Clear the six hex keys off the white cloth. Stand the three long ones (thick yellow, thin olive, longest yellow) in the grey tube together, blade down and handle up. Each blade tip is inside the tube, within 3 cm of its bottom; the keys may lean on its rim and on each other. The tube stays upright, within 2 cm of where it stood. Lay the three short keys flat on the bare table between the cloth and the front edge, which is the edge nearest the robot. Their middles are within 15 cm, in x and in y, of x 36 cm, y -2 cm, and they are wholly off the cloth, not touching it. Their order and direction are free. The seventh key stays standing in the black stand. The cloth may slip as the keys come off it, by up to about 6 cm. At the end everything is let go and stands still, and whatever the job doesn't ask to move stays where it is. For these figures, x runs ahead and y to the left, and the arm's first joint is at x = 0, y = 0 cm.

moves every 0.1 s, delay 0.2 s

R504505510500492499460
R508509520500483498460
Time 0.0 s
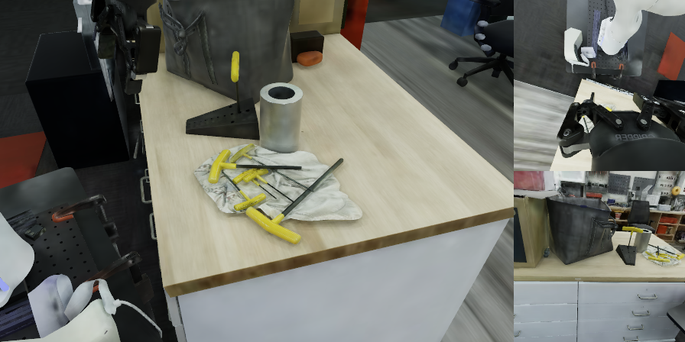C539 R450566385470595499441482579088e358490346

R512515528499476497460
R514519532498472497460
R516522532498470497462
R516523530498470497470
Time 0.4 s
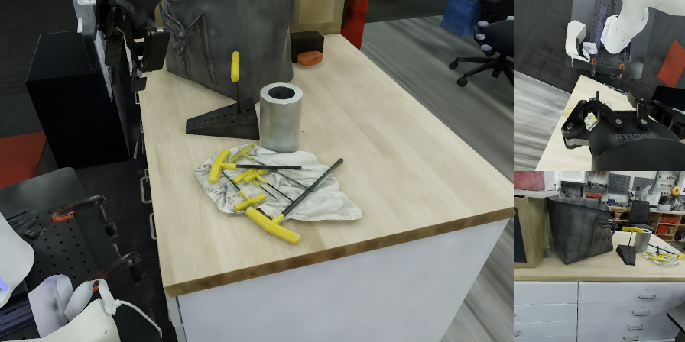C539 R452568390472596496430482570063e361489347

R516523528498470496480
R516523527498470496489
R515523527498469496500
R515524527498469496500
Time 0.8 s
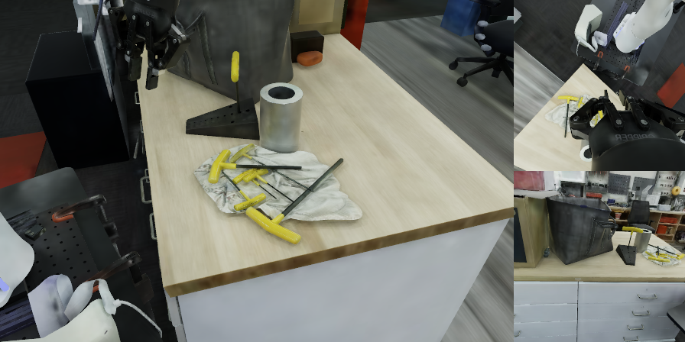C539 R455574400477596488413485547030e368487350

R515524527498469496500
R515525527498469496500
R514525527499469496500
R514526527499469496500
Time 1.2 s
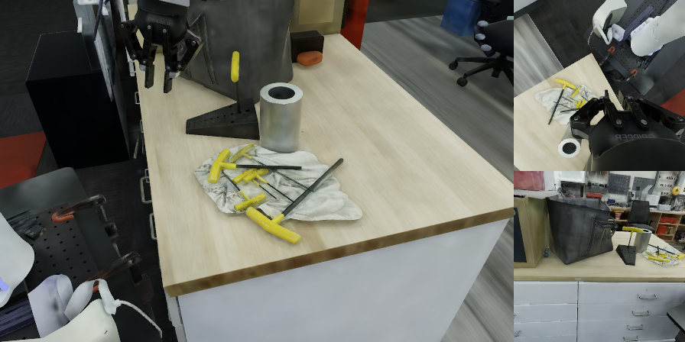C539 R459581409484597481403488520029e373485354

R514526526499470496500
R514526526499470496500
R514527526499469496500
R514527526499469496500
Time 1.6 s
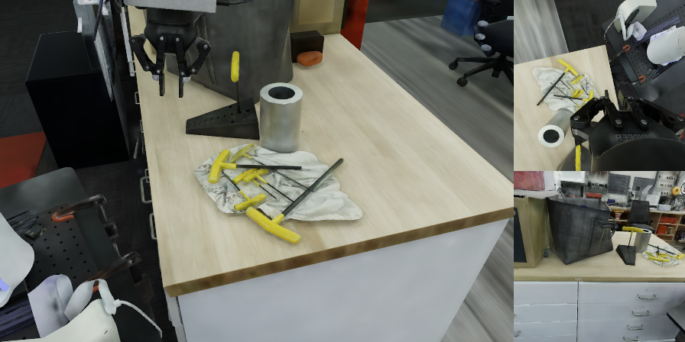C539 R462589417494597478401491491029e378484359

R513528526499469496500
R513528526498469496500
R513529525498469496500
R513529525499469496500
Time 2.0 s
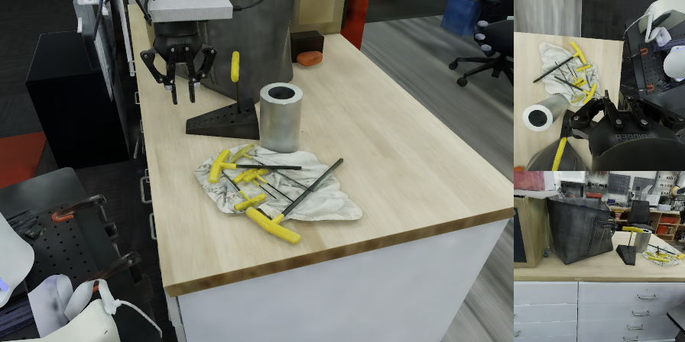C539 R465597425504597477407495463029e383484365

R513530525499470496500
R513530524499470496500
R512530524499470497500
R512531524499469497500
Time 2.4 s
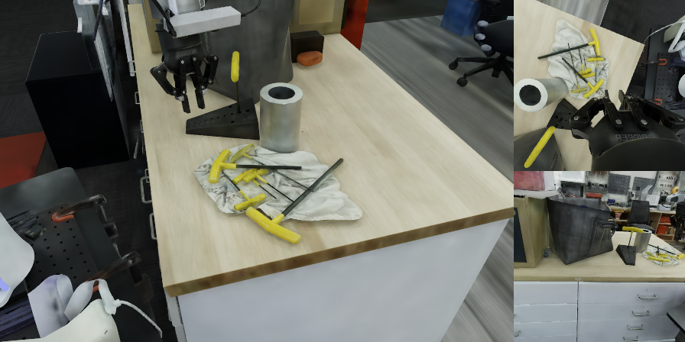C539 R469606432514597479422498438029e387484371

R512532523499469497500
R512533522499469496500
R512532519499470497500
R511530516499473497500
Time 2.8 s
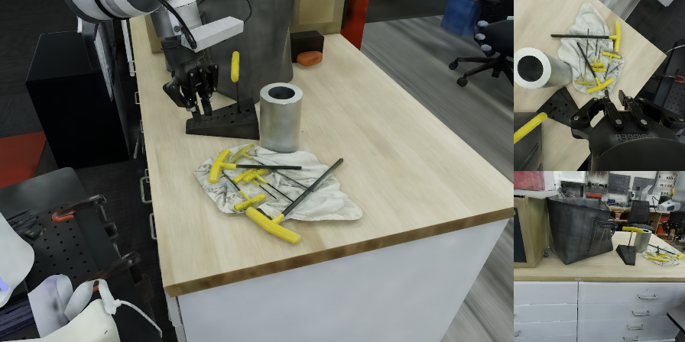C539 R472615439523596483443499418029e392486377

R510524512499478498500
R510520508500483498500
R510517504500487498500
R510514502500489498500
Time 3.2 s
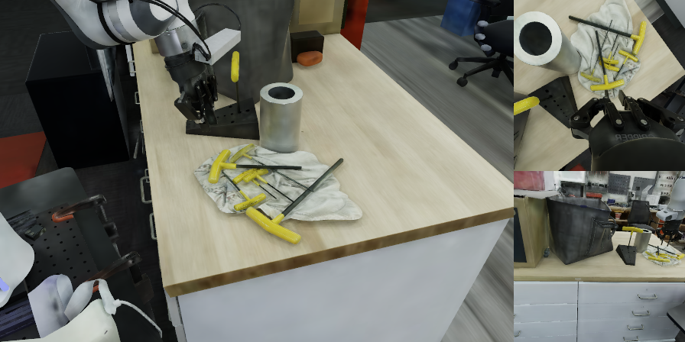C539 R474624444528595489465499406029e397488384

R509511500500491498500
R509510500500492499500
R508509501500493499500
R508508501500493499500
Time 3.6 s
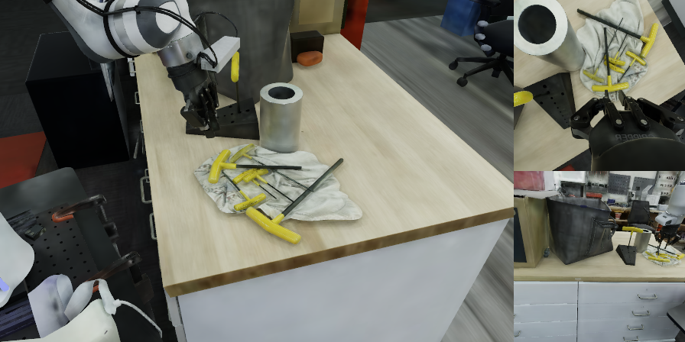C539 R475629445530595491474499404029e399489387

R509508501500493499500
R508505501501494499500
R508503500501496499500
R507500500501497499500
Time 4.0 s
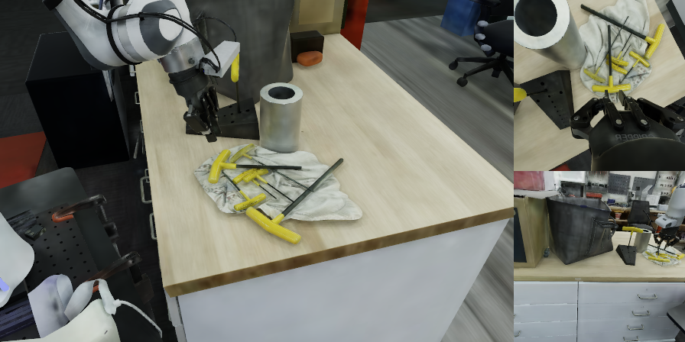C539 R476631445531595492479499402029e401490389

R506499500
R506498500
R506498500
R505499500
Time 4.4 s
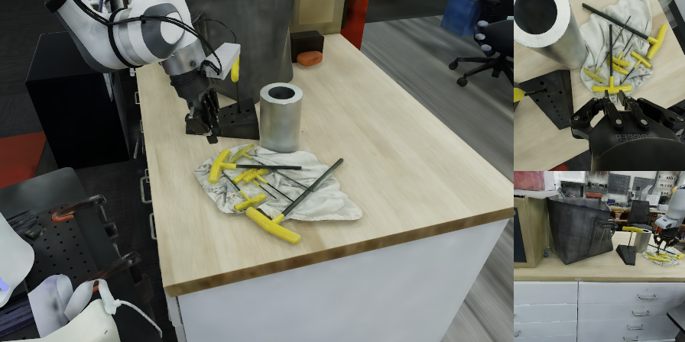C539 R476632445531595493480500402029e402490389

R504499500
R502500500
hold
hold
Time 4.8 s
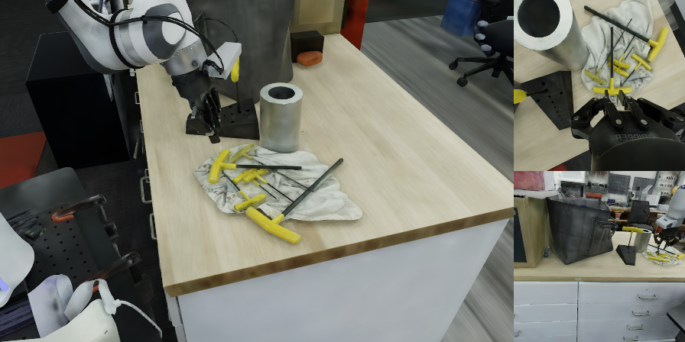C539 R478632445531595494482500402029e402490389

hold
R506513497
R511524493500499500500
R515532491
R513529492
R511527496
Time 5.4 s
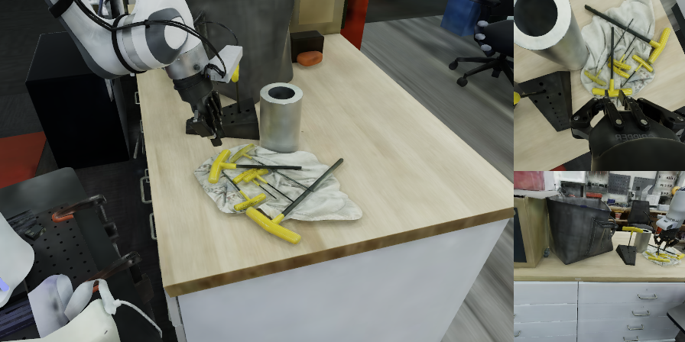C539 R479634444532595495483500401029e404491390

R509522501
R508519503
R507516503
R506514502
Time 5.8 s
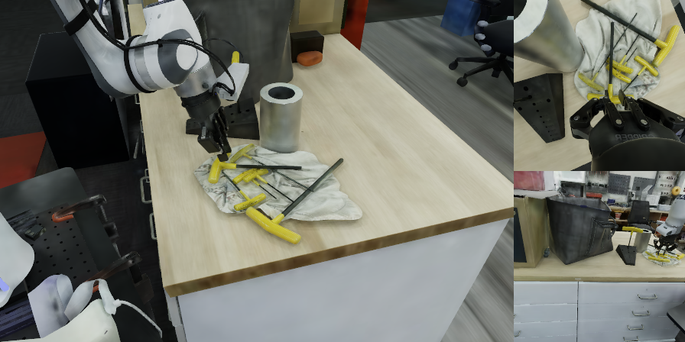C539 R482642442531595495485500401029e409495395

R504510502
R503509502
R502508502
R502509501
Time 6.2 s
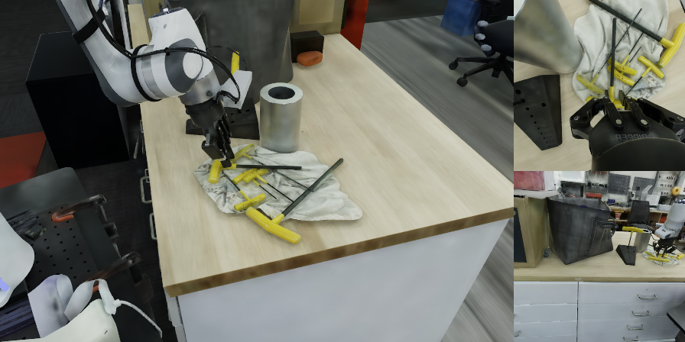C539 R484646442531595495485499401029e412497398

R502509501
R501507501
R500504502
R500502503
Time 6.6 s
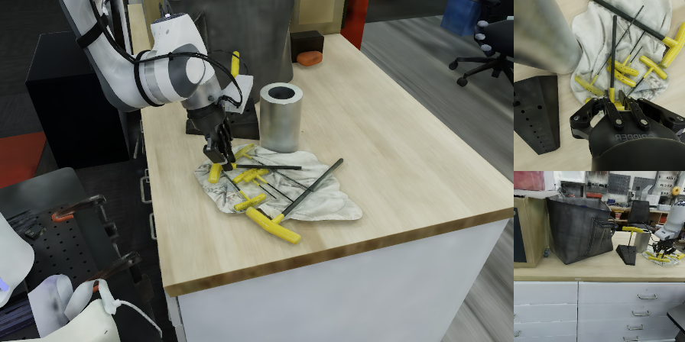C539 R484649441531595495485500401029e413499400

R499501503
R499501503
R499501503
R499501503
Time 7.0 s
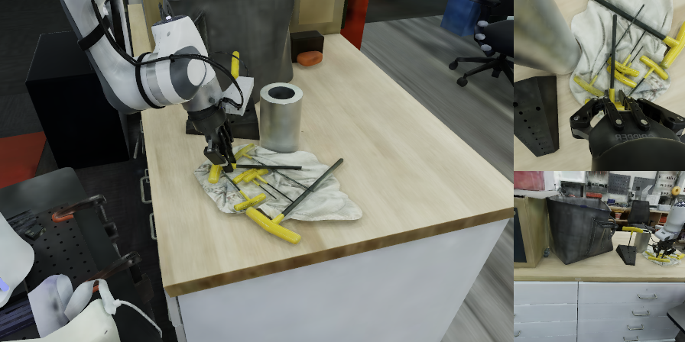C539 R484649441531595495485500401029e414499400

R499501502
R499501502
hold
hold
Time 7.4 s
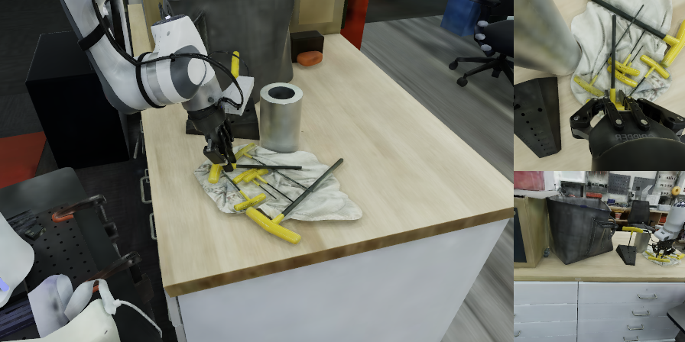C539 R484649442532595495483500401029e413499401

hold
hold
hold
R500500499499499500471
R500500499499499500471
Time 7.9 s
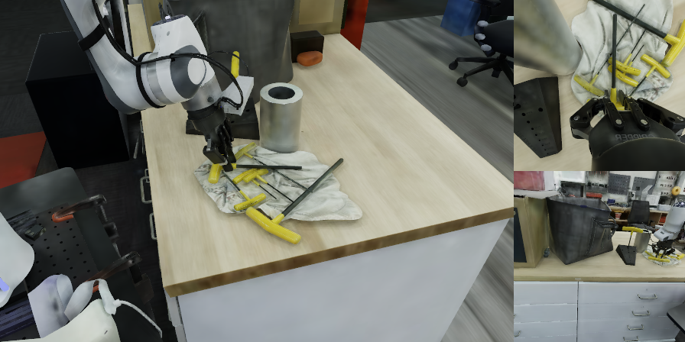C539 R484650442532595495483500402029e413500401

R499500499499499500474
R499500499499499500483
R499500499499500500485
R499500499500500500485
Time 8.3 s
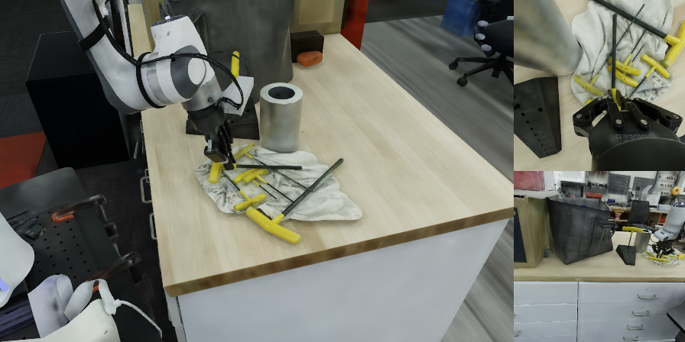C539 R484650442532595495483500401015e413499401

R499500499500500500485
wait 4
R497483499
R494467500501501501490
R492451501506506506490
R490438503511510510490
R490430501514512513490
R491428497516512514490
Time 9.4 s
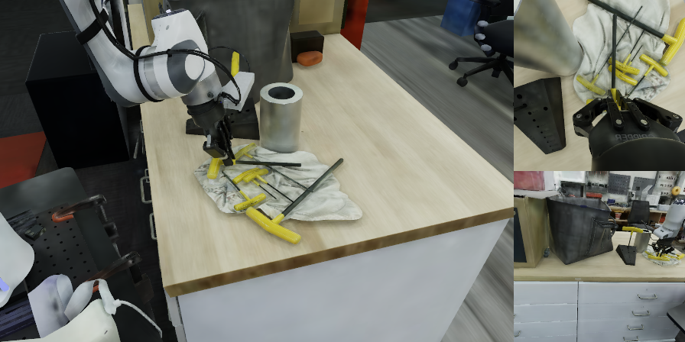C539 R484646444529596496479502402015e412497398

R491430496516512515490
R491432498517512515490
R493434501517512515490
R497435505518512515490
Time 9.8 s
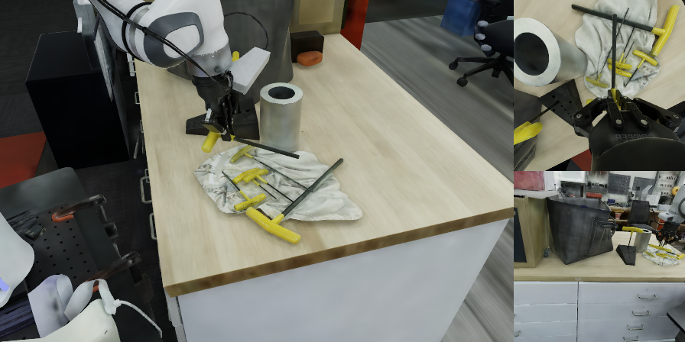C539 R483629445515599507463512408015e405490386

R501435509518512515490
R505435512519512515490
R509436514519512515490
R513437514520512515490
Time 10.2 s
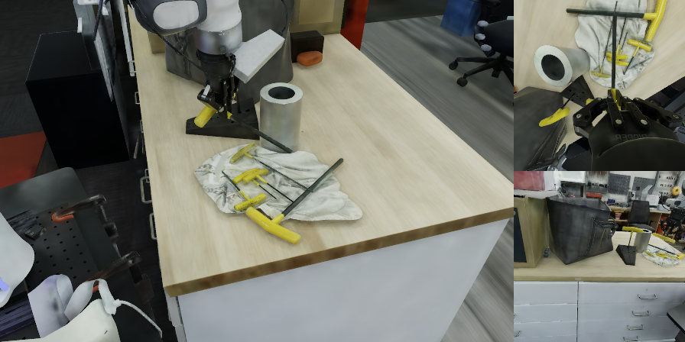C539 R482615445503598519449518416015e398487380

R517438515520513514490
R519439516520513514490
R522440519520513514490
R524441521520513515490
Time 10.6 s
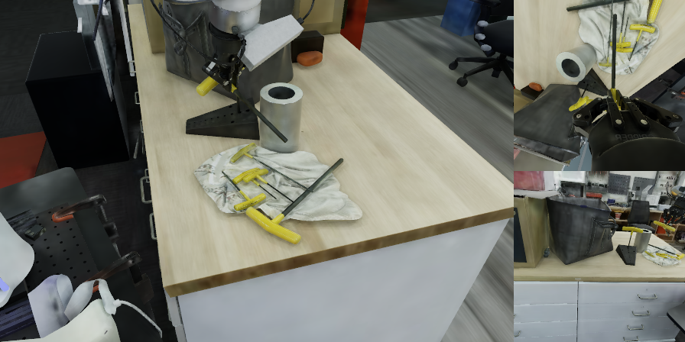C539 R486599448491593536432521430015e396486376

R528444524520514515490
R532448526520515515490
R537454529520515516490
R539457531520515516490
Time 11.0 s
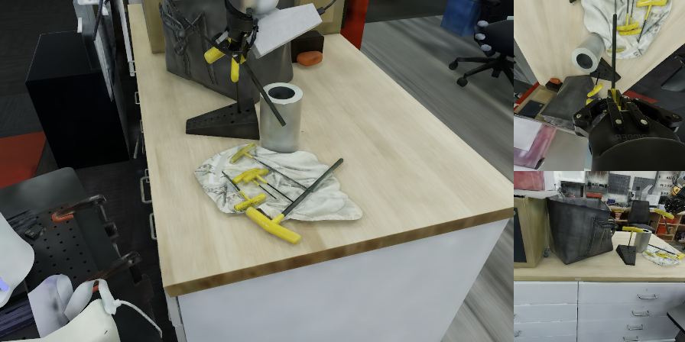C539 R491584453485583553419521445015e399487375

R541461534520514516490
R542464537520514515490
R533471529515510511490
R529476530514509510490
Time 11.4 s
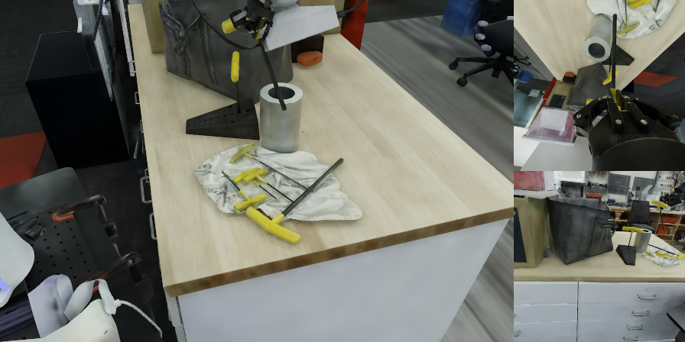C539 R500575460483571569409515462015e405489377

R526478530514509509490
R524478530514509509490
R519480523512506506490
R514483523511505505490
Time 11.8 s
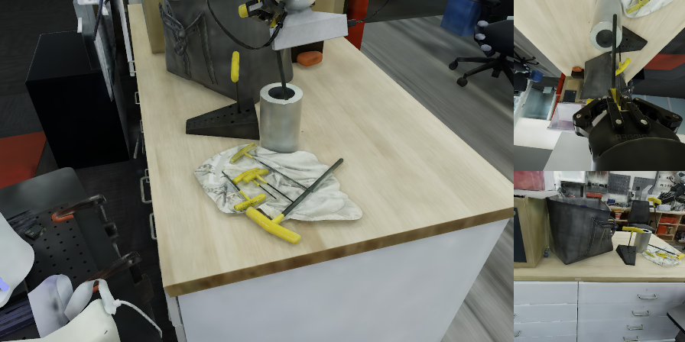C539 R507572468484561578404508474015e411491380

R511484522510504505490
R509485521510505504490
R509486520509504504490
R509486518509504503490
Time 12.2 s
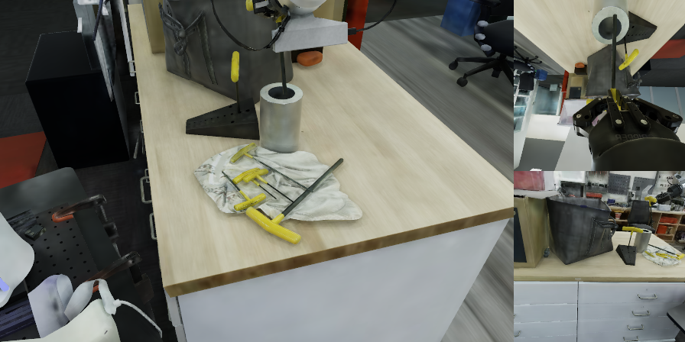C539 R510572473485555582402504480015e415493382

R510486516508504502490
R510486516508504502490
R510486516507505502490
R510485514507504501490
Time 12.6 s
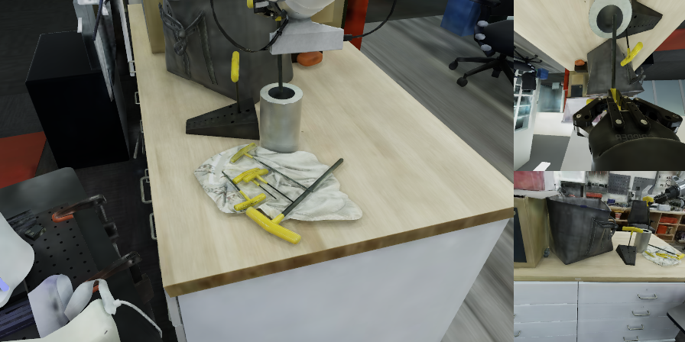C539 R510572477485550585402500482015e416494383

R510485511506504500490
R510485508505503499490
R510485506504503498490
R510485506504503498490
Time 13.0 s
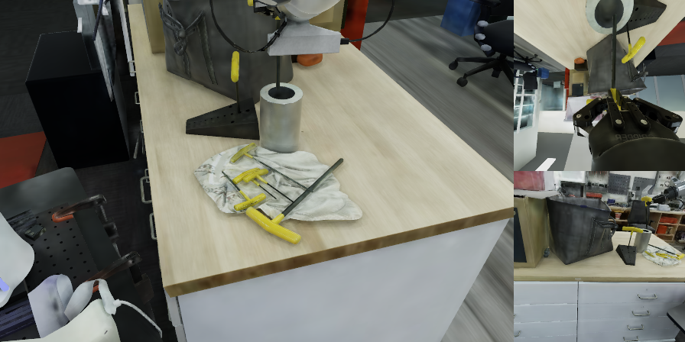C539 R510572479485548587401497484015e417495384

R510485506504502498490
R508487505503502498490
R506491502
R503496500
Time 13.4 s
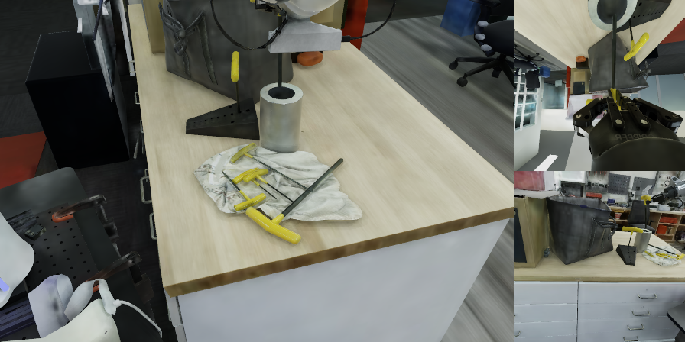C539 R512570480486546588401498486015e417495384

hold
hold
hold
R498501500
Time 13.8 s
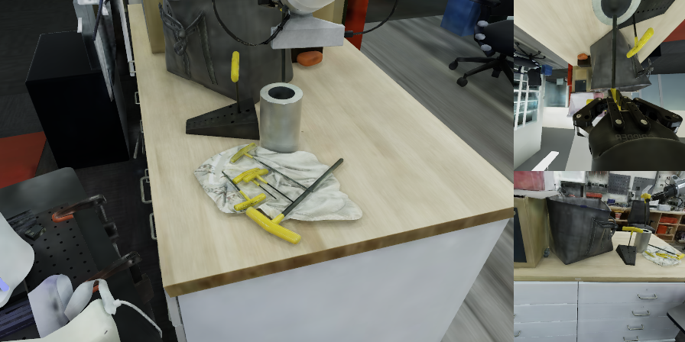C539 R513568481488545589401499487015e417495383

R498501500
R499501499
R499501499
R499501499
R500516498
R501531497
R502538496
R502546496500500501490
R502548495
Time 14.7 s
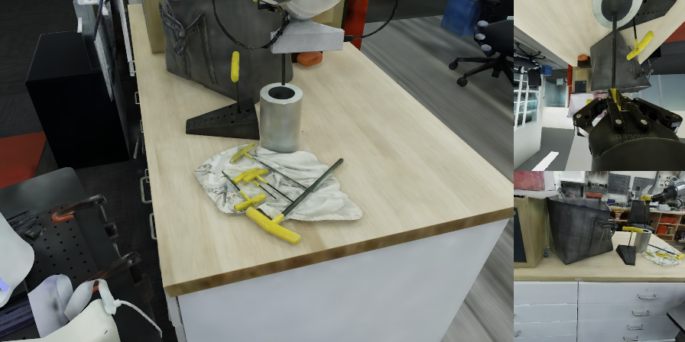C539 R513572480488545588401500487015e418496384

R502542496
R501542496
R501543496
R501539496
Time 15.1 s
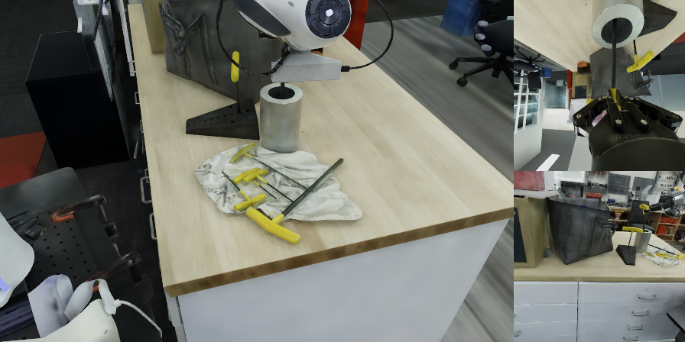C539 R513586479487545588401498487015e423499386

R500537496
R500532497
R500527498
R500522498
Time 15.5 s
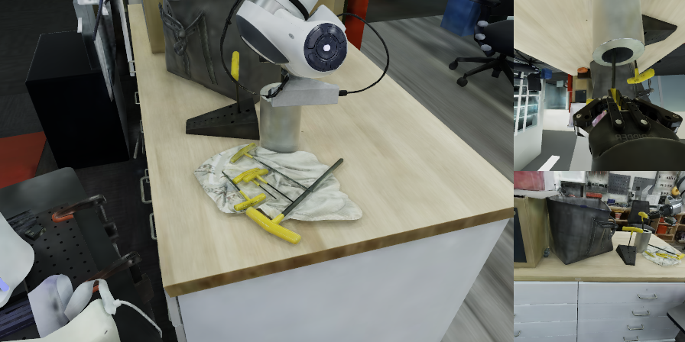C539 R514598477487545588401498487015e428503387

R501517499
R501510499
R501508500
R501507500
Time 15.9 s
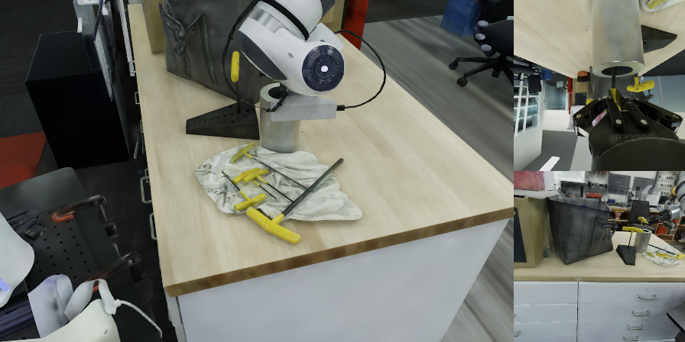C539 R514605477487545588401498487015e430505388

R500508500
R500510499
R500511499
R500509499
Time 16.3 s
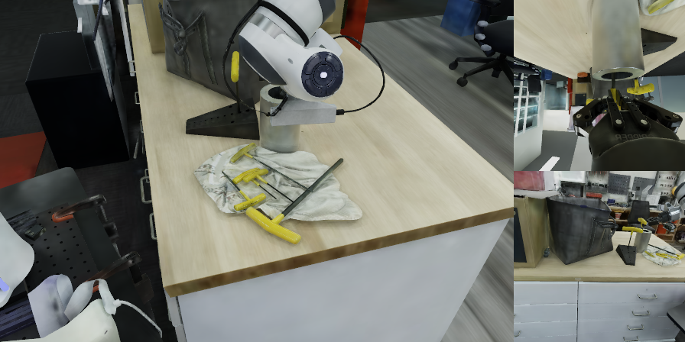C539 R513607476487545588401498487015e431506389

R500506499
R500503500
hold
hold
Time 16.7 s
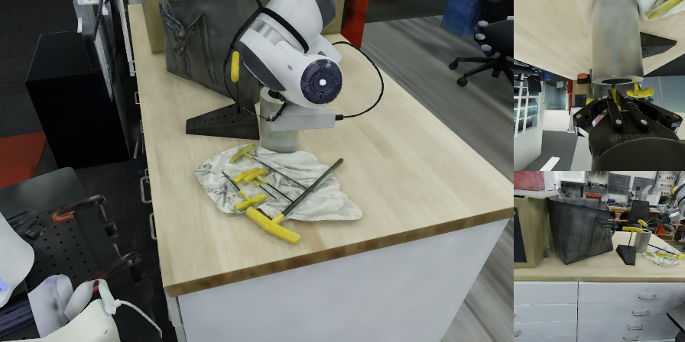C539 R513610476487545588401498487015e432507389

hold
R501500500501500500515
R501500500501500500515
R500500500501500501515
R500500500500500501507
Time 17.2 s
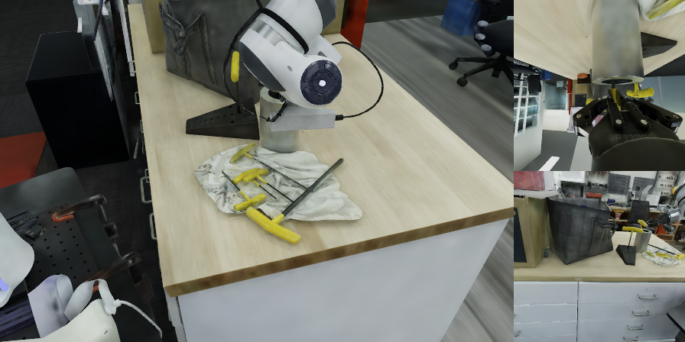C539 R513610476488545588401499487019e432507389

hold
R498500502
R498500502
R498500502
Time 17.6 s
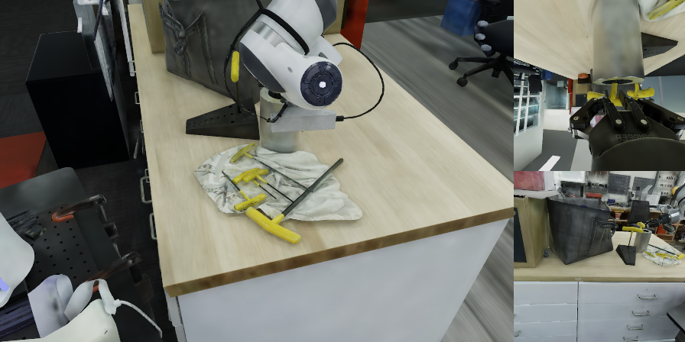C539 R514610476488545589401499487030e433507388

R498500502
R498500502
R498500502
R499494488497498498500
R500489474494497496500
R500488472494497496500
R499485463489496492500
R496486457485495489500
R490489452480494486488
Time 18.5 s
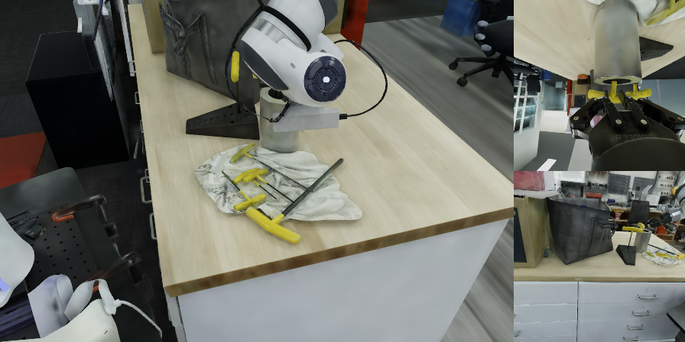C539 R515609473487548587401501485030e431506388

R486492450477494485488
R480497452476494484490
R475502453476495483500
R471508456477495483500
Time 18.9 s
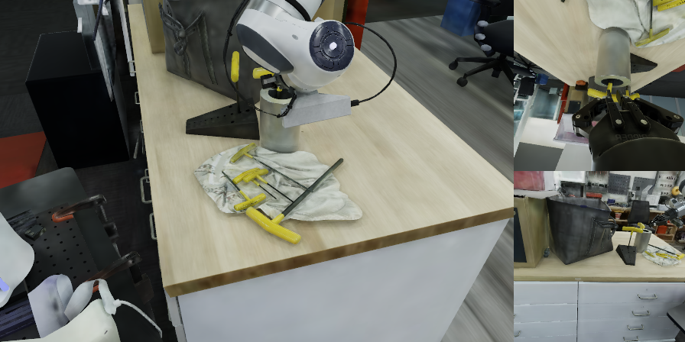C539 R514607462488562577403511476018e426501385

R468512458477495483500
R467517461477494483500
R467519464477493482500
R467521468477493482500
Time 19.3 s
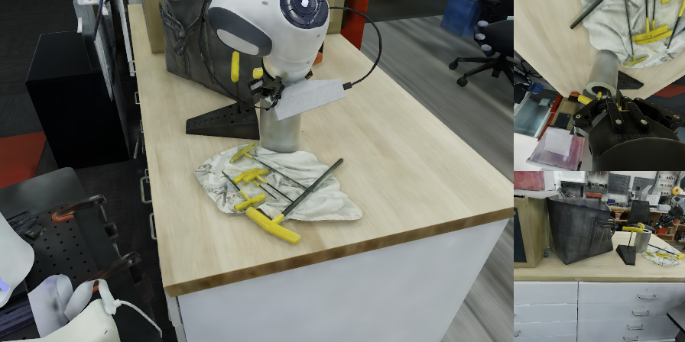C539 R509610453495579561408520467018e417495384

R468522472478493482500
R469524478478493483500
R471525482478494483500
R474526488479494482500
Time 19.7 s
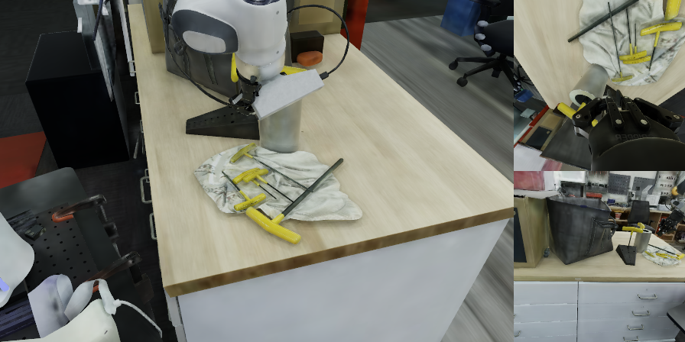C539 R501618447505590543415526455018e410492385

R477526492479494482500
R483526497481494483500
R489525499482494484500
R496522500486496487500
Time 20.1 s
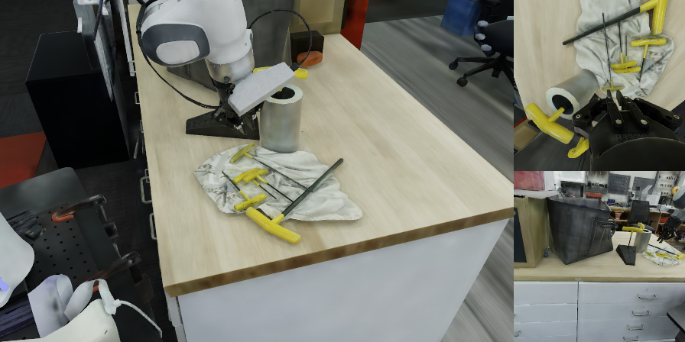C539 R493627446518596523423528442018e407492389

R502518501490497489500
R506514502493498491500
R509511502494499493500
R510508502495499494500
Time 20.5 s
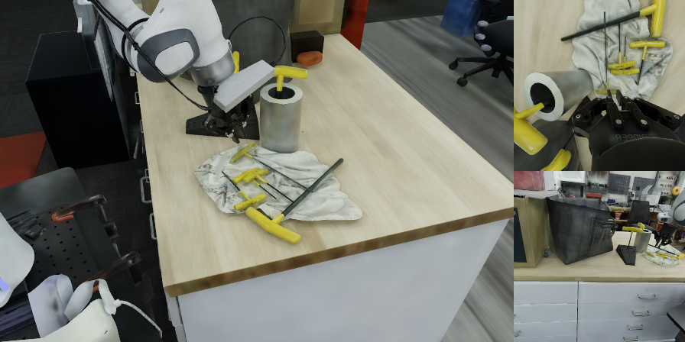C539 R490634448528596510430527434018e405494397

R511506504496499494500
R512504505497499494500
R511504505497499494500
R511504504497500494500
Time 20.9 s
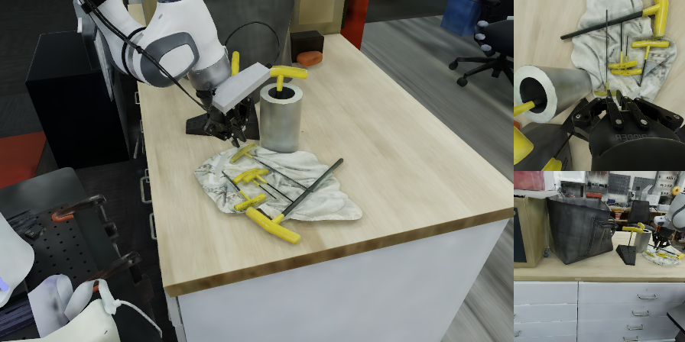C539 R490638449531595506432526431018e404497402

R510502502497500495500
R510500501498500496500
R510498500499500497500
R510496499
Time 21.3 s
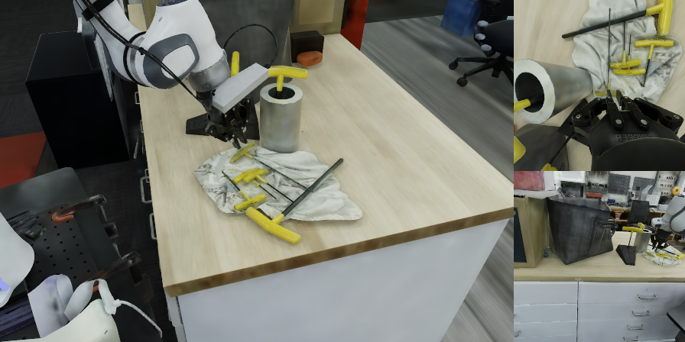C539 R490640450533594503434526430018e404499407

R509495498
R508495498
R506496498
R503498499
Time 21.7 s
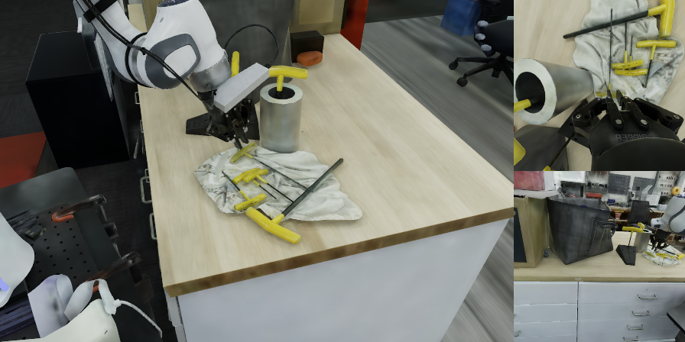C539 R491640451534594502434526430018e404499408

R501499501
hold
hold
hold
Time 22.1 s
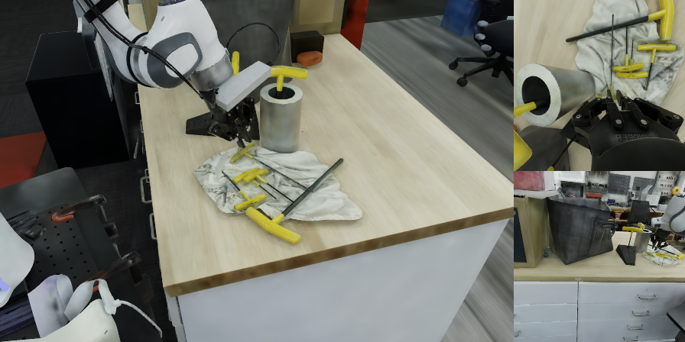C539 R493639450536593502434527430018e403499408

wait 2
R503508499
R506514500
R507518500
R508520501
R508518503
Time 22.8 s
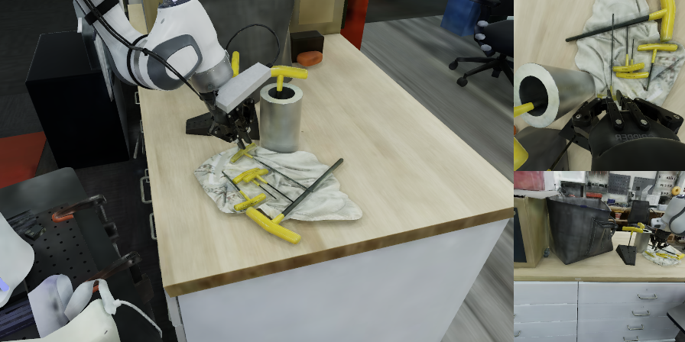C539 R493641450536593502434527430018e404500409

R506514504
R505511504
R503510503
R503511503
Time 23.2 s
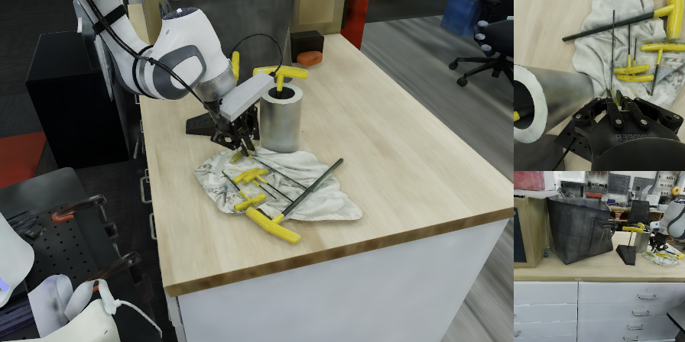C539 R495645450537593501435527429018e407503412

R502511502
R502510502
R501507502
R501504503
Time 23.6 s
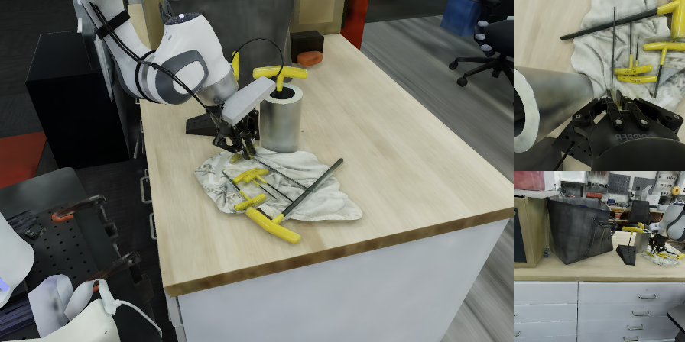C539 R496648450537593501435527429018e408505413

R500502503
R500502503
R500502503
R500502503
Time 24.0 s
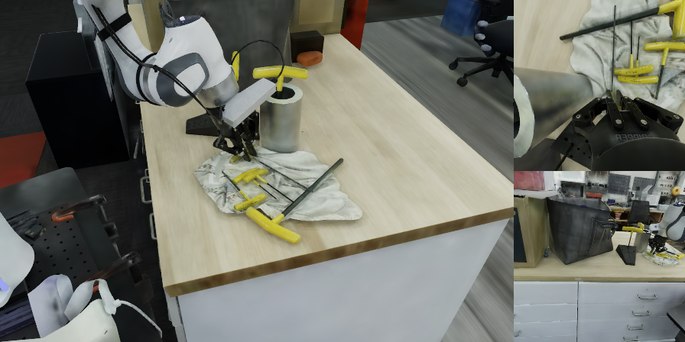C539 R496648450537593501435527429018e409505413

R499502502
R499502502
R499502502
R499502502
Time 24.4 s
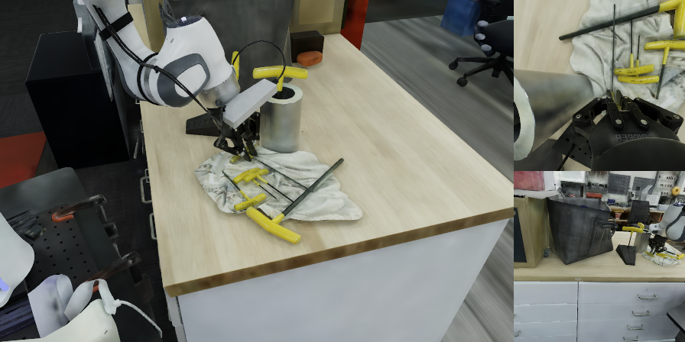C539 R496649450536593502434527430018e410505413

R499501502500499500483
R499501502500499500483
R499501502500499500485
R498502502500499501494
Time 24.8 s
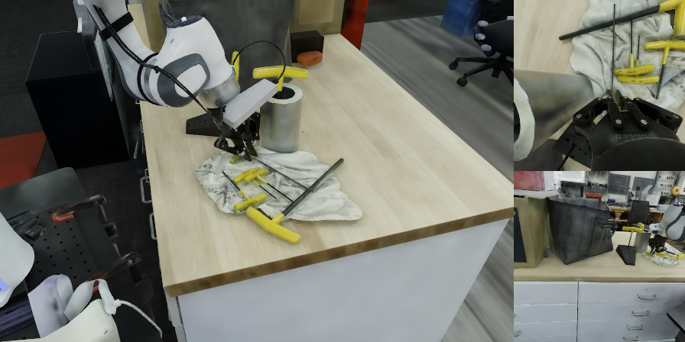C539 R496649450536593502434527430011e410505413

R498501501500499501495
R499501501500499501495
R499501499
hold
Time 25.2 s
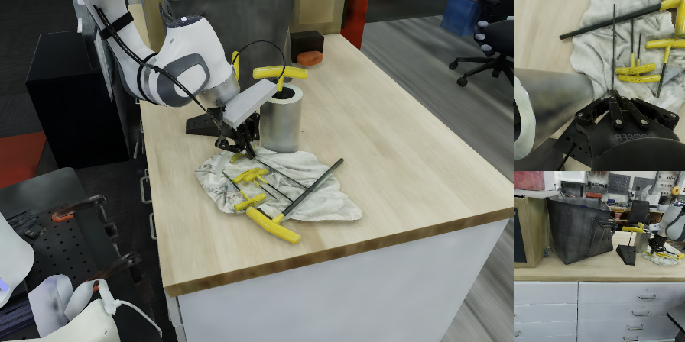C539 R496649451536593503434528430006e410506413

hold
hold
R496483498501501501495
R492466498
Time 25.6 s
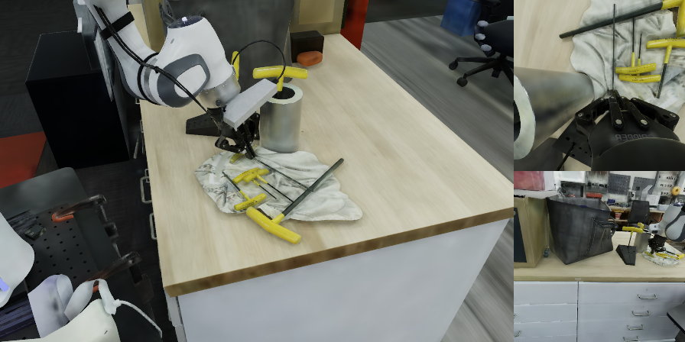C539 R496649451536593503434528430006e410505413

R489448499508502507495
R485433498514504513495
R483424497519504517495
R485417493522504518495
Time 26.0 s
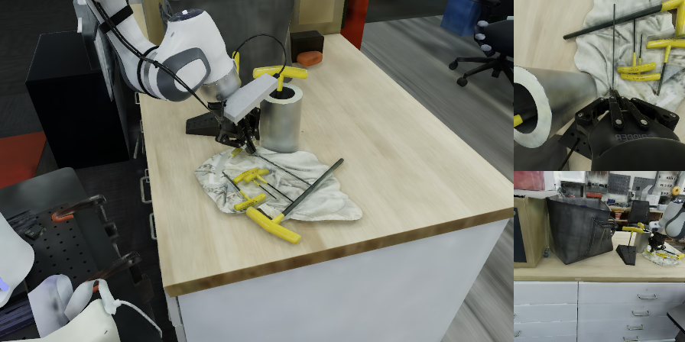C539 R496644452534594505433528432006e410503408

R486416492522503518495
R485421495521503517495
R486426500521502517495
R490429505521502517495
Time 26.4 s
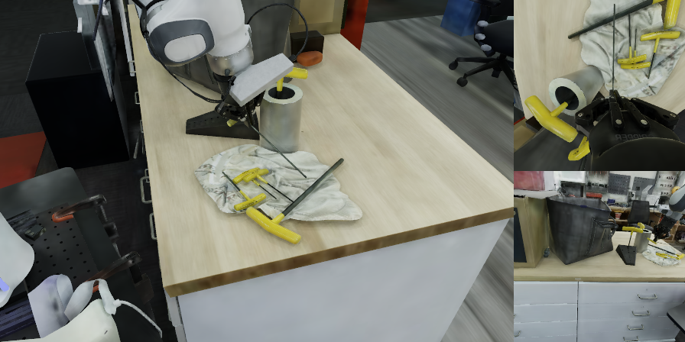C539 R495624453517595525423529443006e408493389

R495431508522503518495
R500432509522503518495
R505434509521503518495
R510435509521503518495
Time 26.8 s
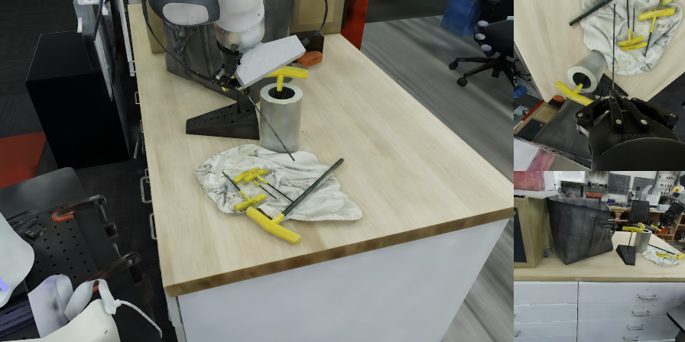C539 R493604455502589545417527452006e401488380

R514437511521504518495
R518438512521504519495
R523443515521504519495
R527448518521504520495
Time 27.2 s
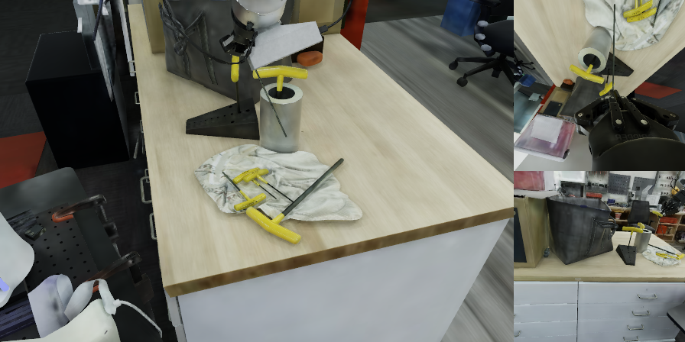C539 R496585459490576564411521461006e402488377

R533455522520504521495
R536459525519504521495
R532473524515503518495
R525486520511502515495
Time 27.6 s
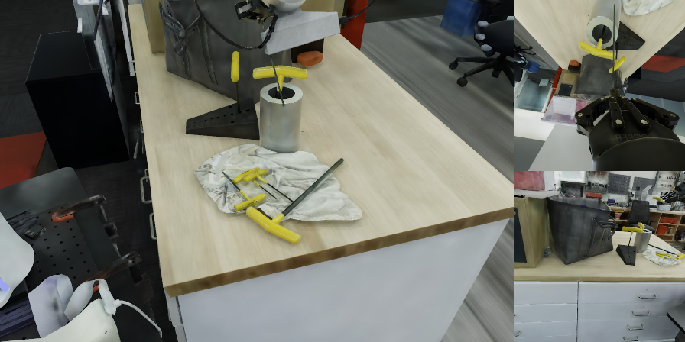C539 R502568465482556581406515469006e408490377

R517496516507501512495
R511499512504501510495
R508498509503500509495
R506496508502500508495
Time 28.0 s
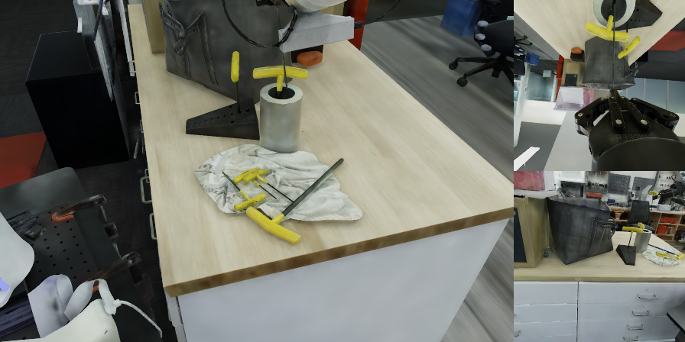C539 R510563471478542588404508473006e417494380

R505496507502500508495
R505497507502500508495
R503498505502500507495
R502499503500500506495
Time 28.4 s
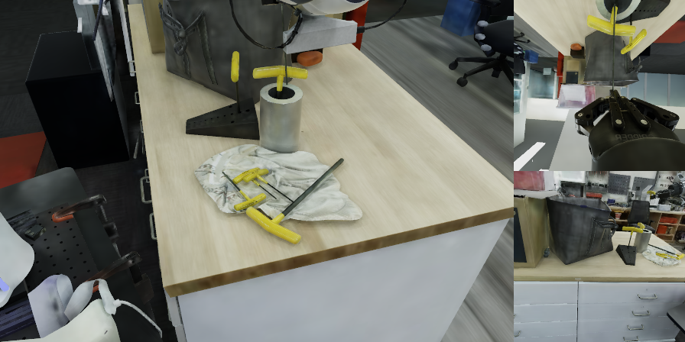C539 R512563474477537590404505474006e420496381

R501499500499500505495
R499499499499499505495
R499498498499499505495
R499499498499499505495
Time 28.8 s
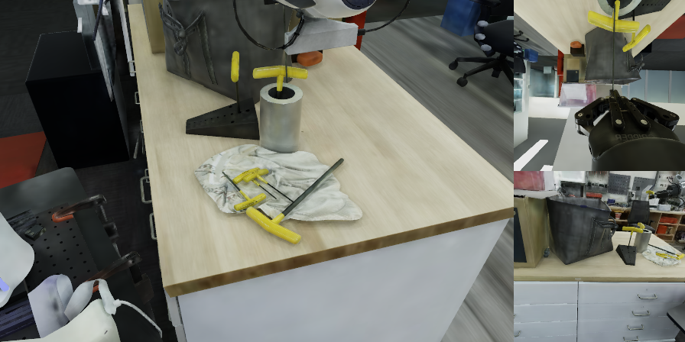C539 R513563476477535591403504474006e422497382

R499500498498500504495
R499501498
R499502498
R499502498
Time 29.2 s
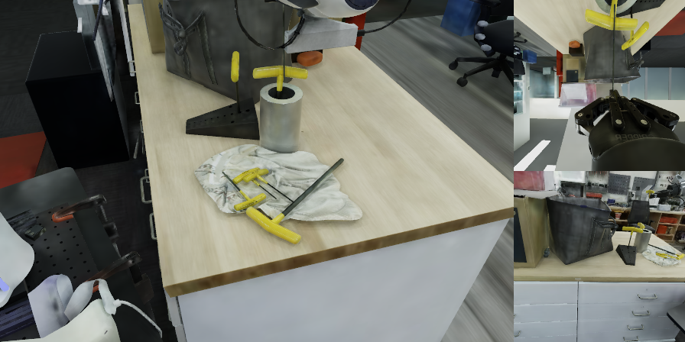C539 R513562476476534591403500474006e422497382

R499502498
R499502498
R499502499
hold
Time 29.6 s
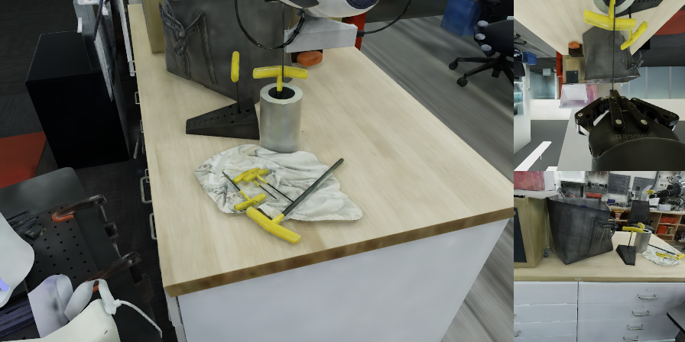C539 R513562476476534591403499474006e422497382

hold
hold
hold
hold
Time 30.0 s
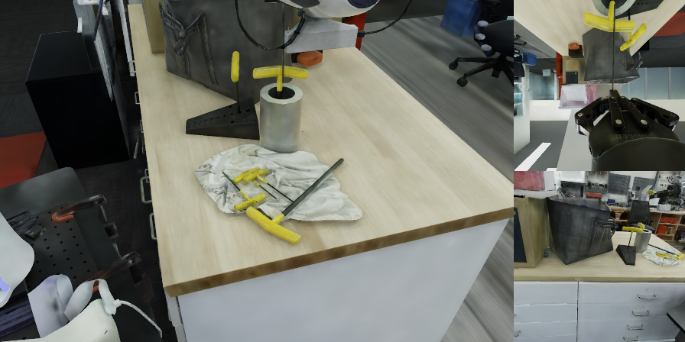C539 R513563475475535590403499474006e422497382

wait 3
R502514499500502500495
R504529499500504500495
R505538499500505500495
R505548499501506500495
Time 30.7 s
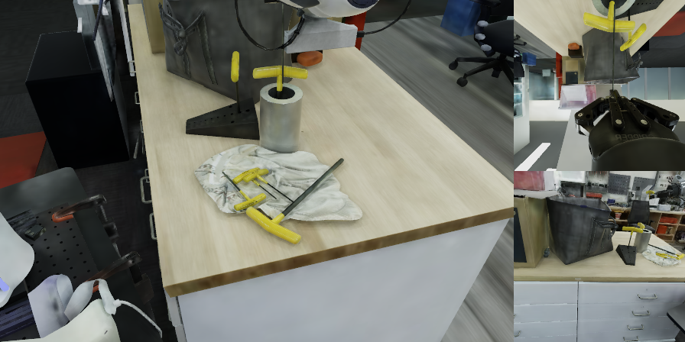C539 R513564475475535590403499474006e423498382

R505551499501507499495
R505547499502507499495
R504547499502507498495
R503547498502506498495
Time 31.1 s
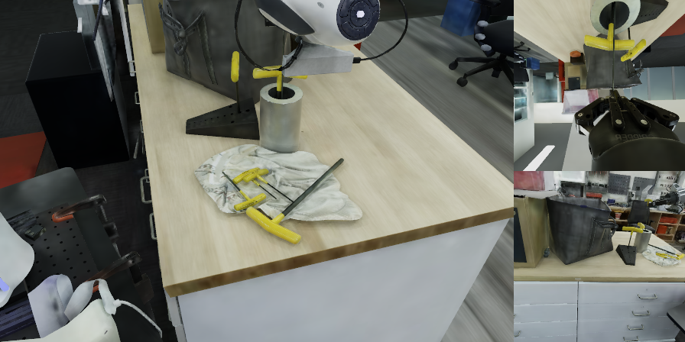C539 R514576474478536591403496477006e426500383

R503544498502505498495
R502541498501504498495
R503536497501504497495
R503530497502503497495
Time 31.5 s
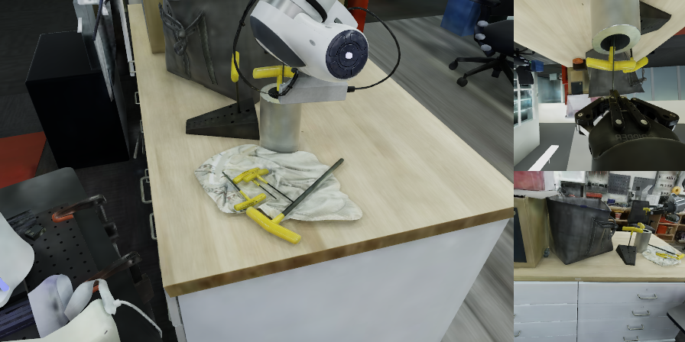C539 R514590474480536591402496480006e430503385

R503525497502503497495
R503521498502503498495
R503514498502503498495
R503511498502503497495
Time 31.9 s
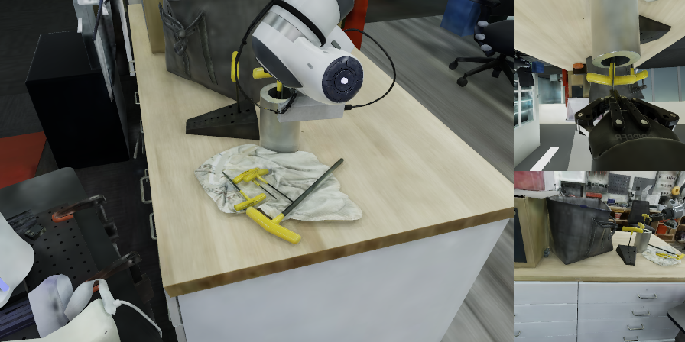C539 R514599473480536591402496481006e433506386

R503509498502503497495
R503509498502503497495
R503511497502503498495
R503512497502504498495
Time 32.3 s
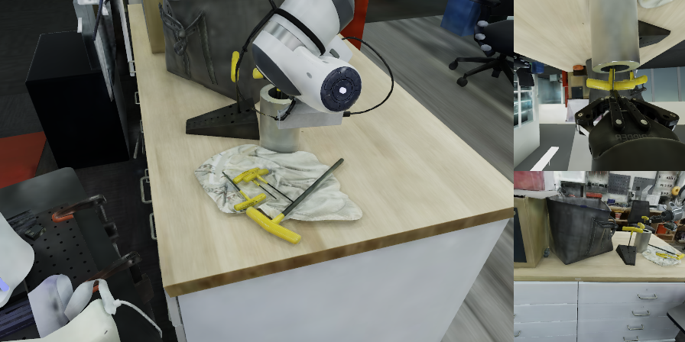C539 R514602473480536591402496480006e434508386

R503511497502504498495
R503508498502503498495
R503505498502503497495
R503503498502503497495
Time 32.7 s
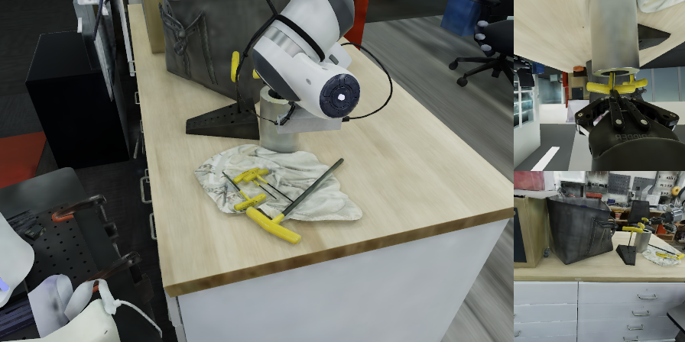C539 R514604472481536591402496481006e435509387

R503502498502503497495
R503502498502503498495
R501502499501503498495
hold
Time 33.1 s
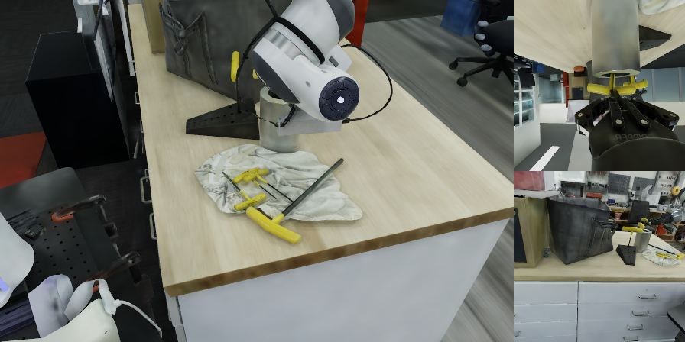C539 R514605472482536592402497481006e435509387

hold
R498498501
R498497501
R499496500
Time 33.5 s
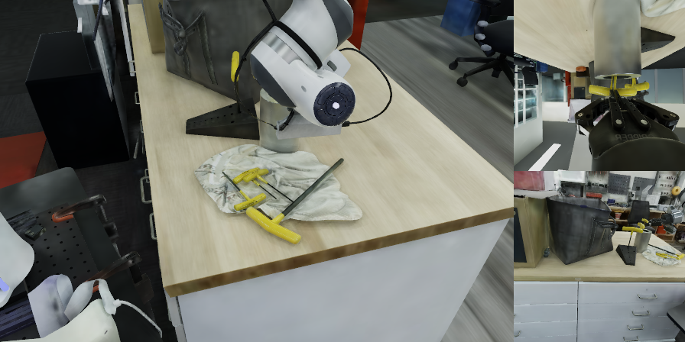C539 R515606472484535592401498484006e435509386

R499496499
R499497499
R499497499
R499498499
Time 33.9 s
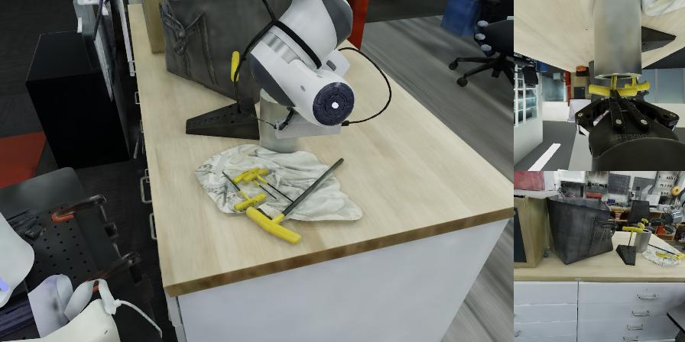C539 R515606472484535592401499484006e435509386

hold
hold
hold
hold
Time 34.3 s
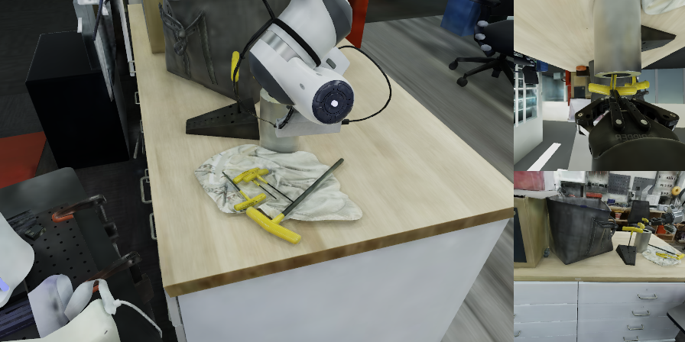C539 R515605472484535592401499484006e435508386

hold
R500501500500500501518
R500501500500500501518
R500501500500500501517
R500501500500500501508
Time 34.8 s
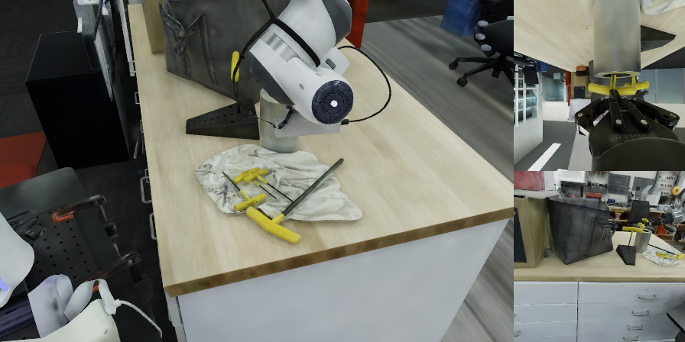C539 R515605472484535592401499484007e435508386

hold
hold
hold
hold
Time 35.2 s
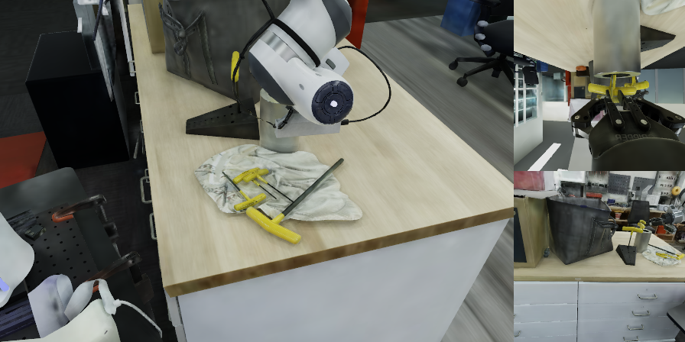C539 R515605472484535592401499484024e435508386

hold
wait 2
R502498486498501501500
R504496471495502502500
R504495467495503502500
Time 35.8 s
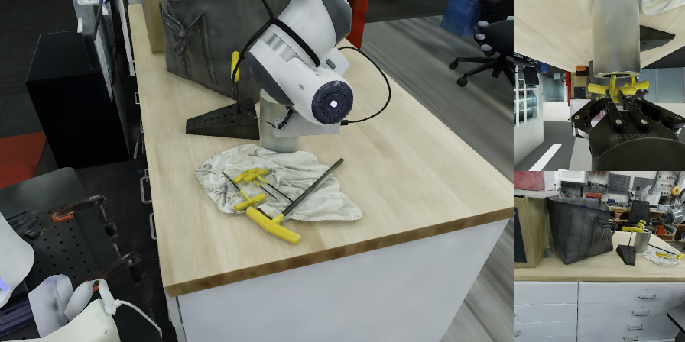C539 R515605472484535592401498484024e435508386

R502496458490505503500
R498498454486508505500
R495499462486507504500
R494501461485508505500
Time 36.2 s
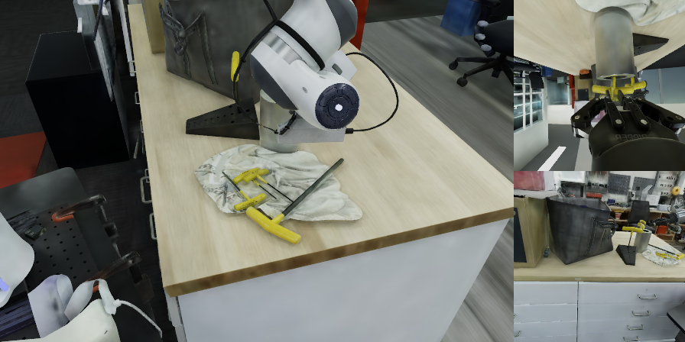C539 R517606463487539591401494489024e434506383

R493504458483509506500
R493506464485508505500
R493508462484509505500
R493510460483510506500
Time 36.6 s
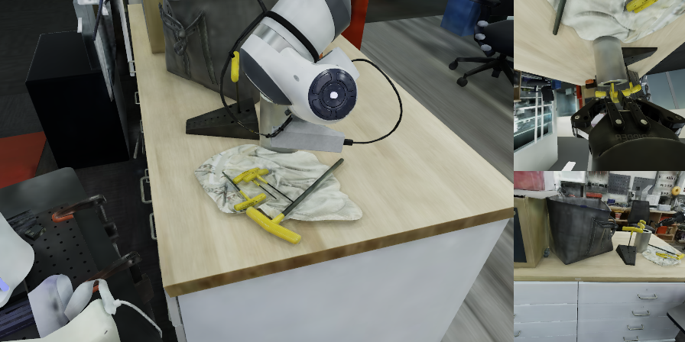C539 R518607451492551586401487499024e429502381

R493509467485508505500
R493510464484509505500
R493512461483509505500
R493511467485508504500
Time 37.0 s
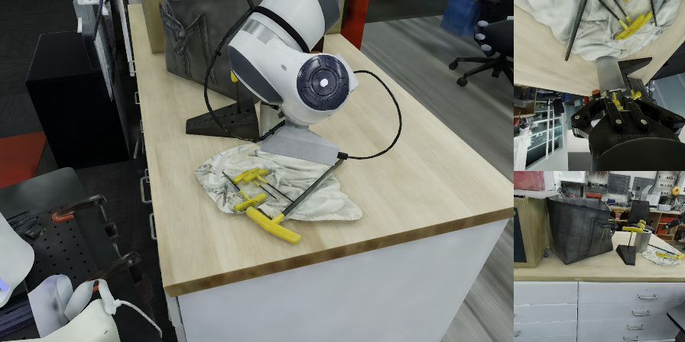C539 R517611440496562578402482510024e425499380

R493512465485508505500
R493514463484510506500
R494512468486508505500
R494514467485509505500
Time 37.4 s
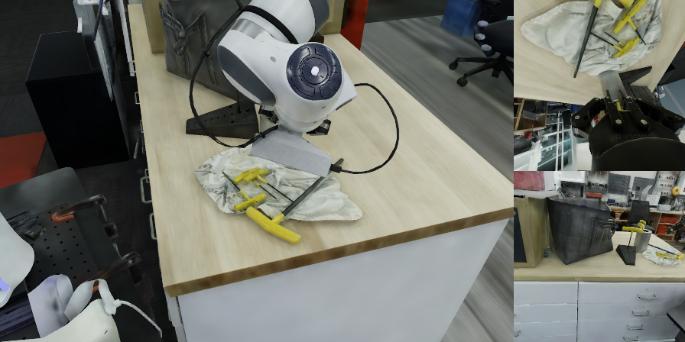C539 R517615429499573569405478522024e422497379

R494517464483509505500
R495514470485508504500
R495517469484509505500
R495519467483510505500
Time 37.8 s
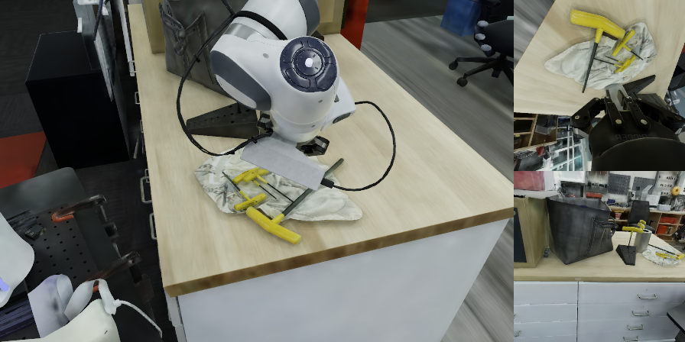C539 R516621419500582557409477534024e421496379

R496516472486508504500
R496520472485508505500
R497523473485508505500
R499525473485508505500
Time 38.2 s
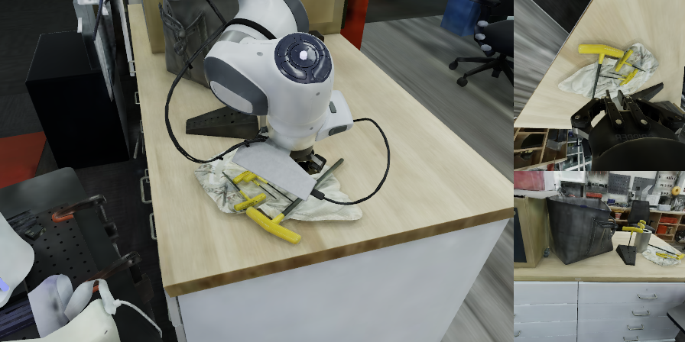C539 R514627410500589545414477545024e421496380

R500526480487507504500
R501525485489505503500
R502522489491503502500
R503519491492502501500
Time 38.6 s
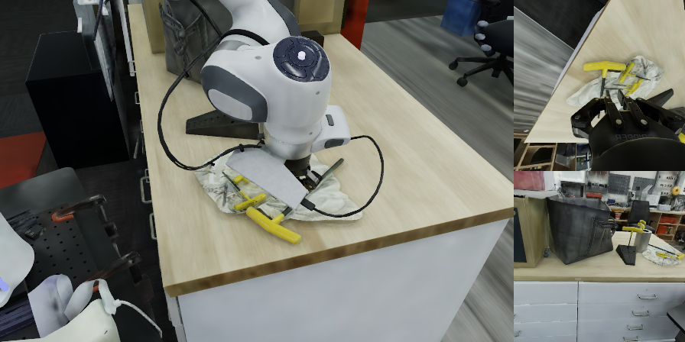C539 R513633404498594535419478555024e422497381

R504516493493502500500
R505513493494502500500
R505512494494501500500
R505511493494501501500
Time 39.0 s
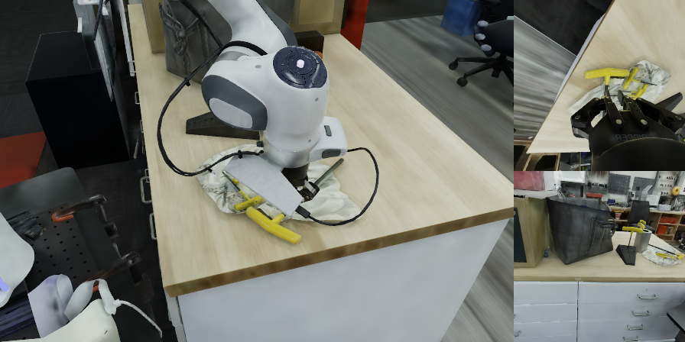C539 R512638402497595530422480559024e424499383

R505511494494501501500
R506508495495501500500
R507506496496500499500
R508503497496499499500
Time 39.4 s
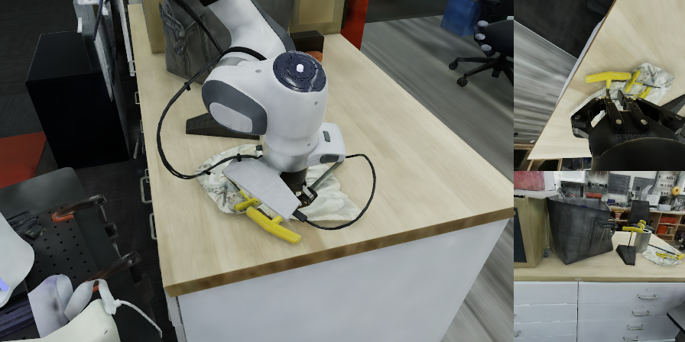C539 R511641401496596527423480561024e425500384

R508502497497499499500
R508502497497499499500
R508502497497499499500
R507502498
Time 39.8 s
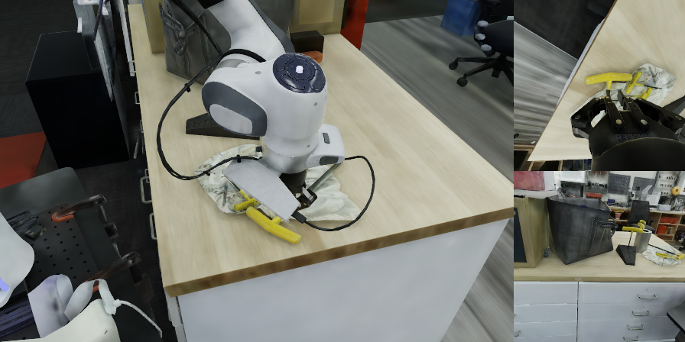C539 R511641401497596527423480561024e425500385

R505502500
R503502500
hold
hold
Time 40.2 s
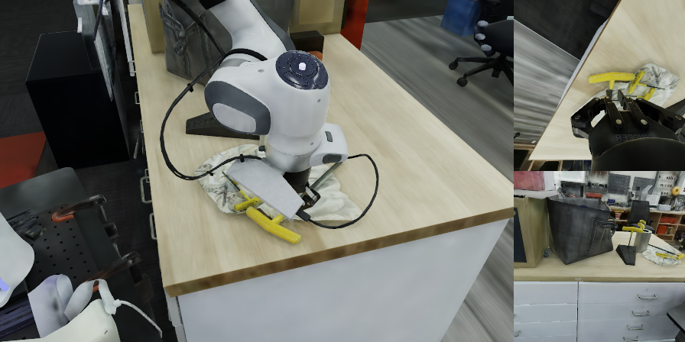C539 R513642400497597524423483561024e426501386

hold
hold
hold
hold
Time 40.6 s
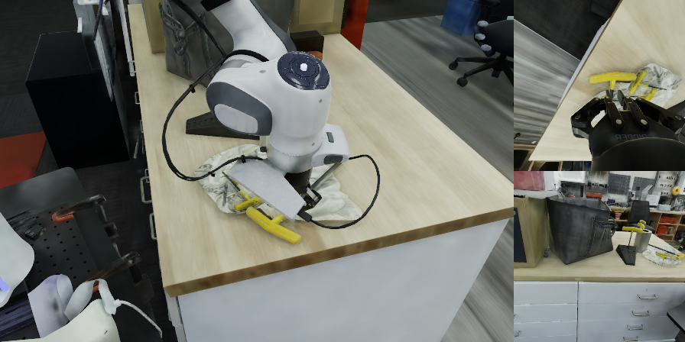C539 R513642400497597524423483561024e426502387

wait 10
R498507502
R497513504
R496519505500501500500
R496522505
R497523504
R499518502
R500516501
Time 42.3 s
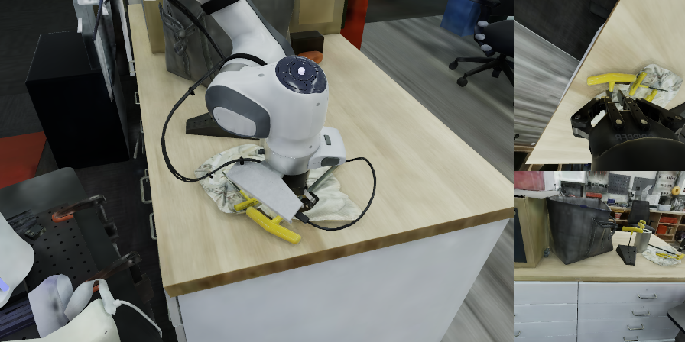C539 R512645401497597523423483561024e427502387

R500514501
R500514502
R500515503
R500515502
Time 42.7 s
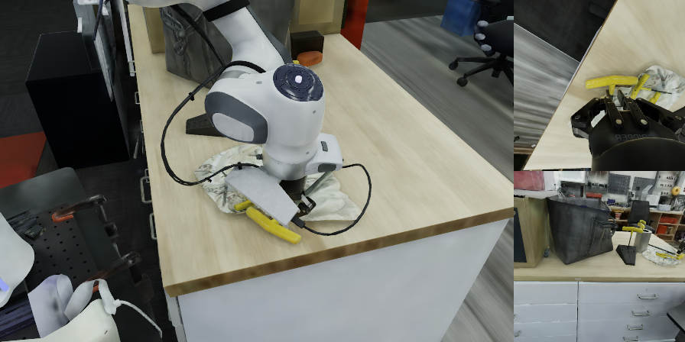C539 R511648402496597523424483562024e429504388

R500513501
R501510501
R502508500
R502506501
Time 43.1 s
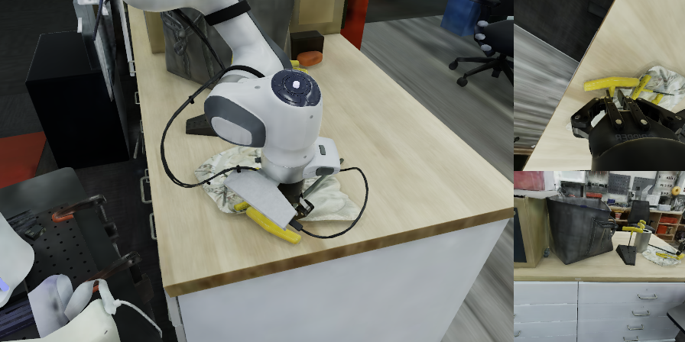C539 R511650402496597523424483562024e430505389

R502506501
R502506501
R501506500
R501505500
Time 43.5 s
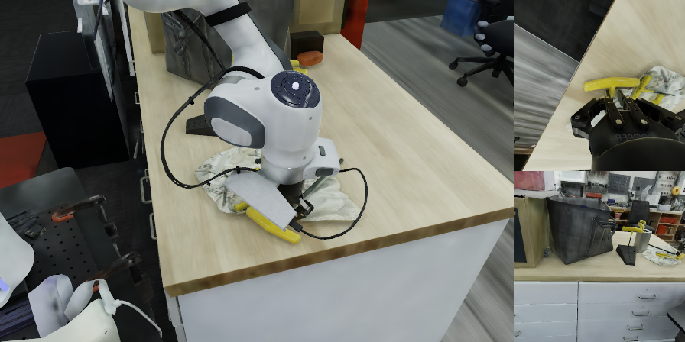C539 R511651402497597523424483562024e430505389

R501503500
R500502501
R500502501
R500502501
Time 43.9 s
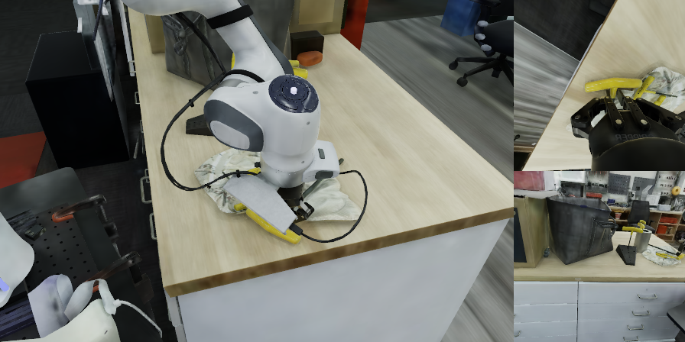C539 R511652402498597524423483562024e430505389

hold
R500501501500500500477
R500501501500500500477
R500501501500500500479
R500501501500500500485
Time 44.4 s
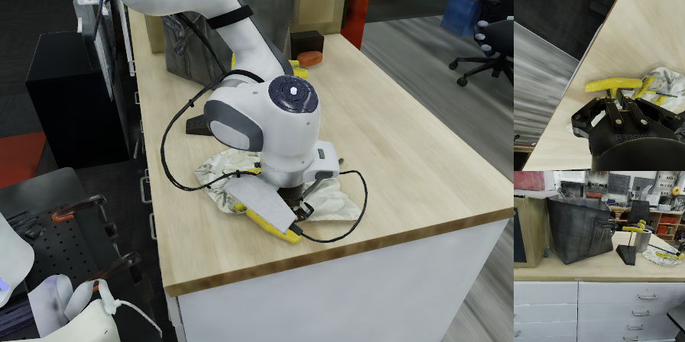C539 R511652402498597524423483562019e431505389

R500501501500500500485
R500501501500500500485
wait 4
R501484501501501501490
R501467501501502502490
R501453505502508508490
R501439507503514513490
R500430509504518517490
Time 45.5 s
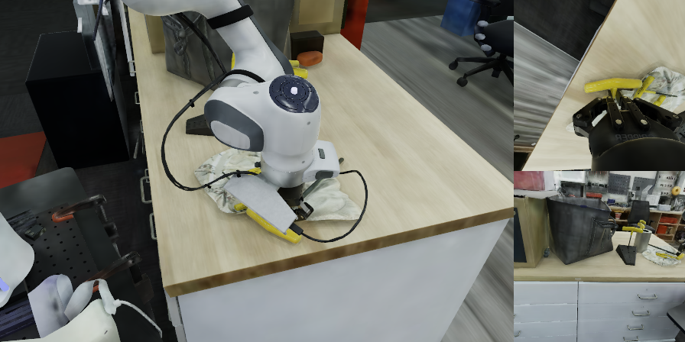C539 R511651402497597524424482562016e430505389

R499428510504520519490
R497430511504521521490
R496434512503522522490
R496437512502522522490
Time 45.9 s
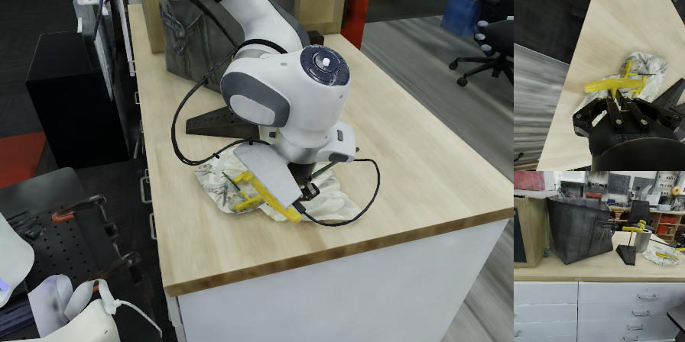C539 R513637407487594530438468572016e427502386

R496438512502522522490
R496439512502522522490
R497438513502522523490
R497438515503522523490
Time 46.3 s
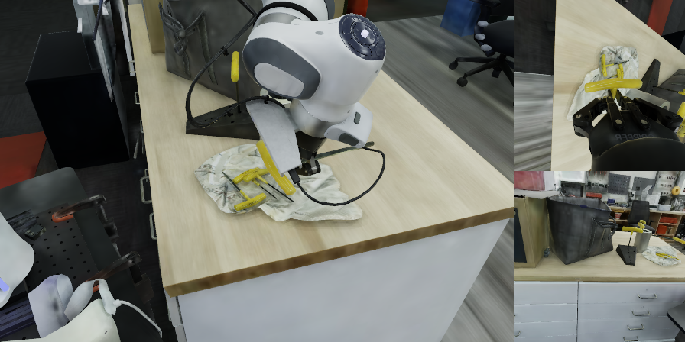C539 R513623413475589539461454580016e426501385

R499437516503523523490
R499439517503523523490
R499440518503523523490
R499442519503522523490
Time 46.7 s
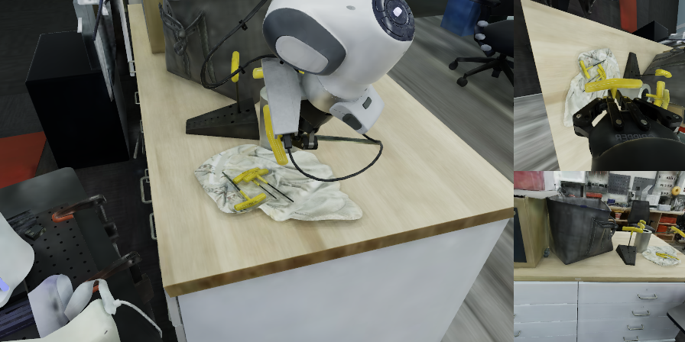C539 R513609419466581548488445583016e427501383

R499443520503522523490
R499444520502522524490
R499444521502522524490
R499444521503521524490
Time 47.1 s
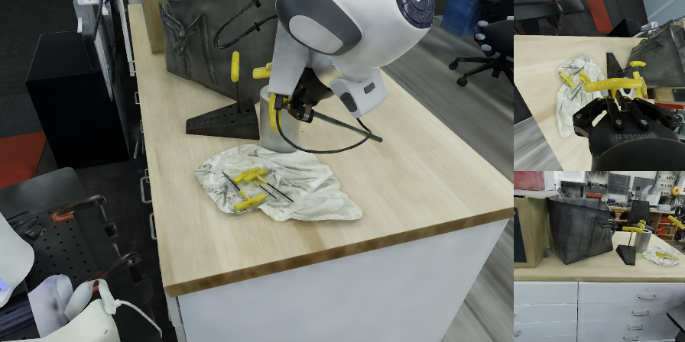C539 R514596427463571560517442579016e427501382

R498444522503521524490
R497444523503521525490
R496443523503521525490
R494442524503521525490
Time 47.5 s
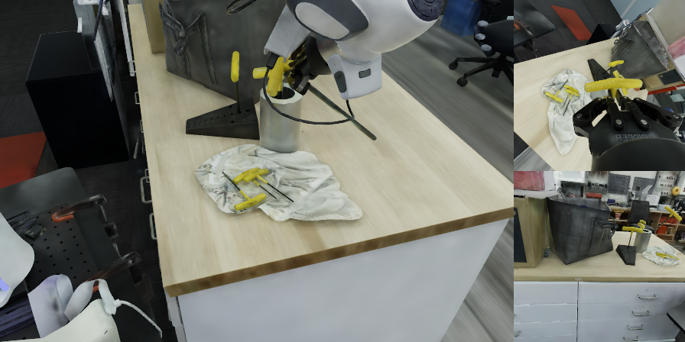C539 R515584436463560571544445570016e427501382

R493441525503521524490
R491441527504521524490
R490443528504521524490
R489446530504521525490
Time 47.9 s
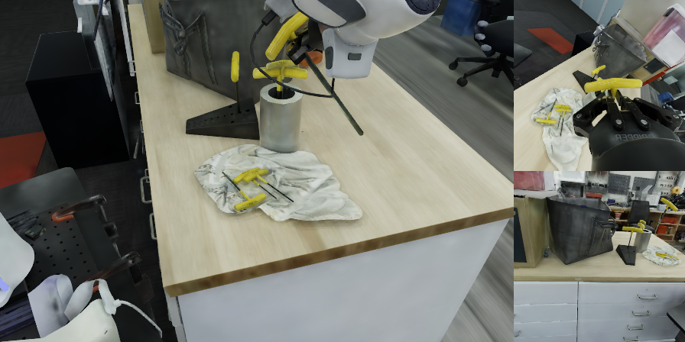C539 R518572444467549581568454556016e426500381

R489450531503522525490
R488453532503522525490
R488454533503522524490
R487458532503521523490
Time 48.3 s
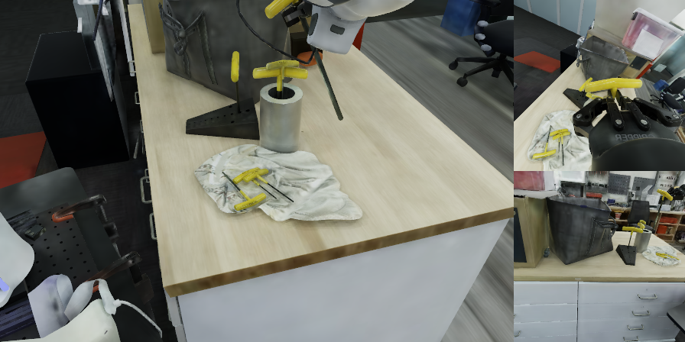C539 R519560455474539588586467539016e422497381

R486463528503519521490
R486469522503516519490
R486476512502512514490
R487481508502510512490
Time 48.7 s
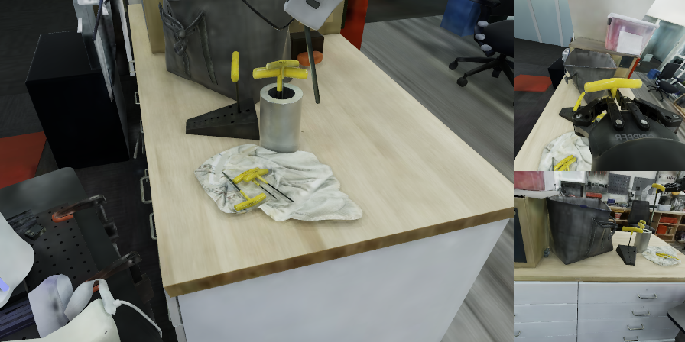C539 R519552466485532593596483521016e416494381

R488483506502509511490
R488484507502508511490
R488484507502507510490
R488484506502507509490
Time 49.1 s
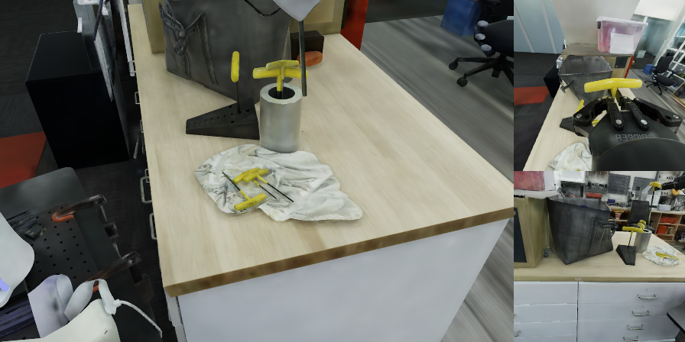C539 R519550471491530595599492512016e414493382

R488484505502507509490
R488484505502506508490
R487484504501506508490
R488484501501504507490
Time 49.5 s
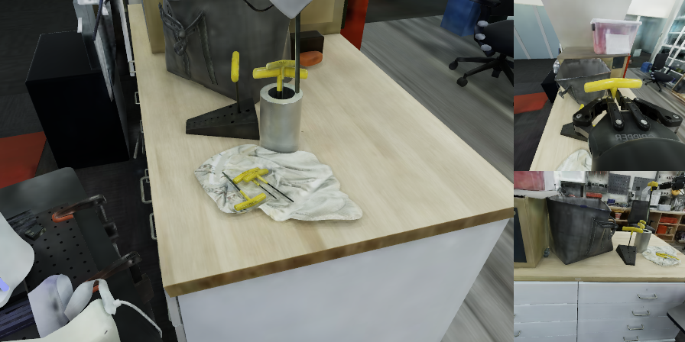C539 R519550474494528596600496507016e413492382

R488484498501503506490
R488483496501503505490
R489484495501502504490
R488484495501502504490
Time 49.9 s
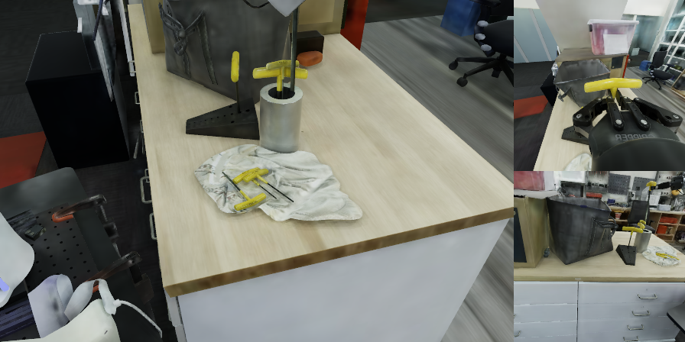C539 R519550477496528596600500504016e412492382

R488484495501502504490
R489485495501502503490
R492488496
R495494496
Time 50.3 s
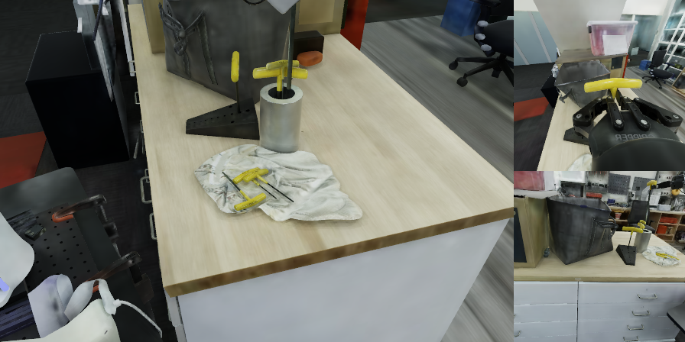C539 R518548476497527596600502503016e410491381

R499499498
R502503499
R503505500
R503504501
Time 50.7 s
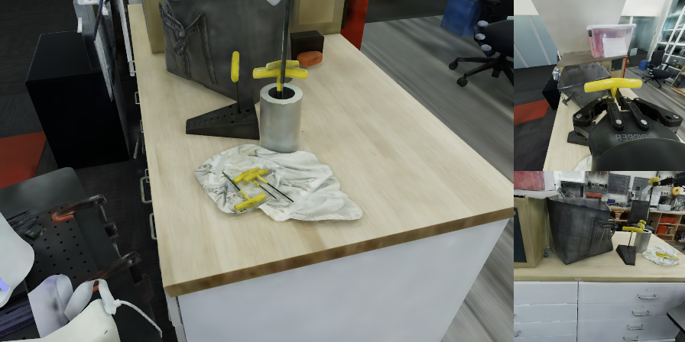C539 R515545475498526597600503502016e407490379

R503503502
R503502502
R504502502
R504502502
R504501501
R504500501
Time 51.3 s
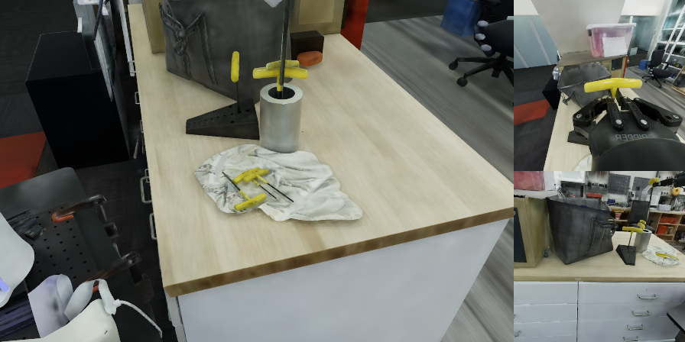C539 R515546475498526596600504501016e407490380

R503499501
R502499501
hold
hold
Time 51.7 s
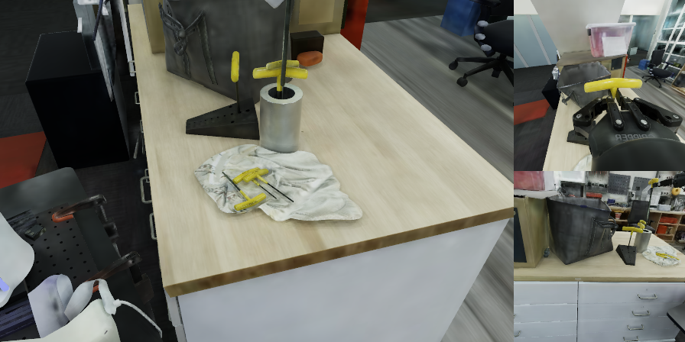C539 R516546475498526596600504501016e408490380

hold
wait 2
R501515500
R503530501
R505538502500501500490
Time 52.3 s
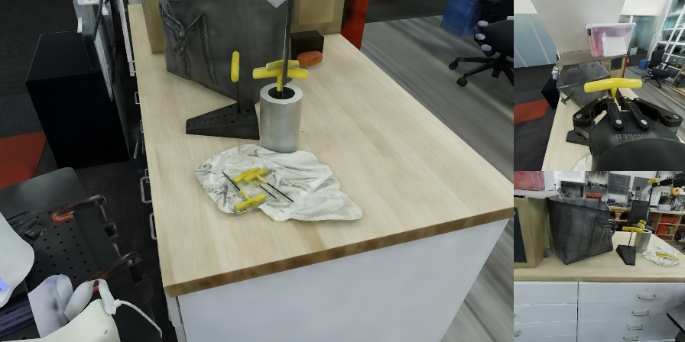C539 R516546476498527596600503502016e409490381

R505545501
R505547500501503500490
R504543499502503500490
R503543498502503500490
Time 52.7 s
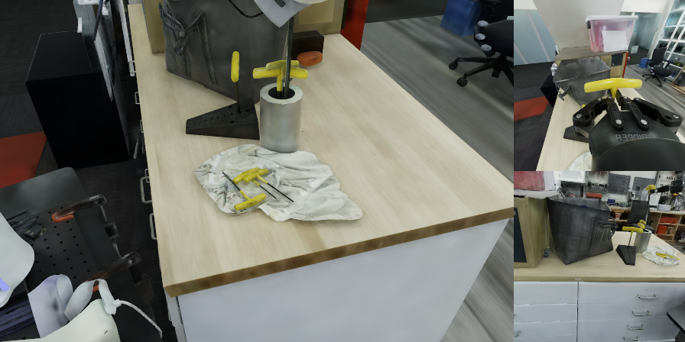C539 R518557476497528596600502502016e412492383

R502543497502503500490
R501540497502503500490
R500537496502503500490
R499532496502502500490
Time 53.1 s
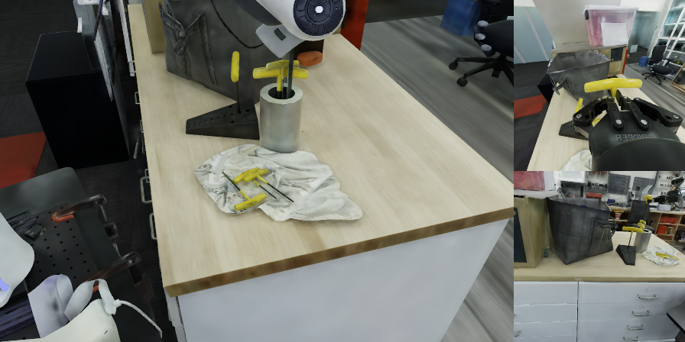C539 R519570477498529596600502501016e417495387

R499526496
R498521497502502501490
R497516497503502501490
R497508498503502501490
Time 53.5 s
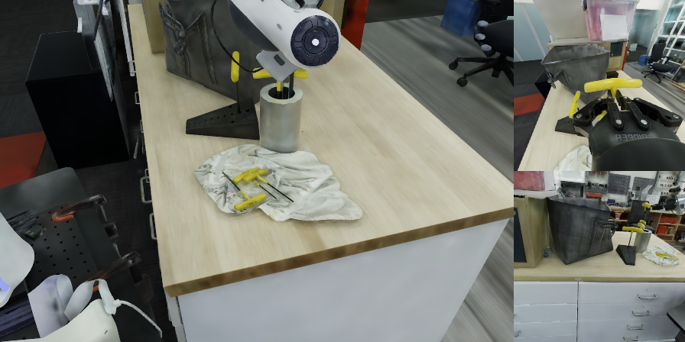C539 R519581476499529596600501501016e420498389

R496506498503501501490
R496505497503501501490
R495505497503501501490
R495506497503501501490
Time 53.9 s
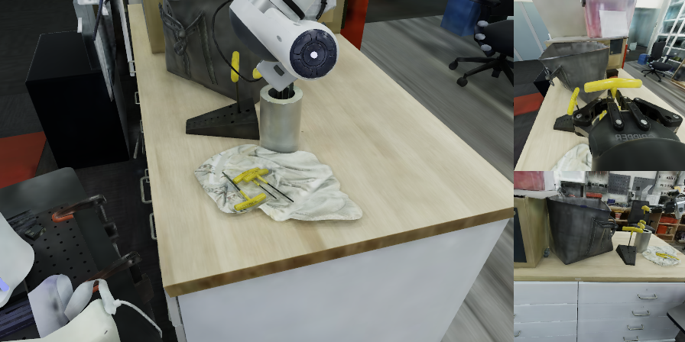C539 R519585476499530595600502500016e422500390

R495507497504501500490
R495506497504501500490
R495503497504501501490
R495499497504501501490
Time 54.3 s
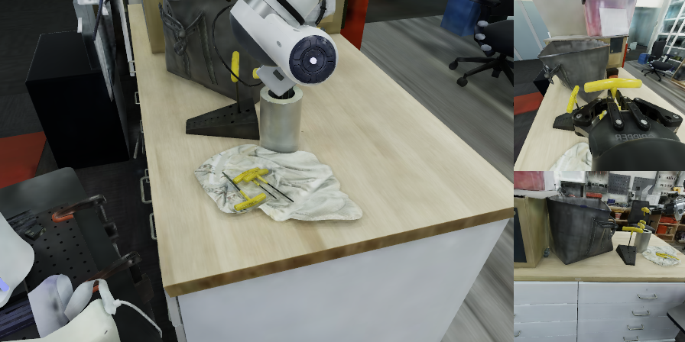C539 R519588476499530595600501500016e423500391

R495496498504501501490
R495495498504501501490
R495495498504501501490
R495496498503501501490
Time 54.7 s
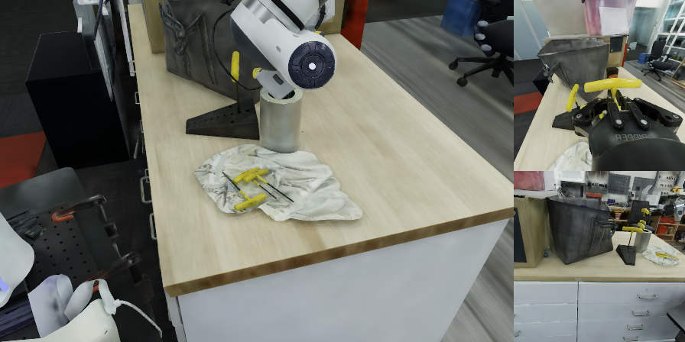C539 R519589475500530595600501500016e423501391

R495496498
R496496499
R496496499
R497496500
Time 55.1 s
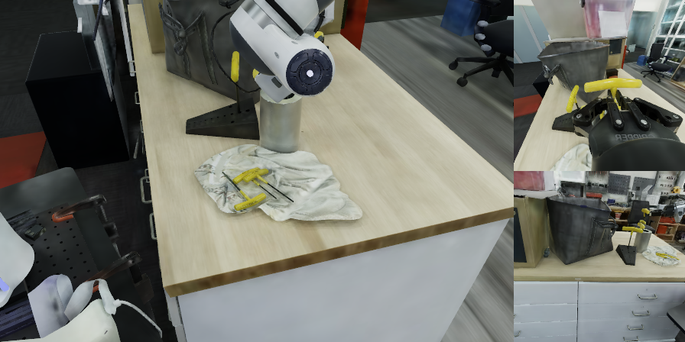C539 R519589475500527596600502499016e424501390

R498497500
hold
hold
hold
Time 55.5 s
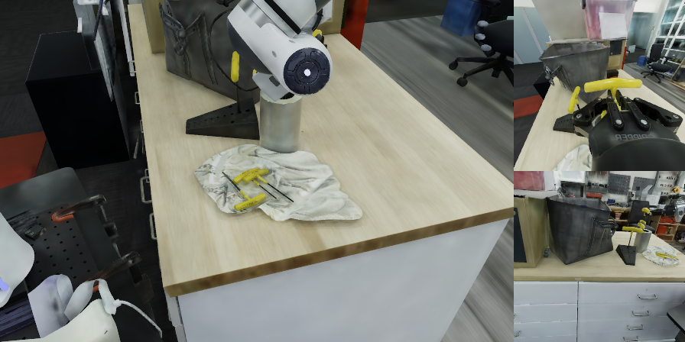C539 R518588475500527596600502499016e423500390

R501502500
R501502500
R501502500499500500514
R501502500499500500515
R501502500499500500514
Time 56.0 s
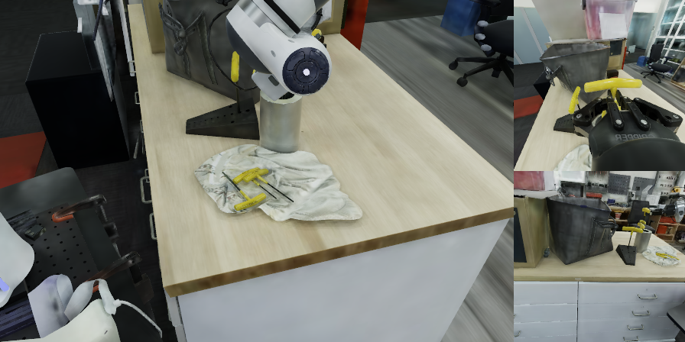C539 R518588475500526596600502499016e423500389

R501501500499500500507
hold
hold
R501502500
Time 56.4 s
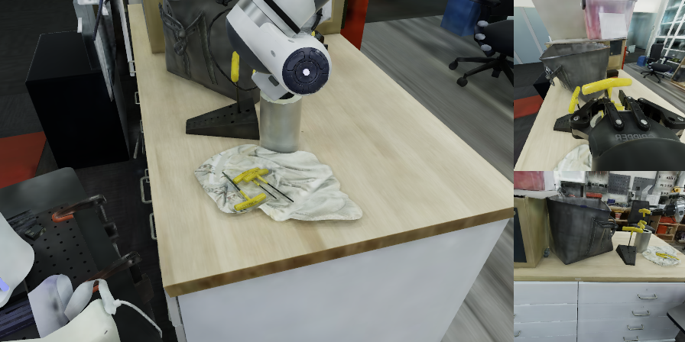C539 R518588475500527596600502499030e423500389

R501503500
R501504500
R501504500
R501504500
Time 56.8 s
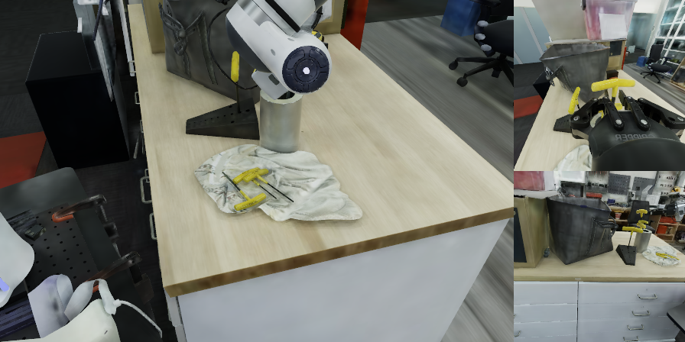C539 R518587475500526596600502499030e422500389

R500504485496498499500
R498503470494496498500
R498501470494496498500
R496502465491494496500
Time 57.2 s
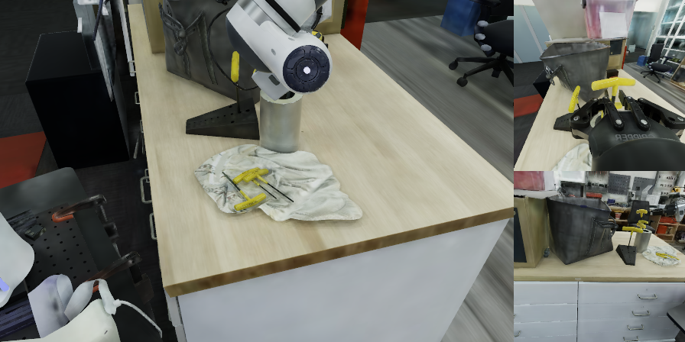C539 R518588474500528596600501500030e422499389

R492504464487490494500
R488510462483487493488
R488513462481486492488
R489518464480486492490
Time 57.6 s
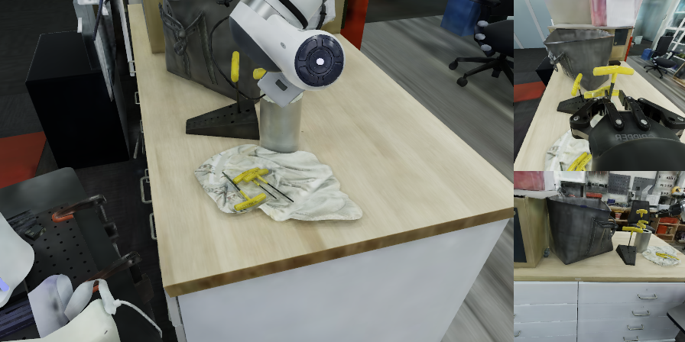C539 R518592463495540592600496507029e422498387

R490522466480486491500
R489526469479486491500
R489528471479486490500
R489530473479485490500
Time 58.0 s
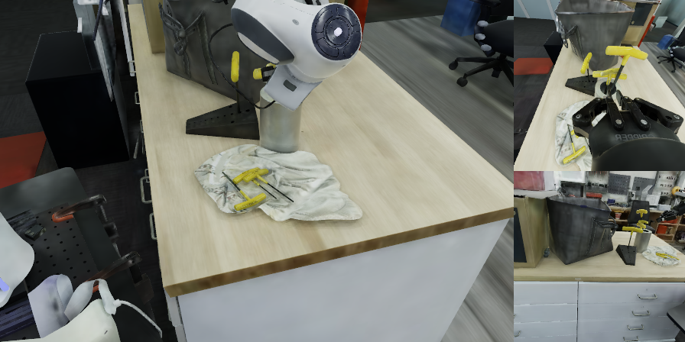C539 R515598452487559580597491522018e420497386

R488531474480485490500
R487533474480484490500
R486536474480484490500
R485538475479484490500
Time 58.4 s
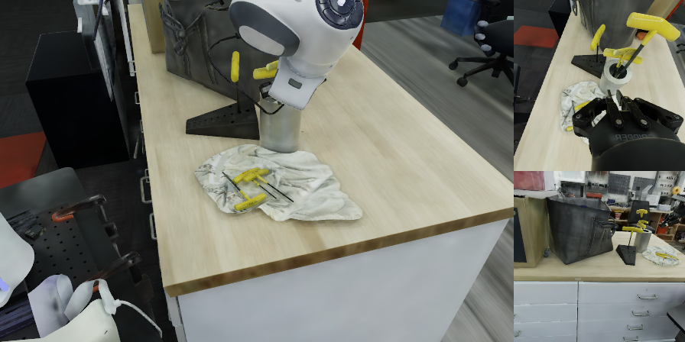C539 R513606444484576563592489537018e419497387

R485540475479484491500
R485541477479484491500
R486542477479484491500
R488543479479485492500
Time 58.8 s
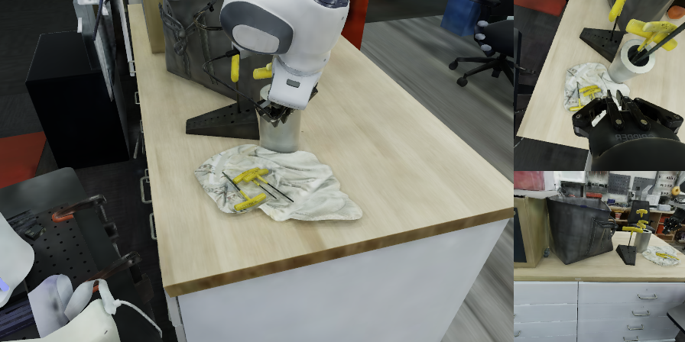C539 R510617437485589543585489552018e418497390

R489540481481487493500
R491534484484490495500
R493529487487493496500
R495525489490495497500
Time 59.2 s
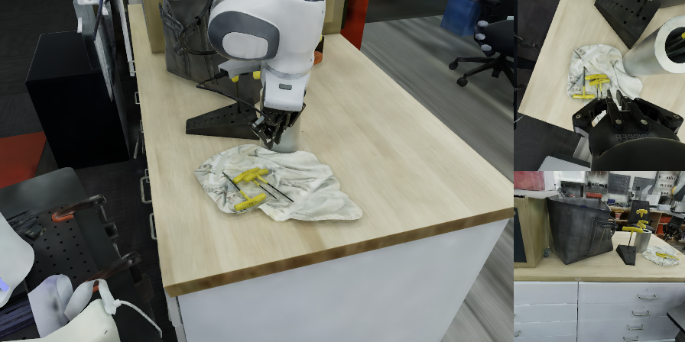C539 R507627433489597522575493566018e417498394

R496521490492496498500
R496518490493497499500
R496516491494497499500
R496515491495498500500
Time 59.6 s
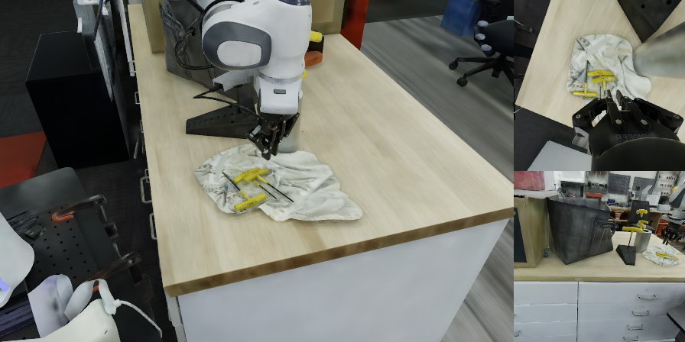C539 R506634431492599513571496571018e417500398

R496515492495498500500
R496515492494498500500
R496513492495498500500
R496510493496499500500
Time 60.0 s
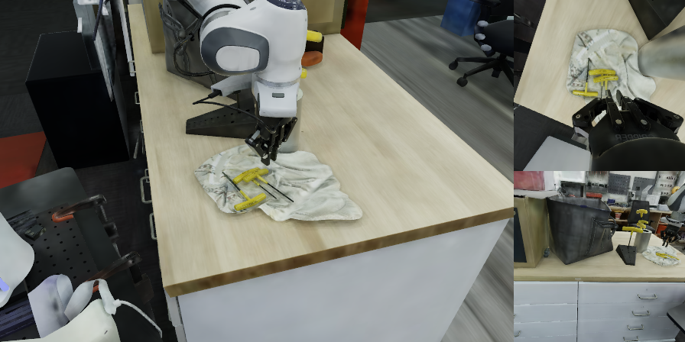C539 R506636431494599510569497573018e417501399

R497508493
R497506493
R497505493
R497505493
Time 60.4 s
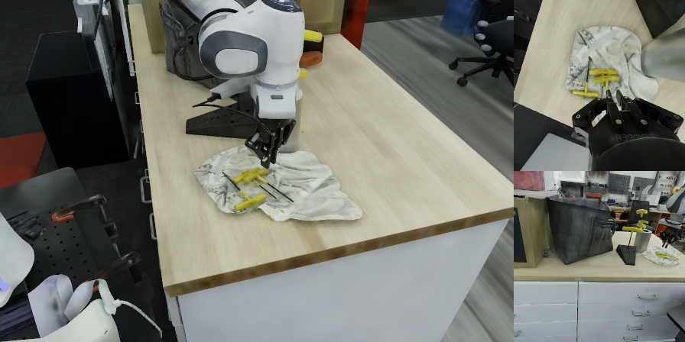C539 R505638431494600508568498573018e417502401

R497504494
R497503496
R498502499
hold
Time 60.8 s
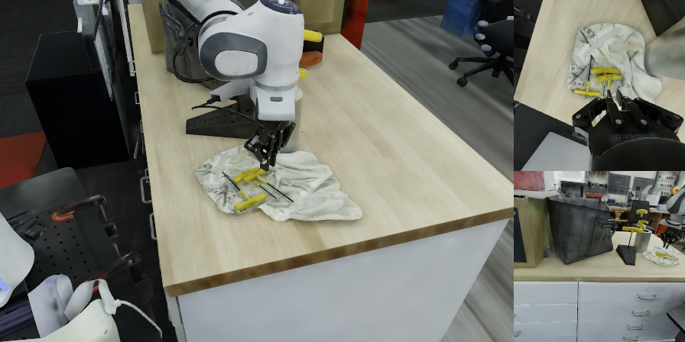C539 R505639429494600506568499573018e417502401

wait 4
R499507502
R497514503500498500500
R496519505
R496521506
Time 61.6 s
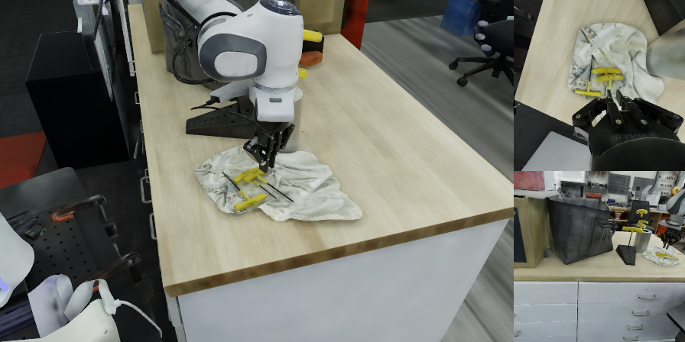C539 R505640429494600505568500573018e418502402

R497520508501497500500
R499514507
R500512507503498500500
R501510506503499499500
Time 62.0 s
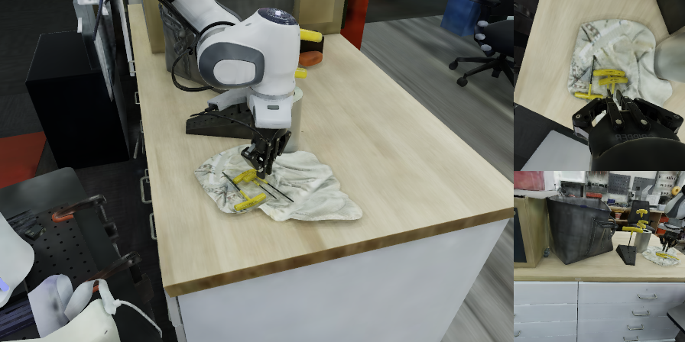C539 R503645429493600503567503574018e419504404

R501510506504499499500
R500512506504499499500
R499512506504499500500
R500510505504498500500
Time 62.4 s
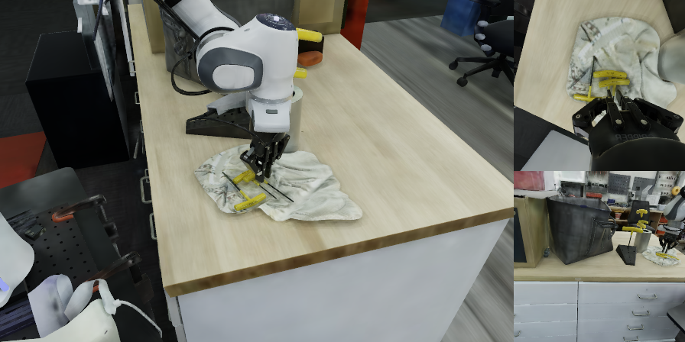C539 R503647429493600502567503574018e420505405

R501507504504498500500
R502504504504498500500
R502502504504499500500
R502502505504499499500
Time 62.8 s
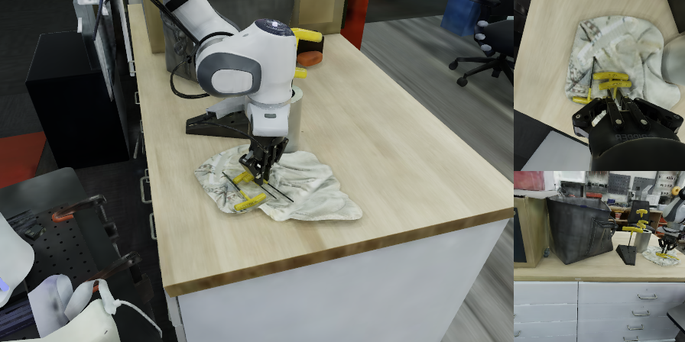C539 R502649429493600502567503574018e420506406

R502502504503499499500
R501501503
R500501502
R500501502
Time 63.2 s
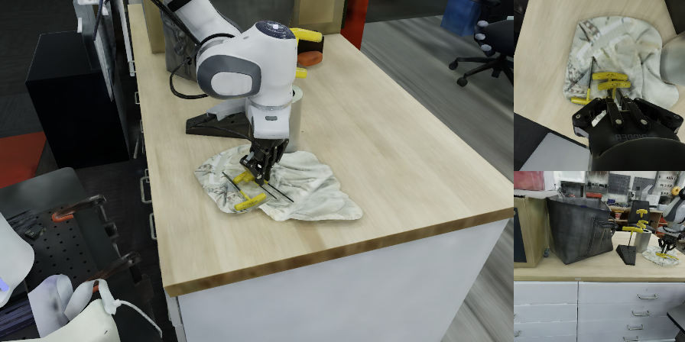C539 R502650430493600505566501575018e421506405

R500500502
R500500502
R500500502500500500483
R500500502500500500483
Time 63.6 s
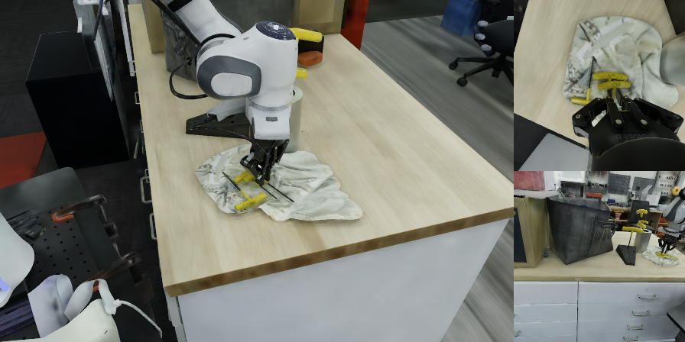C539 R502650430493600505566501575018e421506405

R500501502500500500485
R500500500500500500493
R500500500500500500494
R500500500500500500494
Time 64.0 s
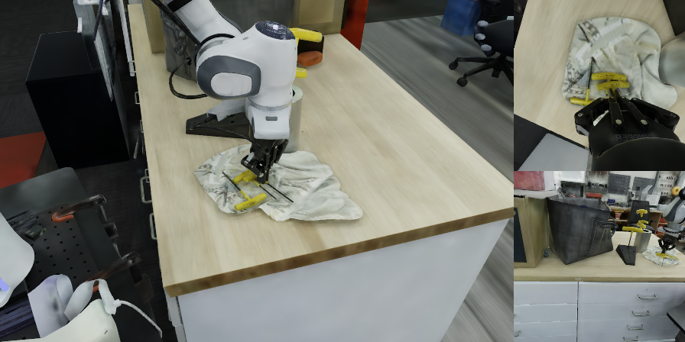C539 R502650430493600506566500575007e421506405

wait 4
R494486500500501499494
R489473501
R476466504501503497494
R463462505502505496494
R451463504502507495494
R443470504502507495494
R439477503502507494494
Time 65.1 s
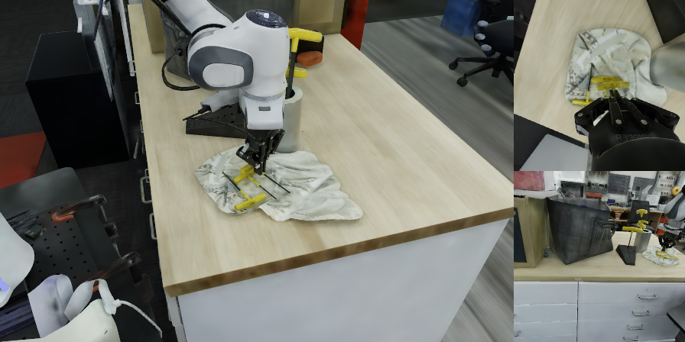C539 R499644433497600508567496574007e416502402

R438482503502507494494
R453486499501506496494
R454490500501506497494
R455493500502507496494
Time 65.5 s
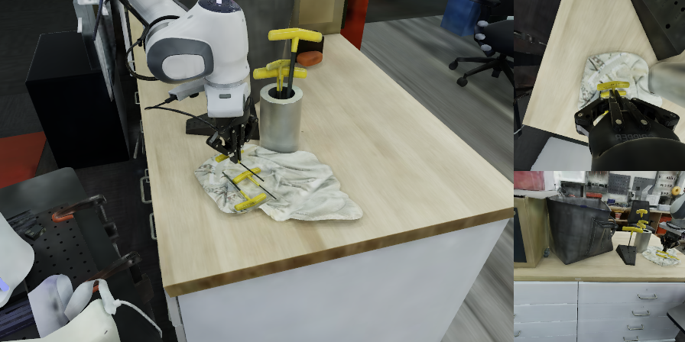C539 R485640436503599510571491570007e407495397

R450495502503507495494
R446501505503507495494
R443504506503507495494
R446507507503507495494
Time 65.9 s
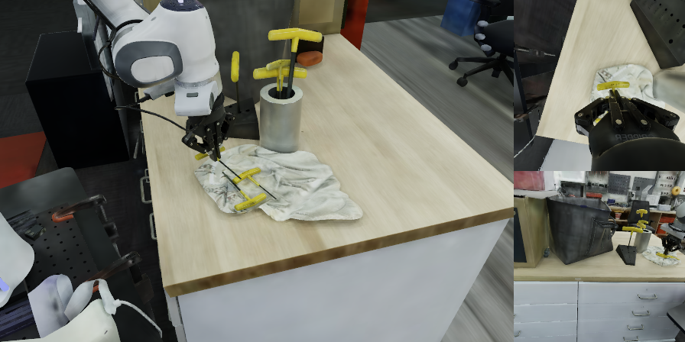C539 R474640438509599511574486566007e401492394

R459504505503506496494
R466507504503505497494
R473509503503505498494
R477511503503505498494
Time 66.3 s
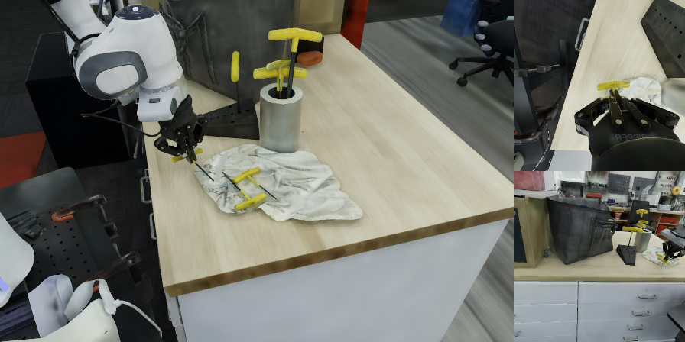C539 R461643439515598512576481562007e397491394

R482512502502505498494
R487513500501504498494
R492513499501503499494
R495512499
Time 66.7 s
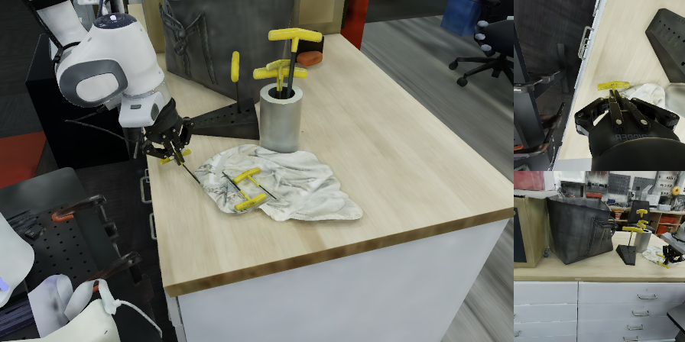C539 R454646441518597514578477559007e397491396

R497511498
R497511498
R496511500
R496510501
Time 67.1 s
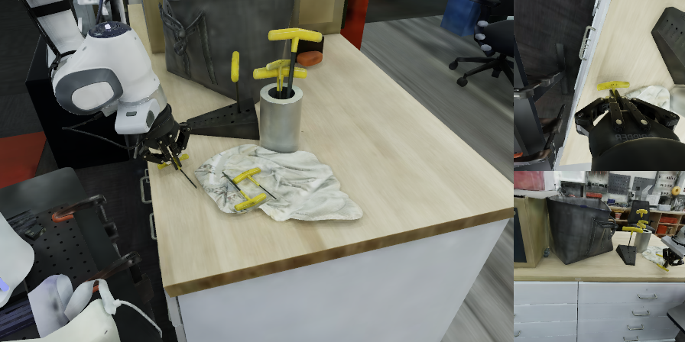C539 R453649441519597515578476558007e400493398

R497507501
R498504501
R499502502
R499501502
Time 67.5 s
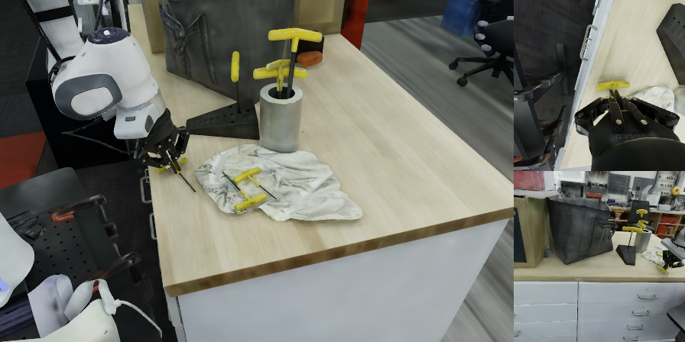C539 R452651440519597514578476558007e402494400

R499501502
R500501502
hold
hold
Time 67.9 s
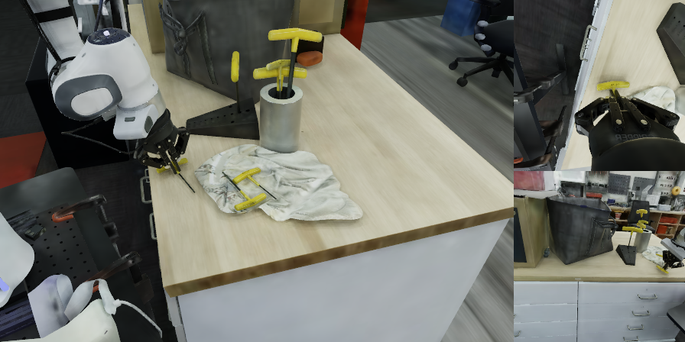C539 R452652441519597515578476557007e402494400

hold
hold
hold
R500500501500500500514
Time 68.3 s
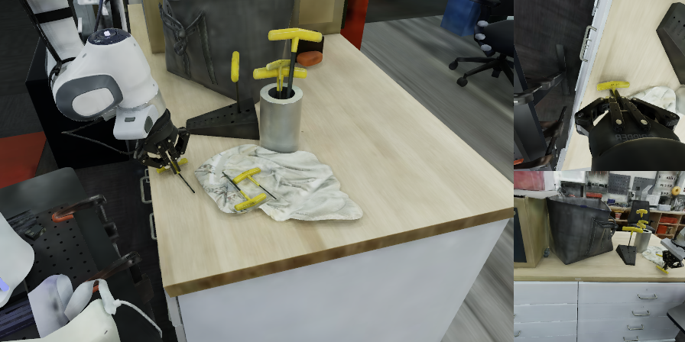C539 R452652441518597515579476557007e403495400

R500500501500500500511
R500500501500500500510
hold
hold
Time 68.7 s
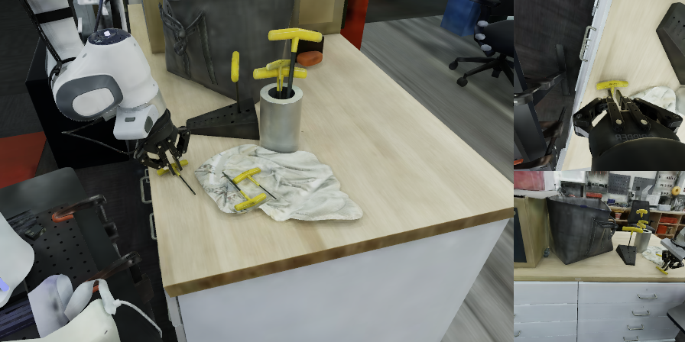C539 R452652441519597515579476557017e403495400

hold
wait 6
R506481493500500502500
R513463485499499504500
R523458479499498507500
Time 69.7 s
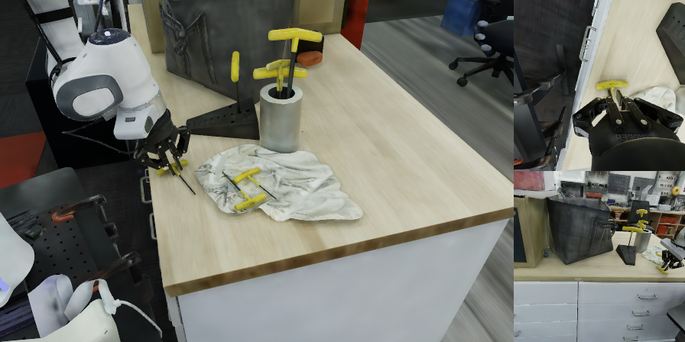C539 R452652441519597515579476557017e402494399

R528456478500497510500e481476447
R530459476501497512500
R522470481502497510500
R524479482501496510500
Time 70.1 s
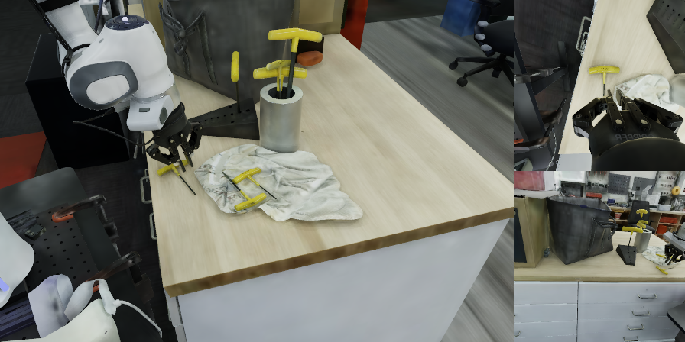C539 R461644436515598512580481557017e398491393

R527486481500496510500
R534488479500496511500
R531490482500496509500
R534494482500496509500
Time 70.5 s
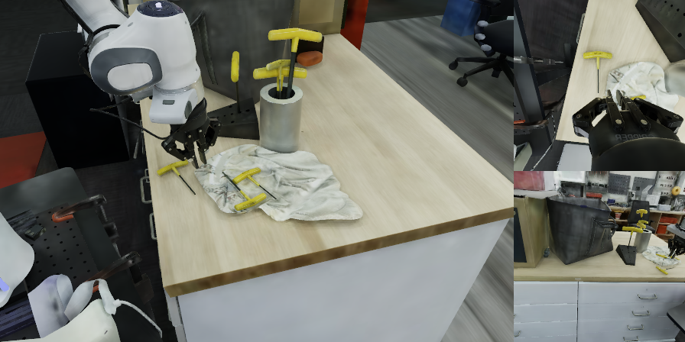C539 R469638430506599512581488558017e399489386

R536499482500496510500
R538502482500496511500
R535503484500497510500
R532507487500497509500
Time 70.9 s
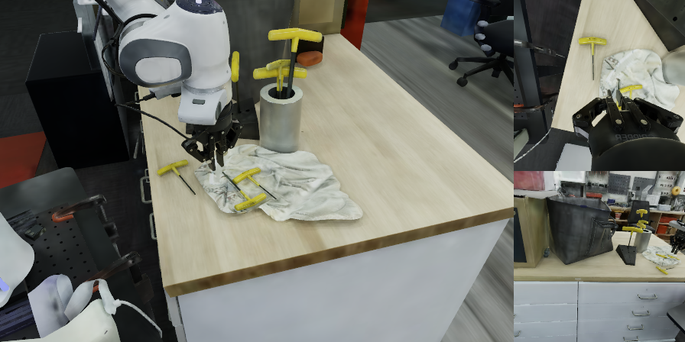C539 R479636425498599512580494559017e403490386

R526509490500497508500
R522510492500496507500
R519510494500497506500
R516508495501497506500
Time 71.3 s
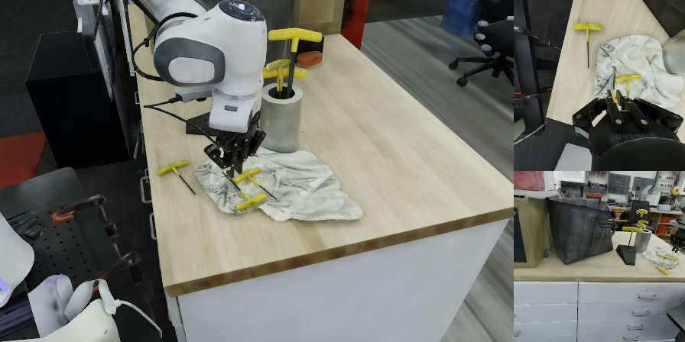C539 R488637420491599511580501560017e409493390

R513506497502497505500
R510504498502498505500
R509503498502498505500
R508503499502498505500
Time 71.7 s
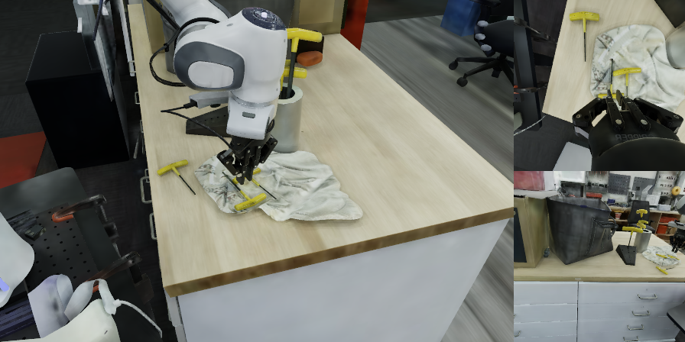C539 R493639418488599509579504561017e413496394

R508503499503498505500
R506502499503498504500
R503501500503498503500
R500500502503498503500
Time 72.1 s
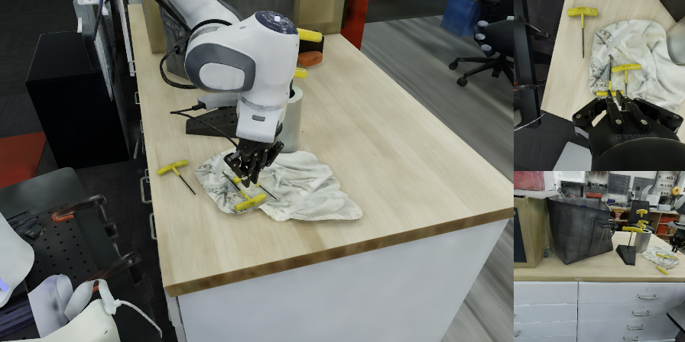C539 R496640417485599508579507561017e416498395

R498499503503498503500
R498499504503498503500
R498499503503498502500
R499499502503499502500
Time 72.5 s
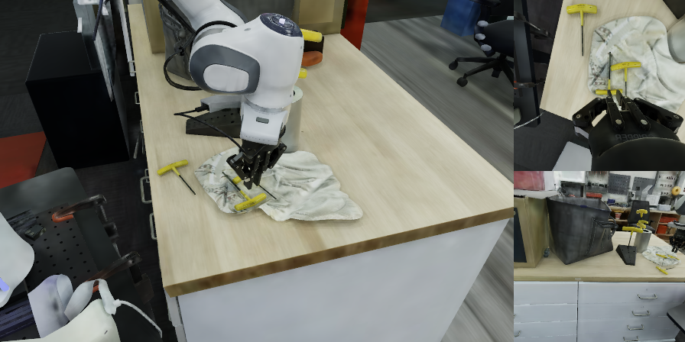C539 R496641416485598508579507561017e417499396

hold
hold
hold
hold
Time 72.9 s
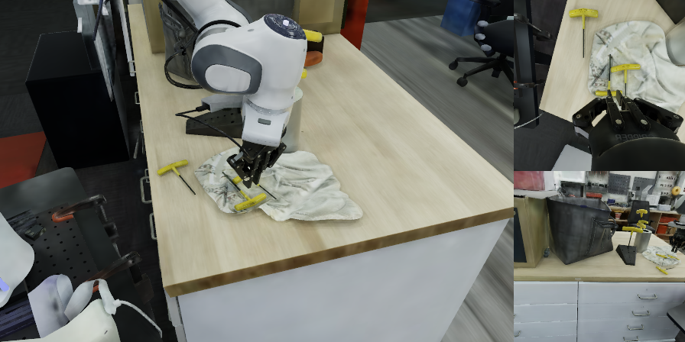C539 R496641417483598510578507562017e417499395

hold
hold
hold
hold
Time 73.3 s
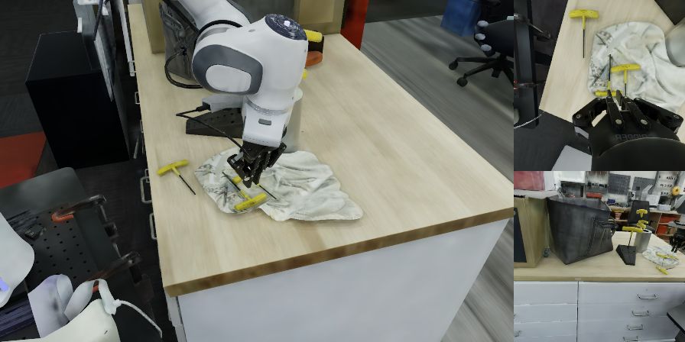C539 R496641417482598511578507563017e418499395

R498508502
R496515504
R495519505
R496521504
R499519502
R500515500
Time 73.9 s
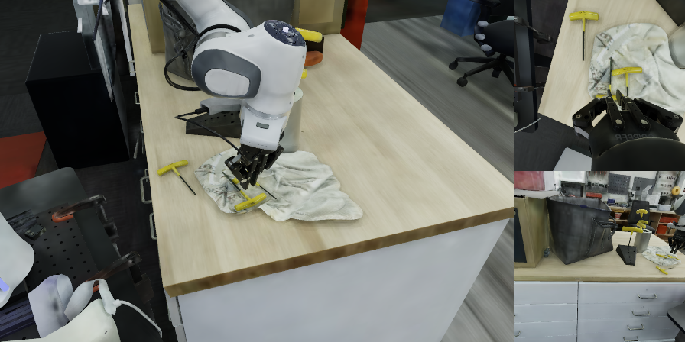C539 R494644419481597511578508562017e419500397

R501512499
R501510498
R500510498
R500510498
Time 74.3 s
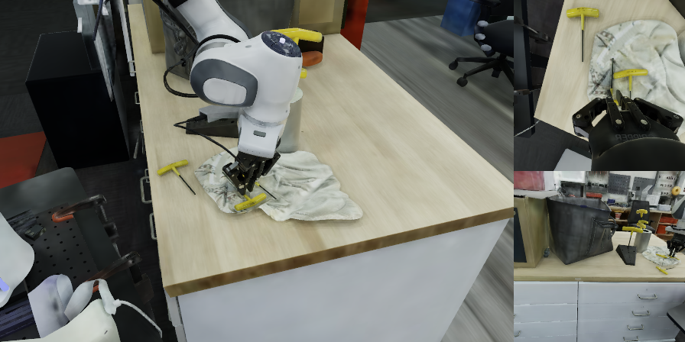C539 R493648419480597511578509562017e420502399

R500508498
R501505498
R501504497499499497500
R501504497499499497500
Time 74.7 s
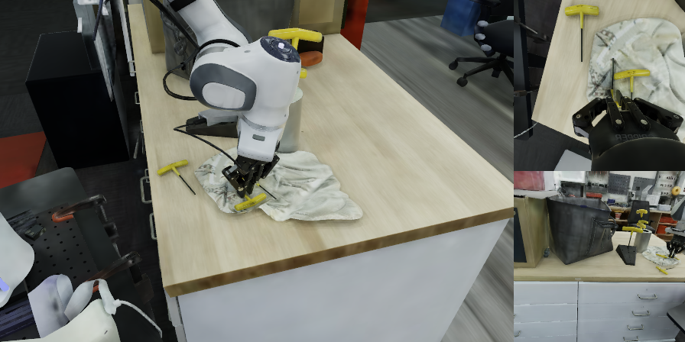C539 R492650420480597511578509562017e421503400

R501504497
R501504497
R499504497
R498503497
R497503497
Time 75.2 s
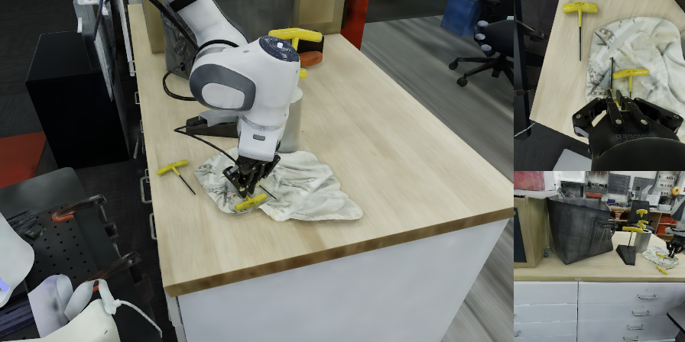C539 R493650420482598511578507563017e421503400

R497503497
R497502497
R497504497
R496505497
R496505497500500500483
R496505497500500500483
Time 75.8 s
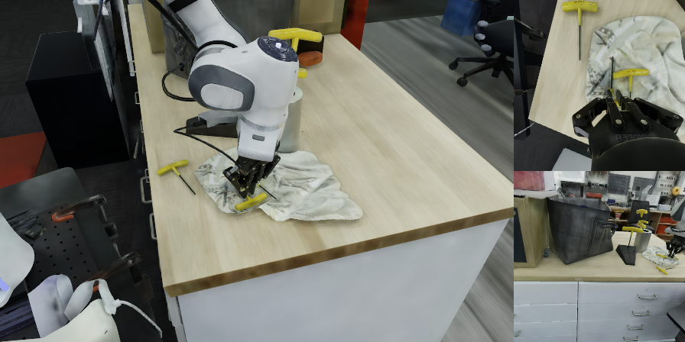C539 R493650420483598511577507563017e421503400

R496505497500500500486
R494505496499500501494
R494505496499500501494
R494505496499500501494
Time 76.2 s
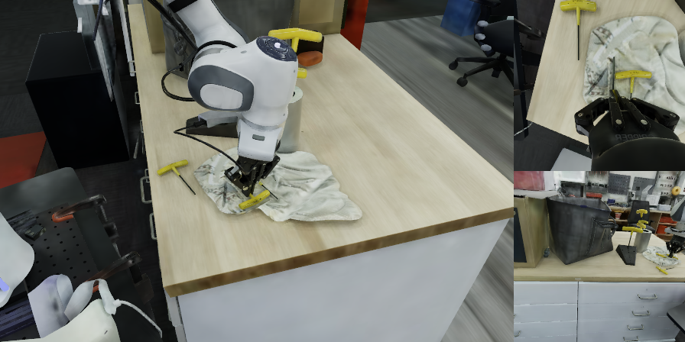C539 R494650420484598511577506563007e421503400

R494505496
R494505496
R494505496
R494505496
R492489493
R490474491
R472462489498501498494
R455452487497502496494
R442455492498503495494
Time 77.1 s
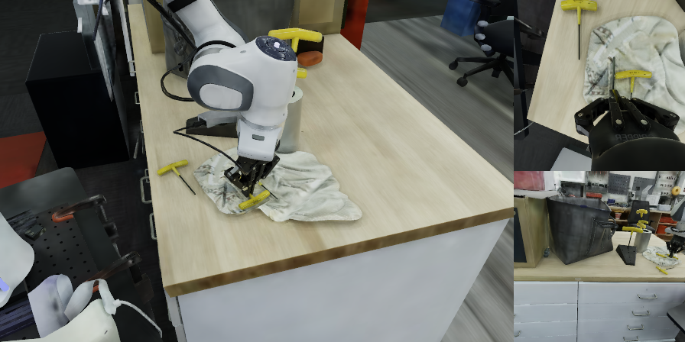C539 R494650419484598510577506563007e419502399

R435463496500503495494
R435474497501503495494
R439486495500503495494
R443495495500503495494
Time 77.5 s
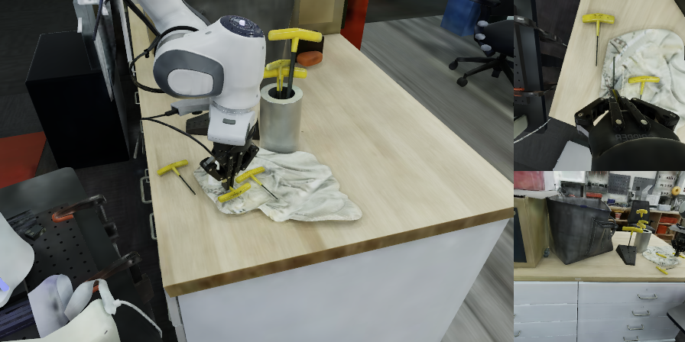C539 R481642416488599507578505563007e409494392

R447500496500502495494
R462498499501502496494
R470502500501502497494
R478504502502503497494
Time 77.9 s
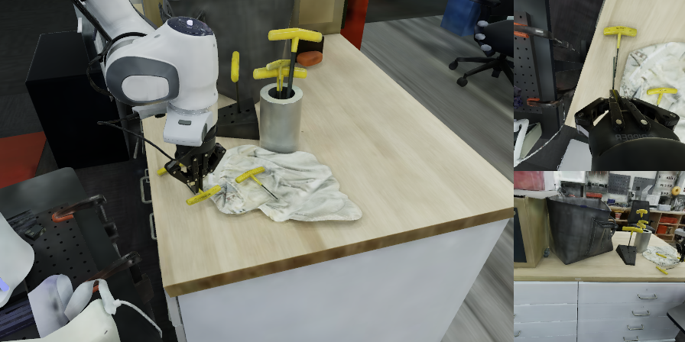C539 R466643414493600505578503562007e402489385

R482507503501503497494
R483507505501503497494
R486507506501502498494
R491507505
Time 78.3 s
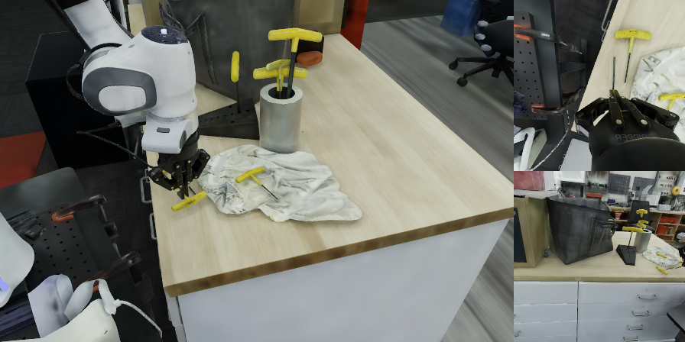C539 R460646413496600505579501562007e401489384

R495507504
R499508503
R500508503
R501508503
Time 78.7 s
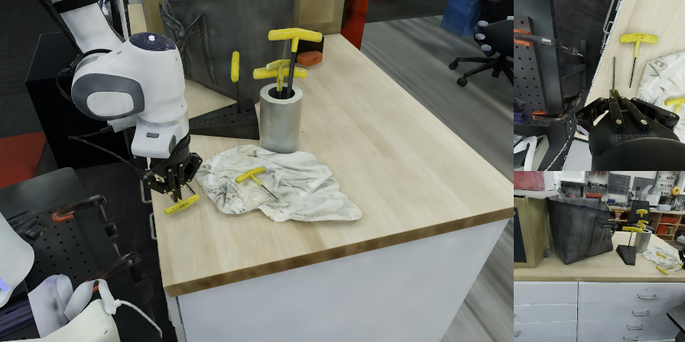C539 R456649414497600505580500561007e401489387

R503505503
R504502503
R506499504
R507497505
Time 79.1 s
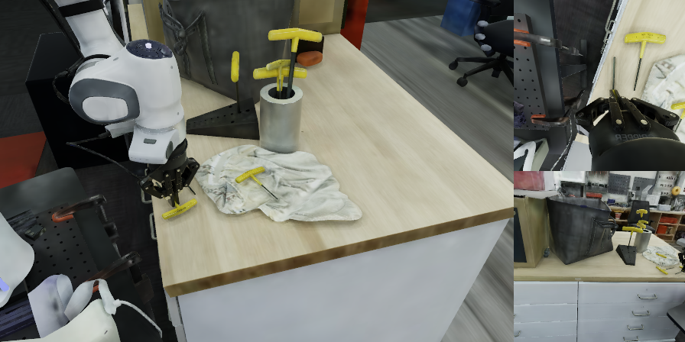C539 R455652413497600504579500561007e402491390

R507497506
R507497506
R505497505
R503498503
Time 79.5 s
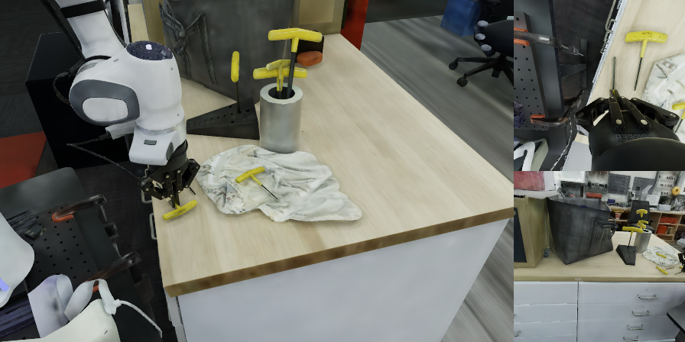C539 R455652413497600505579499561007e402491391

hold
hold
R498500500
R498500500
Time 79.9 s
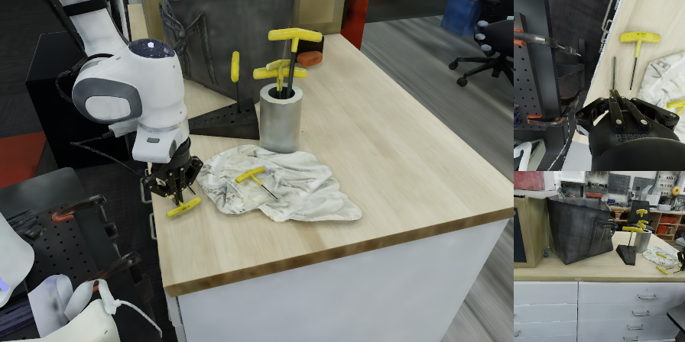C539 R457652414498600505580498561007e402491391

R498500500
hold
hold
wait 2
R500500500500500500514
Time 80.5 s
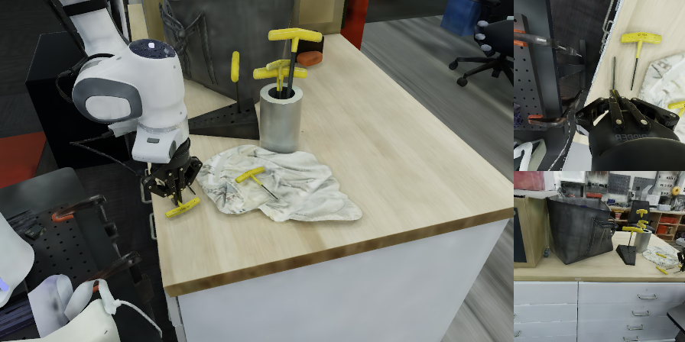C539 R456652414497600505580499561007e402491391

R500500500500500500512
R500500500500500500511
hold
hold
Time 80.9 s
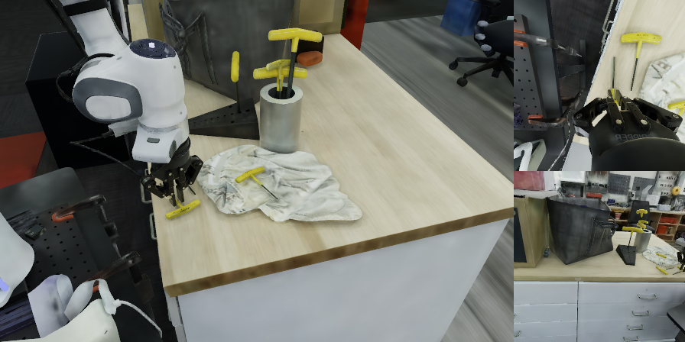C539 R456652414497600505580499561017e402491391

hold
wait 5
R508482502
R516464504499499499500
R527458509
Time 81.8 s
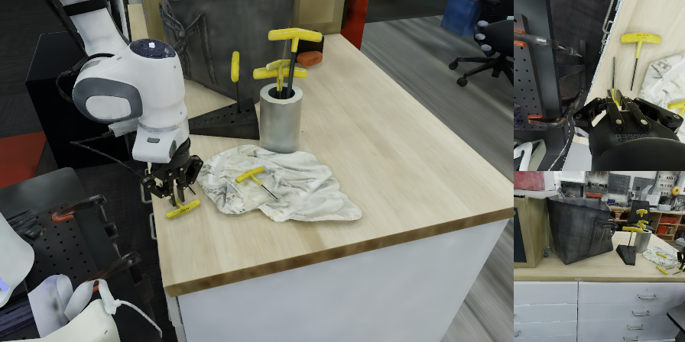C539 R456652414497600505579499561018e402491390

R531458516501500499500
R533464520501500499500
R523477516
R526485516498499499500
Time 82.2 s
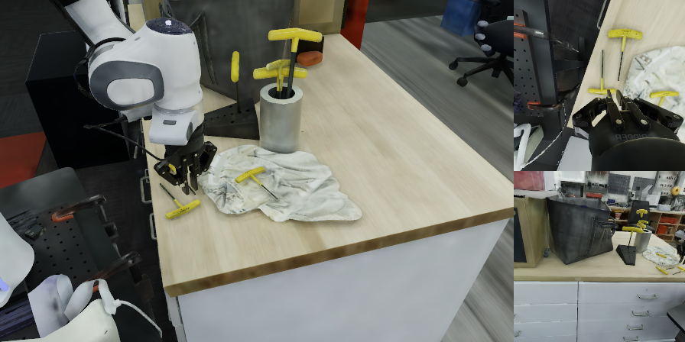C539 R465642416498600504578499563018e400488384

R530491517
R538493518497498499500
R532497514497499499500
R535502514497498499500
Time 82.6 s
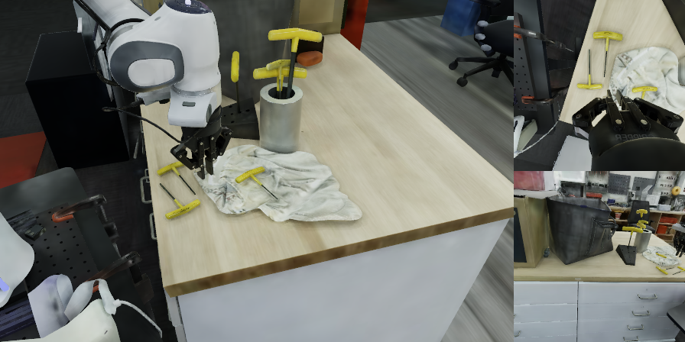C539 R474636420498600505577498564018e400488383

R538505514497498499500
R541506516497498500500
R534507515497498500500
R530511514497498500500
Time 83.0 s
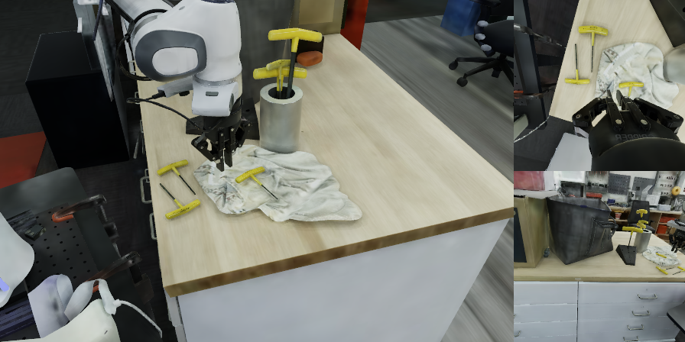C539 R484635424499600504576498565018e403491389

R525514513497498500500
R521515512498498500500
R519514511
R516512510
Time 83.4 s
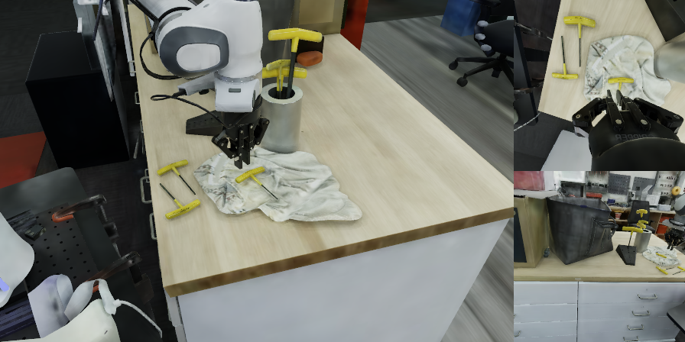C539 R492636427500600502575499566018e408495396

R513510509
R511509509499499500500
R509508509
R509508509
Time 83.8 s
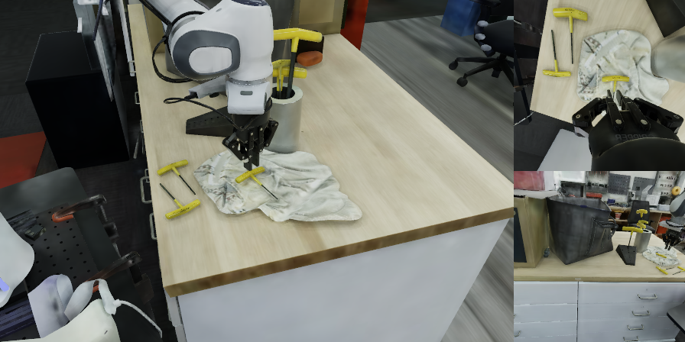C539 R497638429500600501575499567018e411498400

R508508508
R506507507
R503506506
R501505505
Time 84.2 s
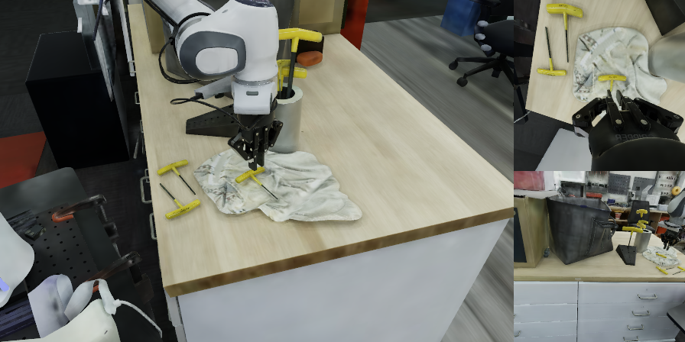C539 R499639430500600500574500567018e412499401

R500504505
R499504505
R499504505
R499503504
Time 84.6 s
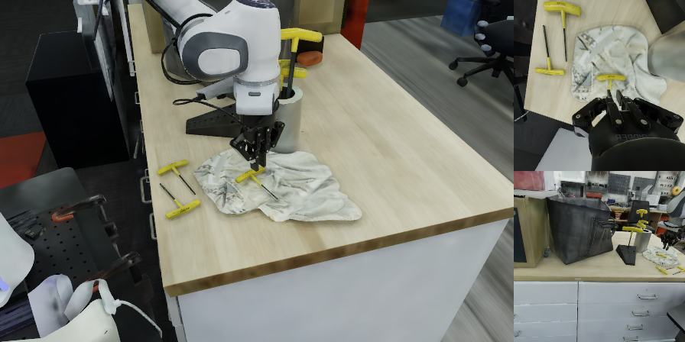C539 R500640430500600500574500567018e413500402

R500502502
hold
hold
hold
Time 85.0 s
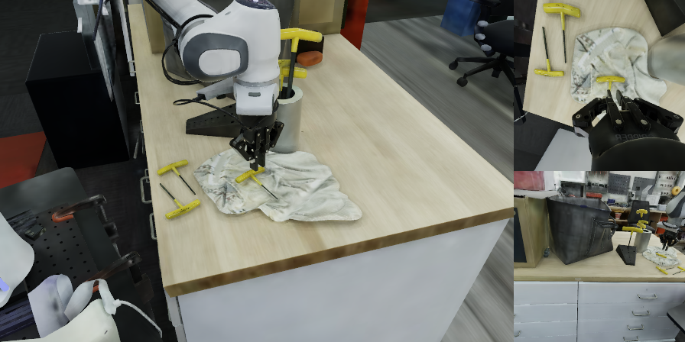C539 R500641431500600500574500567018e413500403

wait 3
R499508501
R499515501499502500500
R499520501499503500500
R501521501499503499500
R503519501500503498500
R505513501500502497500
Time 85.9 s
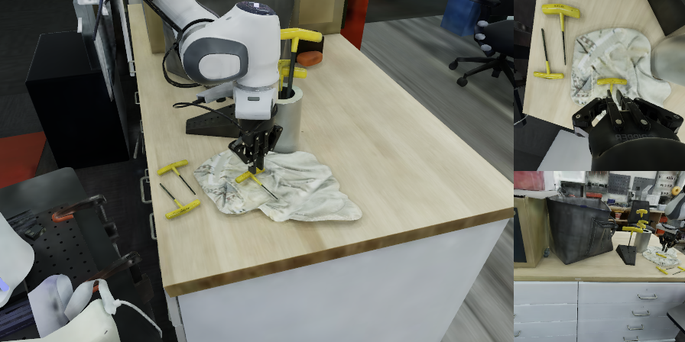C539 R498644431498600500575501566018e414502404

R505510500500502497500
R504508500
R504509500
R503510499
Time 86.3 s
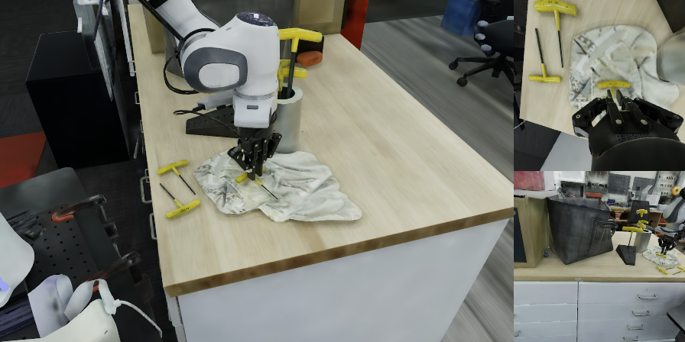C539 R498648431498600500576502565018e416504406

R503510499
R504507499
R504504499
R505502499
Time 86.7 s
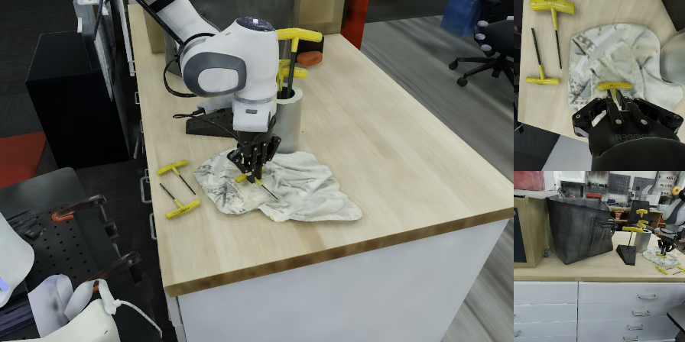C539 R498650431498600500577502564018e417505407

R505501500
R505501500
R503501500
R501501499
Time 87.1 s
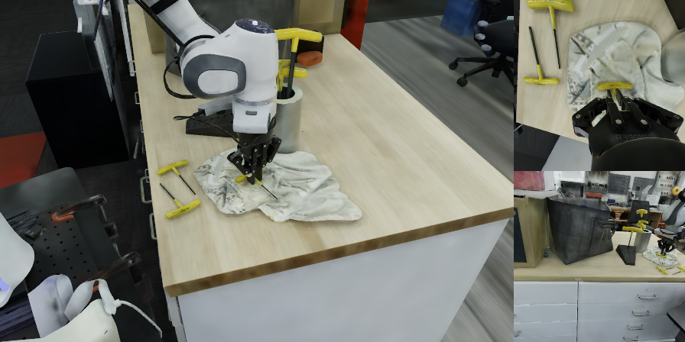C539 R498651431499600500577501564018e417505407

hold
hold
R499501498
R498501498
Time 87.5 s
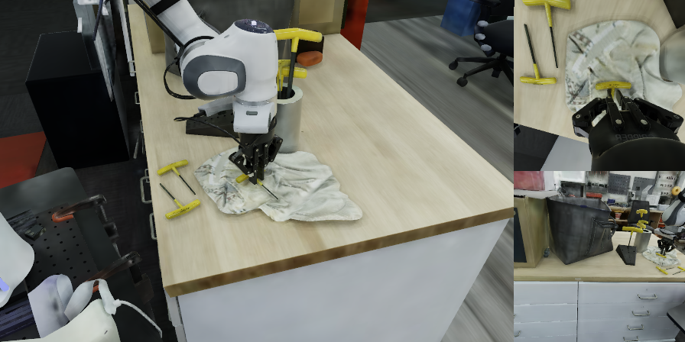C539 R499651432500600500577500564018e417505407

R498501498
R498501498
R498501498
R498501498
R498501498500499501483
R498500498500499501483
R498501498500500501485
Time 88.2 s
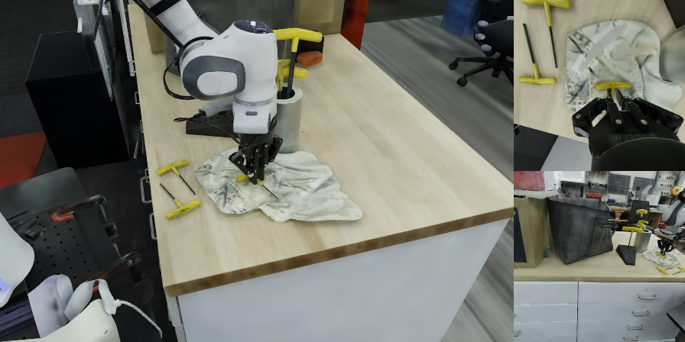C539 R499651432501600500577499564017e417505407

R498500500500500501493
R498500500500500501493
R498500500500500501493
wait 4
R494484496
R490469491500500500493
R481463481500500499493
R475459473500500497493
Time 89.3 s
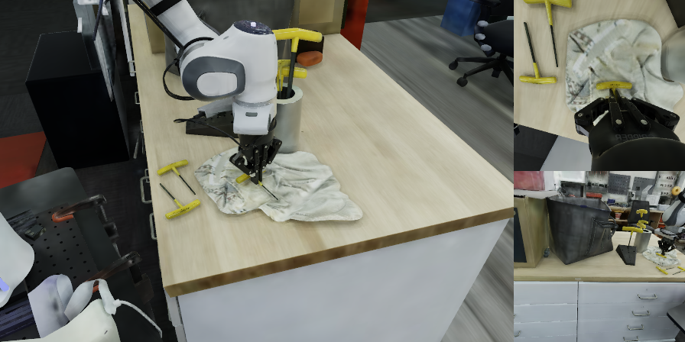C539 R499651431500600500577500564007e417505406

R468459469501501496493
R472466476501502496493
R471474476502502495493
R470481475502502494494
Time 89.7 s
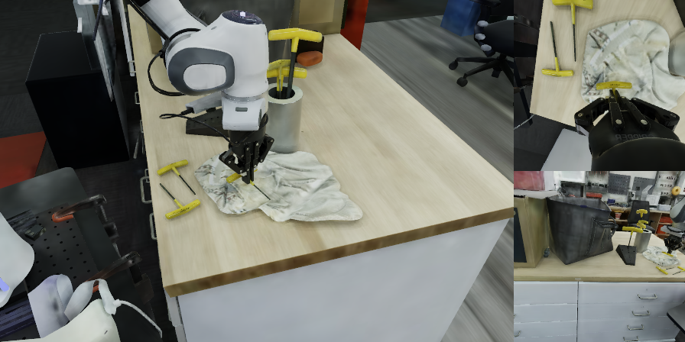C539 R493644423500600499576501565007e412498400

R468485470501502494494
R474487477502502494494
R474491478503502494494
R474495478503502494494
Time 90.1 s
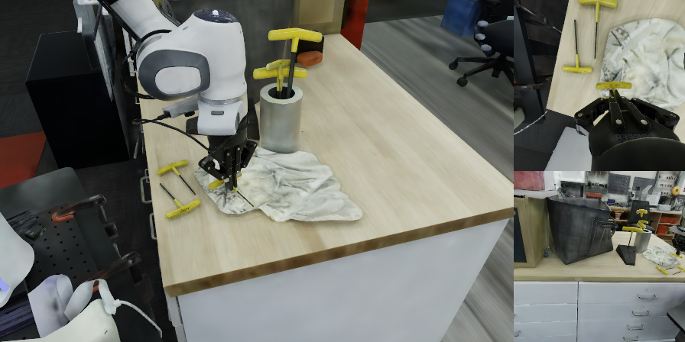C539 R485641413502600498576499565007e406493392

R472499474503502494494
R478498481503502494494
R481503486503502495494
R486506492504502495494
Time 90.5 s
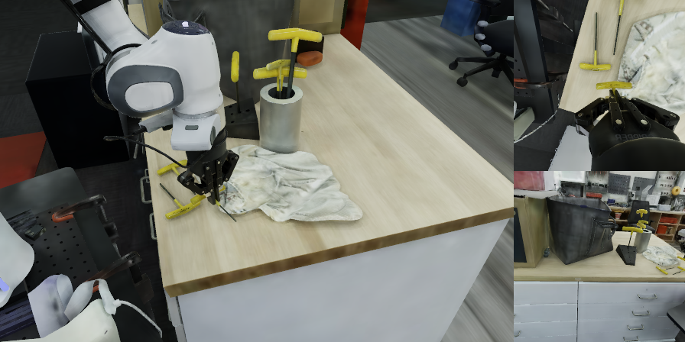C539 R477643404505600498576497565007e403490385

R490508493503502495494
R494509493503501495494
R498508493502500495494
R503505495501500495494
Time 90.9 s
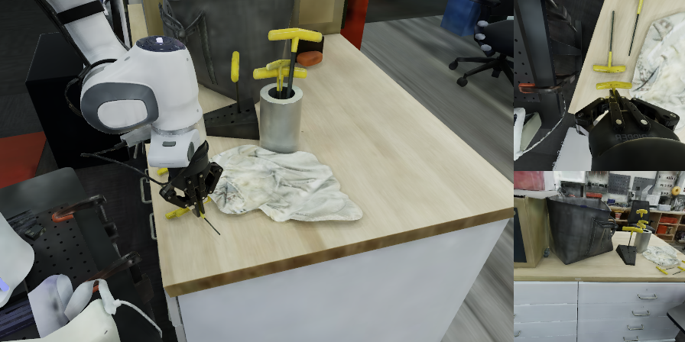C539 R470646399507600500577495563007e403489384

R506505497500500496494
R508504500500500496494
R509505501500500496494
R510506500500500496494
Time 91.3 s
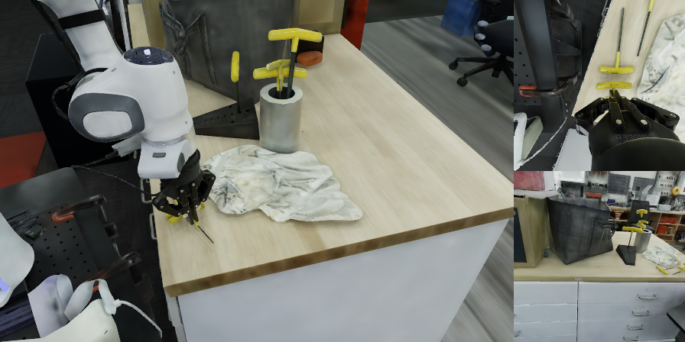C539 R467649397508600501577493563007e405490385

R510507499500500496494
R510508499500500497494
R511505500500500497494
R512502501500500497494
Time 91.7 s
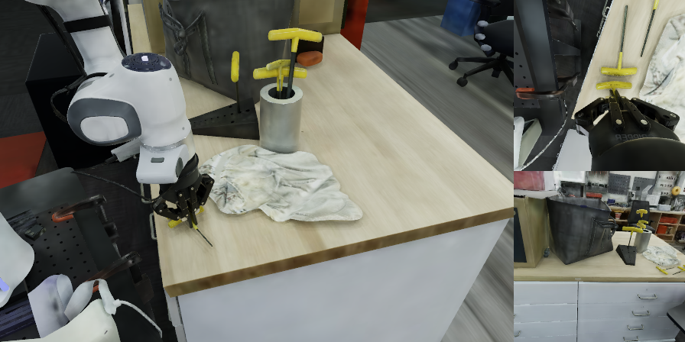C539 R466651397508600501577493563007e407491386

R513499503500500496494
R513497504501500496494
R513497504501500496494
R511498503
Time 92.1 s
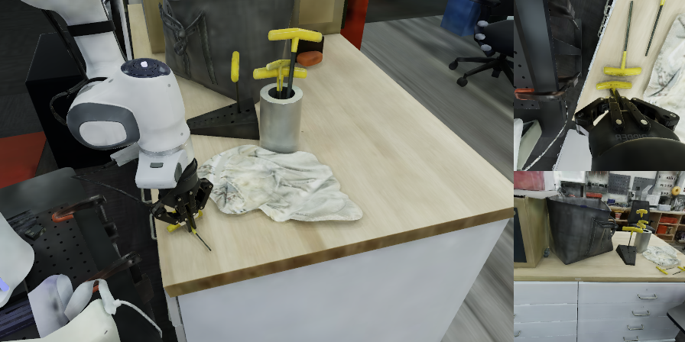C539 R466653396509600501577493563007e409492386

R509499501
R505500501
hold
hold
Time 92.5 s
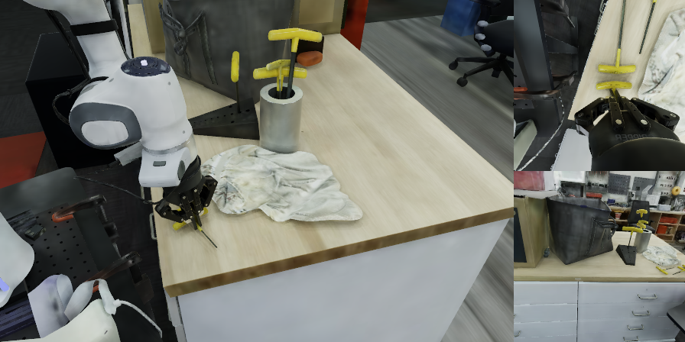C539 R469652397511599502577490563007e410492386

hold
hold
hold
hold
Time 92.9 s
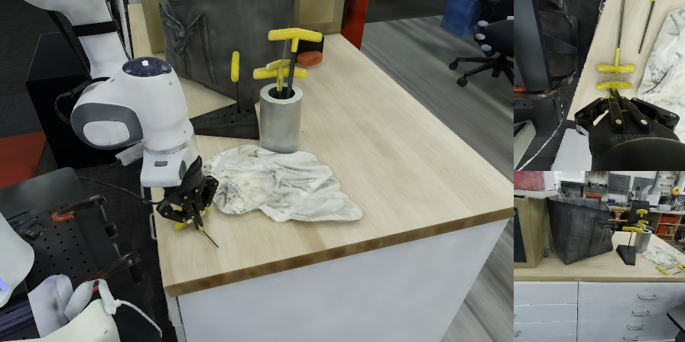C539 R469652397512599502577490563007e410492387

R499499499500500501514
R499499500500500501512
R499499500500500501511
hold
hold
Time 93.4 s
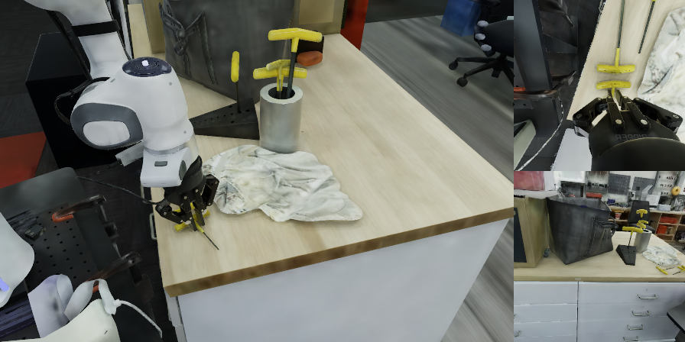C539 R469653397512599502577490563018e410492387

hold
hold
hold
hold
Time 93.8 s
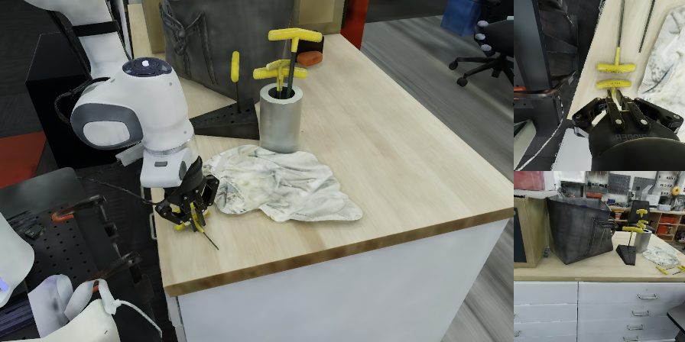C539 R470652397512599501577490563018e410492387

hold
hold
hold
R498477499
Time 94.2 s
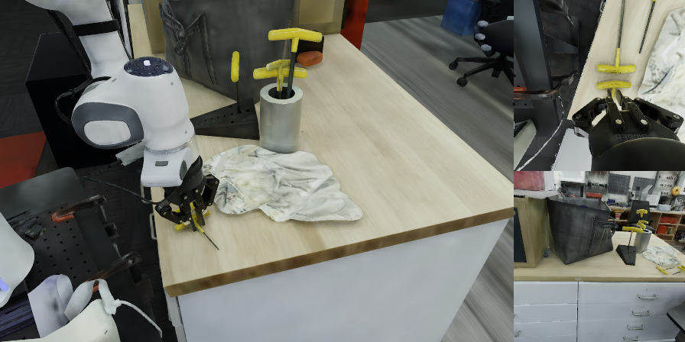C539 R469653397511599501577491563018e410492387

R495456499
R492435501501501499540e442474392
R485419504502502500540e427478356
R479430504503503500540e436483362
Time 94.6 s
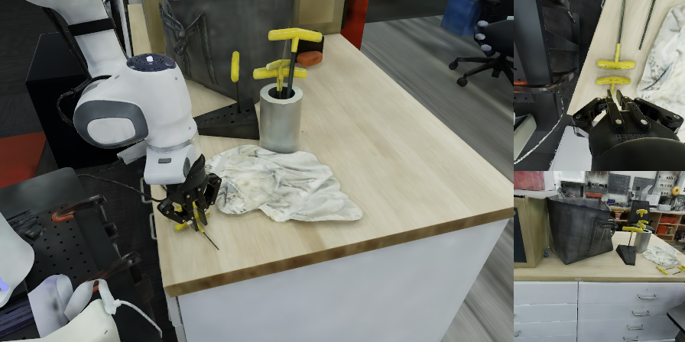C539 R471650396511599499575492565019e407491384

R475421500503504500540e426495347
R475413498504504499540e418509345
R479428500505504498540e431514373
R487446507508504496534e447517407
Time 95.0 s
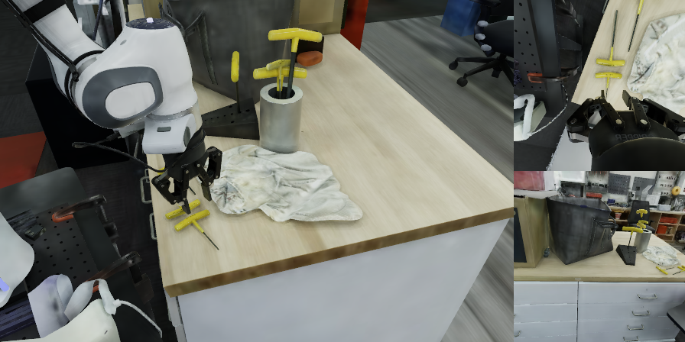C539 R470636396509600496575496566050e396486365

R491467509508503496525
R492486506505502498517
R493496504503502499508
R496499503
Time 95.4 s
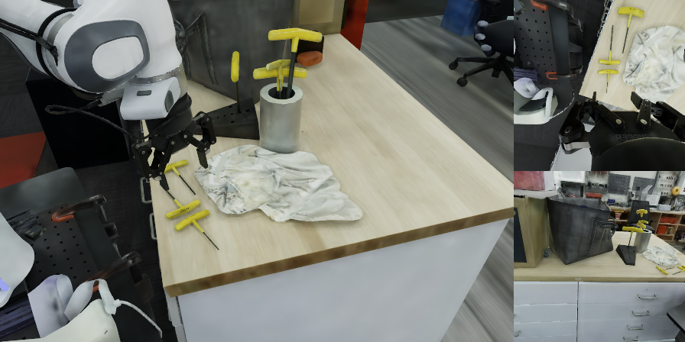C539 R467621396510599500576492565084e382489339

R498500502
R500499502
R500498502
R501498503
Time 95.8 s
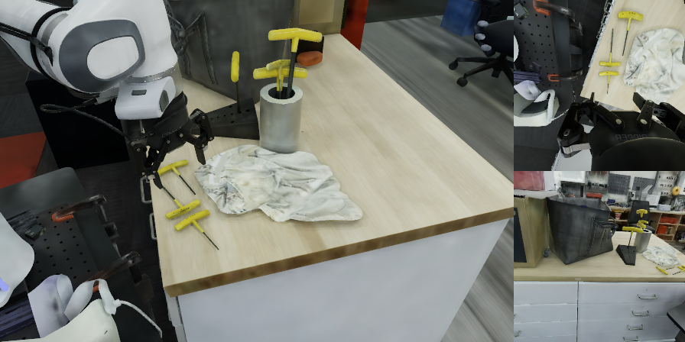C539 R465620396510600501577492564088e381489337

R501498502
R501499502
hold
hold
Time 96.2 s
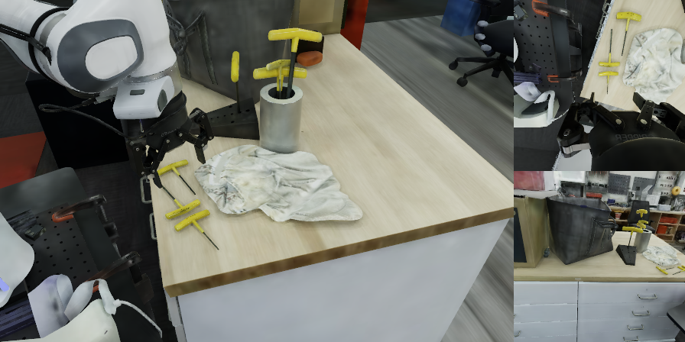C539 R465620396510599501577491563088e381490336

hold
hold
hold
hold
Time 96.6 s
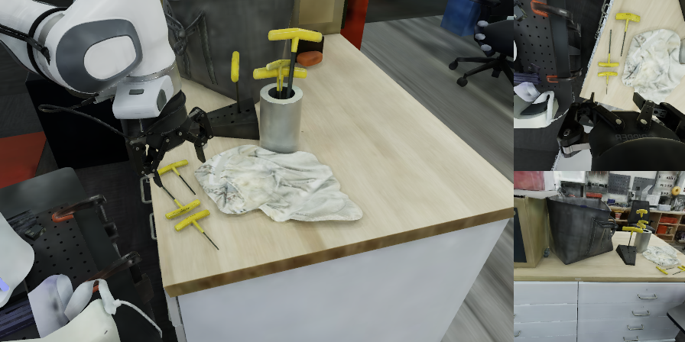C539 R465620397511599502577490563088e380490336

hold
hold
hold
hold
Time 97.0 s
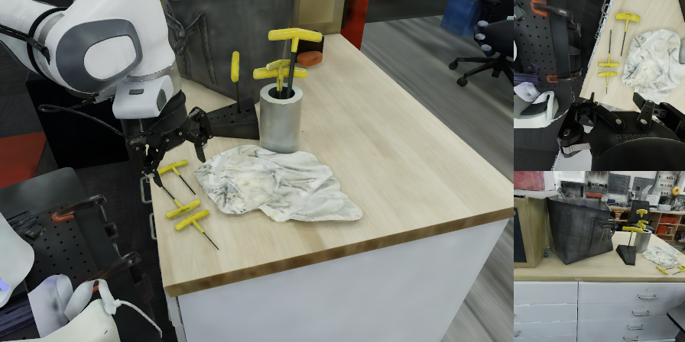C539 R465620397511599502577490563088e380490336

hold
hold
hold
hold
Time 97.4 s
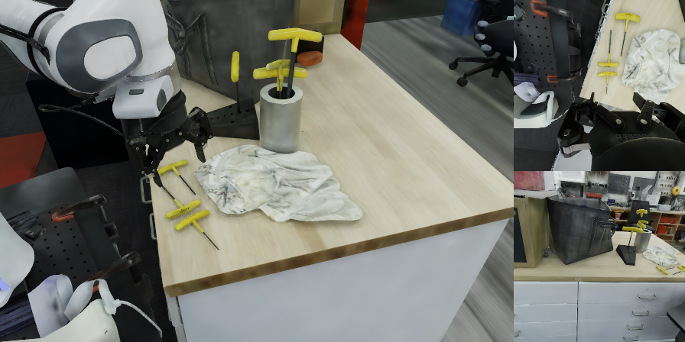C539 R465620397511599502577490563088e380490336

hold
hold
hold
hold
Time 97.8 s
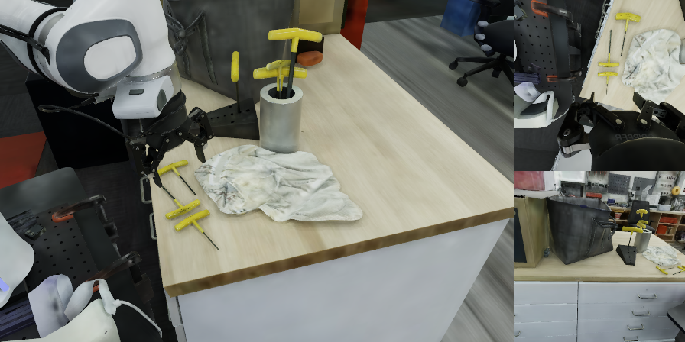C539 R465620397511599502577490563088e380490336

done
